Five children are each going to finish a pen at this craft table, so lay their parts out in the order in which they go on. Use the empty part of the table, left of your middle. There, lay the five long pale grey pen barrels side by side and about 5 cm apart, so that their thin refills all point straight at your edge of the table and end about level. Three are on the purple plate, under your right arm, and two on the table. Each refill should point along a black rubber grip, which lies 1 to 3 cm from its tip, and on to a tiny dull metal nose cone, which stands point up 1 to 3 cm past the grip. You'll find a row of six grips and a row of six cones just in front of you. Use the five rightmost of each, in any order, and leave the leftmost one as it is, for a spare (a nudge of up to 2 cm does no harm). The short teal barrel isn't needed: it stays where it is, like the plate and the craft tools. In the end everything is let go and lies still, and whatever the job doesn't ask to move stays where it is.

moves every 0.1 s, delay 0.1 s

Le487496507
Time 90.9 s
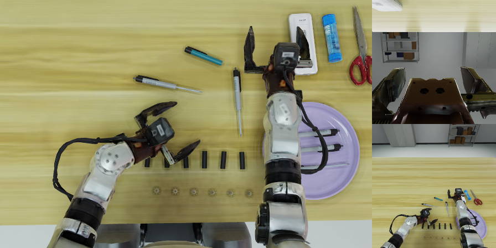C582 R547684323500520598400499500080e543657235 L509705281579540546449503586080e459661222

Le476492515
L502499499e472487523
L504500497498500497500e477485527
L503502496497499498500e485486524
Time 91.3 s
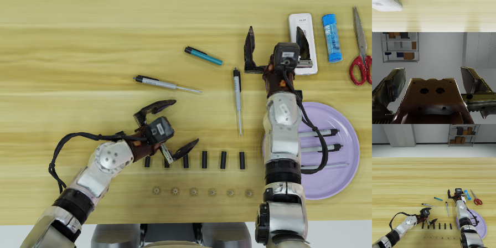C582 R547684323500520598400499500080e543657235 L508704282579541546450499587080e453659226

L500503496497498498500
L495502501
L491497511502496501500
L490498512502496502500
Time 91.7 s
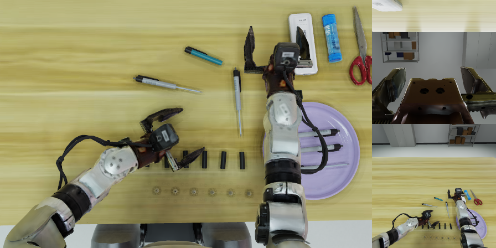C582 R547684323500520598400499500080e543657235 L510705279580540544450503587080e451657230

L494498508
L497498504
L499498502
hold
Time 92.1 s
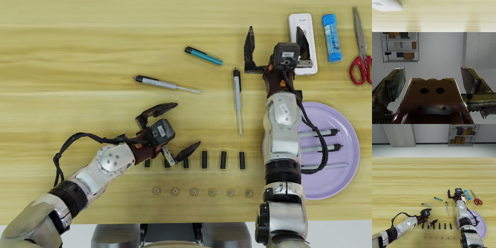C582 R547684323500520598400499500080e543657235 L509705281579541546449503586080e450656231

hold
hold
hold
Re514496501
Re526490505
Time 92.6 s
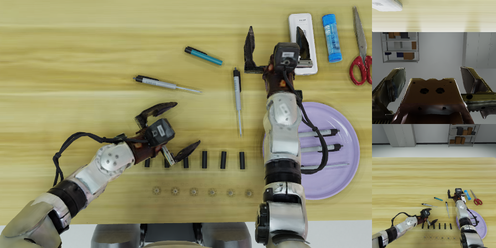C582 R546683323499519598400500499080e545657236 L509705281579541546449502586080e450656232

R496502499e531483510
R494504499
R504506497
R515503498499505498500
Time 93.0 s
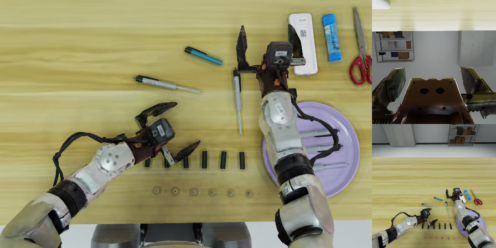C582 R541684322494520598400497494080e551654238 L509705281579541546449502586080e450656232

R522497501501506497500
R518497501501505498500
R512497501501503499500
R506497501
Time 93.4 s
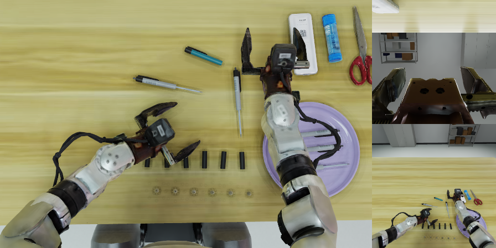C582 R545684322498520598400499498080e551653238 L509705281579541546449502586080e450656232

R503498501
R502499501
hold
hold
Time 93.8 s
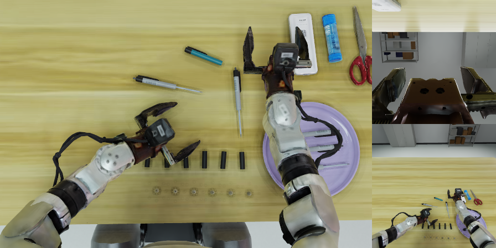C582 R546684322499519598400499499080e552653238 L509705281579541546449502586080e450656232

hold
hold
R498503495496500500494 L500492500
R497506490493500500494 L500484500
R491513479486499500479 L495480498499499502495
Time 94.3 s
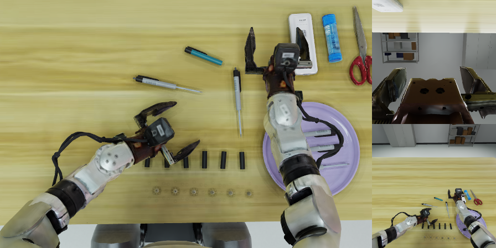C582 R547684322500521598400500500077e553653237 L508703281579541546449502586080e448655231

R488519471479498501481 L490480497498497503495
R486523463474497501469 L467487493494493508483
R483525460471497501477 L447494489490489512485
R482527457469497501473 L434497486488486515476
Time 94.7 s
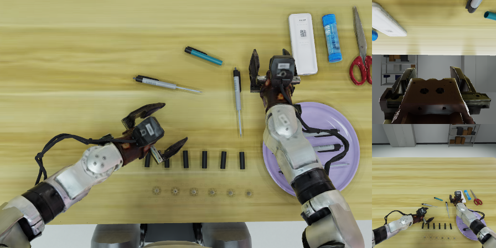C582 R544691310498548588400500498037e561652231 L495698279570552550442500581063e437647229

R483527456468498500483 L434497486487485514483
R486526457470498500492 L433498487487485514490
R488525458472498500500 L430499489486485514500
R492518469479499500500 L445499492489488510500
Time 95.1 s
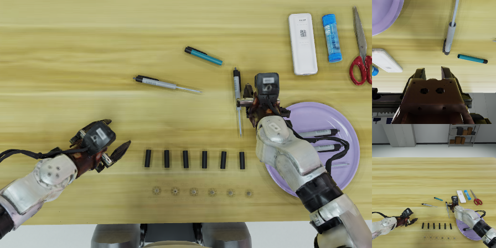C582 R539699297497573568400499496021e563650230 L473698275551569551430500571045e427637223

R494512478485499500500 L460499494492491506500
R497506489493500500500 L481500497496496502500
R498502495 L489500499498498502500
R498500499 L495501500
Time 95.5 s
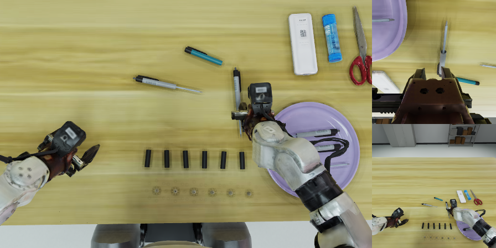C582 R538703290497583555400500495021e563650230 L461698272542577548424501565045e424630221

L495501501
L496500501
L496500501
L496500501
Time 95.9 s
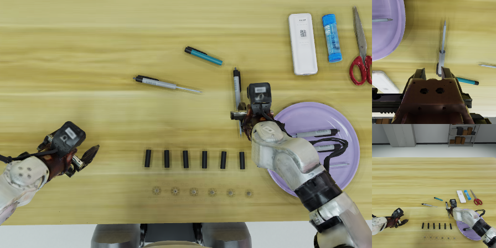C582 R537703290497583555400499495021e563650230 L460698272541577548424501565045e424630221

L497500500
L498500500
hold
hold
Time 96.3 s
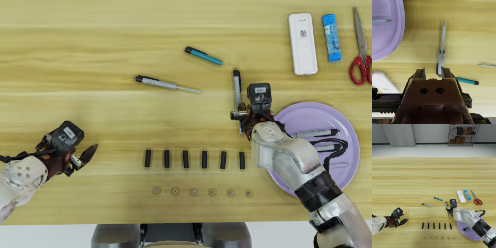C582 R537703290497583555400499495021e563650230 L460698272541578548423500564045e423630221

hold
R496504505
R491508511
R491515513
R493518512
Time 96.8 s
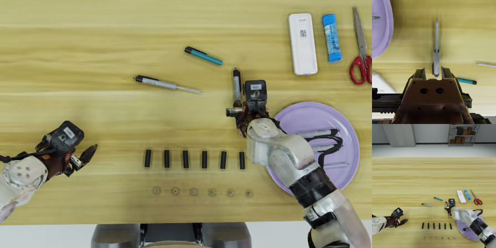C582 R534705293495583555400497496021e560651232 L460698272540578548423500564045e423630221

R499518507
R500515504
R502510502
R501507502
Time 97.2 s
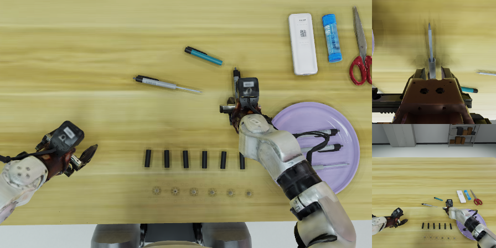C582 R533711294496583555400498497021e557653234 L460698272541578548423500564045e423630221

R501504501
R501504499
R501504498
R501504498
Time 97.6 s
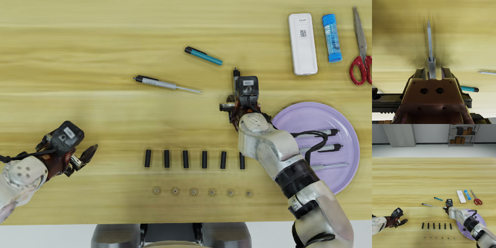C582 R533711295496583556400497497021e556653235 L460698272541578548423500564045e423630221

R501504497
R501504497
R501504497
R501504497
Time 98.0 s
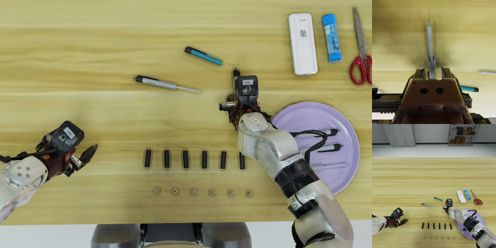C582 R533711296496582557400498496021e556653235 L460698272541578548423500564045e423630221

R501503497
R501504496
R501503496
R501503497
R501503497
R501501497
R501499497
R500499496498500499489
R500498498499500500489
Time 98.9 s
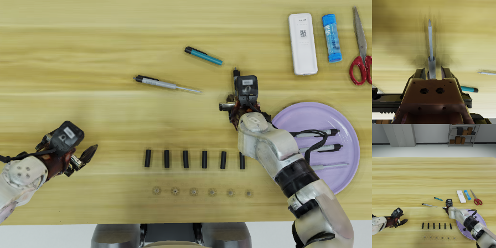C582 R533711295496583556400499495016e556653235 L460698272541578548423500564045e423630221

R501499499500500500494
hold
R502500500500501500490
R502500500500501500490
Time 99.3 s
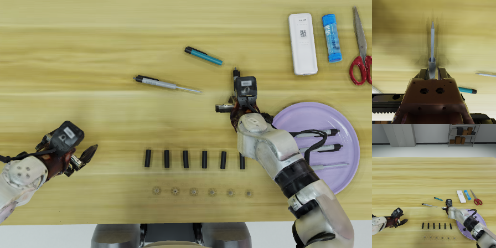C582 R533711295496583555400499494006e556652235 L460698272541578548423500564045e423630221

R502500500500501500495
R501500500500501500495
R501489500500500500495
R501478500
R497469502
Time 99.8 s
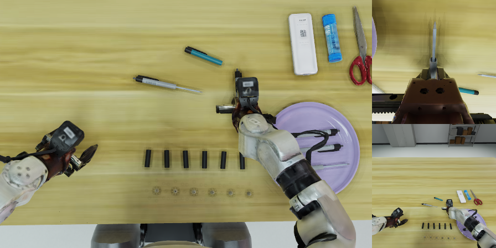C582 R535709293499584554400502495006e558652235 L460698272541578548423500564045e423630221

R494465505502500503495
R494475505502500503495
R494484506502500502495
R495491507502500502495
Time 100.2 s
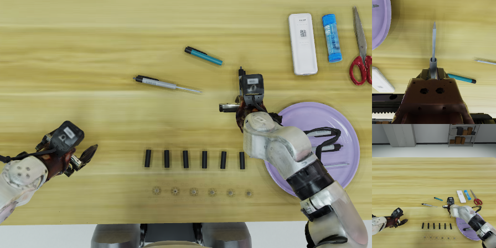C582 R534702293498585553400500495006e560650234 L460698272541578548423500564045e423630221

R496492507503500502495
R496493507503500502495
R496493507503500502495
R497494505
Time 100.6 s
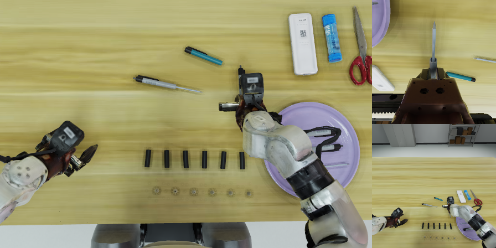C582 R534701294498584554400500495006e560650235 L460698272541578548423500564045e423630221

R498496504
R498498502
hold
hold
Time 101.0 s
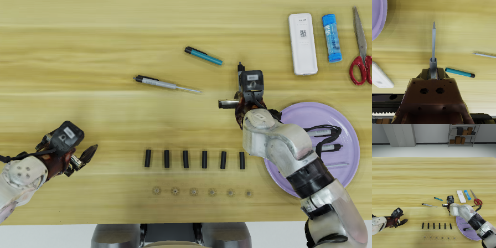C582 R534700295497583555400499496006e560650235 L460698272541578548423500564045e423630221

hold
R492500495
R483500489
R465499477500501500495
R451500468
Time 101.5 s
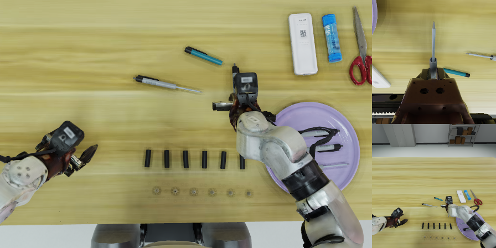C582 R529700292498583556400500497006e556653233 L460698272541578548423500564045e423630221

R441500461499502500495
R438499460
R447506464500502498495
R456513470501501497495
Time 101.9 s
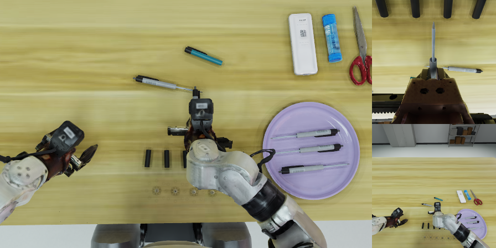C582 R509699280496584554400496499006e547659229 L460698272541578548423500564045e423630221

R475521480501500497495
R488525487501499497495
R495522492
R496518494
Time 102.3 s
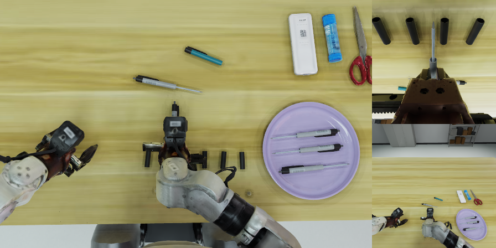C582 R501705275500583556400499501006e540661226 L460698272541578548423500564045e423630221

R497513494
R496510494
R496506494
R496504494
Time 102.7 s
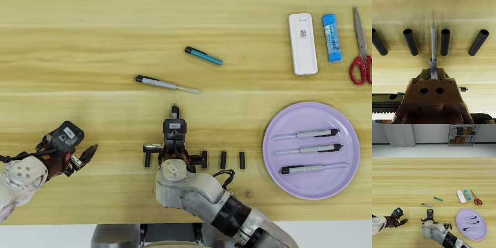C582 R501709275500583556400499501006e539661226 L460698272541578548423500564045e423630221

R496502494
R496502494
R496503494
R496503494
R497502495
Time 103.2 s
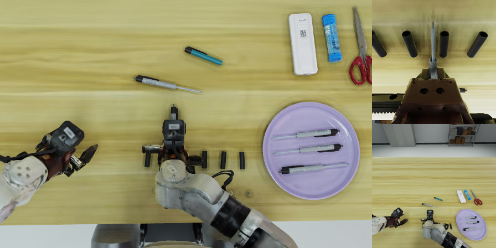C582 R500710274500583556400500500006e539661225 L460698272541578548423500564045e423630221

R498501497
R499500499
hold
hold
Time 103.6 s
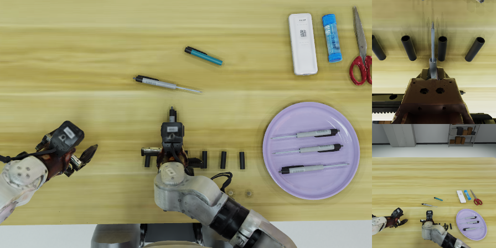C582 R500710273499583556400500499006e539662225 L460698272541578548423500564045e423630221

R499499500500500500516
R499499500500500500516
R500491500500500500512 L502501500500499500500
R500482500 L504501500500498500500
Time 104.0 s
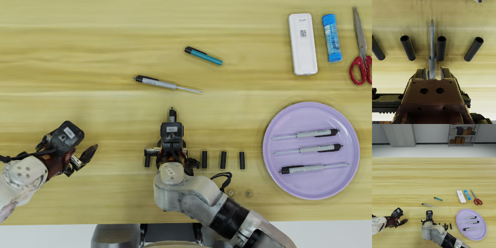C582 R500709273499583556400500499020e539661225 L460698272540578548423500564045e424630221

R500474500499499500500 L508502500500495500500
R501471501499498500500 L513502499499494499500
R513475502497489500500 L518503498499491500492
R527481502495480500500 L520503499499489500492
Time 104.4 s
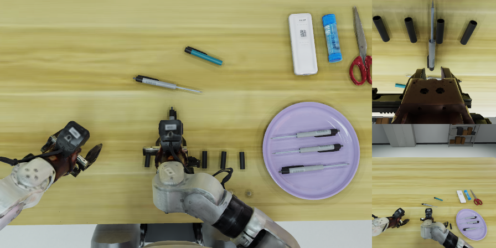C582 R500701274498583555400500496020e542660227 L462699272537578551419499559043e424632221

R539488503493470500500 L524504499498486500490
R540493502491465501500 L524504499498485501494
R545498502491464499500 L528504498498484500491
R542499501491463500500 L526504498498484501494
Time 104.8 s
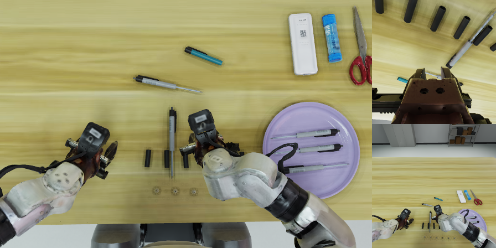C582 R516698275480588543410501456020e560650232 L471700272526579556409500543030e429640223

R546501502492463498500 L526504498497484501491
R549503503493463496500 L525504498497484501494
R554504505495464493500 L527504498497484501500
R554504505496463493500 L524506498498484502500
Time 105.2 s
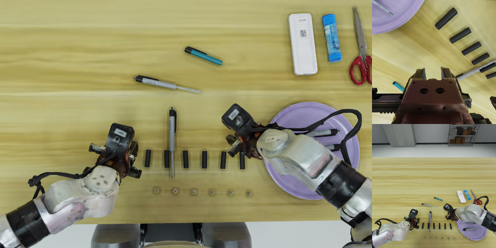C582 R530699275468591525435497424020e571637236 L480701272516580558403500526022e436649224

R557504506497463492500 L524505497498486501500
R559503506498462491500 L520505498498487501500
R561502507500463491500 L518504498498489500500
R562500508501464490500 L516504497499491500500
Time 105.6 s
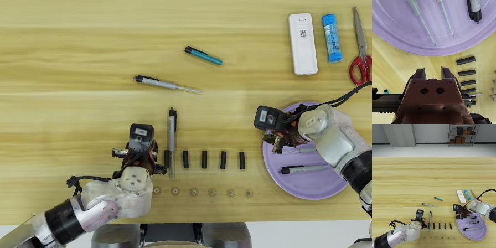C582 R549701275467595503482496402020e572631239 L488703271503582557400500506022e447656225

R551499508502472492500 L513502498500494500500
R544497507502480493500 L511501498500497500500
R530496505502491496500 L508499499
R519494505502498498500 L507498499
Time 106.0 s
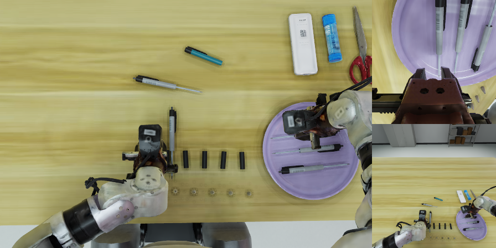C582 R561703276473596494512497401020e569633242 L490704271499583556400499499022e452659225

R512494505502502498500 L507498499
R508494506502503499500 L507498499
R507495507502503499500 L507498499
R507494507503503499500 L506498500
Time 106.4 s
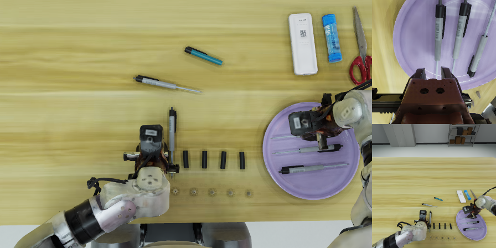C582 R563702276474596494512497401021e568633243 L491704271499583556400499500022e452659225

R506495505502502499500 L504499500
R503497504 L502499500
R500499503
hold
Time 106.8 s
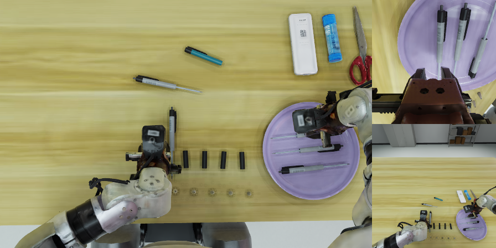C582 R565701277475597495511498401021e568633243 L492704271500582557400499500022e453659225

hold
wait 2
R501500492 L507501502
R502500485 L514501504
R499504474 L518508506500501501500
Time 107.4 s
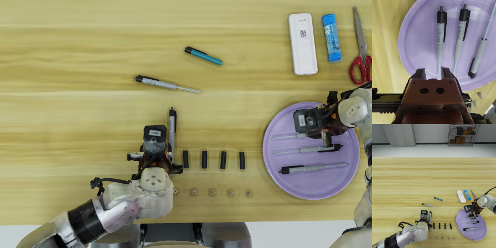C582 R566701276476597496510498401021e569632242 L494704271501582557400500501022e454659225

R499507468 L520514507
R500511473 L513518505
R498514483 L506519502
R498514491 L499516501
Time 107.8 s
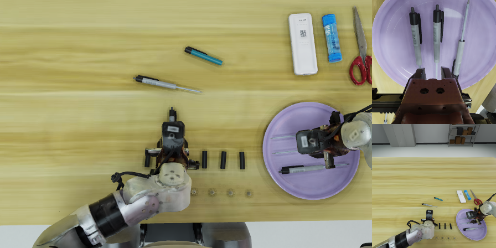C582 R566703268475597496510499401021e574630236 L500708273500582557400499501022e460660228

R500513494 L500512500
R502511495 L499509500
R502509495 L500507500
R502506495 L500504499
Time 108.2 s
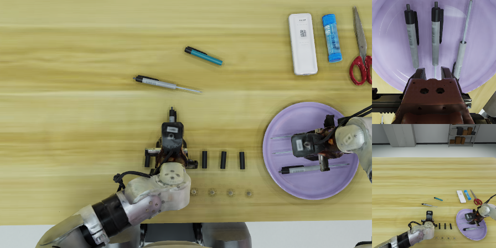C582 R565706267474597497511499401021e574632236 L499711274500582557400499501022e461660227

R502504495 L501502499
R501504495 L500502498
R501503495 L500502498
R501503494 L500502498
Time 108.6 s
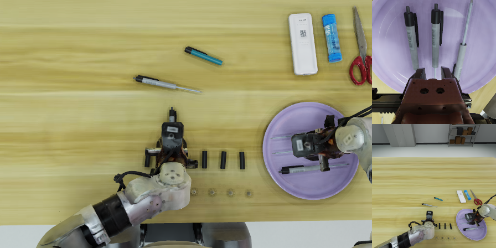C582 R565707267474597496511499401021e573632236 L500712274500582558400499501022e461660227

R501502496 L500502498
R501501497 L500502499
L500502499
L500502499
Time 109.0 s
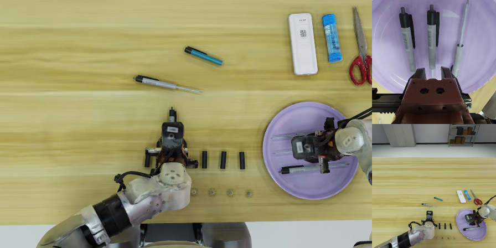C582 R566707266475597495511498401021e573633236 L500712274500582558400499501022e461660227

L500502498
L500502498
L500502498
L500502498
R500503500 L500501498
R500506500 L500499498
R500507500500500500489 L500499498499500500488
R500506500500500500489 L500499498499500500488
R500503501500500500494 L500499499500500500493
R499502500
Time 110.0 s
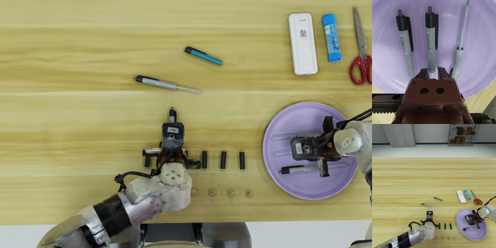C582 R566709266475597496510498401010e573634236 L500712273499582557400498501010e461660227

R499502500500500500490 L500499500500500500490
R499502500500500501490 L500500500500500500490
R499501500500500500495 L500500500500500500495
L500499500500500500495
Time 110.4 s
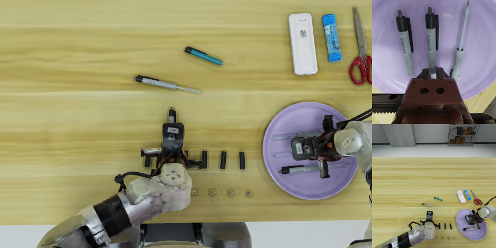C582 R566709266474597496511498401006e573633236 L500712273499582557400498501006e461660227

R498490500 L500489500500500500495
R499480500 L500478500
R496472500 L501470502
R494469503 L501467503
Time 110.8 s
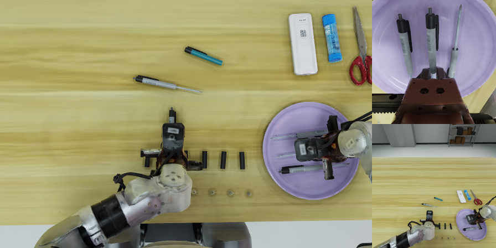C582 R567706265477597495510498401006e574631235 L500708273500582557400498502006e460660228

R494478504 L501478503
R493489504 L500489502
R495496504 L499497502
R498496505 L499497503
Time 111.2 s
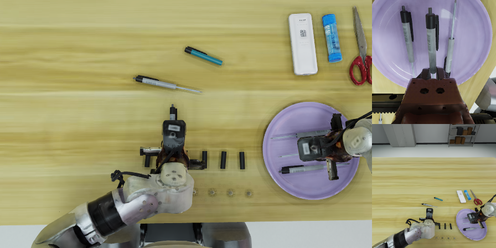C582 R566700265476597495511497401006e577626233 L500701273500582557400499502006e460660229

R498496505 L499498503
R498496505 L499498502
R498497503 L499499502
R499498502
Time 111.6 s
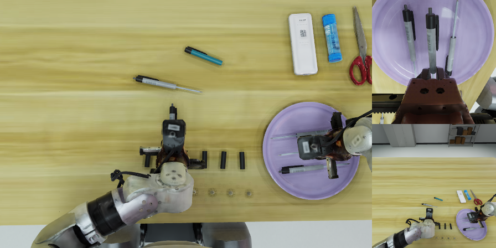C582 R566699266476597495510498401006e577626233 L500701273500582557400499502006e460660229

hold
hold
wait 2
R491500502500499500496 L489500502
R483500503 L478500505
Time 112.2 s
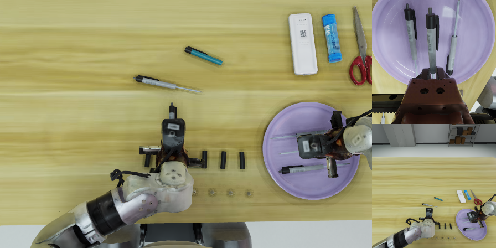C582 R565699266475597496511498401006e576626234 L499701274499582557400498501006e457659228

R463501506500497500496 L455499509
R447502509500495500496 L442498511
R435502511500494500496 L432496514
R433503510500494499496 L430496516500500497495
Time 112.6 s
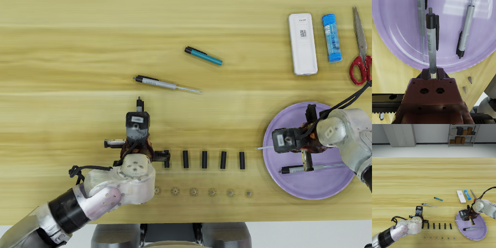C582 R548698270473596495515499401006e573628238 L477701278497582557400496501006e444653227

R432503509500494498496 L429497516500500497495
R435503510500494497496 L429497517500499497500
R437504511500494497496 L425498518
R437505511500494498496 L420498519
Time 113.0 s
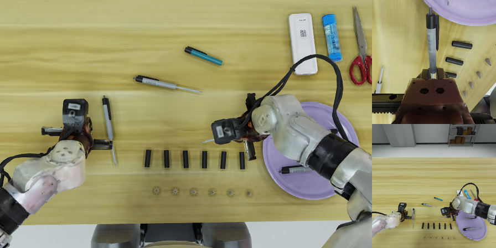C582 R526699273474596493522499403006e566632246 L455701282499582557400498502000e431644225

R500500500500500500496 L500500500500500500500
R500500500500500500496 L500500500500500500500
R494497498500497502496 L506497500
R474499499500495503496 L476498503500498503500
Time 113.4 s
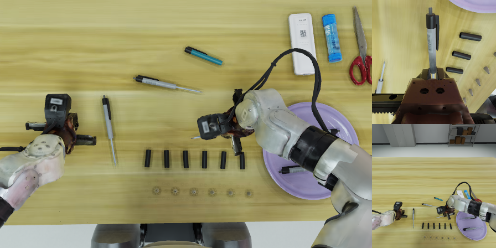C582 R516699274473596491527499404006e560634250 L447701283501583555400500502000e429641224

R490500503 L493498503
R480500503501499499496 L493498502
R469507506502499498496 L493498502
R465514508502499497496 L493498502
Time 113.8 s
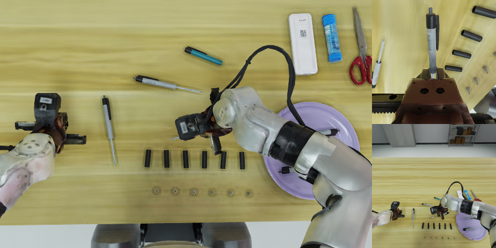C582 R512699275474596491526498403006e555636252 L447701283502583555400501502000e428639224

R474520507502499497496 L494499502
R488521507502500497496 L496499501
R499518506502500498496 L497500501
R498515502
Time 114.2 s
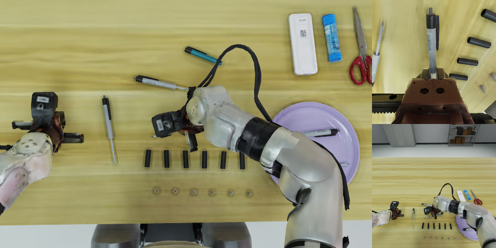C582 R504706277476597491525498403006e545640254 L446701284501583556400500501000e428639224

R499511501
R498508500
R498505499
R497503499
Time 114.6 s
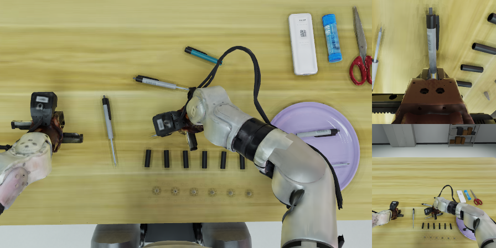C582 R504709277476597492524498403006e543641254 L446701284500583556400500501000e428639224

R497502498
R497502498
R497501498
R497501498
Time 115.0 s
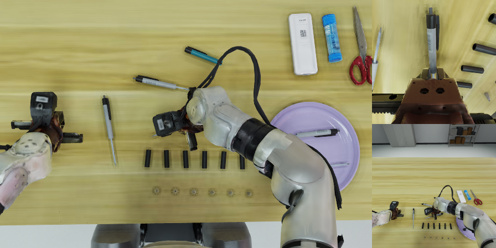C582 R504709277476597492525498403006e543641253 L446701284500583556400500501000e428639224

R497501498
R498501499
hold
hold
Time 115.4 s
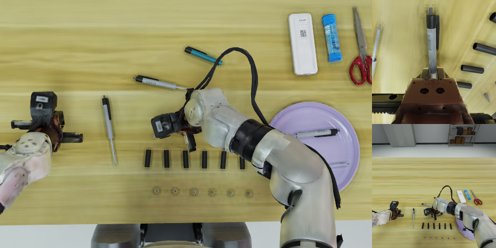C582 R504709277476597492527499404006e543642253 L446701284500583556400500501000e428639224

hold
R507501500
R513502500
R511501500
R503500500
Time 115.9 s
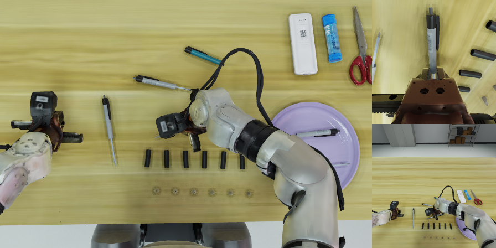C582 R507710277477597492526499403006e544642253 L446701284500583556400500501000e428639224

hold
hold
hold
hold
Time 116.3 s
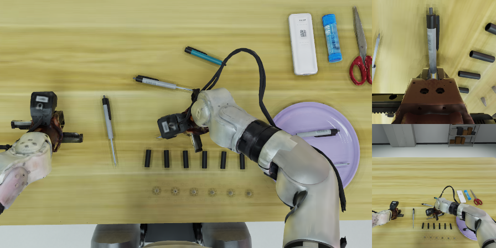C582 R507710277476597492527499404006e545642253 L446701284500583556400500501000e428639224

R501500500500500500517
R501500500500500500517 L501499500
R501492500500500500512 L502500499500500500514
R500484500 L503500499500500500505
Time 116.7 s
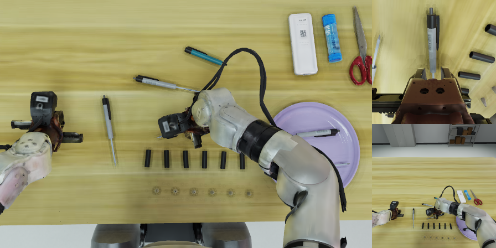C582 R507710277476597492526499404021e546641253 L446701284500583556400500501003e428639224

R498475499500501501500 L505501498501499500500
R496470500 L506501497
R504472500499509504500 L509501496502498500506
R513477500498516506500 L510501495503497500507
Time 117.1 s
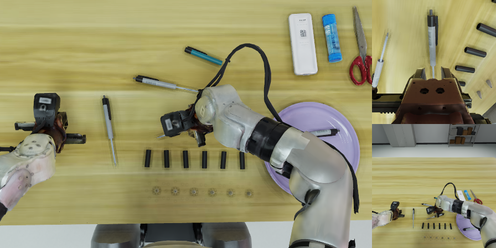C582 R509702277477597494524499403021e551638253 L447701283499582557400500499002e429641223

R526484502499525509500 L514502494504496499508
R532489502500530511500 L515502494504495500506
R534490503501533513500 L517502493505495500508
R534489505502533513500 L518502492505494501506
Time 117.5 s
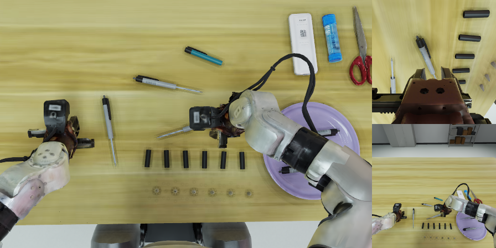C582 R522699277468595501489498401021e563637246 L453702281496580560400500494012e431644221

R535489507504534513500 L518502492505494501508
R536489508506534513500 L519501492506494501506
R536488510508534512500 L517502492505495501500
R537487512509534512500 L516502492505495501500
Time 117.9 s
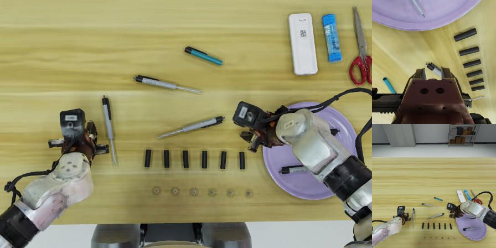C582 R538699277462590520449497414021e573636233 L459703279491576565401500486019e435649218

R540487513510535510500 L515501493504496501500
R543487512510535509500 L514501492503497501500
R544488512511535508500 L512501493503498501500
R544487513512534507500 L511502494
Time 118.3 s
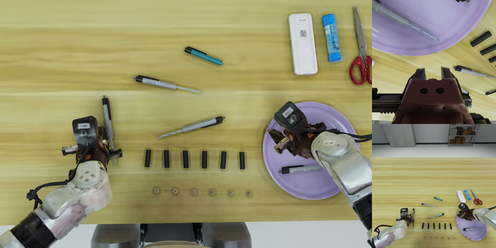C582 R550697278465585540422498438021e577635223 L462703278487573567402499481019e438652217

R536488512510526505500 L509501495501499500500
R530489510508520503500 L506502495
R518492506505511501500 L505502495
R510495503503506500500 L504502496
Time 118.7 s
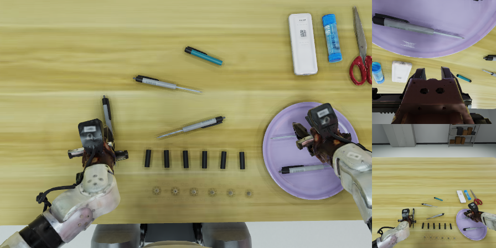C582 R562695281476579557407498464021e578635217 L464703277485571568402499480019e440654216

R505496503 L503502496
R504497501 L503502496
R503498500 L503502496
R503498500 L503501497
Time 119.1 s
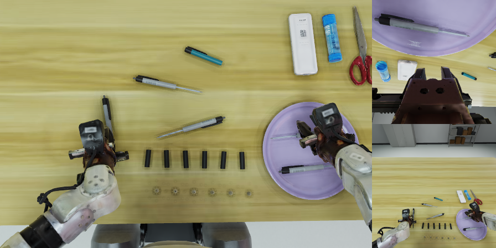C582 R563695281477578558406499465021e578635216 L464704276485572568402499480019e440654216

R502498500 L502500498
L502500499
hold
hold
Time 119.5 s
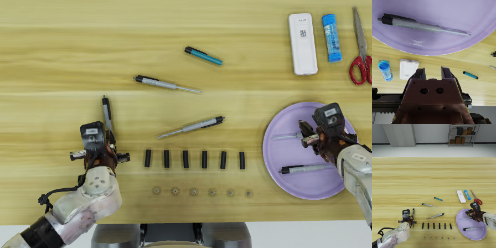C582 R563694281478578559406499466021e578634216 L465704276486572568402499480019e440654216

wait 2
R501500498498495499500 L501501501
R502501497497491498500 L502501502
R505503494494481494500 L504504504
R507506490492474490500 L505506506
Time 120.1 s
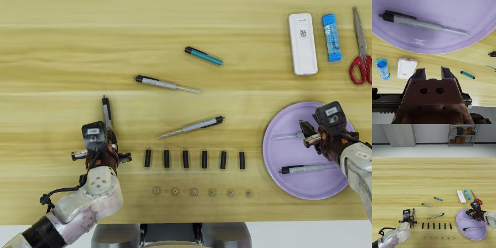C582 R563694281473579554410499457021e578633218 L466704276486572568402500480019e441655217

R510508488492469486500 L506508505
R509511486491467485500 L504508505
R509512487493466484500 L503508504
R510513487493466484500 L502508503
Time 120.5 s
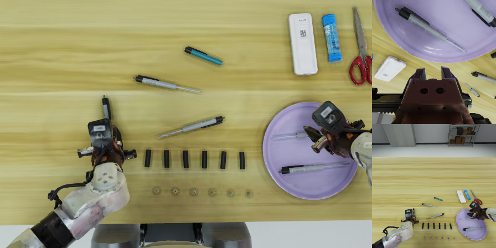C582 R565695279468587537433507426021e579631223 L468707278485572568402499480019e444656218

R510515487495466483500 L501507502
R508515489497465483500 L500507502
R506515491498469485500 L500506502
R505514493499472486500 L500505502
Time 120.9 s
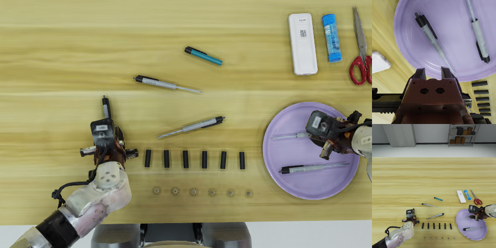C582 R567698276471593525465514407021e578631226 L468709278485572568402499480019e445657218

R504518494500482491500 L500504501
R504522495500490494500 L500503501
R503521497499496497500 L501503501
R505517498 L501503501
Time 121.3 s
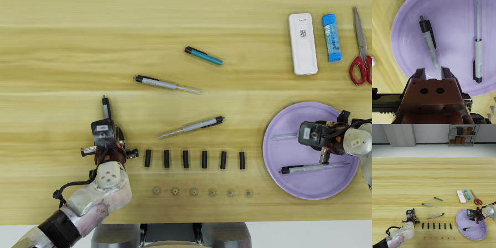C582 R567704274475595519486516402021e576634228 L468710278485572568402499480019e445657218

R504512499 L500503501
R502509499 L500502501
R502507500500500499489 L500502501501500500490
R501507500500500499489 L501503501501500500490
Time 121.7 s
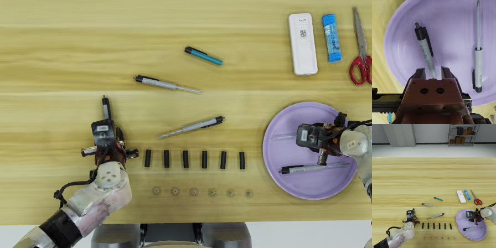C582 R568708274476595519486516402017e574637230 L468711278485572568402499480015e446657218

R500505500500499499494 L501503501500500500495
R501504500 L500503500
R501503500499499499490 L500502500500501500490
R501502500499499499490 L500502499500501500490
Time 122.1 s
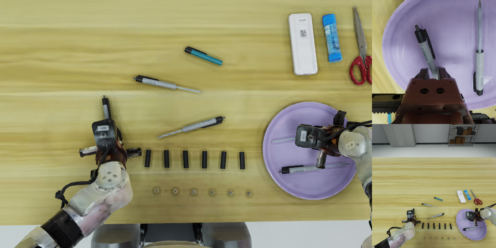C582 R568709274476595520486517402008e574637230 L468711279485571569402499479006e446657218

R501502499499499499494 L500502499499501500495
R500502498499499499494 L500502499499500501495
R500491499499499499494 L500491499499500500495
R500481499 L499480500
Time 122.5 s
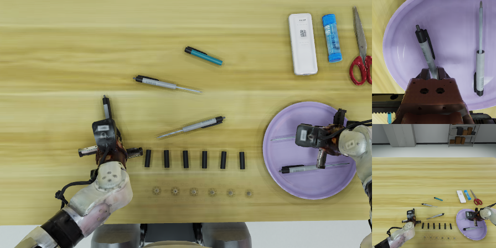C582 R569709274477595519487516402007e574636230 L468711279485571569402498480006e445657218

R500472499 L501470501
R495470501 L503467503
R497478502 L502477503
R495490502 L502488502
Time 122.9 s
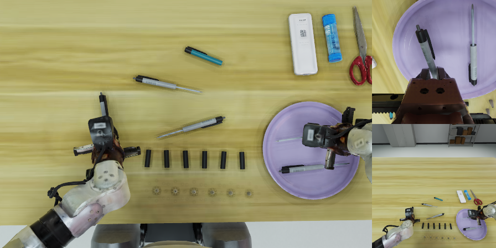C582 R569701274478596518488516402007e577631228 L468703279485571568402498480006e443655219

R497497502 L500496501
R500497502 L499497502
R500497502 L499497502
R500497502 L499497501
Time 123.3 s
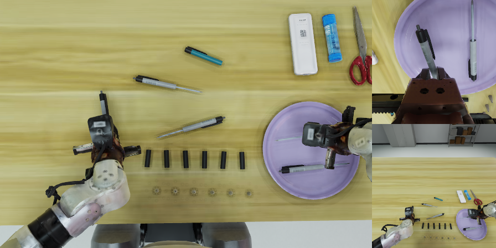C582 R569699274477596518488515402007e578630228 L468701279485572568402499480006e442655219

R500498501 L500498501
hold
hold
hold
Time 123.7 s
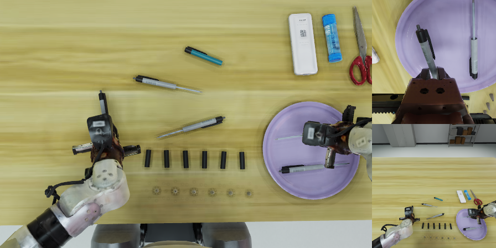C582 R568699274477596518487516402007e578630227 L468701279485571569402499480006e442655219

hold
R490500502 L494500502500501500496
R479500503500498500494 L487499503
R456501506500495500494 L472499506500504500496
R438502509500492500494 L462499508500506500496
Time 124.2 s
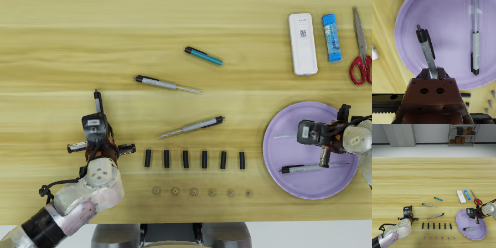C582 R564699275476595518488516402007e577631228 L465701280486571569402499481006e439653219

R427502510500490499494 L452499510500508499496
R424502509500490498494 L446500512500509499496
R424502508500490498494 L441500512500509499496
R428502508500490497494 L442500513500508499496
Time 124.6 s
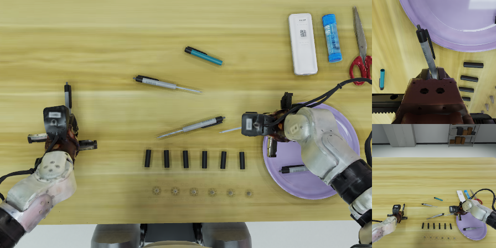C582 R538699279473595516498516401007e571636236 L448701283493572570400498492006e431644218

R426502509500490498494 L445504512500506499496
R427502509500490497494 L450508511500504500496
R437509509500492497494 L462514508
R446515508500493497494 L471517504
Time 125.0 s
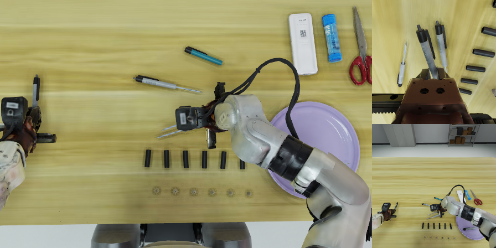C582 R507699282471595511512515402007e554643248 L430704288501572570400501499006e428640220

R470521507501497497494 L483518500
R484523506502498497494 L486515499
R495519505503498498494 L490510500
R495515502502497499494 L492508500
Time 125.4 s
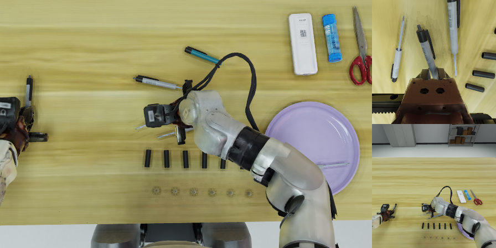C582 R499707284472596510513514402007e542645251 L428710288501572569400501500006e430643222

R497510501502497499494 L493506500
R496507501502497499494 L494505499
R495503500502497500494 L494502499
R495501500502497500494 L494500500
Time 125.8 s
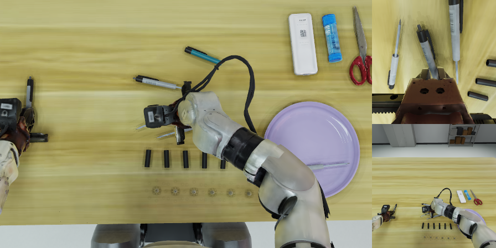C582 R500710284473596511512515402007e541646250 L427711288500572569400501500006e431645223

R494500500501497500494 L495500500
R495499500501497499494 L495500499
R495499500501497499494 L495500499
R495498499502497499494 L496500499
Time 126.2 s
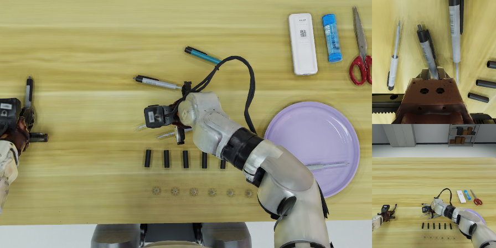C582 R500710284473596511513515402007e540646250 L427711288500572570400501500006e432645223

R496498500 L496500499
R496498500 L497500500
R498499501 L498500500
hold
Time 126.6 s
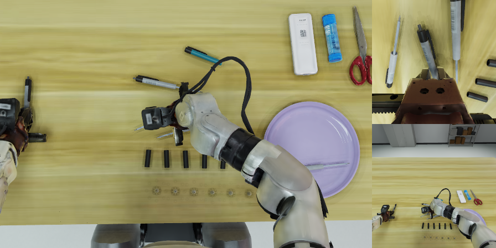C582 R499710284473596511515516402007e540646250 L426711288499572570400500499006e432645223

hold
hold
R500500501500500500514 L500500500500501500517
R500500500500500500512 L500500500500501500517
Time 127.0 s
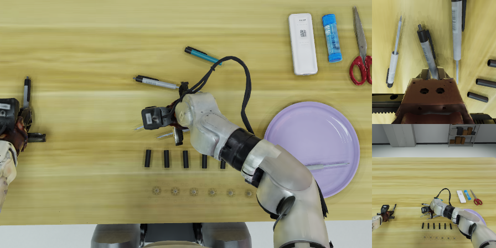C582 R499710284473596512515516402009e540646250 L426711288499572569400500500009e431644223

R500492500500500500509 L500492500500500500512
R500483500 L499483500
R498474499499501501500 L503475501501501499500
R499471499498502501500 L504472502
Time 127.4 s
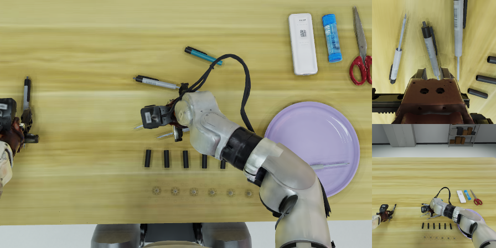C582 R499705284474596512516517403018e543645251 L425707287499572569400497501020e429641222

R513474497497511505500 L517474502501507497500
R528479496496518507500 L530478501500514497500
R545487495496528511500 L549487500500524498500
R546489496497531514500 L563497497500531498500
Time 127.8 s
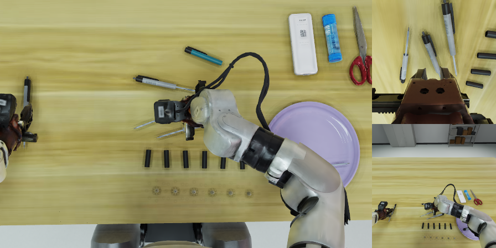C582 R506699284473595513501514401018e550644249 L431700288507572569401499512020e426637221

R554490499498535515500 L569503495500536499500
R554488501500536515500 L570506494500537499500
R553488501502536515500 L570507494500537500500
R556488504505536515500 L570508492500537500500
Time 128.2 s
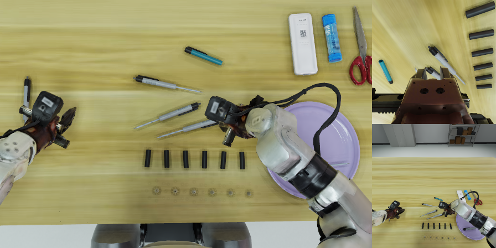C582 R526699281467592522458507409018e564646236 L454700288536571560414500551020e428638225

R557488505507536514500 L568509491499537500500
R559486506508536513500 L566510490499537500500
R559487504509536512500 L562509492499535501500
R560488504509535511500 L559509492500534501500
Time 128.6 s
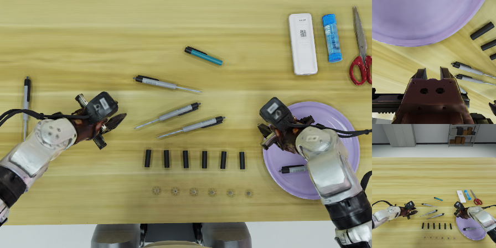C582 R548697280468584544420501440018e570647220 L481702286561571536449501586020e435642235

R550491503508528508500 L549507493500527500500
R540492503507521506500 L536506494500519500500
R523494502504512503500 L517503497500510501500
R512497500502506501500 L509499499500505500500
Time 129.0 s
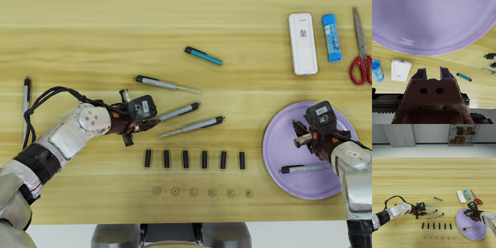C582 R562695282476578558407498464018e570647213 L494705284567572519472501596020e442645242

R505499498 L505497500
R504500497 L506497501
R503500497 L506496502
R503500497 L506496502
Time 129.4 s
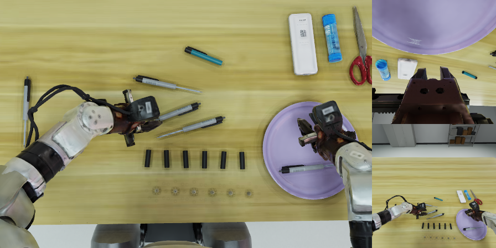C582 R563694282477578558406499465018e570647213 L494705284567572518473501596020e443645242

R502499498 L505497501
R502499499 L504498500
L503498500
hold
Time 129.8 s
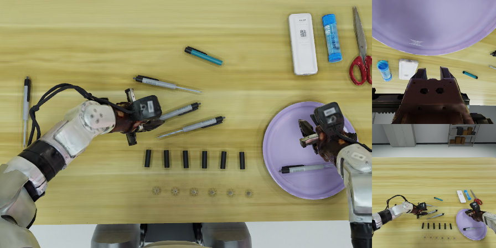C582 R563694282477578559406498466018e570647212 L495704284567572518474501596020e444645243

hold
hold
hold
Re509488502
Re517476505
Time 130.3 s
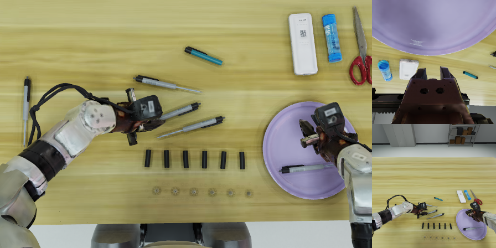C582 R563694282478578559406499466018e571646213 L496704284568572518474501597020e444645243

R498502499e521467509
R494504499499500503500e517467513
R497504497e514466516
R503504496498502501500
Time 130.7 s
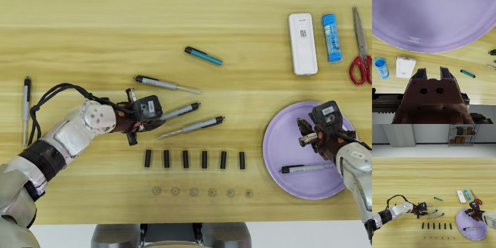C582 R561694282474577558408498462018e577637216 L496704284568572517474501597020e444645243

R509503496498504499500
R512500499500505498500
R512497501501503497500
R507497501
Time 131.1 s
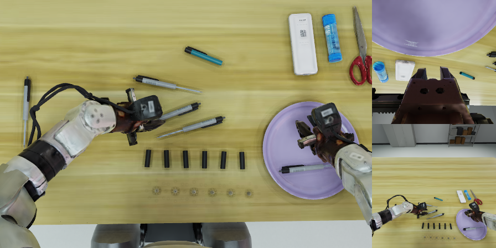C582 R563694281476578558406498465018e578634217 L496704284568572517474501597020e444645243

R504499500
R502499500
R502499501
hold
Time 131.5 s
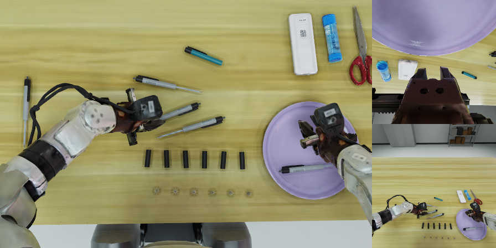C582 R563694281477578558406498465018e579632217 L496704284568572517474501597020e444645243

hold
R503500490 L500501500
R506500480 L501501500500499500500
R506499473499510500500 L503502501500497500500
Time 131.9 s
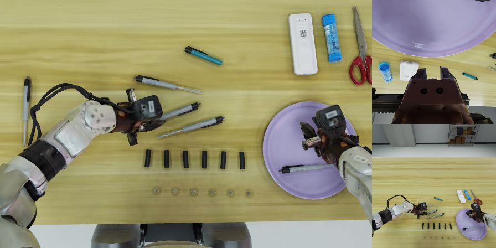C582 R565696277478579557406498466018e579631215 L496704284568571517474501597020e444645243

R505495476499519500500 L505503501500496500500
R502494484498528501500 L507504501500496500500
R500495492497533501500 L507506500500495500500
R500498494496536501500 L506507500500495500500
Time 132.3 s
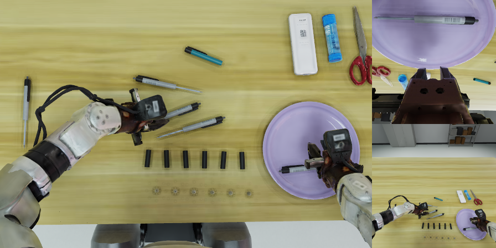C582 R568694270497581559400500495018e580629210 L498705285567572521470500595020e445646243

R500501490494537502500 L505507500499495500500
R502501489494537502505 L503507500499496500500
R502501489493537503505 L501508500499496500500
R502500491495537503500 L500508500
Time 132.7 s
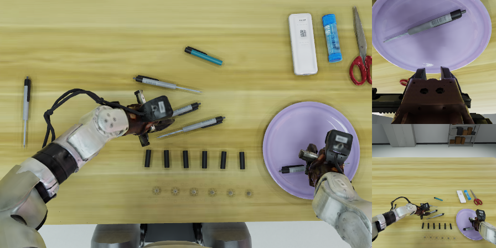C582 R569695267521585548408500540022e578635209 L500707285566572524466500594020e447647243

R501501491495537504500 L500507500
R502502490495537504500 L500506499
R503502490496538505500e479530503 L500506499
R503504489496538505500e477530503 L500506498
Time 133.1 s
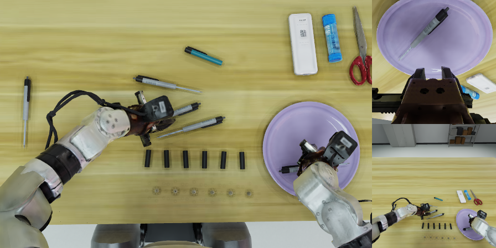C582 R569696265535589530435500576022e572644210 L500709286566571525464500593020e448648242

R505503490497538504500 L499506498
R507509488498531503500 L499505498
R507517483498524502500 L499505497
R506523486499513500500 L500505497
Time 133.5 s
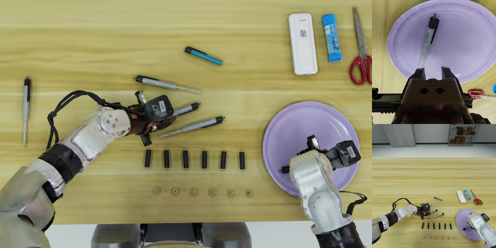C582 R570699260538592512470500595022e566652211 L500709286566571526464500593020e449649242

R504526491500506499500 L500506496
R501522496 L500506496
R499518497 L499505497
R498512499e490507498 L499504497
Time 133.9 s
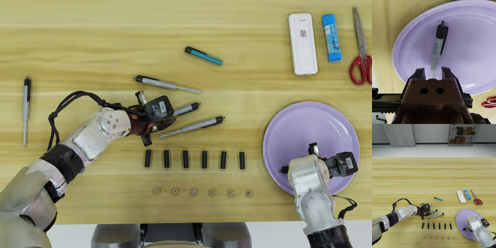C582 R572706258539592509476501597022e563654210 L500710286566571526464500593020e450649242

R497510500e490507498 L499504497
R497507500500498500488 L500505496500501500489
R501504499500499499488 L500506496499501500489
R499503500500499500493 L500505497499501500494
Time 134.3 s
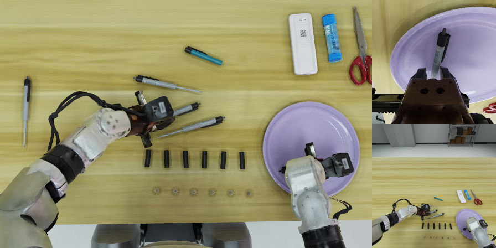C582 R571709258539592508476501597011e561655210 L500711286566571525464500593010e450649242

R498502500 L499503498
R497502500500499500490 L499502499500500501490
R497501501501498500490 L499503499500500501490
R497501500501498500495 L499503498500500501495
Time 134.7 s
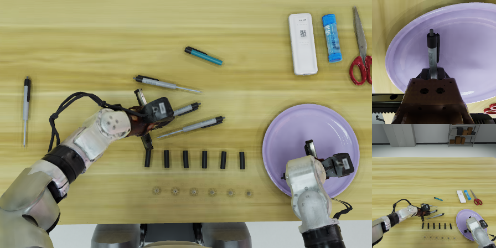C582 R572710258539592508476501597007e561655210 L501711286566571525464501593006e450650242

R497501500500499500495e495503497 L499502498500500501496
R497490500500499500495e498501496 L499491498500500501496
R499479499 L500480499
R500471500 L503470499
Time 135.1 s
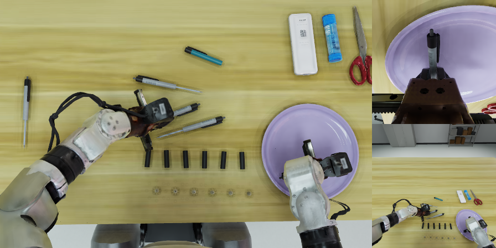C582 R571707258540591509474501597007e561656209 L499710285564573525465499594006e449648242

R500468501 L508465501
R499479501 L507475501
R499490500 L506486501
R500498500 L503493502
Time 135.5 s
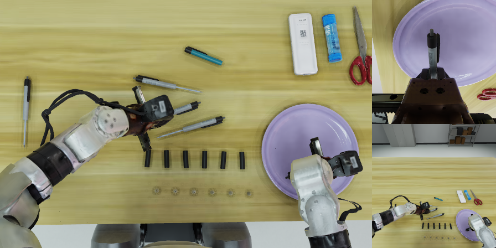C582 R571699258540591510474501597007e562654208 L500703284565573524466500594006e444646243

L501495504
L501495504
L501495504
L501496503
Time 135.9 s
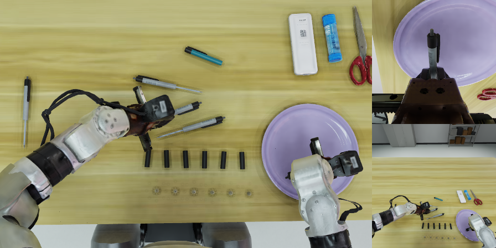C582 R571699258539591510474501597007e563654208 L500702285565572524465500594006e444645243

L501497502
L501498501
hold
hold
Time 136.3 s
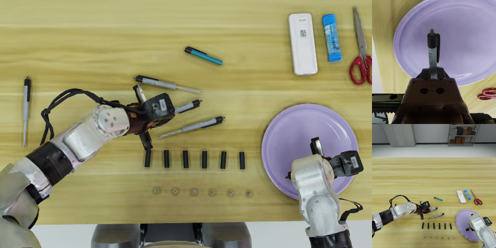C582 R571699258539592510475501597007e563654208 L501701285565572525465500594006e444645243

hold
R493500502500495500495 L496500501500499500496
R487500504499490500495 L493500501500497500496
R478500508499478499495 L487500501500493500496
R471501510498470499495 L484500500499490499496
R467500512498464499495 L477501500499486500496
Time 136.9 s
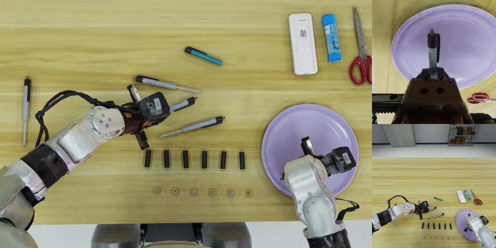C582 R567699260538592514461502592006e563654209 L497701286564571529460499592006e442645241

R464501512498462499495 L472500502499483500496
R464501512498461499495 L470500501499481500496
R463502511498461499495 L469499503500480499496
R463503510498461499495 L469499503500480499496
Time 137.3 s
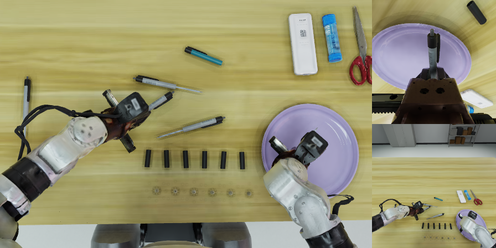C582 R556698264530591528425504566006e566652212 L487701286556572541442500581006e437645236

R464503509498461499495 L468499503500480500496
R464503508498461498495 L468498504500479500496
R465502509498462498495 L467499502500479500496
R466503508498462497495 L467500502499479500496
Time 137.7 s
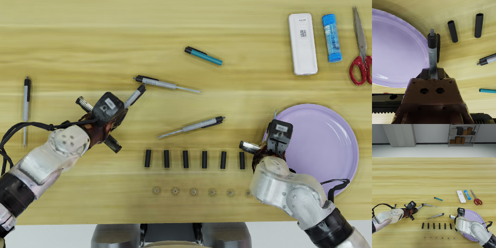C582 R542698269513591539402505520006e567650220 L474701287543572555421500562006e433644229

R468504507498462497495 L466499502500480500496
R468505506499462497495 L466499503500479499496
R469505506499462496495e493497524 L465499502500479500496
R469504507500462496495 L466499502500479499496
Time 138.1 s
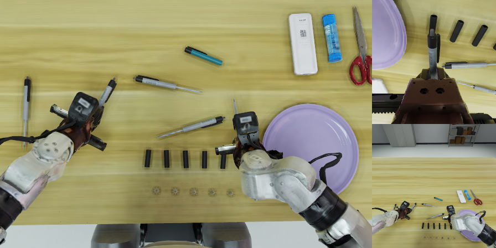C582 R530698273496591542404507474006e566648229 L462701288528572564408500540006e431643224

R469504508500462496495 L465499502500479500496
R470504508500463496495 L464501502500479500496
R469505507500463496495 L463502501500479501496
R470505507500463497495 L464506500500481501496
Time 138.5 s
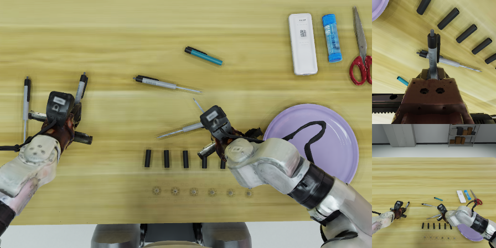C582 R518698276479590537425510434006e563644239 L451700289512571569401500517006e430643221

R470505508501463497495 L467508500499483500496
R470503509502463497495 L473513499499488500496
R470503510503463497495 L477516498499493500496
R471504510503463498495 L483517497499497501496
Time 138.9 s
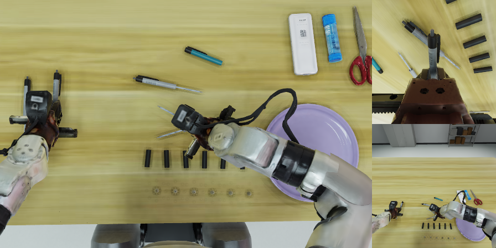C582 R508699278467590528457512411006e558640248 L443702290501571570400500502006e431644220

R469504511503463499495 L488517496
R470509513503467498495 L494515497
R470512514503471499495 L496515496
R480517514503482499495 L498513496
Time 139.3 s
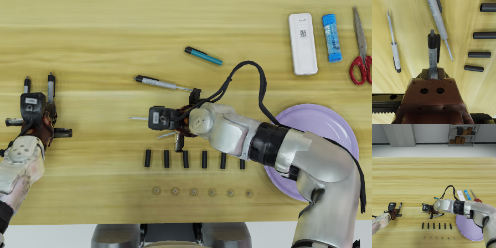C582 R496701280458590513497513401006e549637254 L440707290500571570400501499006e432646221

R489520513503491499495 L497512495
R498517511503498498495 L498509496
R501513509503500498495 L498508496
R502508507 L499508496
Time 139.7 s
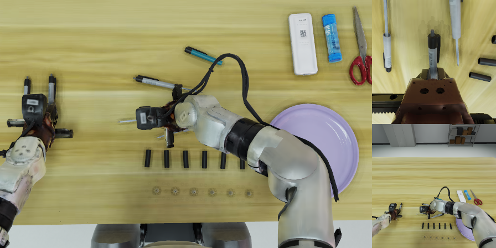C582 R492708282457590509508514401006e540640255 L439709290500571570400501499006e434647222

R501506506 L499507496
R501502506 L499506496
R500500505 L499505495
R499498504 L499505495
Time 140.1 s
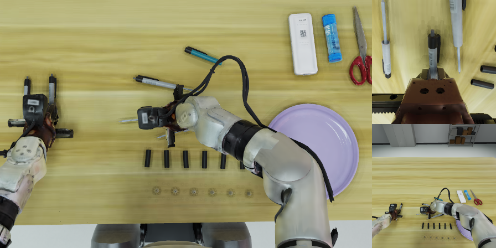C582 R492710283457590510508515401006e539641254 L439710290500571570400501499006e434648222

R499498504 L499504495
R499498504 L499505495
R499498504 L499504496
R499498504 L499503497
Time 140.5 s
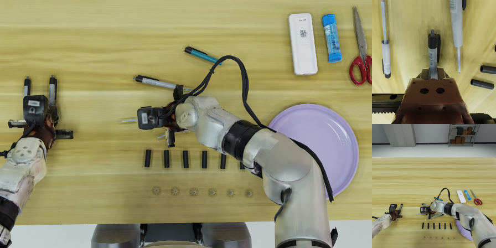C582 R492710283457590510508515401006e539641254 L439711289500571570400500500006e434648222

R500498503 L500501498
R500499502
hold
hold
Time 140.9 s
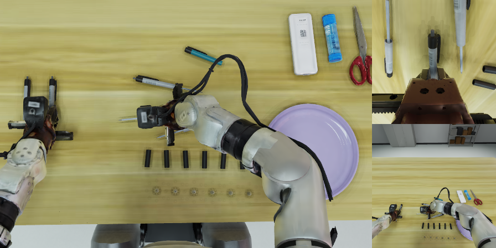C582 R492710283458590510509516402006e539641254 L439711289500572570400500500006e434648221

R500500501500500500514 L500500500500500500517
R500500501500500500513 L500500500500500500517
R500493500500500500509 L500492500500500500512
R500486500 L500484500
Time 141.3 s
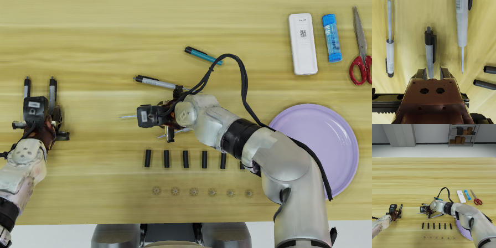C582 R492709284458590511509516402018e540640255 L439711289500572570400499501020e433647221

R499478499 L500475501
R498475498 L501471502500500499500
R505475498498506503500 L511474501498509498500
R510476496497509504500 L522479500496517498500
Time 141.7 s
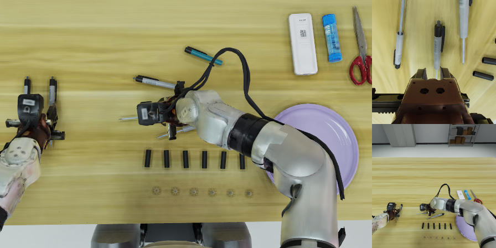C582 R494702284459590512509517402018e545637256 L439702289501572569400498504020e430643221

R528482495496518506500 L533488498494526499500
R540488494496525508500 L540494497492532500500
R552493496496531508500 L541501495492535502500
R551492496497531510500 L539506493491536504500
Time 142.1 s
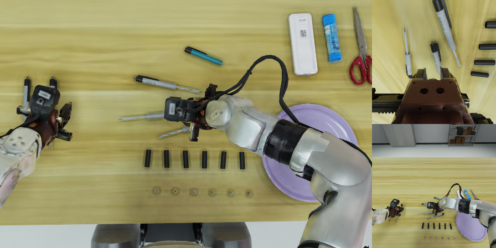C582 R507699284459589518485513402018e556634252 L450698289522576561406501533021e428639225

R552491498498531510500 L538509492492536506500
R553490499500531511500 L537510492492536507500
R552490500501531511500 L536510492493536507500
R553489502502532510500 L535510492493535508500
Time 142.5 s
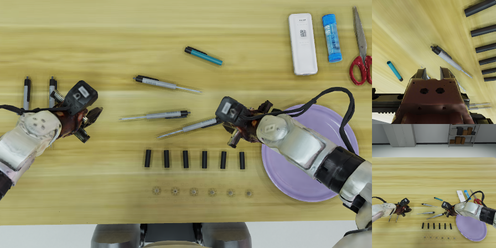C582 R528698282461587531448507415018e570632240 L465700288541582540430501571021e431638234

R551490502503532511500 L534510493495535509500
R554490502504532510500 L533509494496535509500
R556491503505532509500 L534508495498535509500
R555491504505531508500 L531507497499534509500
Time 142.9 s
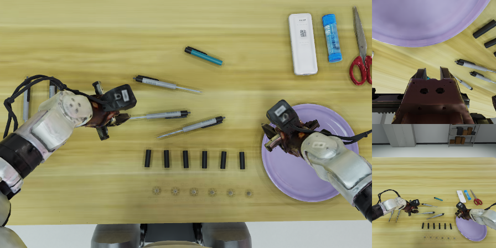C582 R547696280467583546420502440018e578629229 L480702286547587515467501594021e439638244

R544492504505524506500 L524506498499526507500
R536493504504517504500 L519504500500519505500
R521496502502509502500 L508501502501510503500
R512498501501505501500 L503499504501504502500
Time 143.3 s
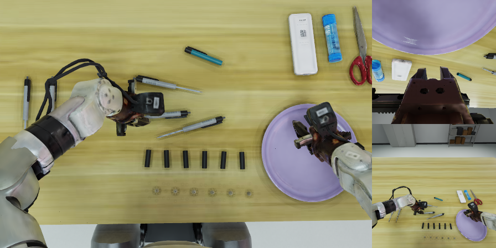C582 R561695281476578557407498462018e580626223 L489705284543590499497502600021e447638251

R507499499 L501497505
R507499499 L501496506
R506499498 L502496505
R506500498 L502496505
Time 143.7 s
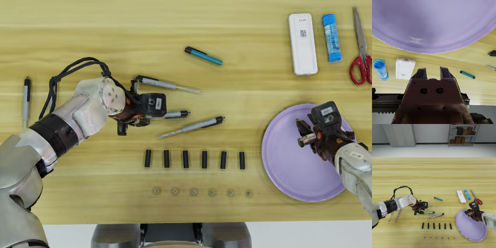C582 R562694282476578558407498464018e580626223 L489705284542591498499502600021e448638252

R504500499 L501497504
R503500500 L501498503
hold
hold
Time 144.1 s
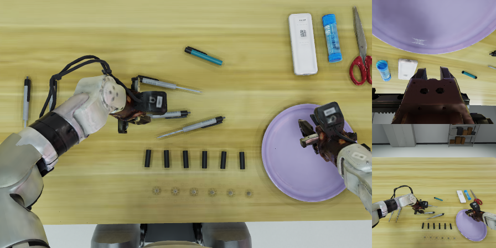C582 R563694282477578558406498465018e580626223 L489704285541591499499501600021e449638252

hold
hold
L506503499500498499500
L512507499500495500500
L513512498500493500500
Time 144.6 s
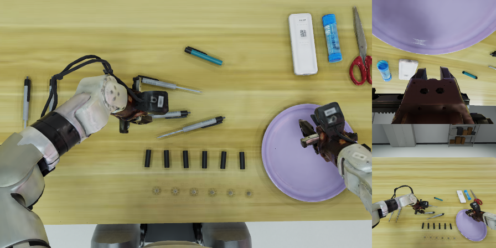C582 R563694282477578558406498465018e580626223 L491704285542591499499501600021e449638252

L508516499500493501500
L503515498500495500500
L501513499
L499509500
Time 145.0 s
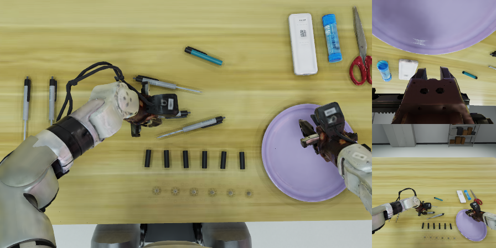C582 R563694282477578558406498465018e580626223 L494709285541591503492501600021e453641252

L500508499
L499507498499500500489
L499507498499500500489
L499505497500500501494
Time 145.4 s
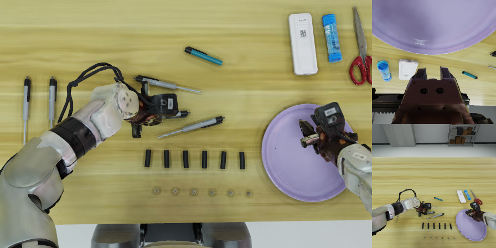C582 R563694282477578558406498465018e580626223 L494711285542591503491501600010e454642251

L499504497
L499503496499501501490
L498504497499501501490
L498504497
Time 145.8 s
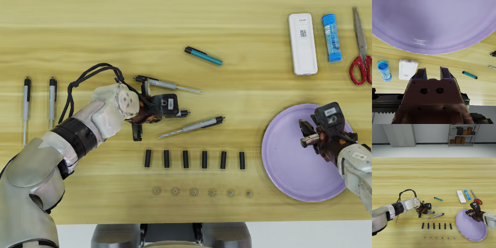C582 R563694282477578558406498465018e580626223 L494711285542591503491501600005e454642251

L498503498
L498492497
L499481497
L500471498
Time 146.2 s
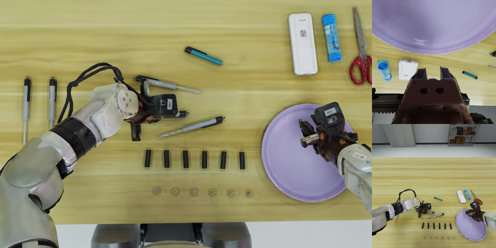C582 R563694282477578558406498465018e580626223 L493710285541591503492501600005e453642251

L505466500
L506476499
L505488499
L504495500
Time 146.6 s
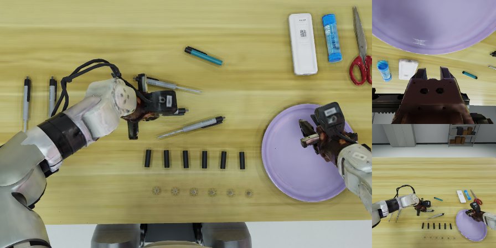C582 R563694282477578558406498465018e580626223 L493702285540592503492500600005e449638252

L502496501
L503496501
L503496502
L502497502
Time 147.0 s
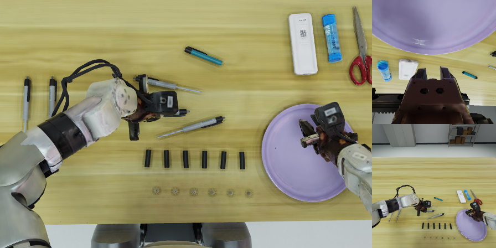C582 R563694282477578558406498465018e580626223 L493702284540591503492501600005e449638252

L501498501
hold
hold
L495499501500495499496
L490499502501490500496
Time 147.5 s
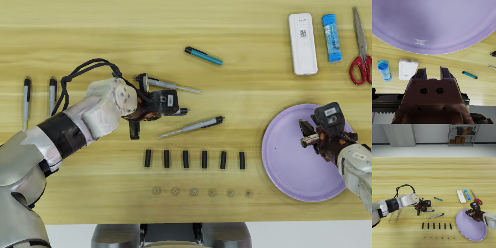C582 R563694282477578558406498465018e580626223 L493701285541591503491501600005e448638252

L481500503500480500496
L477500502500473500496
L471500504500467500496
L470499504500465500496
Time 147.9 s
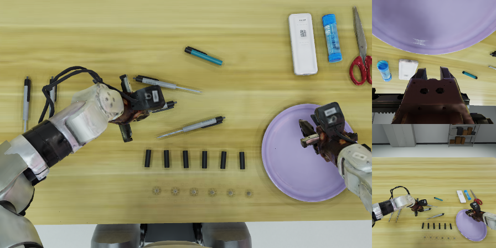C582 R563694282477578558406498465018e580626223 L485701285538591515462500592005e444639248

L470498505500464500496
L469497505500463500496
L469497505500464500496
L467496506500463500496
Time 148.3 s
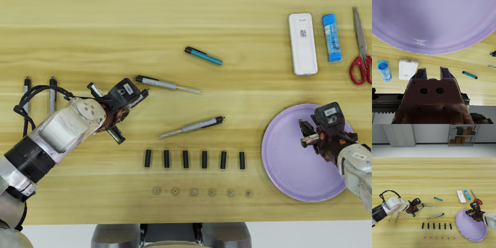C582 R563694282477578558406498465018e580626223 L476701286529591529430500571005e440643241

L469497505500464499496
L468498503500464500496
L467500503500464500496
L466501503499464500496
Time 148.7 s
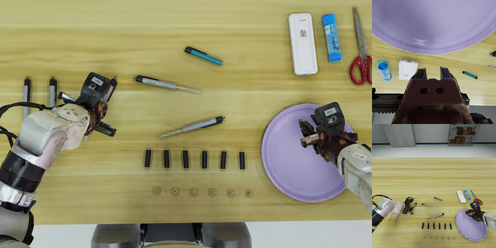C582 R563694282477578558406498465018e580626223 L464701288512591540404500529005e441649235

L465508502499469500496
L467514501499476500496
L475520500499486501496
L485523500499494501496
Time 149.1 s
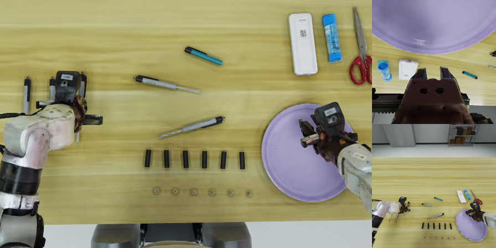C582 R563694282477578558406498465018e580626223 L454703289501591542400501500005e444652232

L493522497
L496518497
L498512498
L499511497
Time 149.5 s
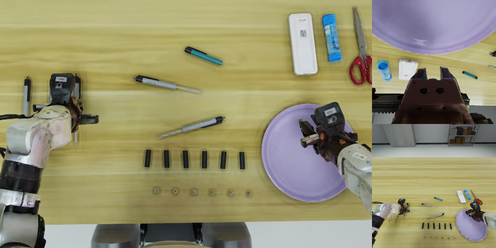C582 R563694282477578558406498465018e580626223 L452709289500591541400502496005e444652232

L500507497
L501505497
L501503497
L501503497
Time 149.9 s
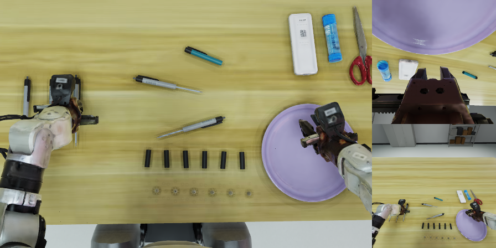C582 R563694282477578558406498465018e580626223 L451710289499591541400501496005e444652232

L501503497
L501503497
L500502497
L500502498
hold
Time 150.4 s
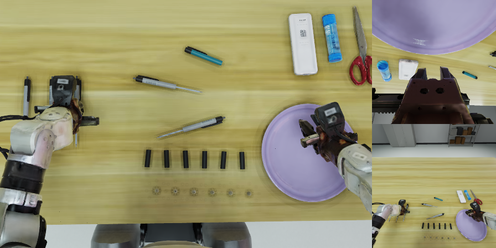C582 R563694282477578558406498465018e580626223 L451711289499591541400501497005e444652232

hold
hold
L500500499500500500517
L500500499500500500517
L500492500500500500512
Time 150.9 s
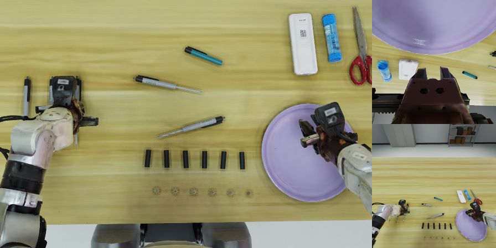C582 R563694282477578558406498465018e580626223 L451711289499591541400500497019e444652232

L500483501
L500475500
L500470500501501499500
L513473498503509499500
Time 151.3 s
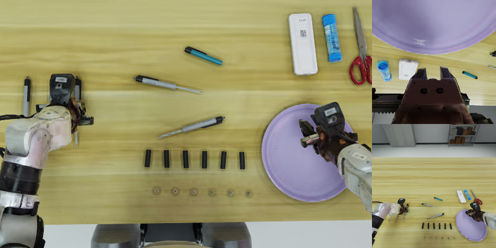C582 R563694282477578558406498465018e580626223 L451704289498591541400499497020e443652232

L525478496504517499500
L541487493507527498500
L551494490508533498500
L555501490510535498500
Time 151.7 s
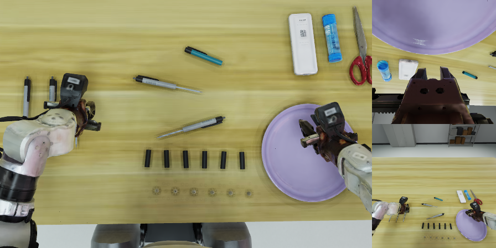C582 R563694282477578558406498465018e580626223 L460699287509589545402500519020e441651231

L557504490510536496500
L557505490509536495500
L557505490509537495500
L556506489508536494500
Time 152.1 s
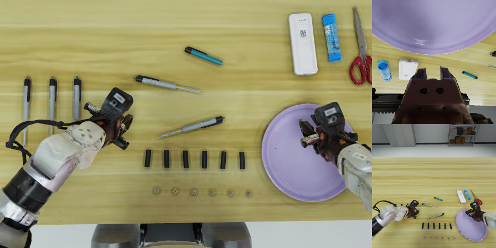C582 R563694282477578558406498465018e580626223 L480700284534583545419501559020e440650232

L553508488507536494500
L554508488506535492500
L552507489506535492500
L541507491504527494500
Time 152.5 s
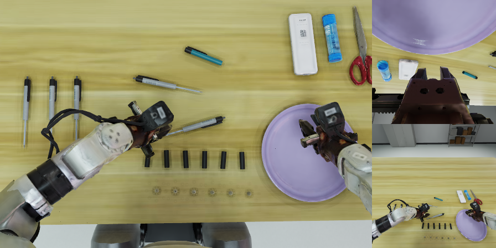C582 R563694282477578558406498465018e580626223 L503703280561574528457501590020e445649238

L531505493503519496500
L515504496501509498500
L507500500501504498500
L501499502
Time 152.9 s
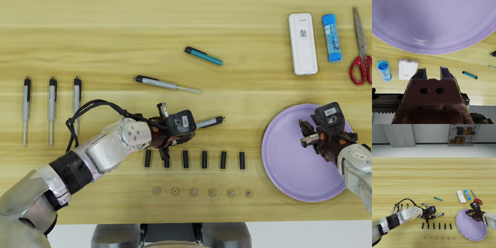C582 R563694282477578558406498465018e580626223 L510705278567572519472501596020e449650241

L501498503
L501498503
L501498502
L501498502
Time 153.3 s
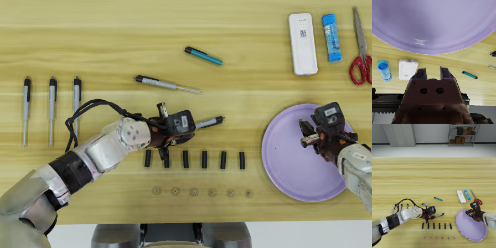C582 R563694282477578558406498465018e580626223 L510705278567572519472501596020e449650241

L501498502
L501498502
L501499501
hold
hold
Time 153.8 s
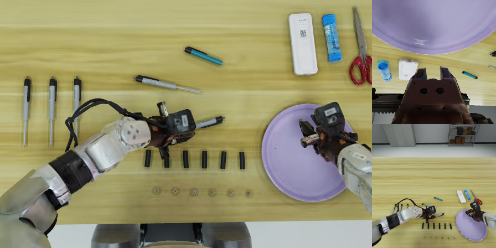C582 R563694282477578558406498465018e580626223 L510704279568571519472501596020e450650241

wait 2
L503504501
L506509502
L505514502
L503516501
L500514500
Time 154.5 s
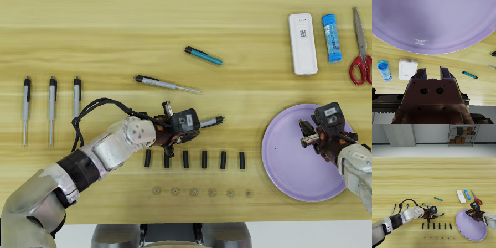C582 R563694282477578558406498465018e580626223 L512707280568571520472500596020e453651242

L498512499
L498509498
L499509497
L500507497499500501489
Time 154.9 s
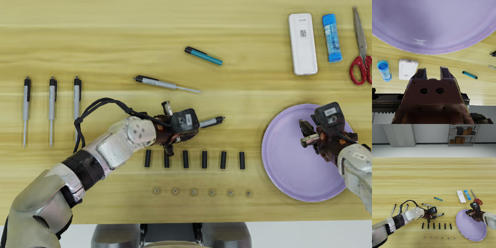C582 R563694282477578558406498465018e580626223 L512710280568571520472500596020e455652242

L499507497499500501489
L499505497499501501494
L499505497
L500504496499501501491
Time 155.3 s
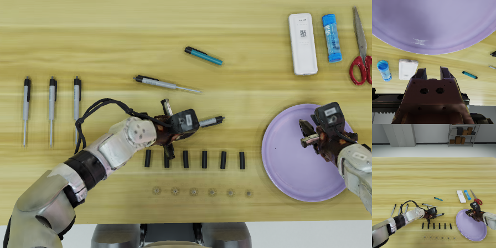C582 R563694282477578558406498465018e580626223 L512711280567571520472500596009e455652242

L499503497499500501491
L499503497499500501495
L500503497499500501495
L499492497499500501495
L500481497
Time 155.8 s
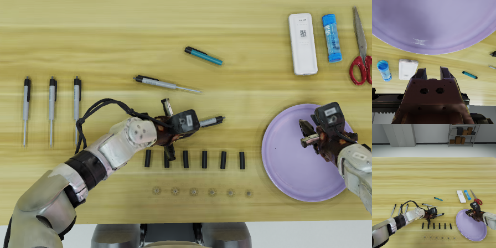C582 R563694282477578558406498465018e580626223 L512711280567572520472500596006e454652242

L501471499
L504465501
L503476502
L502487501
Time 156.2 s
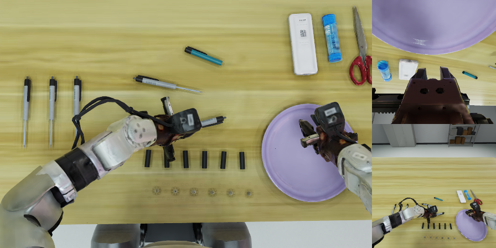C582 R563694282477578558406498465018e580626223 L512703279566573519473500596006e451650242

L502495502
L501495503
L501496504
L501496503
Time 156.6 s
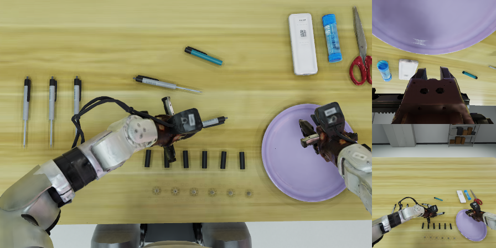C582 R563694282477578558406498465018e580626223 L512702279566573518473500596006e450649243

L500497503
L500498501
hold
hold
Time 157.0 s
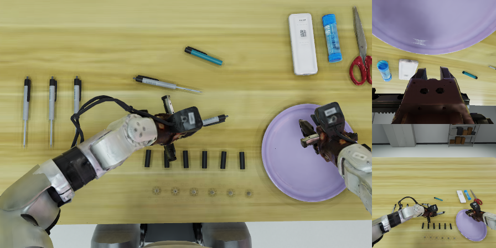C582 R563694282477578558406498465018e580626223 L513701279567572519472500596006e450649242

L493500502500496500495
L487500504500491500495
L475500506500480500495
L468499507500472500495
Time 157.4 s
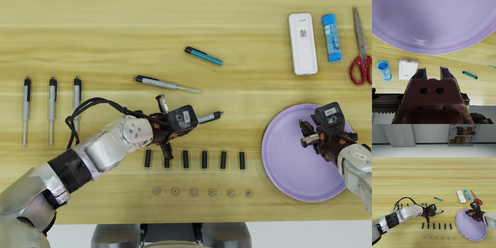C582 R563694282477578558406498465018e580626223 L508702280564572527462500592006e448650239

L463497509500467499495
L460496512501465499495
L458497512500464500495
L457496513501464500495
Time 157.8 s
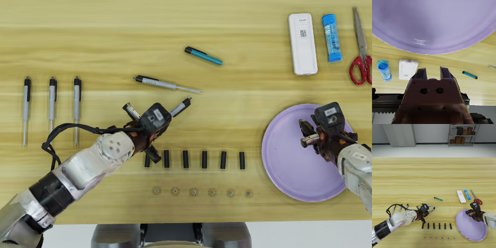C582 R563694282477578558406498465018e580626223 L494702283548572551427500569006e443653230

L457496512501464500495
L457498509500464500495
L458498510500464500495
L456500509500464500495
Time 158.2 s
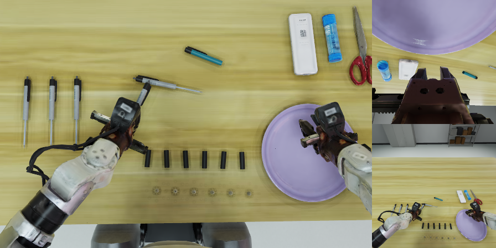C582 R563694282477578558406498465018e580626223 L479701287521571567405499530006e444656222

L459508507500470500495
L461514506500475500495
L472521503499486501495
L483524501499494501495
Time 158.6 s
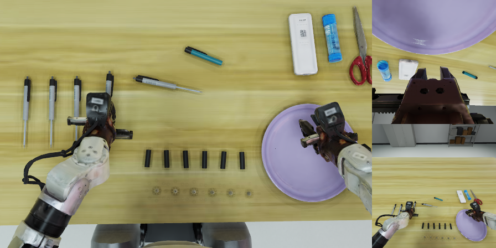C582 R563694282477578558406498465018e580626223 L466704290500571570400500499006e447658219

L491522498
L498518498
L502513497
L502511497
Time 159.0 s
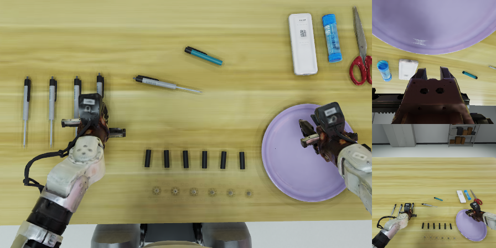C582 R563694282477578558406498465018e580626223 L463709290498571570400500497006e448658220

L502507497
L502505497
L503503497
L503503497
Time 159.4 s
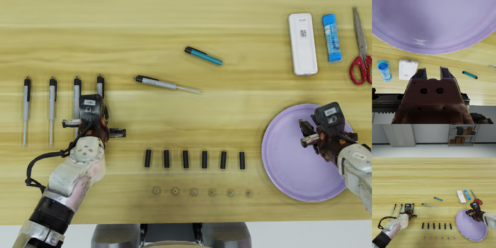C582 R563694282477578558406498465018e580626223 L463710290498571570400500497006e448658220

L503503497
L503503497
L502502497
L501502498
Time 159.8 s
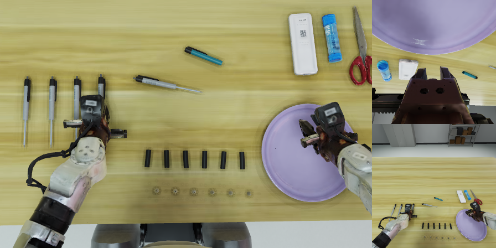C582 R563694282477578558406498465018e580626223 L464711290498571570400499498006e449658220

L501501498
hold
hold
hold
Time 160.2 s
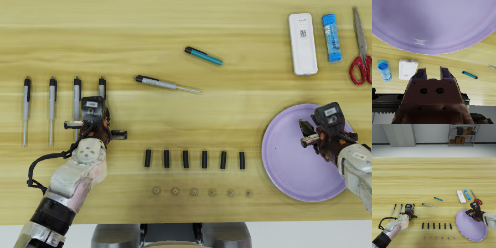C582 R563694282477578558406498465018e580626223 L464711289498572570400499498006e449658220

hold
L500500500500500500516
R500499500 L500500500500500500516
R489501502500499500500 L500491500500500500512
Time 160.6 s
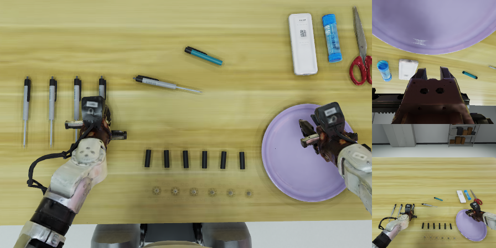C582 R563694282477578558406498465018e580627223 L464711289498572570400499498019e448658219

R478503505501497500500 L500483500
R453506511502494501507 L499475500
R435509514502491501507 L499472500
R422511514501489501509 L498476493498510499500
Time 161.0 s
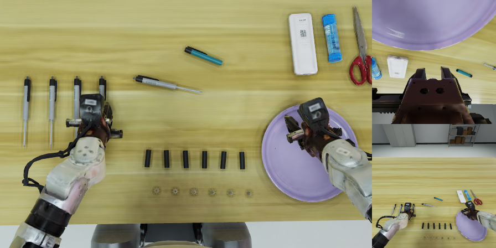C582 R550696285472576559408497461024e577631227 L464704290498571571400498499020e445656219

R422512514502489500506 L497482485497519499500
R425511515502489499507 L497489476495529499500
R424513515502489499505 L499493472495534499500
R430513517502490498500 L499496469495536499500
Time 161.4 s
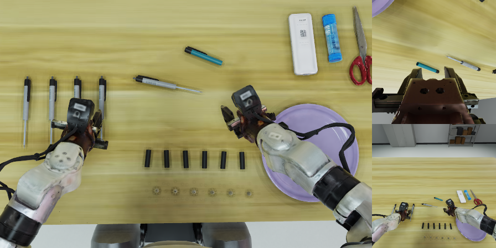C582 R521699291463574556414496449033e566642237 L461699282518575564404498529020e435649216

R427512516503489499500 L497496470496536500500
R447510513502492498500 L498495478498528500500
R460507509502494499500 L497495483499520500500
R483504506501497498500 L498497492499510499500
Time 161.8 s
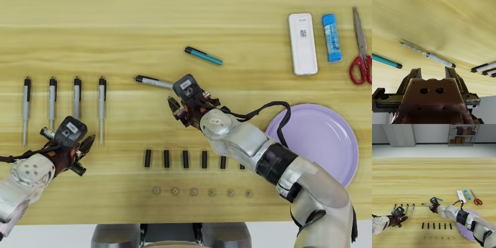C582 R500703296459573554419497442033e552648245 L461698273539577550421501561020e427640215

R490500503 L496498498500504500500
R494497501 L496499502
R492496500 L494499503
R492496500 L494500502
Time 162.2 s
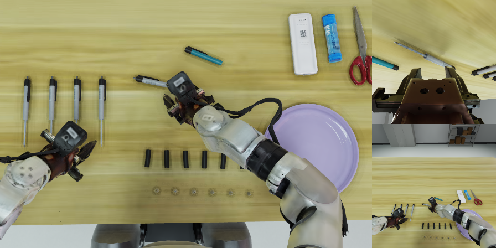C582 R500704297459573554419498442033e549648246 L462698272543577548424502564020e426638214

R492496500 L494500502
R493497499 L495499502
R495498499 L496499502
R497498499 L498499501
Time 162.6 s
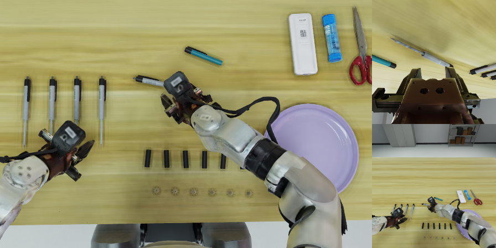C582 R498703297458573554420498440033e548648246 L460698272541577548423501564020e426638214

R498499500
hold
hold
hold
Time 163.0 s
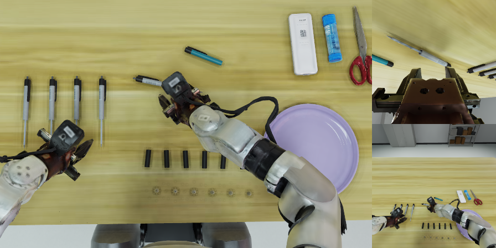C582 R497703296457573554420498440033e547648247 L460698273541577549423501564020e426638214

hold
R498504505
R494509510
R494514511
R499518510
R502516506
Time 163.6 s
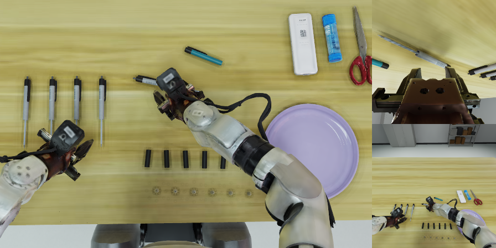C582 R495707299457573554420498440033e542649247 L460698273541577549423501564020e426638214

R503514504
R502509502
R503507501
R500504500
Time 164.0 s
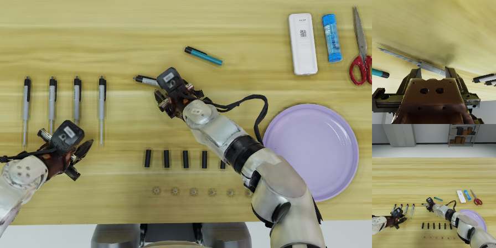C582 R495710300458573554420498440033e539649247 L460698273541577549423501564020e426638214

R501503499
R500502499500500500467
R499501498500500500467
R500502498500500500481
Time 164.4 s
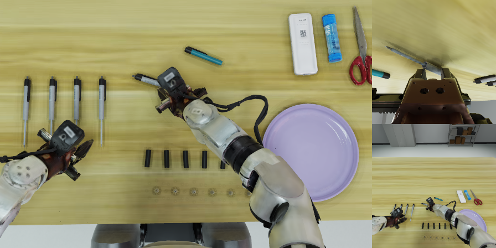C582 R495710301458572555420499440013e538650247 L460698273541577549423501564020e426638214

R500502498500500500495
R500502498500500500495
R500502498500500500495
R500491499
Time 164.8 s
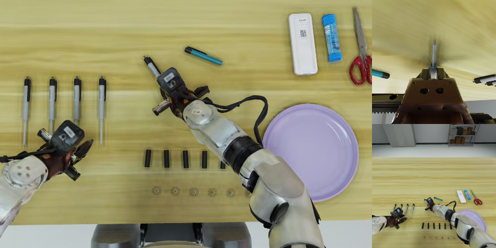C582 R495710301458572555420499440006e539650247 L460698273541577549423501564020e426638214

R500479499
R495469499
R494465502
R494475502
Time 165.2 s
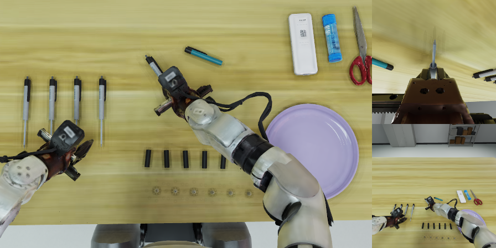C582 R496704300459573555420500440006e543648248 L460698273541577549423501564020e426638214

R495486501
R497493503
R500494505
R500494505
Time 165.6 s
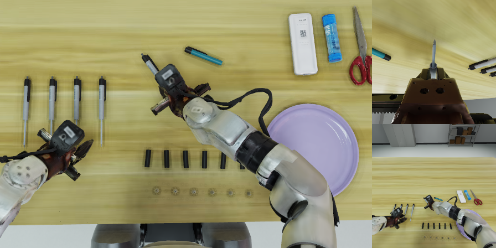C582 R495702299458573554421499439006e545647249 L460698273541577549423501564020e426638214

R499494505
R499495503
R500497502
hold
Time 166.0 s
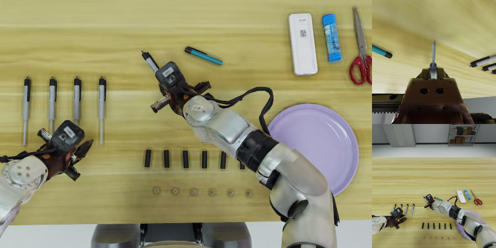C582 R495700300458572555420499440006e545647249 L460698273541577549423501564020e426638214

hold
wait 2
R503500498500505500495
R506500496499509500495
R510499492499520500495
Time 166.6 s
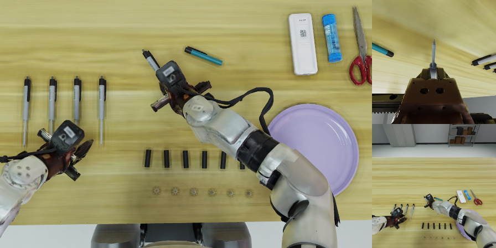C582 R495700301460572556418499443006e545647248 L460698273541577549423501564020e426638214

R514499489499528500495
R517499487500534500495
R516497488501536501495
R517498489501537501495
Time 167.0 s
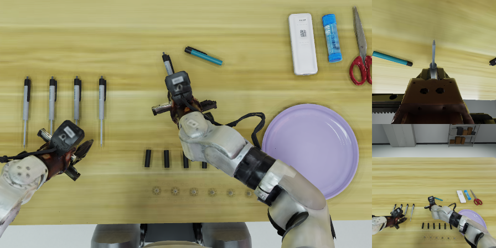C582 R501700297482573566404500473006e545652242 L460698273541577549423501564020e426638214

R518500488501538501495
R519505487500533500495
R520509486501527499495
R518516489501516498495
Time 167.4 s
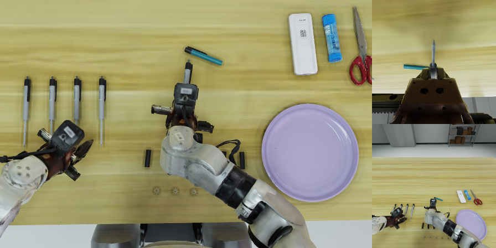C582 R508701292513573567402499520006e540658236 L460698273541577549423501564020e426638214

R510521491501507499495
R504519494
R499517495
R496513495
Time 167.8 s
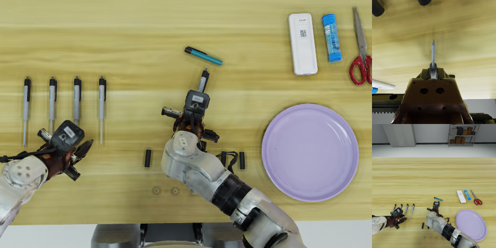C582 R512706291519573566404500528006e538659233 L460698273541577549423501564020e426638214

R497511495
R496507495
R496504495
R495503495
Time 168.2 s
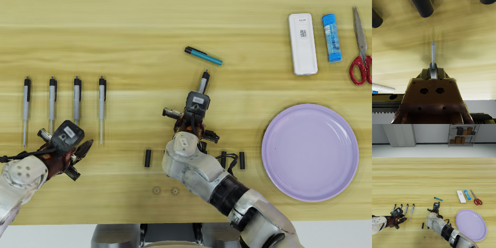C582 R513709291519572566404500528006e537659233 L460698273541577549423501564020e426638214

R495503495
R495503495
R496502496
R498501498
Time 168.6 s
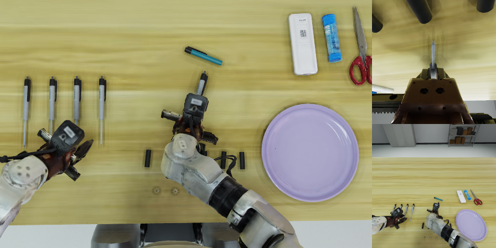C582 R512709290518572566404500526006e537659232 L460698273541577549423501564020e426638214

hold
hold
hold
hold
R500500500500500500516
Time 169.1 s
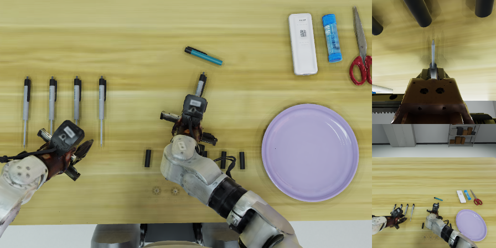C582 R511710290518572567403500526006e537659232 L460698273541577549423501564020e426638214

R500500500500499500516
R500491500500500500512 L505501502500499500500
R499483500 L510502504
R500476499 L522504507501497500500
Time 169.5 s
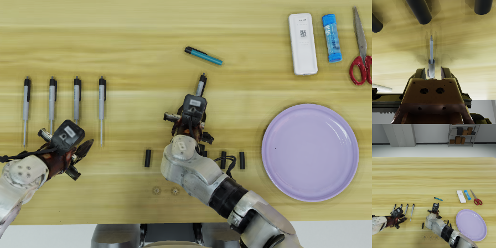C582 R511708290518572567403501525020e538659232 L461698273541577549423501564020e427639215

R499472500499499501500 L531505508501495499500
R516474498499494502500 L543507509501493498500
R532478496498489502500 L548508511501492499500
R549483492497482503500 L550509512501492499500
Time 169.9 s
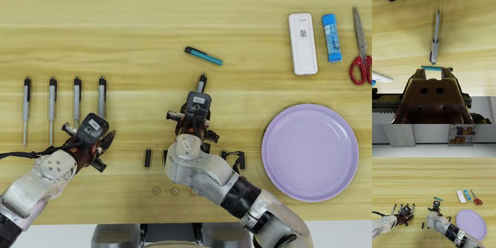C582 R515700289516572567402502521020e545657232 L472699278538575554418500558020e433646218

R557487490496477504500 L549510512501492500500
R567490489496475503500 L549511511501492500500
R563489489496474504500 L548511512501492501500
R562488491497475504500 L542510511501493502500
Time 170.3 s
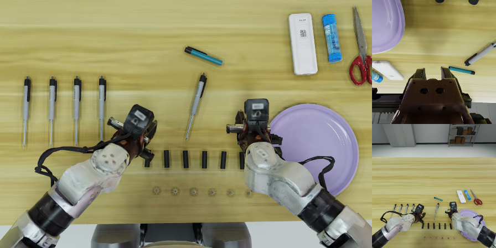C582 R539698285498576565400502494020e569646225 L491701283535572560413502549020e446656224

R567487494498477502500 L540509510501495501500
R556489499500483501500 L529506507502497501500
R543491501501489501500 L521504505
R525493503501495500500 L513501502
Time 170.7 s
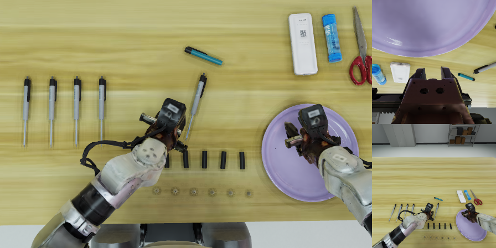C582 R559696280476579557406496466020e579631220 L503705286529572563409500541020e458660228

R517493505 L510498501
R510493505 L508497500
R510493506502502498500 L509496500
R510493506502502498500 L509496500
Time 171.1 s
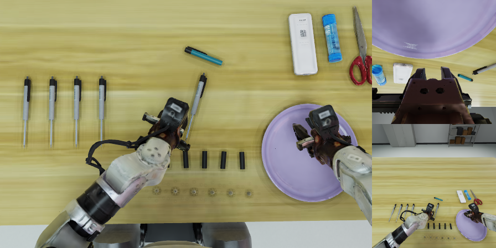C582 R561696280475579556407496464020e579630220 L503705287528573563409499541020e460660228

R509494506502502498500 L509496500
R507495505502502499500 L507497500
R505497504 L504498500
R503498502 L502499500
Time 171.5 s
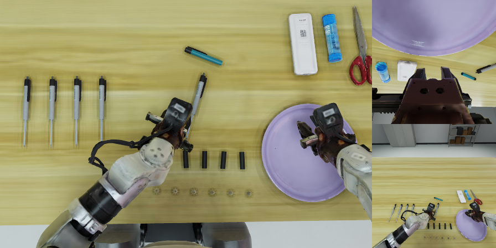C582 R563695281477578558406498465020e579629220 L505704287529572563410499543020e460660228

R502499501
hold
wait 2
L508502505
L516505510
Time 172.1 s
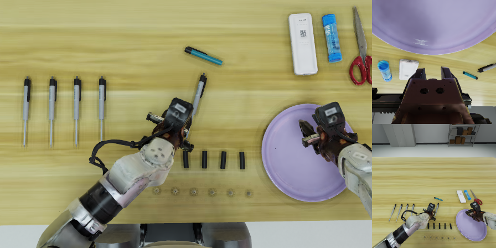C582 R563694282477578558406498465021e579629220 L505704287530571563410499543020e461660229

L518511512
L514517511499501501500
L508518507
L503517504
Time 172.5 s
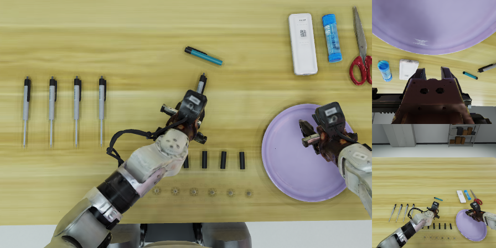C582 R563694282477578558406498465021e579629220 L512707291530571563410500543020e467659233

L500513501
L500508500
L499505500500500501489
L501504500500500500489
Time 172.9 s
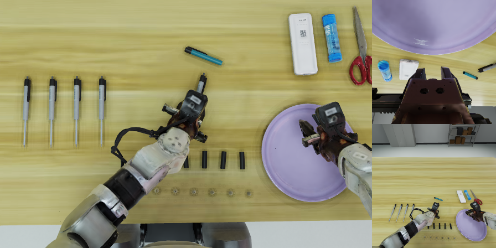C582 R563694282477578558406498465021e579629220 L512711292530572563410499543018e469658234

L501503500500500500494
L501502499
L500503499500501501491
L500503499499501501491
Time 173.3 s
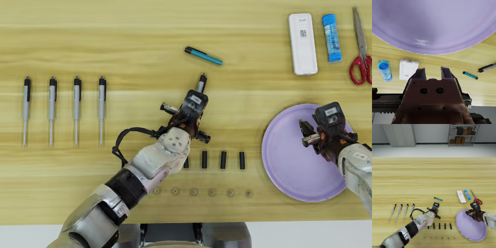C582 R563694282477578558406498465021e579629220 L512711292530571564410499543008e470658234

L500503498499501501495
L499503497499500501495
L499491498499500500495
L499480498
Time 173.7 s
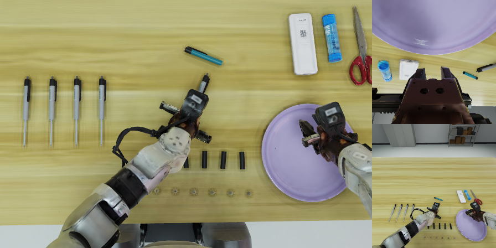C582 R563694282477578558406498465021e579629220 L512711292530571564410499544006e469658234

L501470500
L503466502
L502478502
L501488502
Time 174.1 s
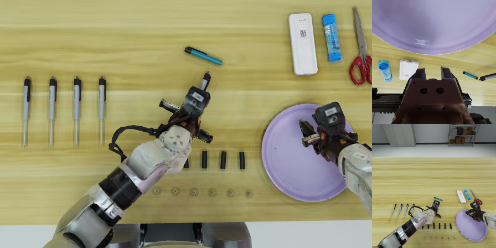C582 R563694282477578558406498465021e579629220 L512702292530572563410499544006e467658234

L500495502
L500496502
L500497503
L499497503
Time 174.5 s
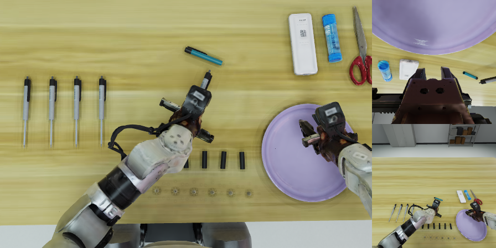C582 R563694282477578558406498465021e579629220 L512702292530572563410499544006e467658234

L500498502
L500498501
L501498501
hold
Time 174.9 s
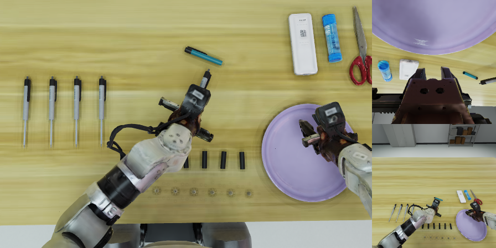C582 R563694282477578558406498465021e579629220 L512701292530572563410499544006e467658234

hold
hold
L491500500500497500496
L482500499500494500496
L462499497500486500496
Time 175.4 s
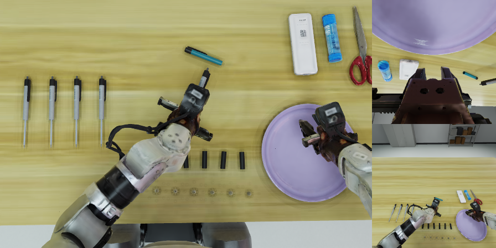C582 R563694282477578558406498465021e579629220 L511701292529571564409499542006e466658233

L446498496500480500496
L434499496500476500496
L432497498501475500496
L443505498500480500496
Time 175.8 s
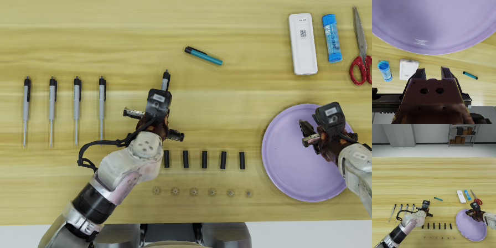C582 R563694282477578558406498465021e579629220 L488702290509572569401498515006e459660225

L455512499501486499496
L473518499500494499496
L483522498
L492519499
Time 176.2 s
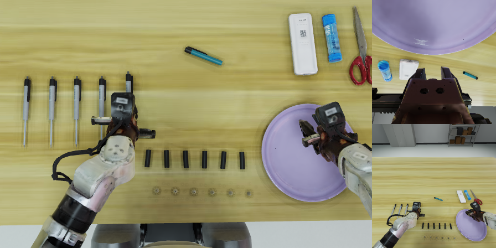C582 R563694282477578558406498465021e579629220 L478705290503571570400501504006e455660221

L495516498
L497512498
L499509498
L499506498
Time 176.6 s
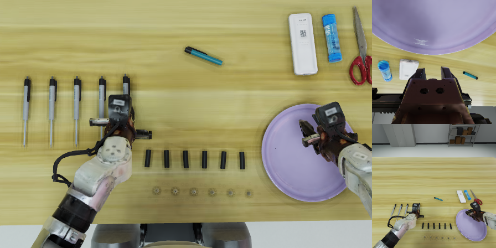C582 R563694282477578558406498465021e579629220 L476710290502572570400500503006e455660221

L499504498
L499503498
L499503498
L499503498
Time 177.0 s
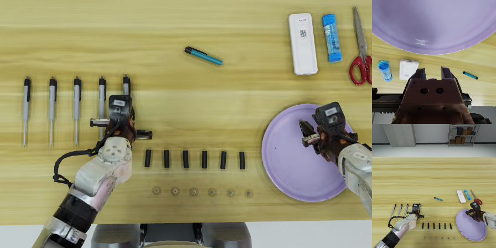C582 R563694282477578558406498465021e579629220 L477711290502572570400500503006e455660221

L499502498
L499502499
hold
hold
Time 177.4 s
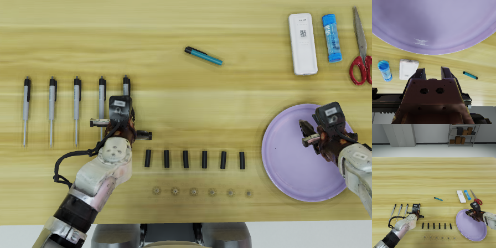C582 R563694282477578558406498465021e579629220 L476711290502572570400499504006e455660221

hold
hold
L500499500500500500516
L500499499500500500517
L500492499500500500512
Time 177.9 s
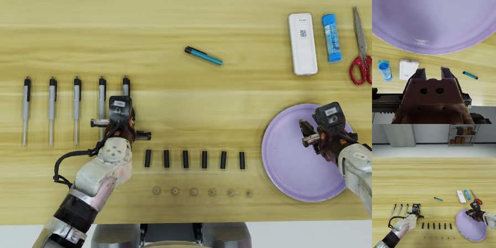C582 R563694282477578558406498465021e579629220 L476711290502572570400500504019e455660221

L501484500
L500476500
L500473500
L508475495500508500500
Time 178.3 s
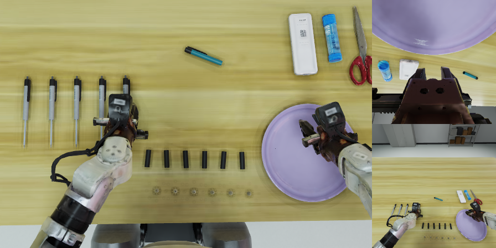C582 R563694282477578558406498465021e579629220 L477705290502571570400499504020e454660221

L517479491501515500500
L529486484501525500509
L541493479501532498509
L545500476501536498510
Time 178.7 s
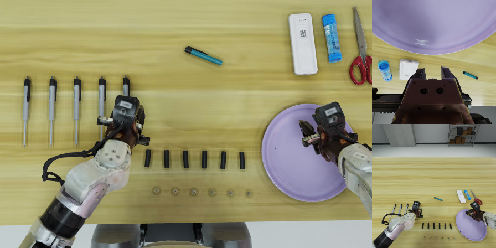C582 R563694282477578558406498465021e579629220 L485699286519571568404499529028e449658222

L546503476501536498506
L545504476502536499508
L544506476502536499506
L541508476502536499508
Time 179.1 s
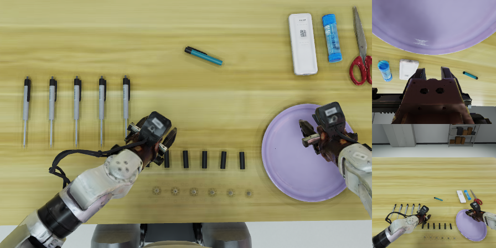C582 R563694282477578558406498465021e579629220 L501700278549568554426500567038e446656226

L540508476501535499506
L539509475500535499500
L538509475500535500500
L539508475501534499500
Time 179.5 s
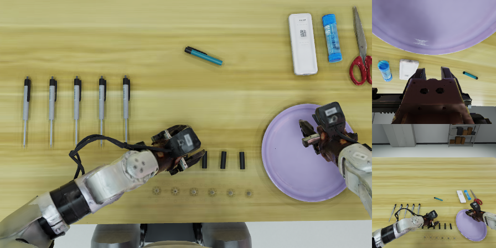C582 R563694282477578558406498465021e579629220 L517702270569566528462500592043e449654234

L535509477501533499500
L527508483500525500500
L519507488500518501500
L509504495500508500500
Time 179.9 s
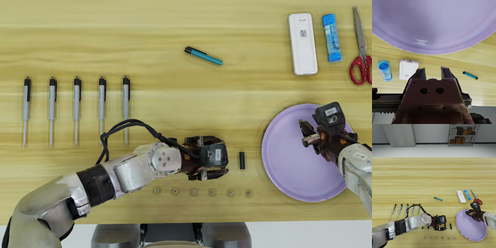C582 R563694282477578558406498465021e579629220 L528704263576565505493500600043e456653240

L502502500
L499500503
L499499504
L499499504
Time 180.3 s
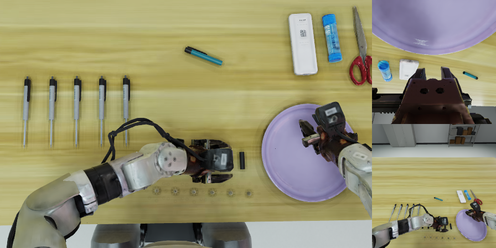C582 R563694282477578558406498465021e579629220 L530704261576565501499500600043e458653241

L499499504
L499499504
L499499504
L500499503
hold
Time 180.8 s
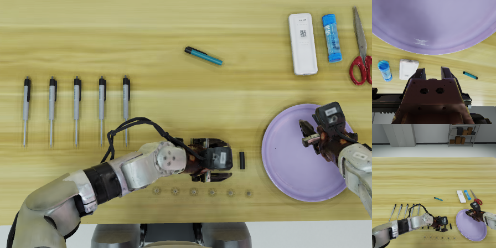C582 R563694282477578558406498465021e579629220 L529704262576565502498500600043e458653241

hold
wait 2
L509504500
L517508500
L520514500500501500500
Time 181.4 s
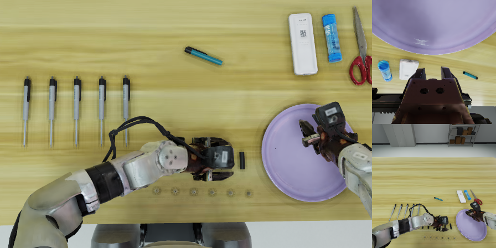C582 R563694282477578558406498465021e579629220 L531705262576565502497500600044e460653241

L516519500
L509519500
L503517500
L499513500
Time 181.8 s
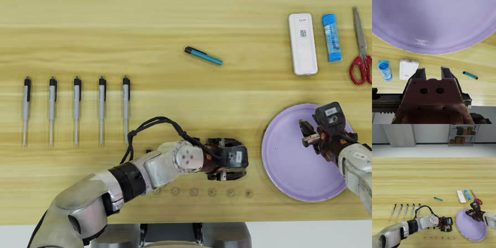C582 R563694282477578558406498465021e579629220 L537710263576565502497500600044e468654241

L499510498
L500506497
L500505496
L498505496
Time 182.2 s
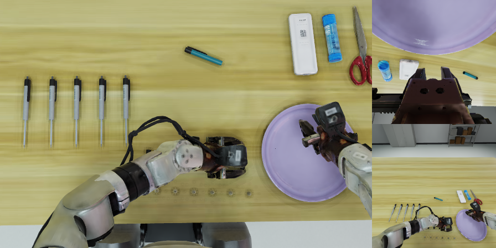C582 R563694282477578558406498465021e579629220 L537711264577564502497499600044e470654241

L498505496
L498505496
L498505496
L497505496
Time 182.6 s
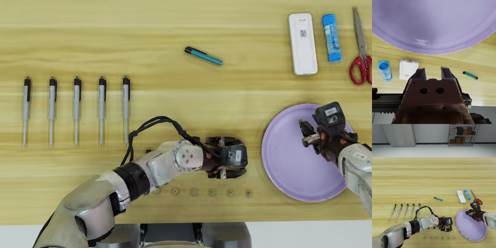C582 R563694282477578558406498465021e579629220 L537711264577563502498499600044e470655241

L497504497
L498503497
L498502498
L498502498
L498502498
L498502499
L498502499
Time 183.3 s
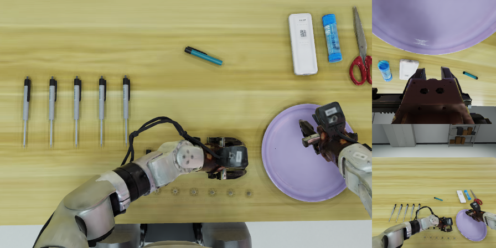C582 R563694282477578558406498465021e579629220 L538712263577564502498499600044e470655241

L498502499
L498502499
L499502499
L499502499
L498502499
L498502499
L499502499
L498500499
L497498499
L498498499
hold
L500499502500499500460
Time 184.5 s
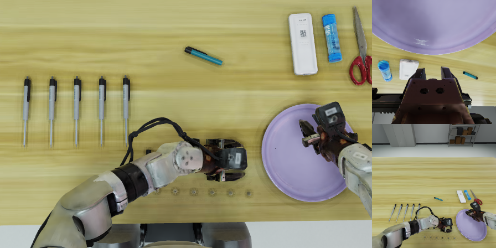C582 R563694282477578558406498465021e579629220 L537711262576564501499500600044e469655241

L500499502500499500460
L500500501500500500469
L500500502500500500469
L500500502500500500469
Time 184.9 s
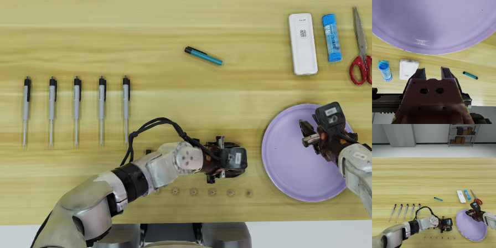C582 R563694282477578558406498465021e579629220 L537711262576565501499499600032e469655241

hold
hold
L500491501
L501481501
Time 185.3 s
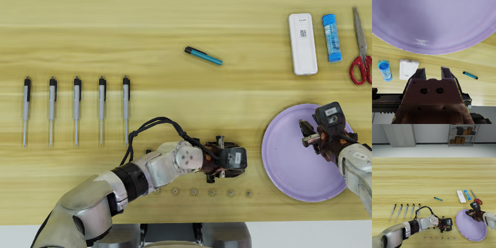C582 R563694282477578558406498465021e579629220 L536711262576565500500500600032e468654241

L503473501
L508466503501499497490
L511471504502500495490
L510481504502500495490
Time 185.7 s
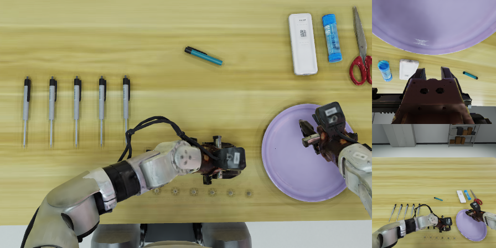C582 R563694282477578558406498465021e579629220 L534707261573568500499502600032e465654242

L509488504502500495490
L508489505502500496490
L508489505502500496490
L508489505502500496490
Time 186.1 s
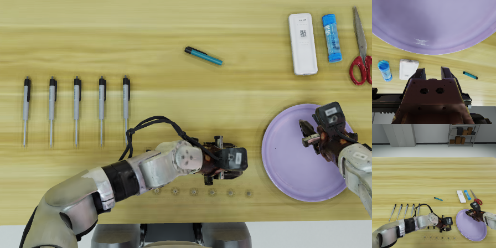C582 R563694282477578558406498465021e579629220 L535706261573568499499502600032e464653242

L507490503502500496490
L505493502502500497490
L503496501
hold
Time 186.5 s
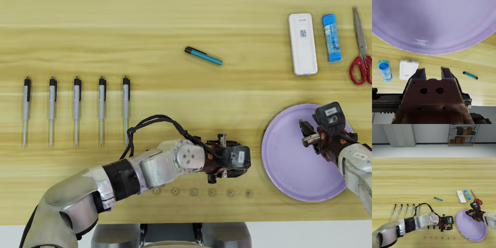C582 R563694282477578558406498465021e579629220 L536703262575566501499500600032e464653243

hold
L490500500
L479500499500500501490
L457499497499500502490
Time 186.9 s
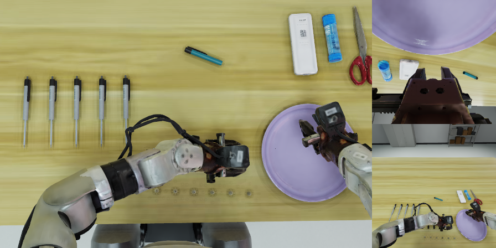C582 R563694282477578558406498465021e579629220 L533703263575566502498499600032e459652242

L442498494499500503490
L429498494499500504490
L431495492499502502490
L430495493499502502490
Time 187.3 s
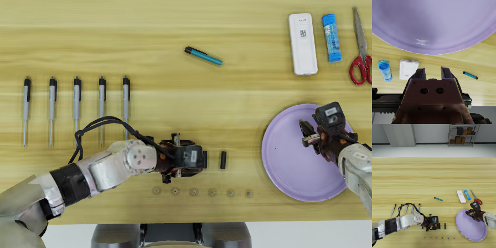C582 R563694282477578558406498465021e579629220 L508704262571571502498500600032e443647238

L431494493499502501490
L438500494500501501490
L443506496
L460514498
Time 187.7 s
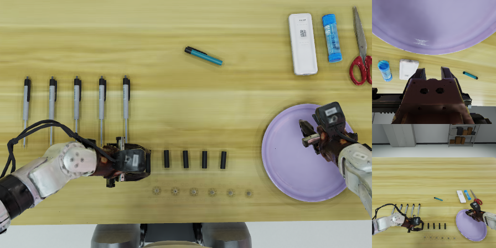C582 R563694282477578558406498465021e579629220 L488703260570572500499501600031e432641232

L470520499
L484520499
L488518499500500503490
L491514498499500503490
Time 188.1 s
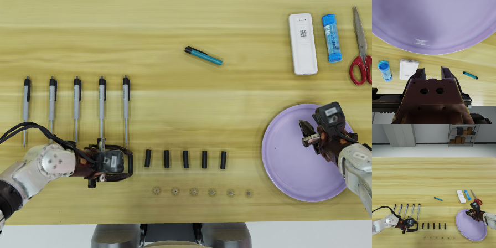C582 R563694282477578558406498465021e579629220 L481708260571570501498499600031e432642231

L492512497499500503490
L492509497499500503490
L492507496499500503490
L493505496498500503490
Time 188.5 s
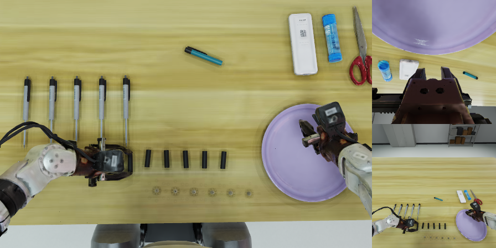C582 R563694282477578558406498465021e579629220 L480710261571571501499499600031e433643231

L493504496
L493504496
L494504497
L494504497
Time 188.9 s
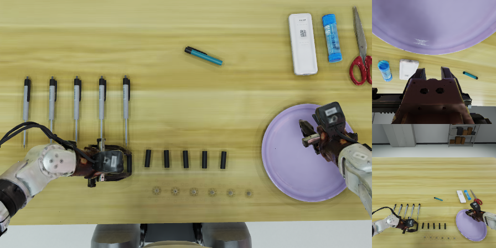C582 R563694282477578558406498465021e579629220 L480710260570571501499500600031e433643231

L495503498
L497502499
hold
hold
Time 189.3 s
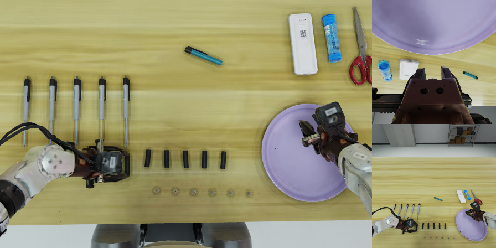C582 R563694282477578558406498465021e579629220 L479711260569572500499501600031e433643231

hold
hold
L500500500500500500514
L500500500501500500511
L500499500500500500509
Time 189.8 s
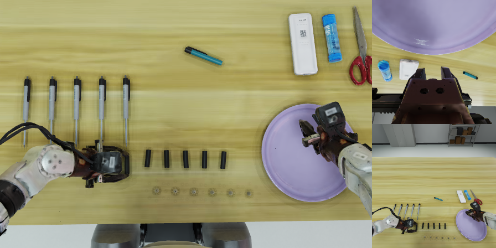C582 R563694282477578558406498465021e579629220 L479711260569572500499501600037e433643231

hold
L501492500
L501485500
L504477501
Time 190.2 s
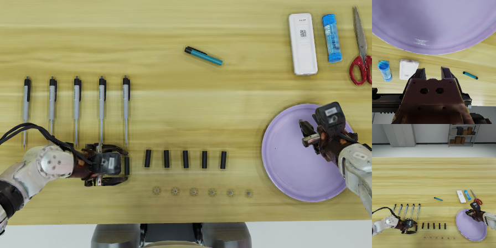C582 R563694282477578558406498465021e579629220 L478710259568574499500501600041e432642231

L509473503
L532478505501501498500
L551485506501503498500
L566495506500504499500
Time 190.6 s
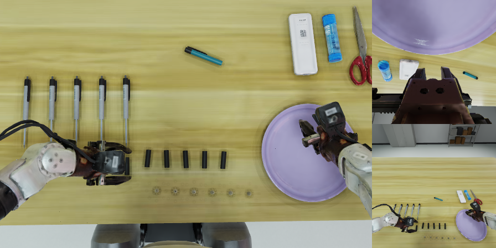C582 R563694282477578558406498465021e579629220 L484703260568573499501500600041e431639232

L569501504499505500500
L568505504499505500500
L563507506500504501500
L546507506
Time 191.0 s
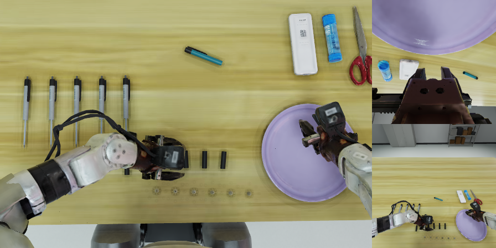C582 R563694282477578558406498465021e579629220 L512703261570571493509501600041e444646241

L529507506501501503500
L512504505
L507500503
L503498502
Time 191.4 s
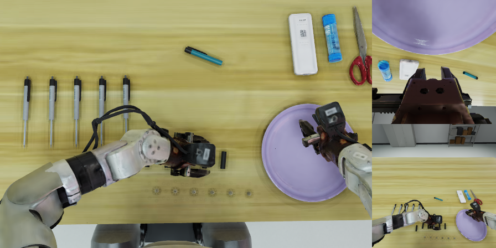C582 R563694282477578558406498465021e579629220 L519705262568573492509502600041e453649244

L504497502
L504497502
L504497502
L503497501
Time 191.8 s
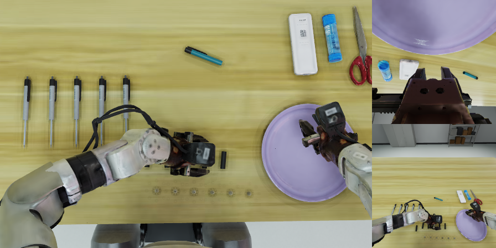C582 R563694282477578558406498465021e579629220 L519705263568573493509501600041e453649244

L503498501
L502498500
hold
hold
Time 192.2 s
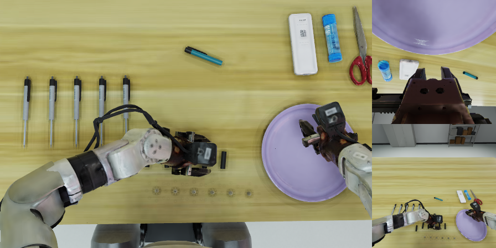C582 R563694282477578558406498465021e579629220 L520704263568573493510501600041e453649244

hold
hold
L508503500
L516507499
L519513499
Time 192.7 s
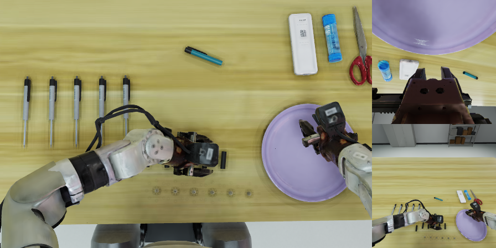C582 R563694282477578558406498465021e579629220 L523704263569572493510500599041e455650245

L515518499
L508518500
L501517500
L498513498
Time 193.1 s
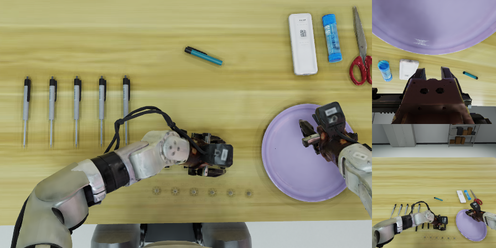C582 R563694282477578558406498465021e579629220 L527710263568573494509500600041e461651244

L499510497
L500506497
L500504497
L499503496499500500460
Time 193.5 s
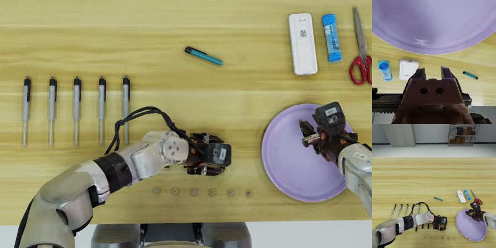C582 R563694282477578558406498465021e579629220 L527711264568573494509500600041e463652244

L500503496499500500460
L500503496499500500470
L500503497499500500470
L499502497499500500470
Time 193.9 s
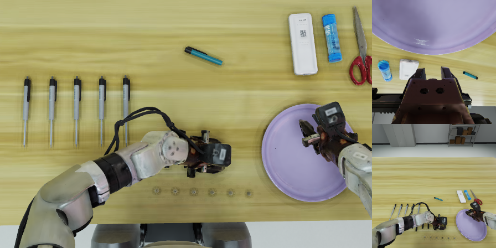C582 R563694282477578558406498465021e579629220 L527711263569572494509500600031e463652244

L499502497
L500502497
L500493497
L500483497
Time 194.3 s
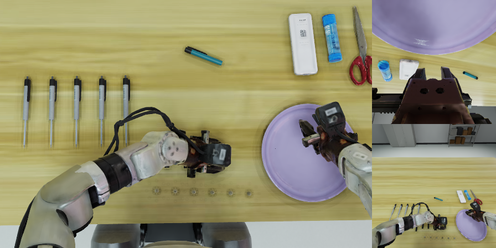C582 R563694282477578558406498465021e579629220 L527711263569572495509499600031e462652244

L501475498
L503469502
L505476504
L503486504
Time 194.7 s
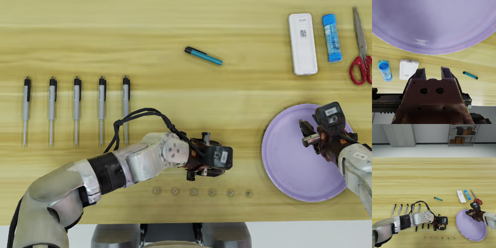C582 R563694282477578558406498465021e579629220 L526706262567574493510501600031e459651245

L502493505
L502493505
L502494506
L502494505
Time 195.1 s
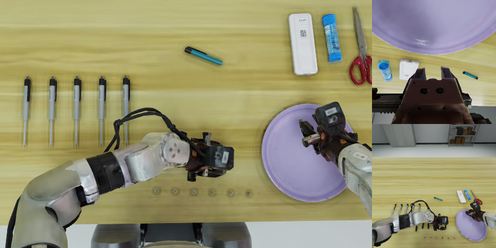C582 R563694282477578558406498465021e579629220 L527704261568573493510501600031e459650245

L501496505
L501497502
L501498502
hold
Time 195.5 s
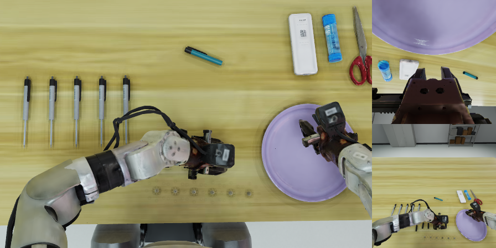C582 R563694282477578558406498465021e579629220 L527703262568573494509500600031e458650246

hold
hold
L488500499
L477500499
L454500497500498500490
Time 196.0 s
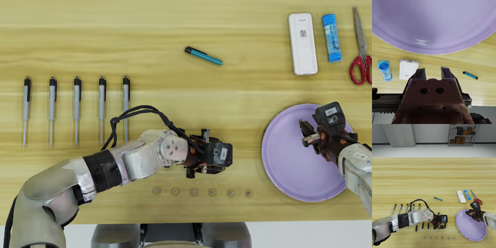C582 R563694282477578558406498465021e579629220 L523703264568573495508499600031e454649244

L442498493499498499490
L430497493499497499490
L431493492500498497490
L428495493500498498490
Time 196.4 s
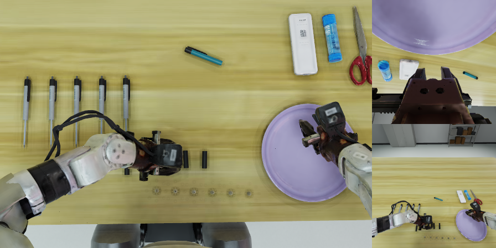C582 R563694282477578558406498465021e579629220 L497704262567574498503501600031e438643238

L432493493500499496490
L433500496500498498490
L436505498501497499490
L455512498
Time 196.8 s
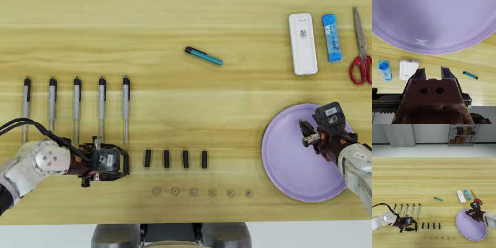C582 R563694282477578558406498465021e579629220 L474703260569572499501501600031e429638230

L468518499
L483519498
L488519496
L491515496
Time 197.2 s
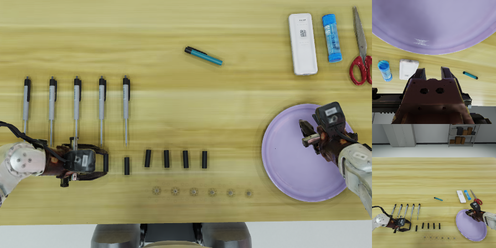C582 R563694282477578558406498465021e579629220 L468708260571571501499499600031e431640229

L492512495
L492508495
L493506495
L494505495
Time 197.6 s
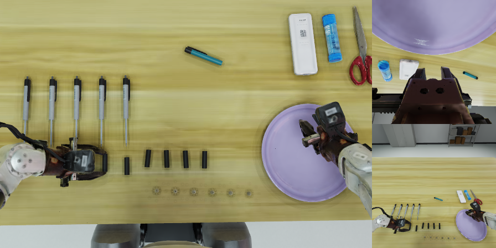C582 R563694282477578558406498465021e579629220 L468710261570571501499499600031e432642230

L495504495
L495504495
L495504495
L496503496
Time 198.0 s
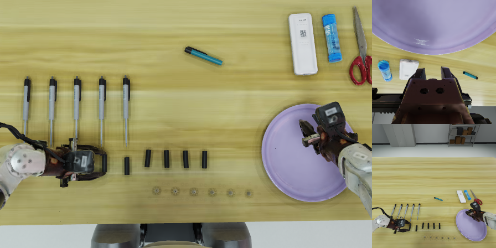C582 R563694282477578558406498465021e579629220 L467710260570571501499499600031e432642230

L496503497
L497502498
L498501499
hold
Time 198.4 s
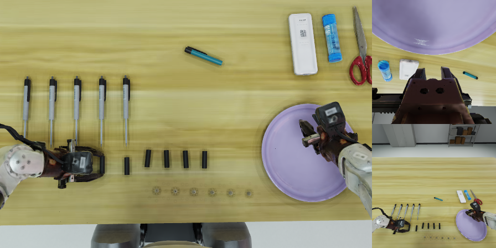C582 R563694282477578558406498465021e579629220 L466711260569572500499501600031e432643230

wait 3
L500500500500500500514
L500500500500500500512
L500500500500500500510
hold
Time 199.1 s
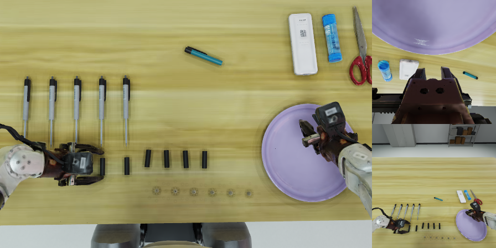C582 R563694282477578558406498465021e579629220 L466711259569572500499501600041e432642230

L500492500
L500485500
L504478500
L511475501
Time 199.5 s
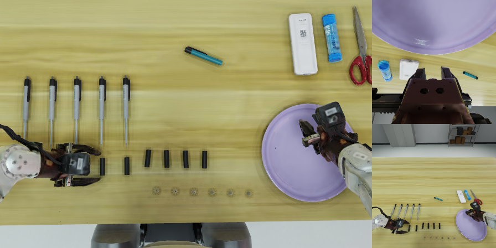C582 R563694282477578558406498465021e579629220 L465707258568574499501501600041e430639229

L533480504500500500500
L552486507500500503500
L568496506500501505500
L571503504499501507500
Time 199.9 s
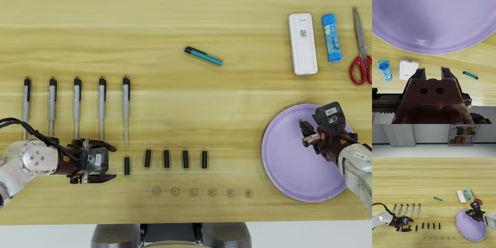C582 R563694282477578558406498465021e579629220 L477702260567574499501501600041e429636231

L570506504500502508500
L562507506500501509500
L547505504500501507500
L531505505500500506500
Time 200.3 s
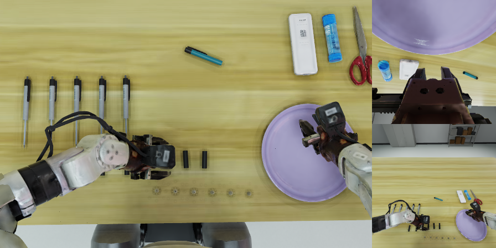C582 R563694282477578558406498465021e579629220 L504703262561579496504502600041e440644240

L513503505501499504500
L508499503
L503498503
L504497502
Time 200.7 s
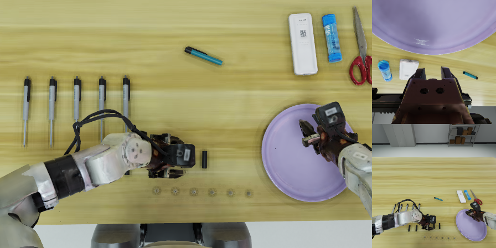C582 R563694282477578558406498465021e579629220 L506705262557582497503502600041e445646243

L504497502
L504497502
L504497502
L503497502
L503497501
L502498501
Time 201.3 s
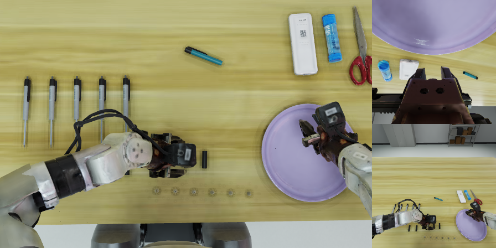C582 R563694282477578558406498465021e579629220 L507704263558582497503501600041e445646243

hold
hold
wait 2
L509503499
L519507499
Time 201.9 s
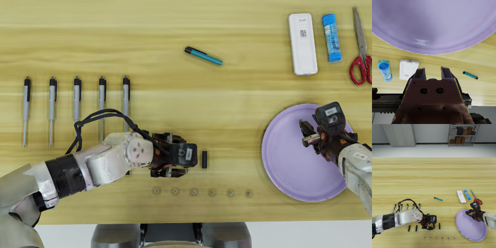C582 R563694282477578558406498465021e579629220 L508704263558581497504501600041e447646244

L524512500
L522517500
L511518501
L503517501
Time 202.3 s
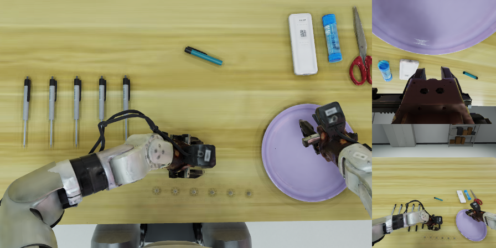C582 R563694282477578558406498465021e579629220 L517707263559581497504501600041e453649245

L499513500
L500511498
L499507498
L499504497
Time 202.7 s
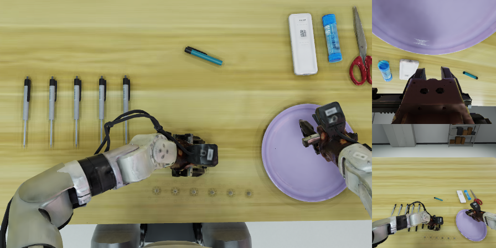C582 R563694282477578558406498465021e579629220 L517711264558582498503500600041e456650244

L500502497499500500460
L500502497499500500460
L499502497499500500470
L499502497499500500470
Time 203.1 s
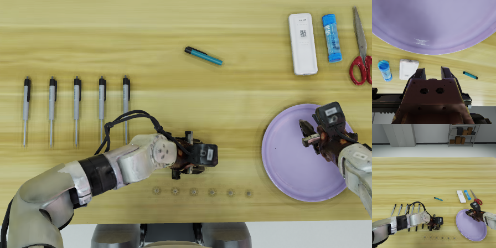C582 R563694282477578558406498465021e579629220 L517711263558581498503500600031e456650244

L500502497499500500470
L500502497
L499502498
L500492498
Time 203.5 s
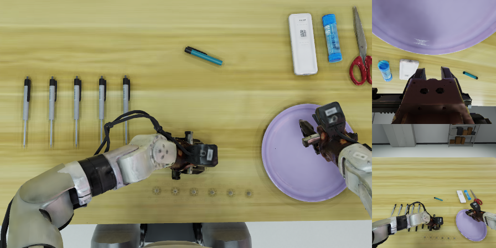C582 R563694282477578558406498465021e579629220 L517712263558581498503500600031e456650244

L500483498
L502474498
L504469501
L504478503
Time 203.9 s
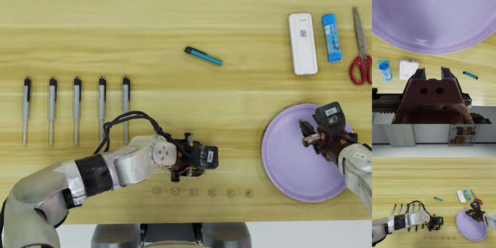C582 R563694282477578558406498465021e579629220 L517707262557582497503501600031e454649245

L503488503
L502494504
L502495504
L502495504
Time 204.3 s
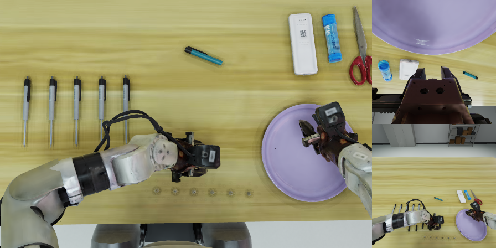C582 R563694282477578558406498465021e579629220 L517704262557582497503501600031e453648246

L501497503
L500498502
hold
hold
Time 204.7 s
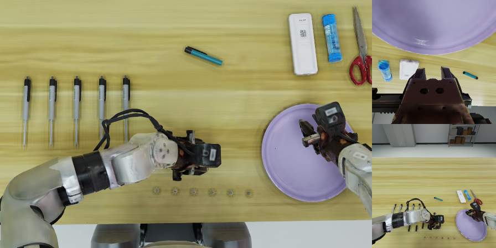C582 R563694282477578558406498465021e579629220 L517703263558581498503501600031e453648246

L488499500
L476500499
L454499496
L441497492500501498490
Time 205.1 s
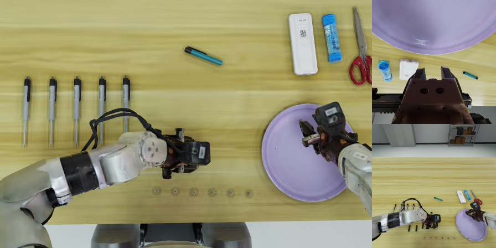C582 R563694282477578558406498465021e579629220 L510703264557582499501500600031e448646244

L431496491500501497490
L429495492
L426496495501501498490
L424497496
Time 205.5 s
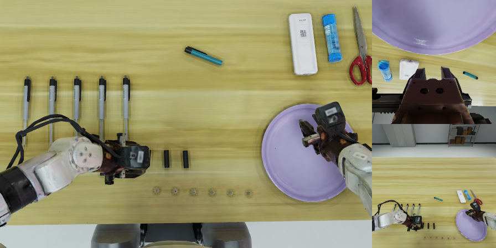C582 R563694282477578558406498465021e579629220 L484703261557582499499502600031e431637235

L426501496501500499490
L431504496
L448512497
L461519497
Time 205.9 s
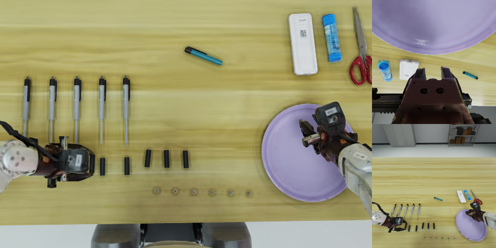C582 R563694282477578558406498465021e579629220 L458704260559581500500501600031e426633229

L479520497
L483519496
L489514495
L490512494499499503490
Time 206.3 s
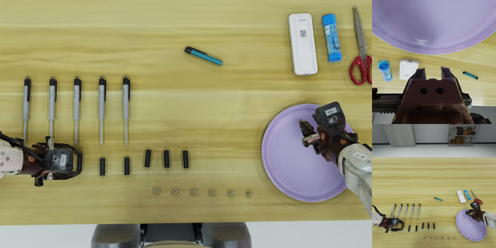C582 R563694282477578558406498465021e579629220 L455709261561580501500500600031e429638230

L491508494498499503490
L493506494
L493504495
L493503495
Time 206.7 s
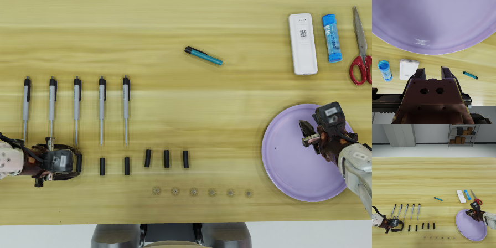C582 R563694282477578558406498465021e579629220 L455710260560580500499500600031e430639230

L493503495
L494503495
L494503496
L496502496
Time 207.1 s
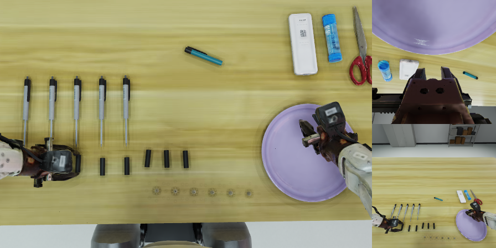C582 R563694282477578558406498465021e579629220 L454711260559581500499500600031e430639230

L497501498
hold
hold
hold
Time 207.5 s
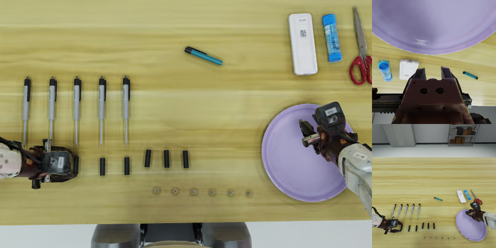C582 R563694282477578558406498465021e579629220 L453711259559581500499501600031e430639230

L500500499500500500514
L500500500500500500512
L500500500500500500510
hold
L500491500
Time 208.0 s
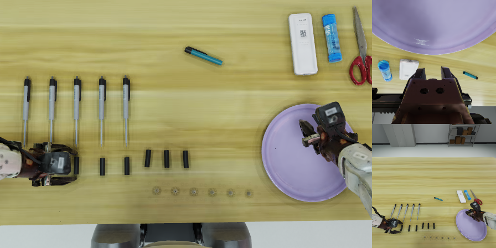C582 R563694282477578558406498465021e579629220 L453711259559581500499501600041e429638229

L500483500
L508476501
L519474503501500500500
L544482508501498504500
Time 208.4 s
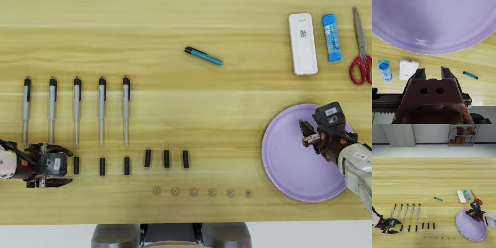C582 R563694282477578558406498465021e579629220 L453704259556583499500502600041e427634229

L566491510500498508500
L580499510499498511500
L578503508499498514500
L573506507499497515500
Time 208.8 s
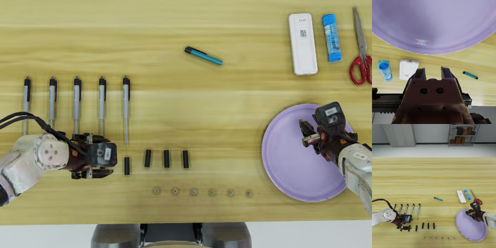C582 R563694282477578558406498465021e579629220 L480702263548588500499501600041e432635236

L572505507499497514500
L549506506498495513500
L535504506499496510500
L514503505500497506500
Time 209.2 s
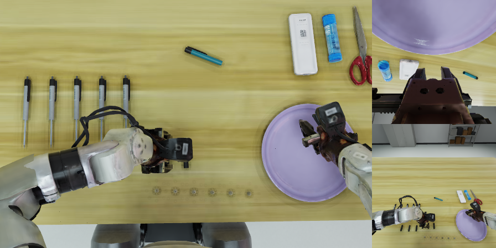C582 R563694282477578558406498465021e579629220 L500704266535594501496501600041e448643247

L509499503
L503498502
L505496501
L505496501
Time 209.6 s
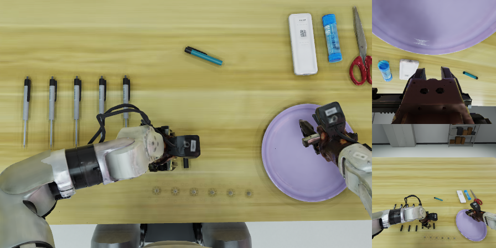C582 R563694282477578558406498465021e579629220 L501705266532595501494501600041e452644249

L506496501
L505496501
L504497501
L503498500
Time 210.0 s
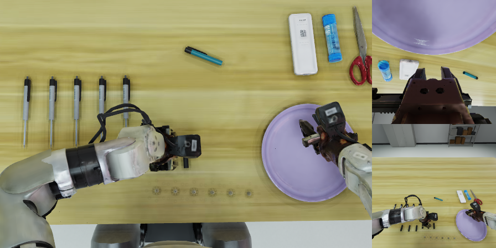C582 R563694282477578558406498465021e579629220 L501704266533595501495501600041e452644249

L502499501
hold
hold
hold
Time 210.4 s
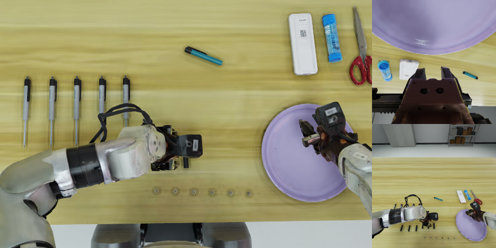C582 R563694282477578558406498465021e579629220 L502704267533594501495500600041e452644249

hold
L506504496
L512507492
L512513490
L508518491
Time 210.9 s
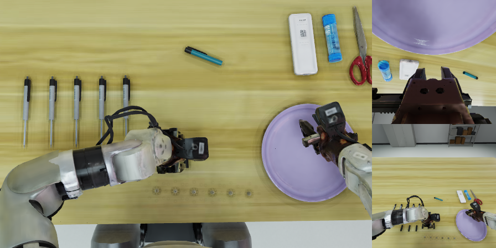C582 R563694282477578558406498465021e579629220 L506705264535594501495501600041e454646248

L503518495
L500515499
L498511501
L499509499
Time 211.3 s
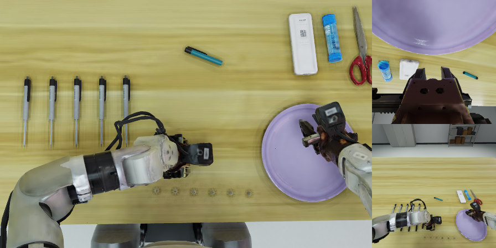C582 R563694282477578558406498465021e579629220 L507710263534594501494501600041e457648247

L499506499
L499504499
L498503499500501501460
L498502499500501501460
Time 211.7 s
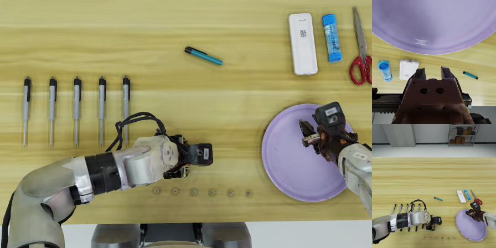C582 R563694282477578558406498465021e579629220 L507711263534594501494501600031e457648247

L499502499500501501470
L499502499501501501470
L499502500501501501470
L499501499
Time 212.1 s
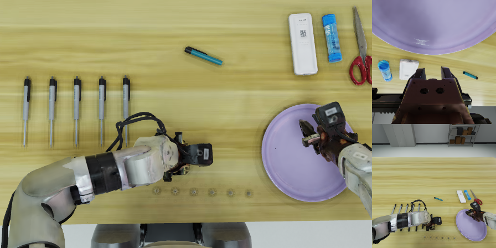C582 R563694282477578558406498465021e579629220 L507711263534594501495501600031e457648247

hold
L499492499
L499482499
L501474499
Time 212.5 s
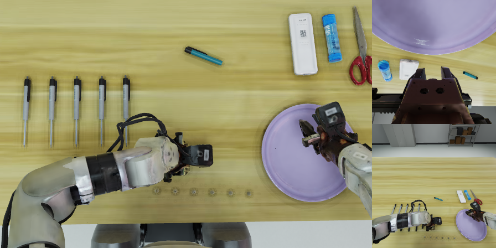C582 R563694282477578558406498465021e579629220 L507710263532595502496499600031e457648247

L503471500
L502481500
L501490500
L501496500
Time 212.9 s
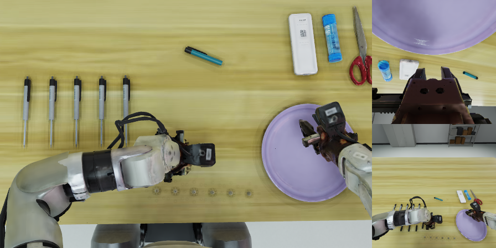C582 R563694282477578558406498465021e579629220 L507703263532595502496500600030e456646249

L501497501
L501497501
L501497501
L501497501
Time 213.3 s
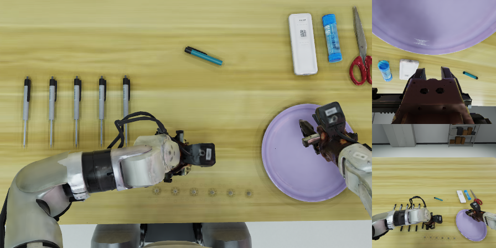C582 R563694282477578558406498465021e579629220 L507703263533595501496500600030e456646249

hold
hold
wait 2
L490500499
L480500499
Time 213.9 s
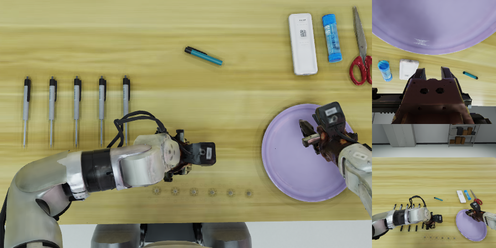C582 R563694282477578558406498465021e579629220 L506702263533595502495500600030e453645248

L459500497
L446499494
L438499490499503497490
L436498491499504497490
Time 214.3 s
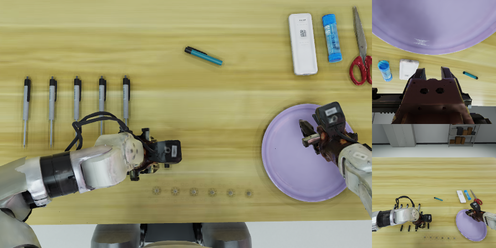C582 R563694282477578558406498465021e579629220 L486702263531595502493501600030e440639243

L437498491500506496490
L438498492500506497490
L431501494500504499490
L430501495500504499490
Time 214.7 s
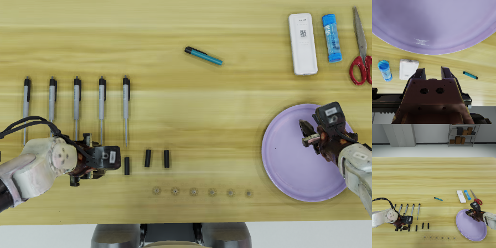C582 R563694282477578558406498465021e579629220 L462702260533594500496501600030e427629233

L436506495
L445510496
L461516496
L471520496
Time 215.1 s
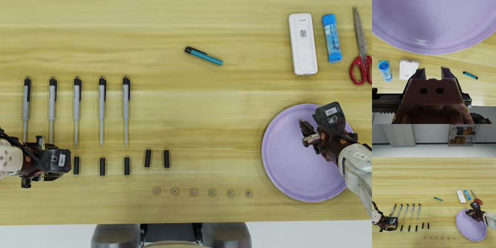C582 R563694282477578558406498465021e579629220 L444704260535594500498500600030e424626229

L484519496
L487516496
L490511495
L491509495
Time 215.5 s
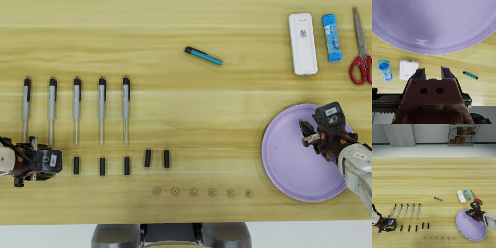C582 R563694282477578558406498465021e579629220 L442709260536593500499501600030e426630230

L492506495
L493505494
L492504494
L492503494
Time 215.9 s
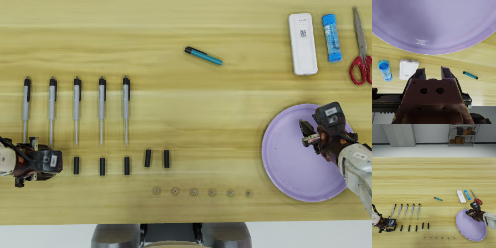C582 R563694282477578558406498465021e579629220 L442710260536593500499500600030e426631230

L493503495
L493503495
L494502496
L496501497
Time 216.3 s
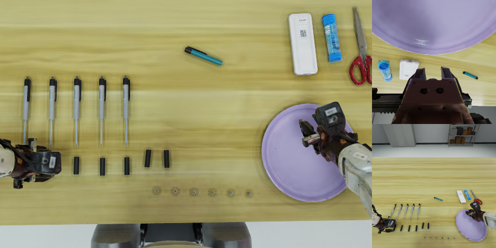C582 R563694282477578558406498465021e579629220 L441711259535594499499501600030e426631230

L498500498
hold
hold
hold
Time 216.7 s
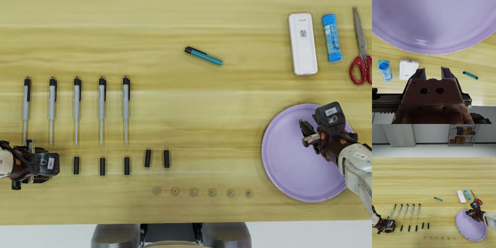C582 R563694282477578558406498465021e579629220 L440711259534594499499502600030e426631229

hold
L500500500500500500514
L500500500500500500512
L500500500500500500510
hold
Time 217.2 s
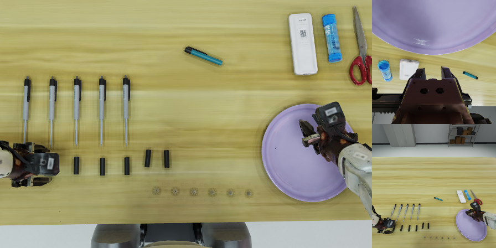C582 R563694282477578558406498465021e579629220 L440711259534594499499502600041e426630229

L500491500
L500482500
L509476502
L521475505
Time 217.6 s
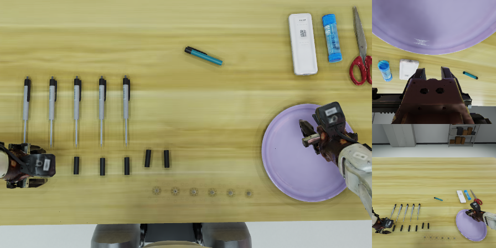C582 R563694282477578558406498465021e579629220 L439706258532595499500501600041e425628229

L549484508
L567492511500498498500
L582499512500498498500
L583501511500497499500
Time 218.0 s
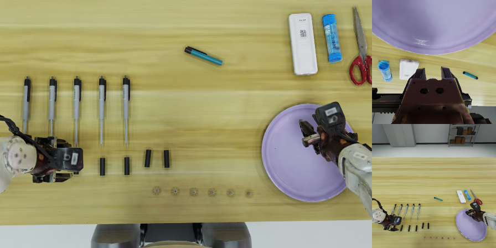C582 R563694282477578558406498465021e579629220 L460703262534594499500501600041e427628233

L581502510499497500500
L575503511499496502500
L557502510500496502500
L542501508500497502500
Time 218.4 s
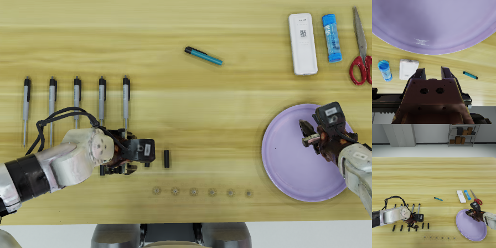C582 R563694282477578558406498465021e579629220 L486704265536593500499501600041e437638242

L518500506500497502500
L511497504
L504497503
L506496502
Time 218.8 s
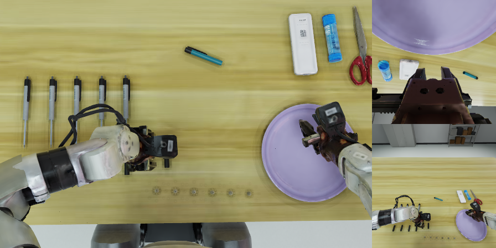C582 R563694282477578558406498465021e579629220 L491705266532595500495501600041e444641246

L506496502
L506496502
L505496501
L504497501
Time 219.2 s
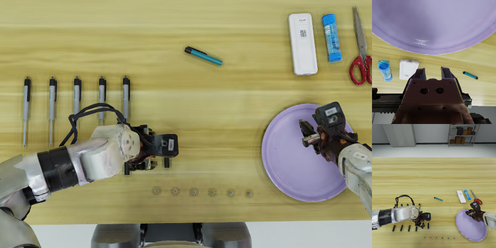C582 R563694282477578558406498465021e579629220 L492704267533594501495501600041e444641246

L503498500
hold
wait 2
L506504496
L512507492
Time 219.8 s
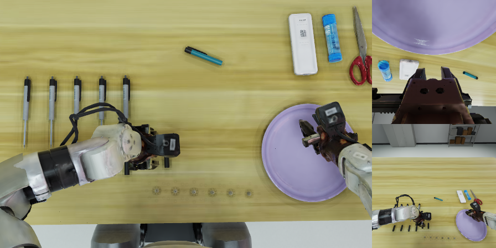C582 R563694282477578558406498465021e579629220 L493704267533594501495501600041e445642246

L513513490
L509518491
L503518494
L500515498
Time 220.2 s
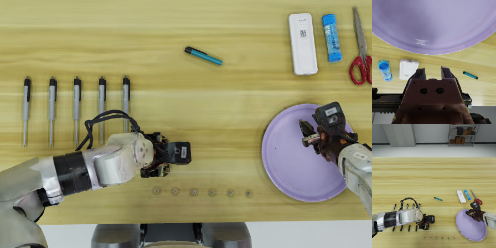C582 R563694282477578558406498465021e579629220 L498708263535594500495502600041e448645246

L498511500
L498509500
L498507500
L498505499
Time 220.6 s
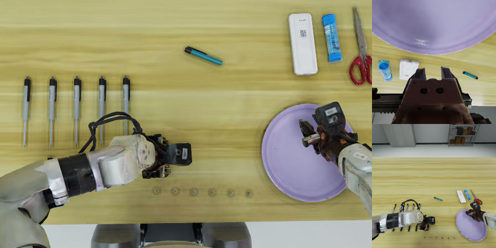C582 R563694282477578558406498465021e579629220 L498711263534594500495502600041e449646245

L499503499500500500460
L499503499500500500460
L498502499501500501470
L498502500501500501471
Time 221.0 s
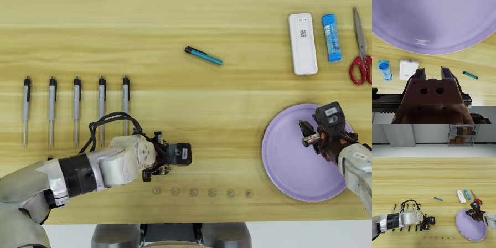C582 R563694282477578558406498465021e579629220 L498711263534594500495502600031e449646245

L499502499501501501471
L499502500
L499501500
L499492500
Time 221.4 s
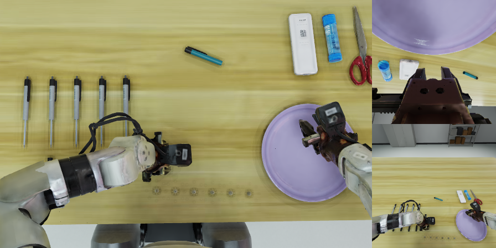C582 R563694282477578558406498465021e579629220 L498711263534594501496501600030e449646245

L499483499
L501474499
L503471499
L503480499
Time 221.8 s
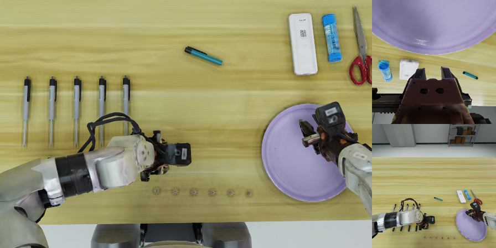C582 R563694282477578558406498465021e579629220 L497706264533595502496499600030e448645246

L502490498
L501496499
L501497499
L501497499
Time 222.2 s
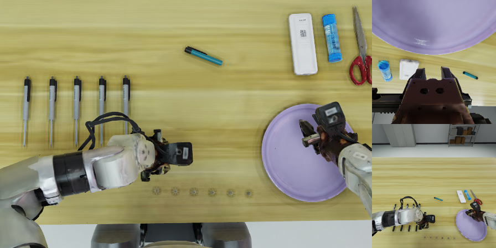C582 R563694282477578558406498465021e579629220 L498703263533594502496499600030e447644247

L501497500
hold
hold
hold
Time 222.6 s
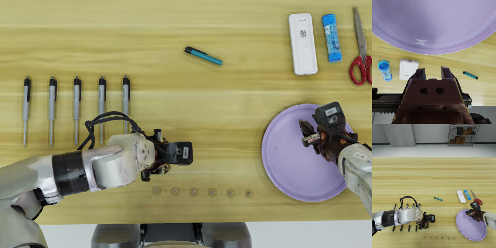C582 R563694282477578558406498465021e579629220 L498702263533594502495500600030e447643247

L489500499
L479500499
L459500496499501501490
L445500494499502503490
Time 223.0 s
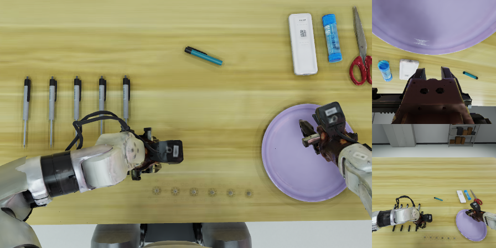C582 R563694282477578558406498465021e579629220 L490702263532595501494500600030e440639244

L435499492499503503490
L435499492500504502490
L433500492500504502490
L429501494500503503490
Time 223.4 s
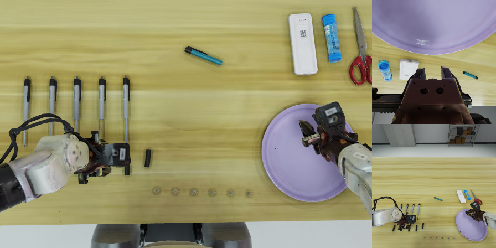C582 R563694282477578558406498465021e579629220 L464702261527596500494501600030e428629236

L429501494500504503490
L426501494500503504490
L431506495500502504490
L439510495500502503490
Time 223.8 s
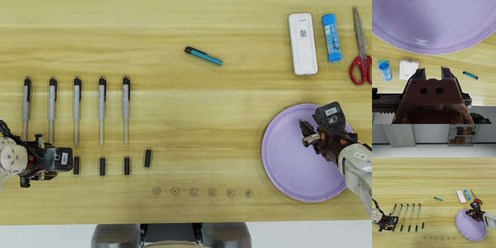C582 R563694282477578558406498465021e579629220 L440702260523597500496501600030e424623229

L456516495499501503490
L470520495
L481518495
L486516495
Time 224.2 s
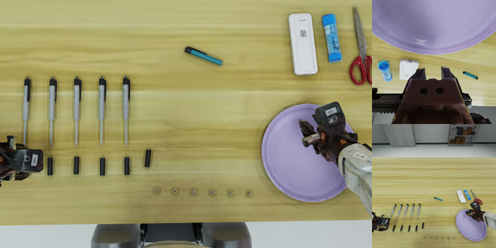C582 R563694282477578558406498465021e579629220 L431707260523597500498501600030e424626229

L489511494
L491509494
L491506494
L492504495
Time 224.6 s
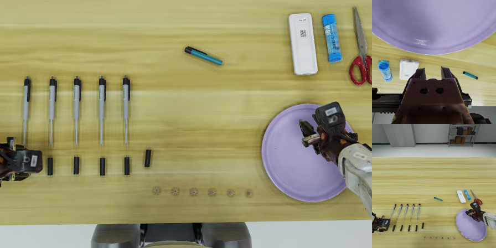C582 R563694282477578558406498465021e579629220 L430710260523597500498501600030e425629230

L492503494
L492502494
L493502494
L493502494
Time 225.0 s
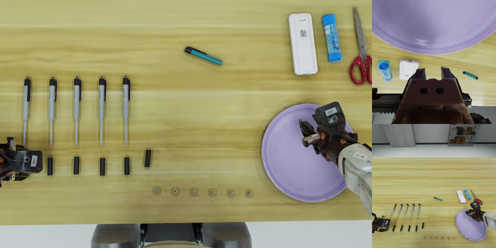C582 R563694282477578558406498465021e579629220 L429711259522597499498501600030e426630230

L494501496
L495501498
L496500499
L498500499
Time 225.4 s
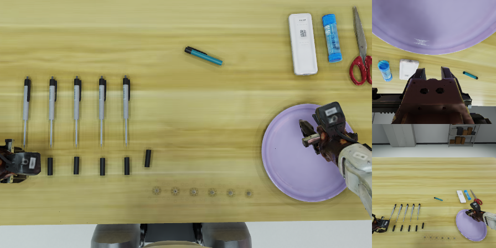C582 R563694282477578558406498465021e579629220 L428711259521598499497502600030e426630230

hold
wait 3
L500500500500500500514
L500500500500500500512
L500499500500500500510
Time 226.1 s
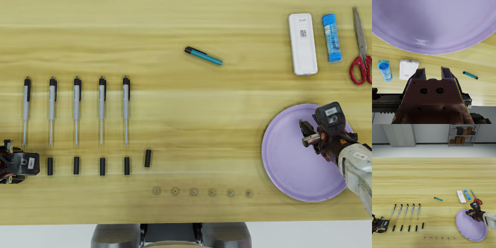C582 R563694282477578558406498465021e579629220 L428711258521598499498502600040e425629230

hold
L500492500
L500484500
L506477501501500499500
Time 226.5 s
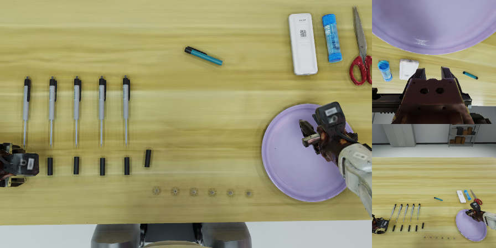C582 R563694282477578558406498465021e579629220 L426709258519598498498502600041e425627229

L515475501501501497500
L542483499501502492495
L561490497500503489495
L577497495500503486493
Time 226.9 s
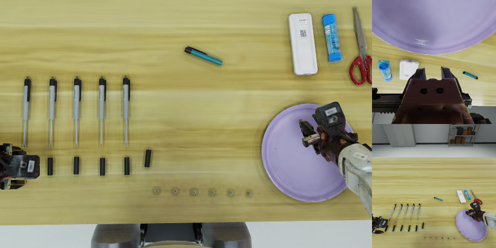C582 R563694282477578558406498465021e579629220 L437703256525597497501502600037e423623227

L579498495501503487495
L583499494501503486493
L581499493500503486495
L582499493499504486493
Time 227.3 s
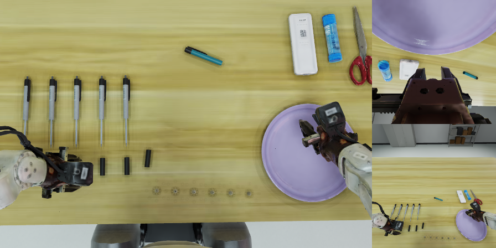C582 R563694282477578558406498465021e579629220 L461703254538592497505501600030e425626230

L579499493499504487495
L580499492499504487494
L576500491499503488500
L578499490499504487500
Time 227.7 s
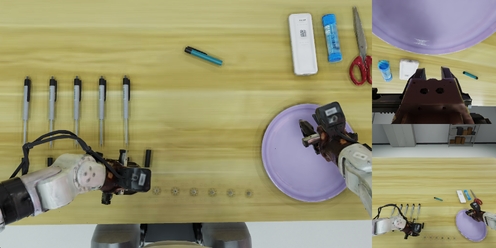C582 R563694282477578558406498465021e579629220 L493704251554584493511501599022e434640236

L575500492499503488500
L573500493499503489500
L575499492498503488500
L555501495499502492500
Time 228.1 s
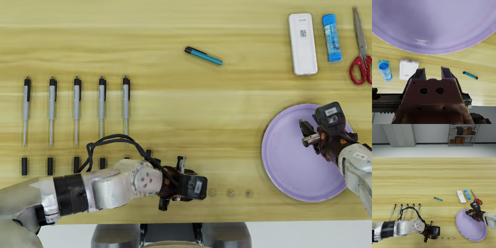C582 R563694282477578558406498465021e579629220 L520704248565575489515501599021e449650240

L543499497500502494500
L523497499500502496500
L514495499500502497500
L507495499
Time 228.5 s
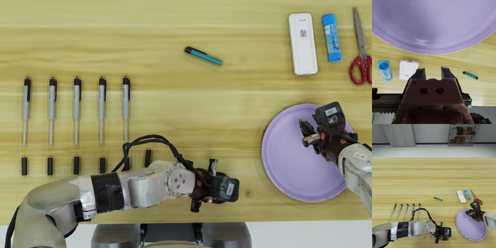C582 R563694282477578558406498465021e579629220 L529706248567573488515501599021e458653241

L507494498501501497500
L508493497501501497500
L508493497501502497500
L506494497
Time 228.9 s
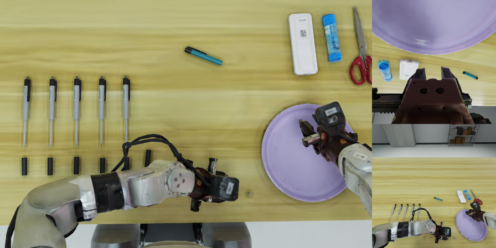C582 R563694282477578558406498465021e579629220 L530705248568572488516501599021e458653241

L504496498
L503497499
hold
hold
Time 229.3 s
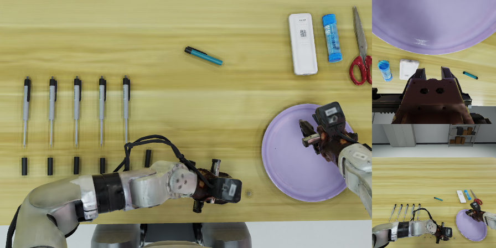C582 R563694282477578558406498465021e579629220 L530704248569571488517500599021e460653241

hold
L510503498
L519506497
L522514498
L519520499
L511520500
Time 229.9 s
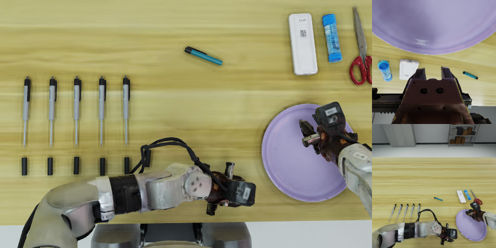C582 R563694282477578558406498465021e579629220 L538706246570571487518500598021e465654241

L504518500
L498515501
L499511499
L499507499499500500479
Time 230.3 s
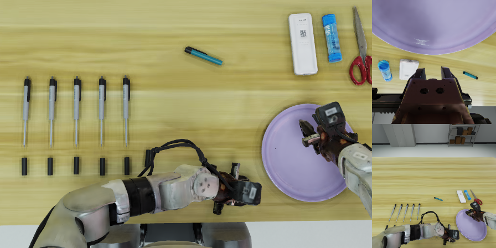C582 R563694282477578558406498465021e579629220 L540711246569571488517500599021e469655240

L499504499499500500479
L499503498499500500492
L499503498
L499503498
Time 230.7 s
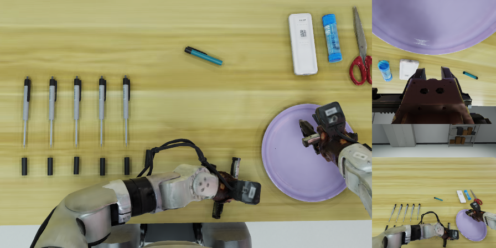C582 R563694282477578558406498465021e579629220 L540711247570571488517499599003e470655239

L498503498
L498492498
L499482499
L501473499
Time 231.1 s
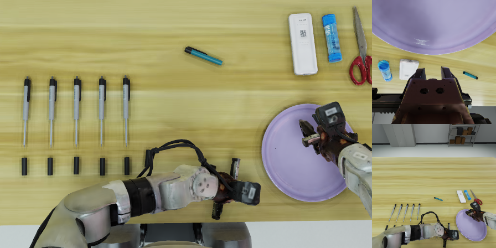C582 R563694282477578558406498465021e579629220 L540711246569572488517500598003e469655240

L504468499
L503478499
L503488500
L502496501
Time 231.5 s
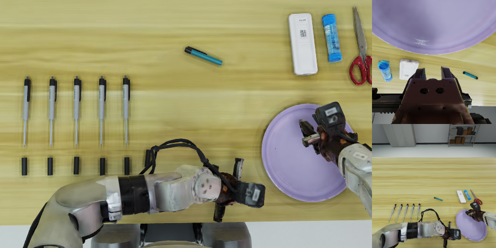C582 R563694282477578558406498465021e579629220 L540703246568572488518500598003e467654242

L502497502
L502497502
L502497502
L501497501
L501498501
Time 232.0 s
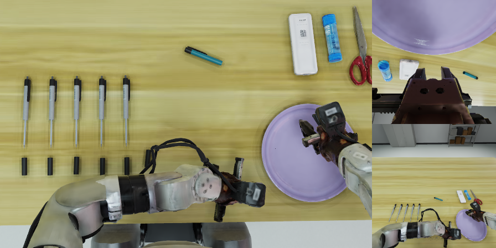C582 R563694282477578558406498465021e579629220 L540703246569572488517500599003e467654242

hold
hold
hold
L489500500500499500498
L477500501500498500498
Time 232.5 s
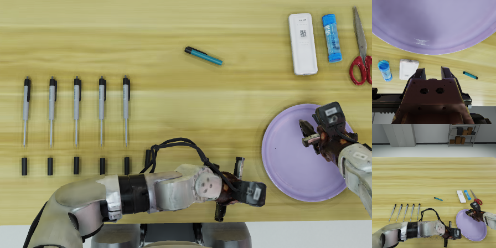C582 R563694282477578558406498465021e579629220 L540702246569571488517500599003e465653242

L454499502500496500498
L440496501500495499498
L432492499500495497498
L430492501500495497498
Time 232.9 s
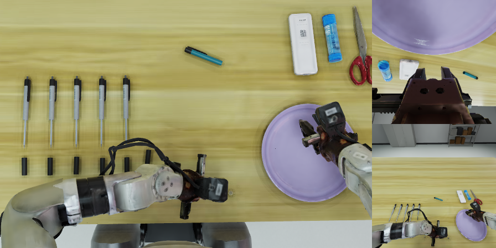C582 R563694282477578558406498465021e579629220 L517704248567574494509500600003e447649238

L430491501500495497498
L431491501500495496498
L434498502500495497498
L443501502501496496498
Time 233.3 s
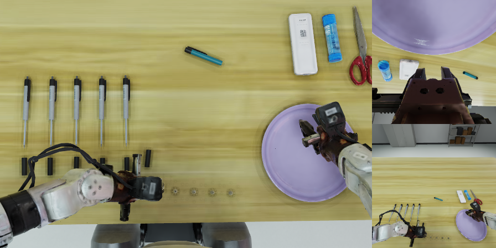C582 R563694282477578558406498465021e579629220 L491702249569572498501501600003e431640230

L458512503501498498498
L472519502
L485520501
L488519499
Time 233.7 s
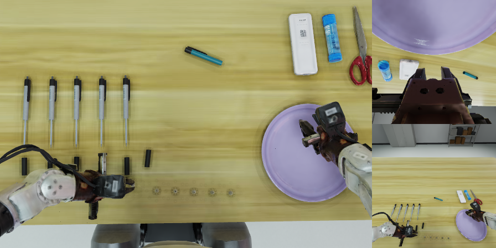C582 R563694282477578558406498465021e579629220 L482706250572570500499500600003e428638226

L491514497
L493512496
L492509495
L494506495
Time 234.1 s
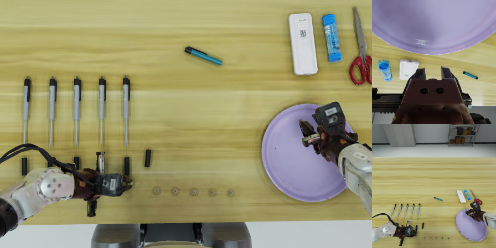C582 R563694282477578558406498465021e579629220 L481709251572569501499499600003e430641226

L494504495
L495504495
L495504495
L494504495
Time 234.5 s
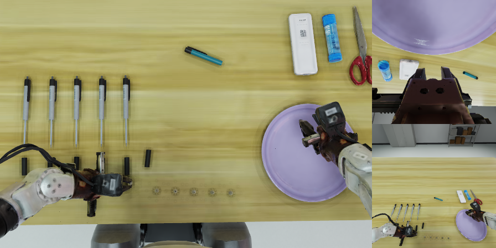C582 R563694282477578558406498465021e579629220 L481710250572570501499500600003e430641226

L495503496
L496502497
L498501499
hold
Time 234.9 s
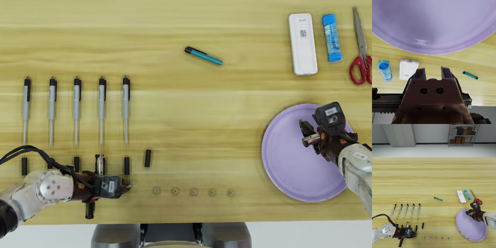C582 R563694282477578558406498465021e579629220 L480711249571571500500500600003e430641226

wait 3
L499500500500499500515
L499500500500499500515
L500492500500500500510
L501484500
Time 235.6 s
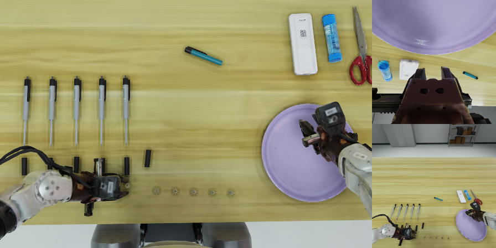C582 R563694282477578558406498465021e579629220 L479711249570571500500501600016e429640226

L507477500
L513474501
L536480500500503499500
L555488499500505499500
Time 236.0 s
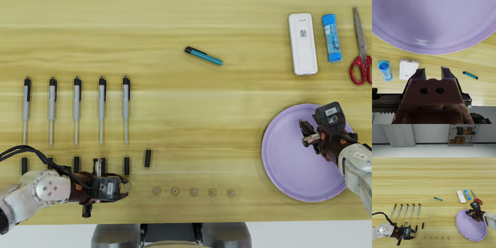C582 R563694282477578558406498465021e579629220 L482703249570572499502500600016e429638228

L570497497499507499500
L570504494499507502500
L570506494499508502500
L564508496500507503500
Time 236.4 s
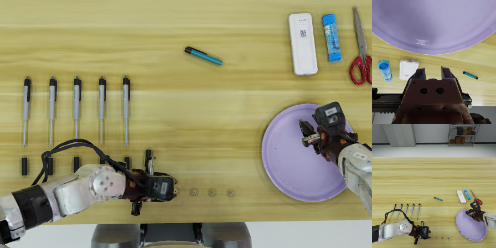C582 R563694282477578558406498465021e579629220 L506702248572569492510501599016e437645234

L550506498501505502500
L535505499501503502500
L515504502
L508501501
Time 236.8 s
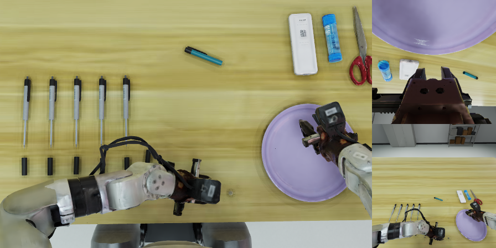C582 R563694282477578558406498465021e579629220 L523704247569571488516501599016e450651240

L503499501
L504497501
L504497501
L504497501
L504497501
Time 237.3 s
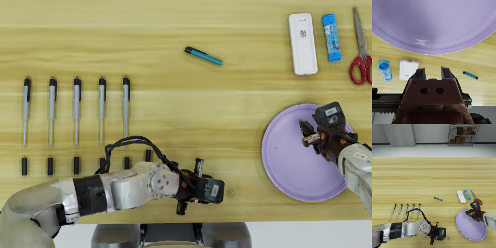C582 R563694282477578558406498465021e579629220 L523705247568572488516502599016e452652240

L503497500
L502498500
hold
hold
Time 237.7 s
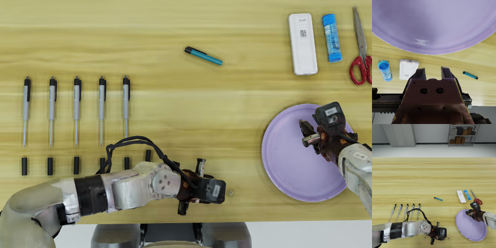C582 R563694282477578558406498465021e579629220 L524704247569572488517501599016e453652240

hold
L508503499
L516507498
L518513498
L515518498
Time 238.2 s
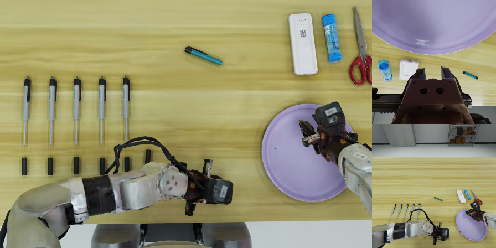C582 R563694282477578558406498465021e579629220 L529705247570571488517500599016e456653240

L508519498
L501518499
L498513499
L499509498
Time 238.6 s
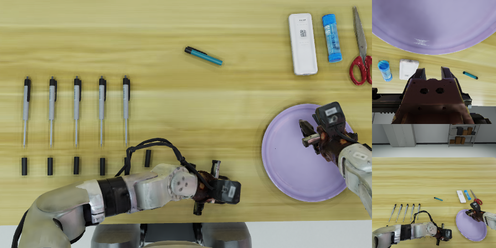C582 R563694282477578558406498465021e579629220 L531711247569572489516500599016e460655239

L499506497499501500484
L500504497499501500484
L500503497499501500495
L499503497
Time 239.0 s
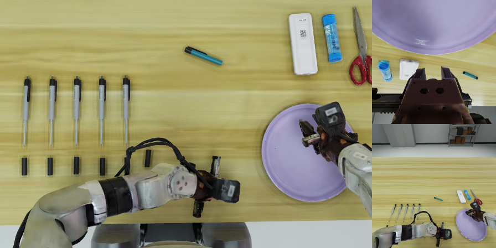C582 R563694282477578558406498465021e579629220 L531711247570571489516500599003e461655239

L498503497
L498503497
L498493497
L499483497
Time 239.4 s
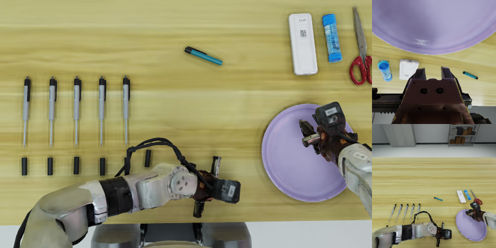C582 R563694282477578558406498465021e579629220 L531711247569571488517500599003e460655240

L501473497
L504468499
L503478501
L502488500
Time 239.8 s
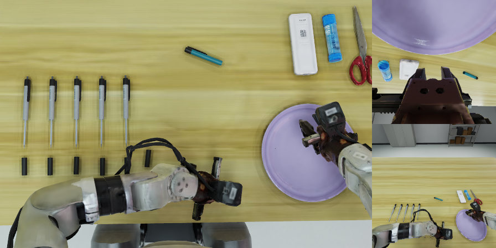C582 R563694282477578558406498465021e579629220 L531704246568572488518500598003e459654241

L502495501
L502496501
L501497502
L502496501
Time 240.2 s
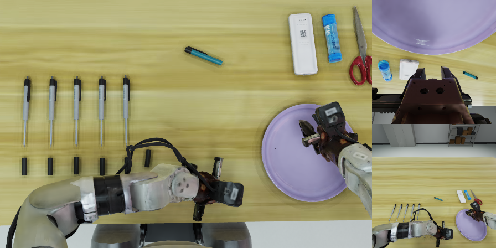C582 R563694282477578558406498465021e579629220 L531703246568572488518500598003e458653241

L501497501
L501498501
hold
hold
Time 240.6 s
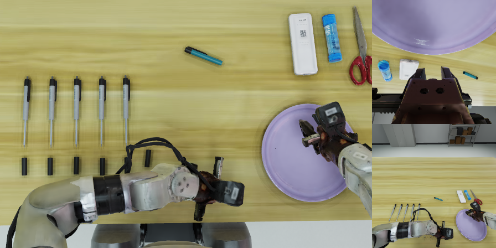C582 R563694282477578558406498465021e579629220 L531702246569572488517500599003e457653241

L488500501
L476500501
L453498501
L439496499
L427495500
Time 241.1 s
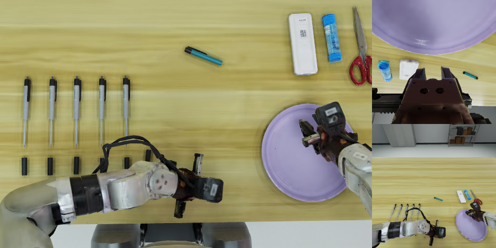C582 R563694282477578558406498465021e579629220 L518703248567573489515500599003e448650240

L429492498500502496498
L430491498501503495498
L424495501501502497498
L427501503
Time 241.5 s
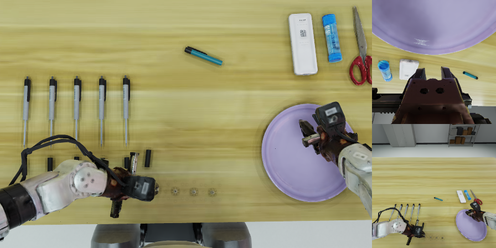C582 R563694282477578558406498465021e579629220 L491702248569572489515502599003e431639232

L432504503
L449513502
L462520501
L479521500
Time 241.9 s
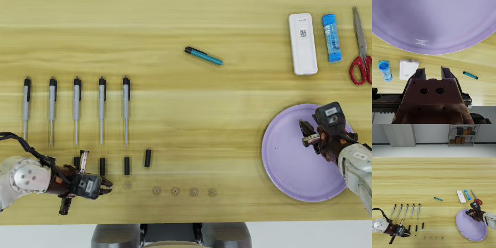C582 R563694282477578558406498465021e579629220 L470705249571570488517500599003e428636228

L486519499
L488514497499500503498
L490511497499500503498
L491507496499500503498
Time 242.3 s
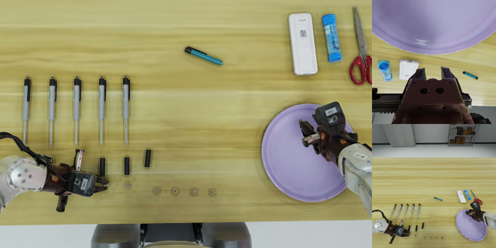C582 R563694282477578558406498465021e579629220 L469709250571569489516499599003e430641229

L493505496
L493504496
L493504496
L493503496
L493503496
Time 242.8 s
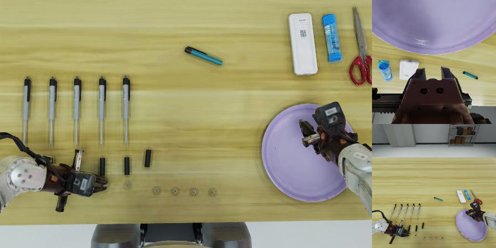C582 R563694282477578558406498465021e579629220 L468710249571570489516500599003e431641229

L495502497
L496502498
L497501498
L498501499
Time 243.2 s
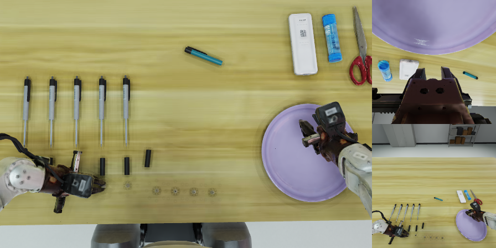C582 R563694282477578558406498465021e579629220 L467711249570571488516500599003e431641229

hold
hold
hold
hold
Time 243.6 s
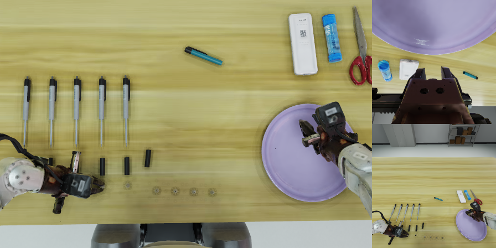C582 R563694282477578558406498465021e579629220 L467711249570571488516501599003e431641229

L500500500500500500515
L501499500500500500515
L500492500500500500511
L500484500
L506478500
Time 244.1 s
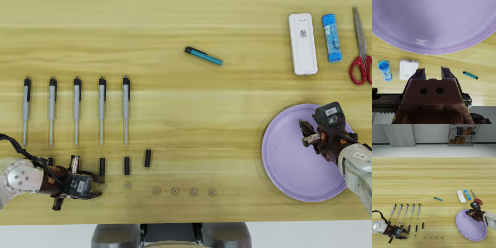C582 R563694282477578558406498465021e579629220 L466709248569572487517501599017e429639228

L513475501500499500500
L538481501501495501500
L557489499501493503500
L574497496500492504500
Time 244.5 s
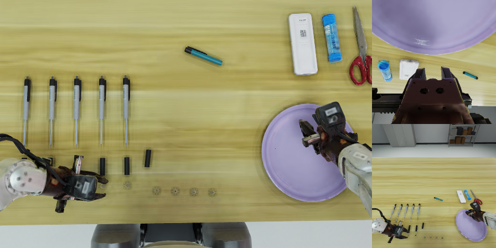C582 R563694282477578558406498465021e579629220 L476702248568572491513501599017e428635228

L575502496501492506500
L574504494500492506500
L569505495500492508500
L549505497500493507500
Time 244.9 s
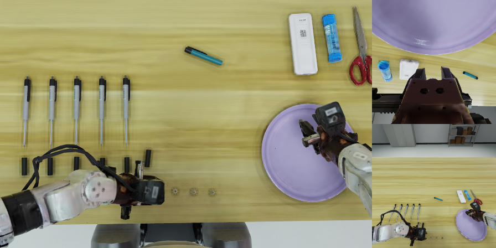C582 R563694282477578558406498465021e579629220 L503703247565576497504500600017e435643233

L533504498500495506500
L515502500500497503500
L508499500
L502498502
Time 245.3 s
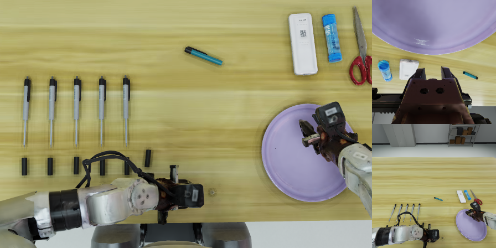C582 R563694282477578558406498465021e579629220 L511705246560580500500500600017e444650236

L504496501
L504496501
L505496500
L504496500
L503497500
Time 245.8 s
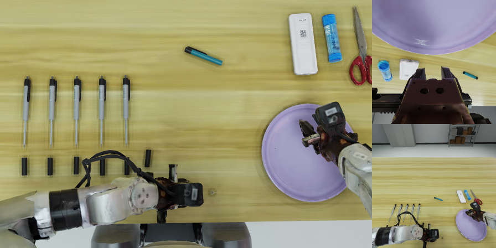C582 R563694282477578558406498465021e579629220 L511705246561580500499500600017e444650236

L502498500
hold
hold
L510503500
L520506500
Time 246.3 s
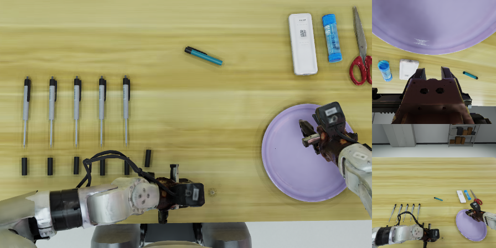C582 R563694282477578558406498465021e579629220 L513704246562579500500500600017e446651236

L524513501
L519519501500499503500
L510520502500499503500
L505518502
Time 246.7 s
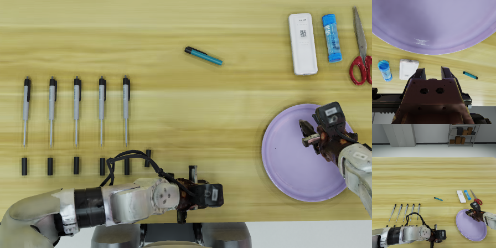C582 R563694282477578558406498465021e579629220 L521707246562578499500502600017e452654237

L499515502
L500510499
L499506499501501501483
L499504498501501500483
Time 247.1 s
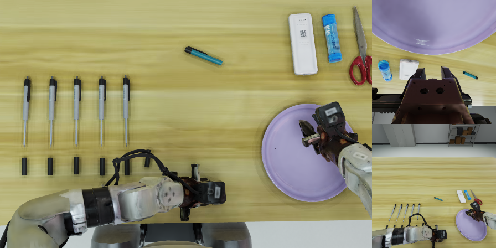C582 R563694282477578558406498465021e579629220 L521711247561579500498501600006e454655237

L499503499501501500495
L499503499
L498503499
L498503499
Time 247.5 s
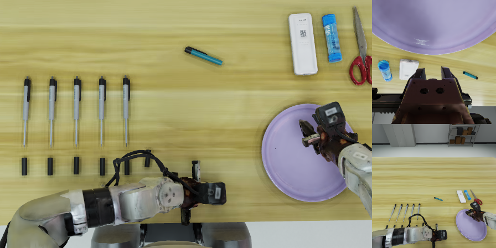C582 R563694282477578558406498465021e579629220 L522711247562579501499500600003e454655236

L498493499
L498483499
L500473499
L504468500
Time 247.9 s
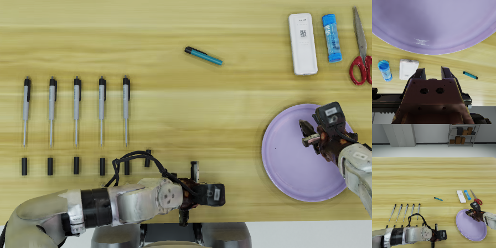C582 R563694282477578558406498465021e579629220 L521708247560580501500499600003e453654237

L503479500
L501489500
L501496500
L501497501
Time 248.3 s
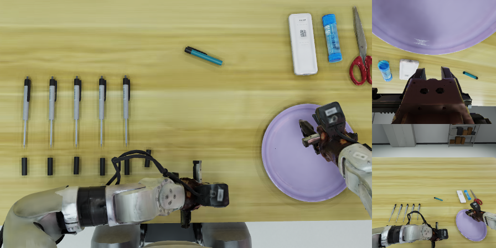C582 R563694282477578558406498465021e579629220 L521703247560580500500500600003e453654238

L501497501
L502497501
L502497500
hold
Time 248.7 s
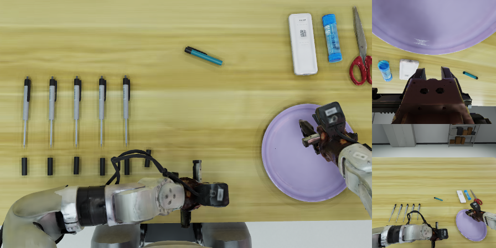C582 R563694282477578558406498465021e579629220 L521702247561579501500500600003e453653238

hold
L490500501
L479500501
L458499501
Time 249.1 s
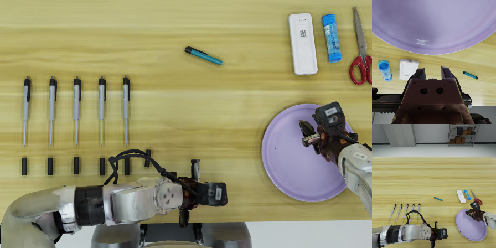C582 R563694282477578558406498465021e579629220 L517703248560580502499499600003e448651237

L447496499
L435496500
L436494500500502497498
L436493500500503496498
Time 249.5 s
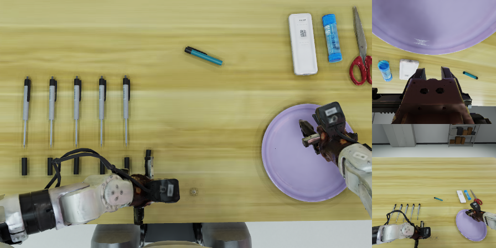C582 R563694282477578558406498465021e579629220 L497703248559581501497501600003e434643233

L433495504501502497498
L432496503501502497498
L430497504501502498498
L435504503
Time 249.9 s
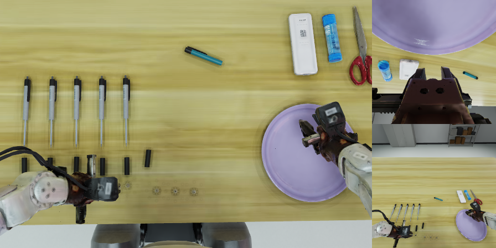C582 R563694282477578558406498465021e579629220 L470701248561579500498502600003e424630225

L442510504
L459517502
L472520501
L482518499
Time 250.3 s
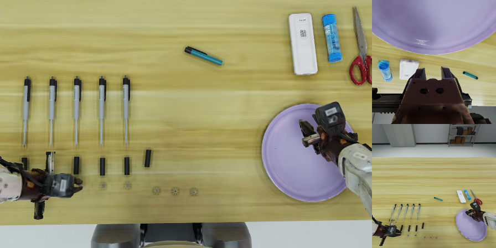C582 R563694282477578558406498465021e579629220 L457706250563578500500501600003e425631224

L487516497
L489512496
L491510496
L491506496
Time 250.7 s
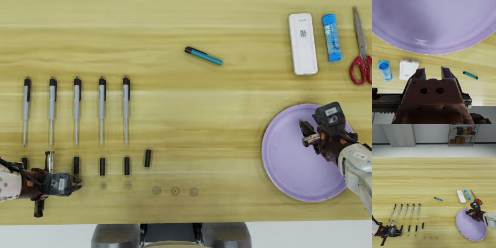C582 R563694282477578558406498465021e579629220 L456710250563578500500500600003e426635225

L492504496
L492503496
L492503496
L492503496
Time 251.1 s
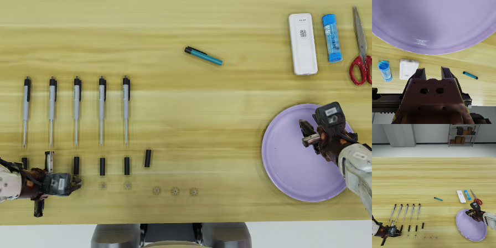C582 R563694282477578558406498465021e579629220 L455710250563578500499500600003e427636225

L493502496
L494502497
L496501498
L497501498
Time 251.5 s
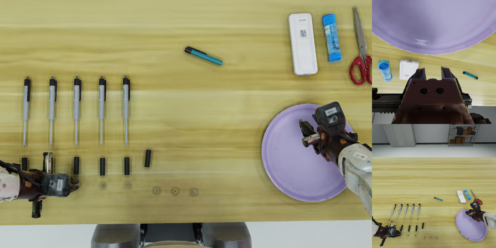C582 R563694282477578558406498465021e579629220 L454710250562579500499501600003e427636225

L498500498
hold
hold
hold
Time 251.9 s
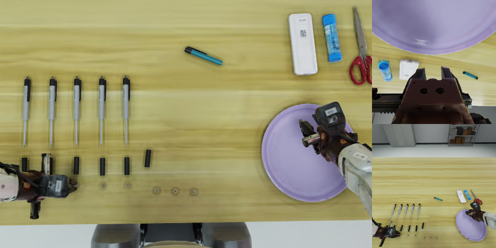C582 R563694282477578558406498465021e579629220 L453711249561579500499501600003e426636225

hold
L500500500500500499515
L500500500500500499515
L500492501500500500511
L502483501
L509477501
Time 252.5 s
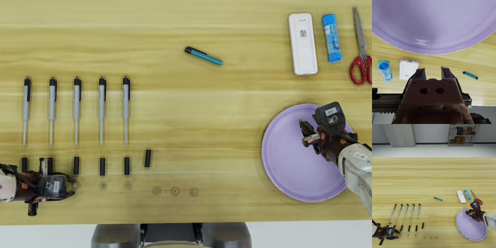C582 R563694282477578558406498465021e579629220 L452708248560580498501502600016e425633224

L519475502
L544483501501499500500
L562491499501499502500
L578499496500500504500
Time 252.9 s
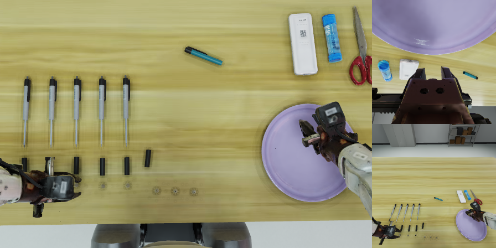C582 R563694282477578558406498465021e579629220 L464702249560580500499501600016e424630225

L579503494500500506500
L579504493500500506500
L571505493500500507500
L555503495499500505500
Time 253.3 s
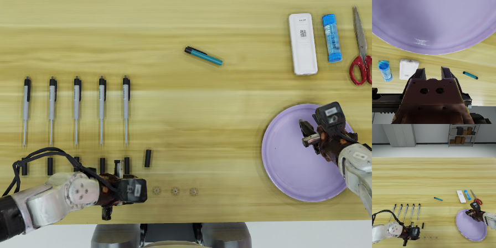C582 R563694282477578558406498465021e579629220 L490703248557582500500500600016e430638230

L538503495499499505500
L516502498499499504500
L509499499
L502499500
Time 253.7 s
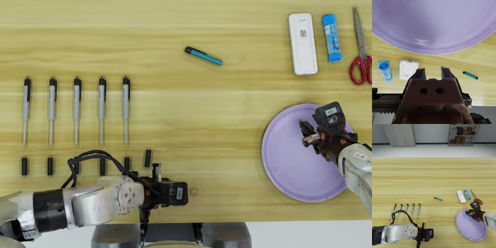C582 R563694282477578558406498465021e579629220 L501704247552585500499501600016e439647235

L504498500
L505497500
L506496500
L505497499
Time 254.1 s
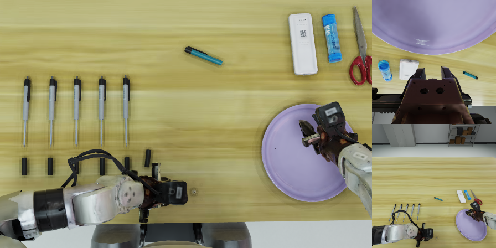C582 R563694282477578558406498465021e579629220 L501705247551586500499501600016e439647236

L503497500
L502498500
L502499500
hold
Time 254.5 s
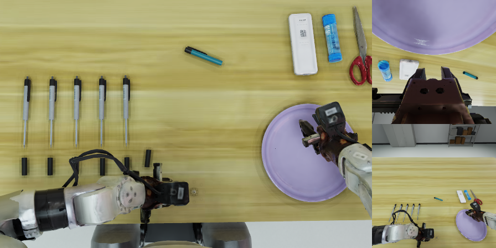C582 R563694282477578558406498465021e579629220 L502704247552585500500501600016e440647236

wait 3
L510503500
L519506500
L524512501
L520517501
L510520502
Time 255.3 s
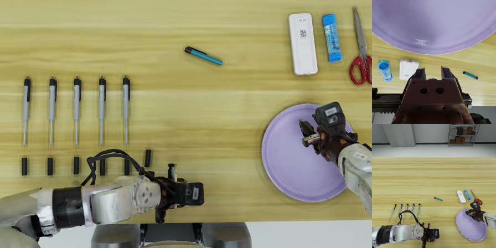C582 R563694282477578558406498465021e579629220 L511706246554584498500502600016e446651237

L503518502
L500514502
L500510500
L499506499501501500484
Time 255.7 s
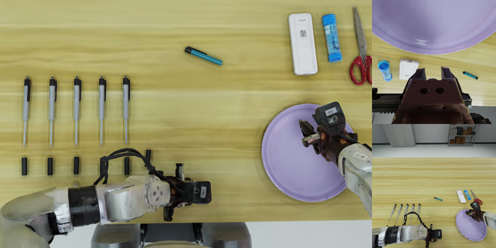C582 R563694282477578558406498465021e579629220 L512711247552585499499501600016e449653237

L499504499501501500484
L500502499501501500494
L499502499
L498502499
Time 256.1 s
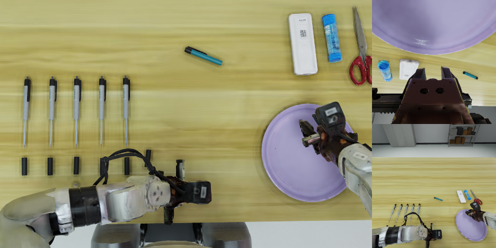C582 R563694282477578558406498465021e579629220 L512711247553585500499501600003e450653237

L498502499
L499492499
L499482499
L501473499
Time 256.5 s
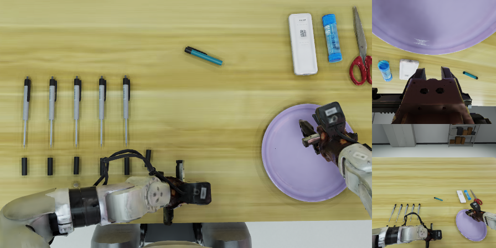C582 R563694282477578558406498465021e579629220 L512710247552585500500500600003e449653237

L502469500
L501479500
L500490500
L500497500
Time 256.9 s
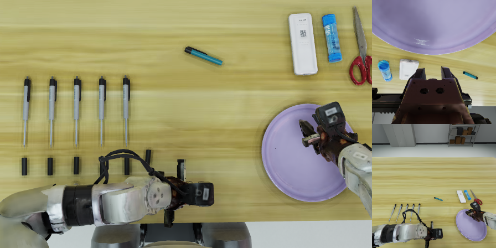C582 R563694282477578558406498465021e579629220 L512702247552585500500500600003e449651239

L500498501
L500498501
hold
hold
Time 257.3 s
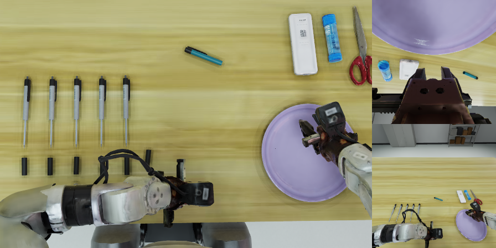C582 R563694282477578558406498465021e579629220 L512702247552585500500500600003e448651238

L490499500499499499498
L479499501
L458498501500497499498
L444497500500496499498
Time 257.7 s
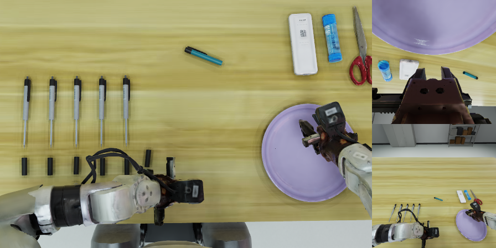C582 R563694282477578558406498465021e579629220 L504703248551586501497500600003e441646236

L433496501500495498498
L435494502501496496498
L436494503502497495498
L430497505502496497498
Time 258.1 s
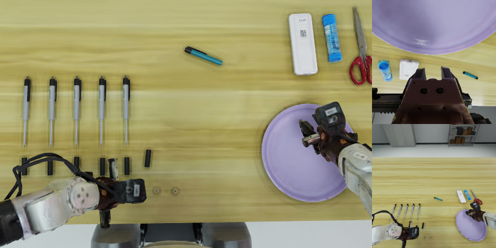C582 R563694282477578558406498465021e579629220 L480702247550586503490502599003e427634227

L427497505502496498498
L425498505502496499498
L431503505501496499498
L438508504501496499498
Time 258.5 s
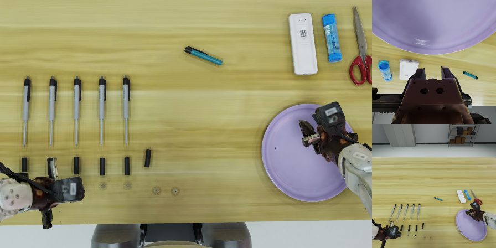C582 R563694282477578558406498465021e579629220 L453702248553585507485501599003e422625221

L454515503501497501498
L467519501
L480518499
L485516497499499503498
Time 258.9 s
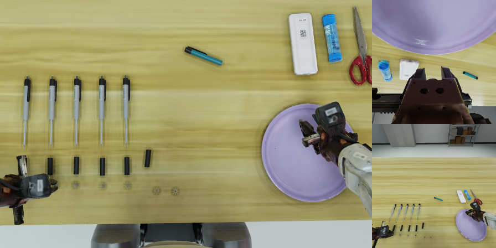C582 R563694282477578558406498465021e579629220 L445707250555583509483500598003e423629221

L488511497499499503498
L489509497499500503498
L490505497499500503498
L491503497499500503498
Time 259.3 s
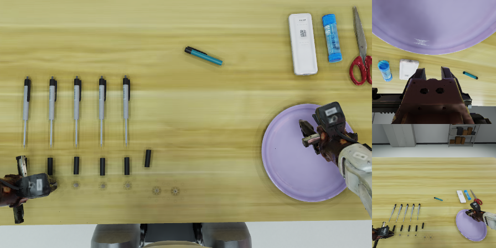C582 R563694282477578558406498465021e579629220 L443710250555583510482500598003e425633221

L491501497499500503498
L491501497499500503498
L491501497499500503498
L491501496499500503498
L493501497
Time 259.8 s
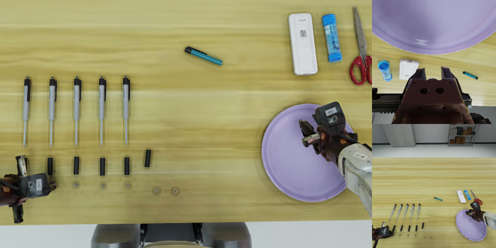C582 R563694282477578558406498465021e579629220 L443710250554584510482500598003e425633221

L496501497
L497501498
L498501498
hold
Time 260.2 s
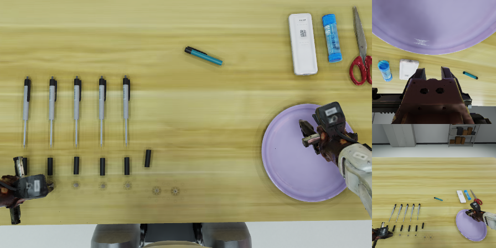C582 R563694282477578558406498465021e579629220 L441711249552585509482501598003e425633221

hold
hold
hold
L500500500500500500515
L500500500500500500515
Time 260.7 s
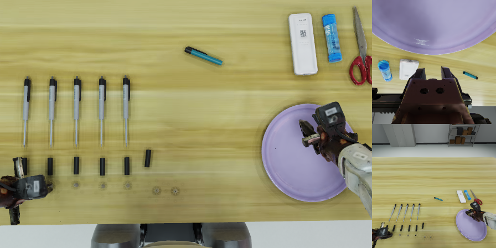C582 R563694282477578558406498465021e579629220 L441711249552585509482501598006e424632221

L500492500500500500511
L500484500
L505478501
L514477502500499497500
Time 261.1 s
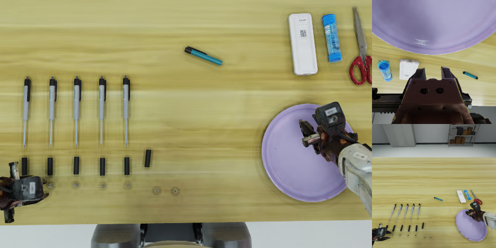C582 R563694282477578558406498465021e579629220 L440706248551586507484501599016e423629220

L537483501501499496500
L555490500501498495500
L572497498501499495500
L576501496500500496500
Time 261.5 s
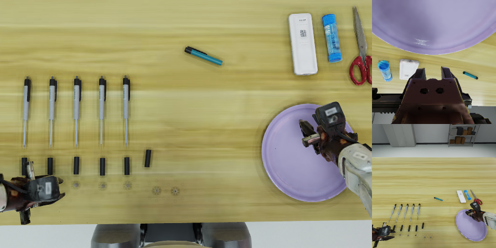C582 R563694282477578558406498465021e579629220 L452702248554584509482501598016e422624220

L577502496501500496500
L577503495500501496500
L573503494500501497500
L570502495501501497500
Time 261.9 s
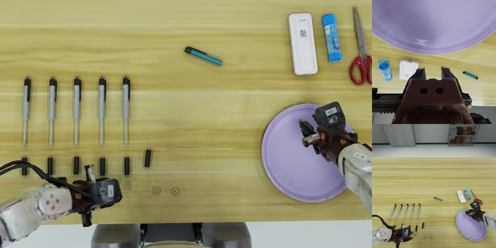C582 R563694282477578558406498465021e579629220 L479703247559580510482501598016e425633223

L553501495
L539500496
L519499498
L512497497
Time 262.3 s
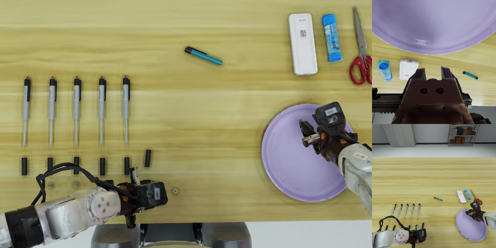C582 R563694282477578558406498465021e579629220 L497705247559580511482500598016e432644227

L506496499
L507496499500501497500
L508495499500501496500
L508495499500501496500
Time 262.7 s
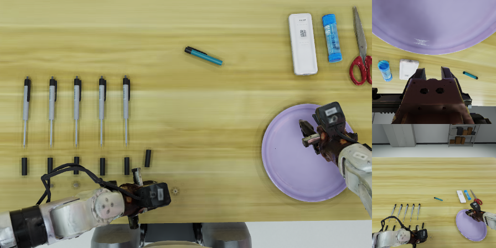C582 R563694282477578558406498465021e579629220 L497705247559580511482500598016e433645228

L505497499
L503498499
L503498499
L502498500
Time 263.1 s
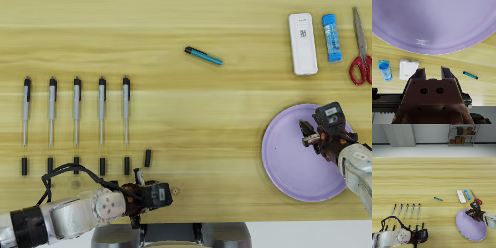C582 R563694282477578558406498465021e579629220 L498704247560579511482500598016e433645228

hold
hold
hold
hold
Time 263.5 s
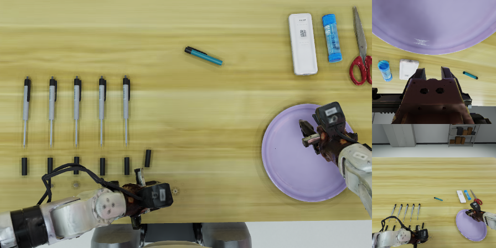C582 R563694282477578558406498465021e579629220 L498704246560579510482500598016e434645228

L506504502
L512508502
L512515503
L506520503501499503500
L502519503501499503500
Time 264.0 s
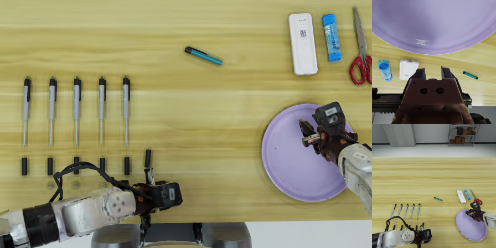C582 R563694282477578558406498465021e579629220 L503707246562578509482502598016e437648229

L499516502
L498512500
L498509500
L498506500501501501484
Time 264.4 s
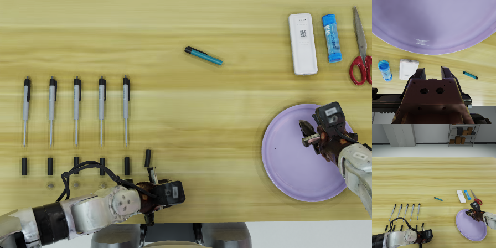C582 R563694282477578558406498465021e579629220 L503711247561579511481501598016e439650229

L498504499501501501484
L499503499500501501495
L499503499
L498503499
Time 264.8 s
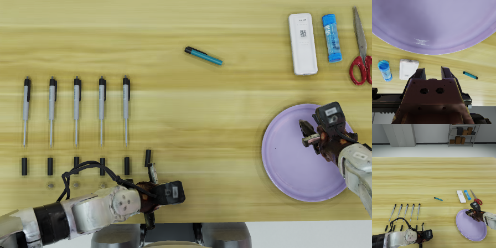C582 R563694282477578558406498465021e579629220 L503711247561579511482501598003e439650229

L498503499
L498493499
L498482499
L500473499
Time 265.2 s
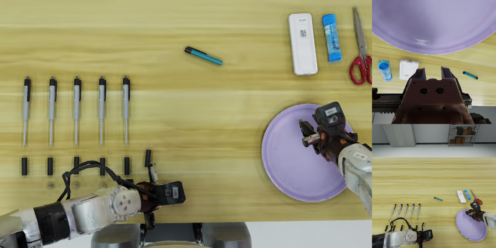C582 R563694282477578558406498465021e579629220 L502710247559580510483500599003e439650229

L503468501
L503479500
L502489500
L502496501
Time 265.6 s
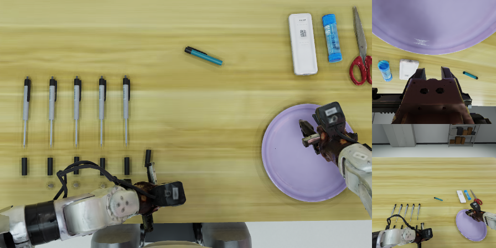C582 R563694282477578558406498465021e579629220 L503703247559580510483500599003e437648230

L502497501
L502497501
L501498501
hold
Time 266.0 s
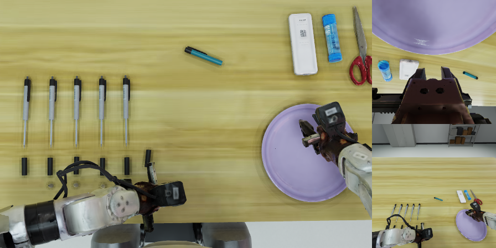C582 R563694282477578558406498465021e579629220 L503702247560580510483500598003e436647230

L489499501500497499498
L478499501500494499498
L456498501500488499498
L442497502501483498498
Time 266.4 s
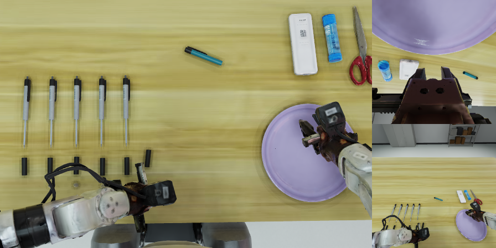C582 R563694282477578558406498465021e579629220 L494703247558580514475501597003e431642225

L432495505502480498498
L432493507502479496498
L429494509503478497498
L423496509502477498498
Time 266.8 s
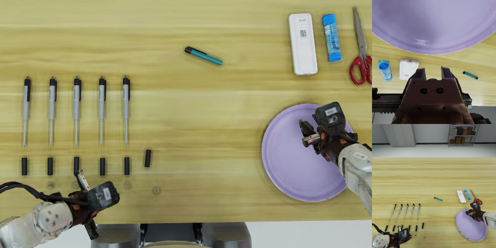C582 R563694282477578558406498465021e579629220 L471702247553581526454501589003e423630216

L421497509502477499498
L418497508502476500498
L423502507502479500498
L427506506502482501498
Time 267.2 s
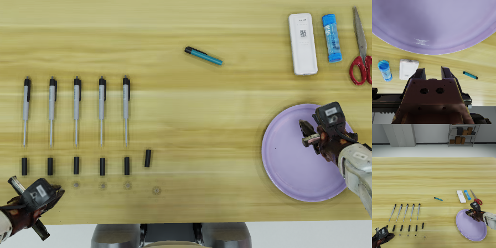C582 R563694282477578558406498465021e579629220 L446702248546579540432502573003e421623212

L447514503501489502498
L461518500500494503498
L477518498499498504499
L482516496499499504499
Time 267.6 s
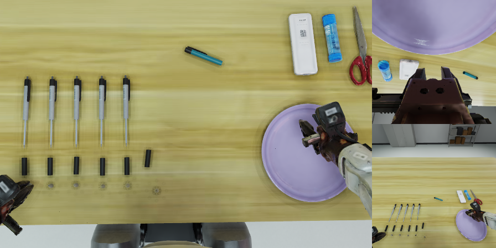C582 R563694282477578558406498465021e579629220 L432708250542577547423503564003e423630211

L487511495499500504499
L490509494498500503499
L491505494498501503499
L492503494498501503499
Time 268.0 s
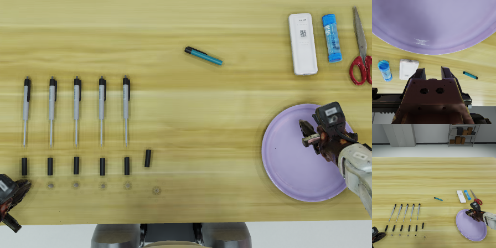C582 R563694282477578558406498465021e579629220 L430710251541577548422502563003e424634211

L492502494498501503499
L493502494499501503499
L492501494499500503499
L492501494498500503499
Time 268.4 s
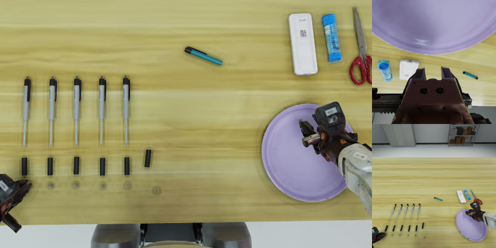C582 R563694282477578558406498465021e579629220 L430711250541578548423502563003e425634211

L494501495
L496501497
L498501498
L498501499
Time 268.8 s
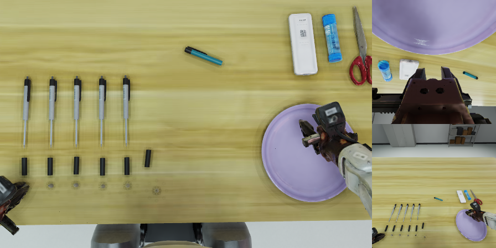C582 R563694282477578558406498465021e579629220 L429711249540579547423502564003e424634211

hold
hold
hold
hold
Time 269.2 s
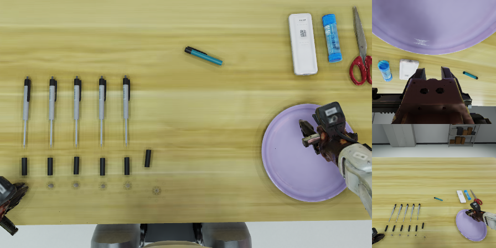C582 R563694282477578558406498465021e579629220 L429711249540579546423501563003e424634211

L500500500500500500516
L500499500501500500516
L500492500501500500511
L500485500
L501477503501499499500
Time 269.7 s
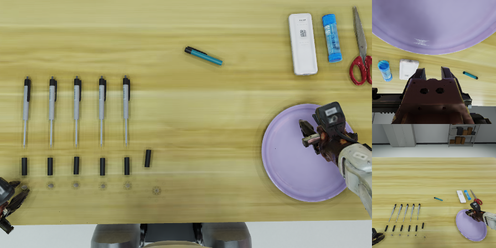C582 R563694282477578558406498465021e579629220 L427709248539580546423500564017e424631211

L500474507501496498500
L490479520503485497500
L482486531504475496500
L473489538505468496500
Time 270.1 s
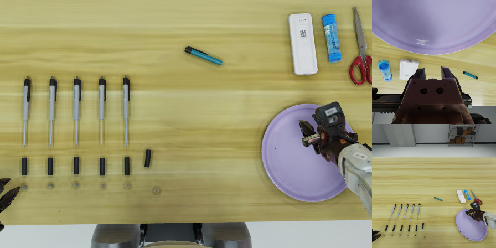C582 R563694282477578558406498465021e579629220 L424702253534578552416500554017e422625211

L469487541506465496500
L468484540507465497500
L469482538506466498500
L475484530505473498500
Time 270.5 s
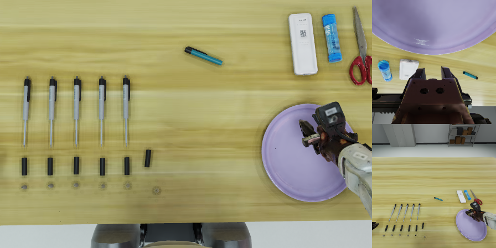C582 R563694282477578558406498465021e579629220 L413698266511574566401499517017e422624213

L482487522504480498500
L491492513502489499500
L496495508502495499500
L499496505
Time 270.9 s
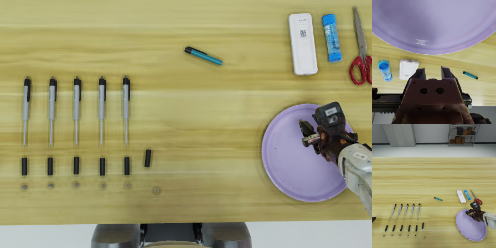C582 R563694282477578558406498465021e579629220 L409695271500573568400500500017e421623214

L499496504
L500497504
L500497504
L500497503
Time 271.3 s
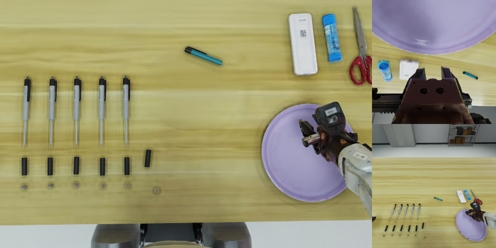C582 R563694282477578558406498465021e579629220 L409695271500572569400500500017e421623214

L501498502
hold
hold
hold
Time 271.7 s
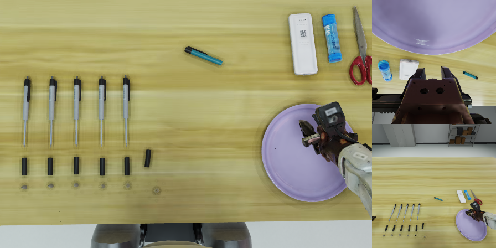C582 R563694282477578558406498465021e579629220 L409694272500572570400500499017e421623214

hold
hold
hold
hold
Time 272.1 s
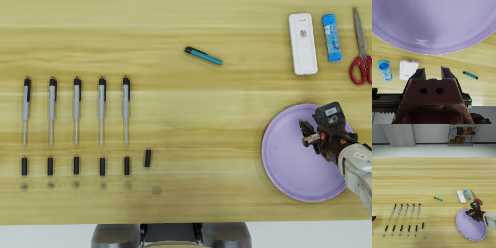C582 R563694282477578558406498465021e579629220 L409694272500572570400501499017e421623214

hold
hold
hold
hold
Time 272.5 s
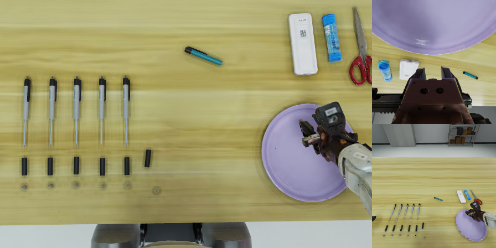C582 R563694282477578558406498465021e579629220 L409694272500572570400501499017e421623214

hold
hold
hold
hold
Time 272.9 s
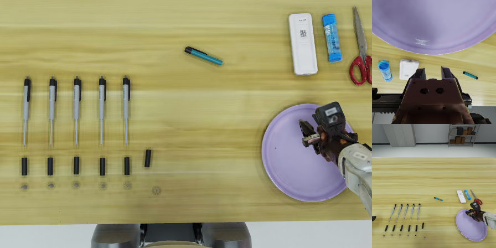C582 R563694282477578558406498465021e579629220 L409694272500572570400501499017e421623214

done
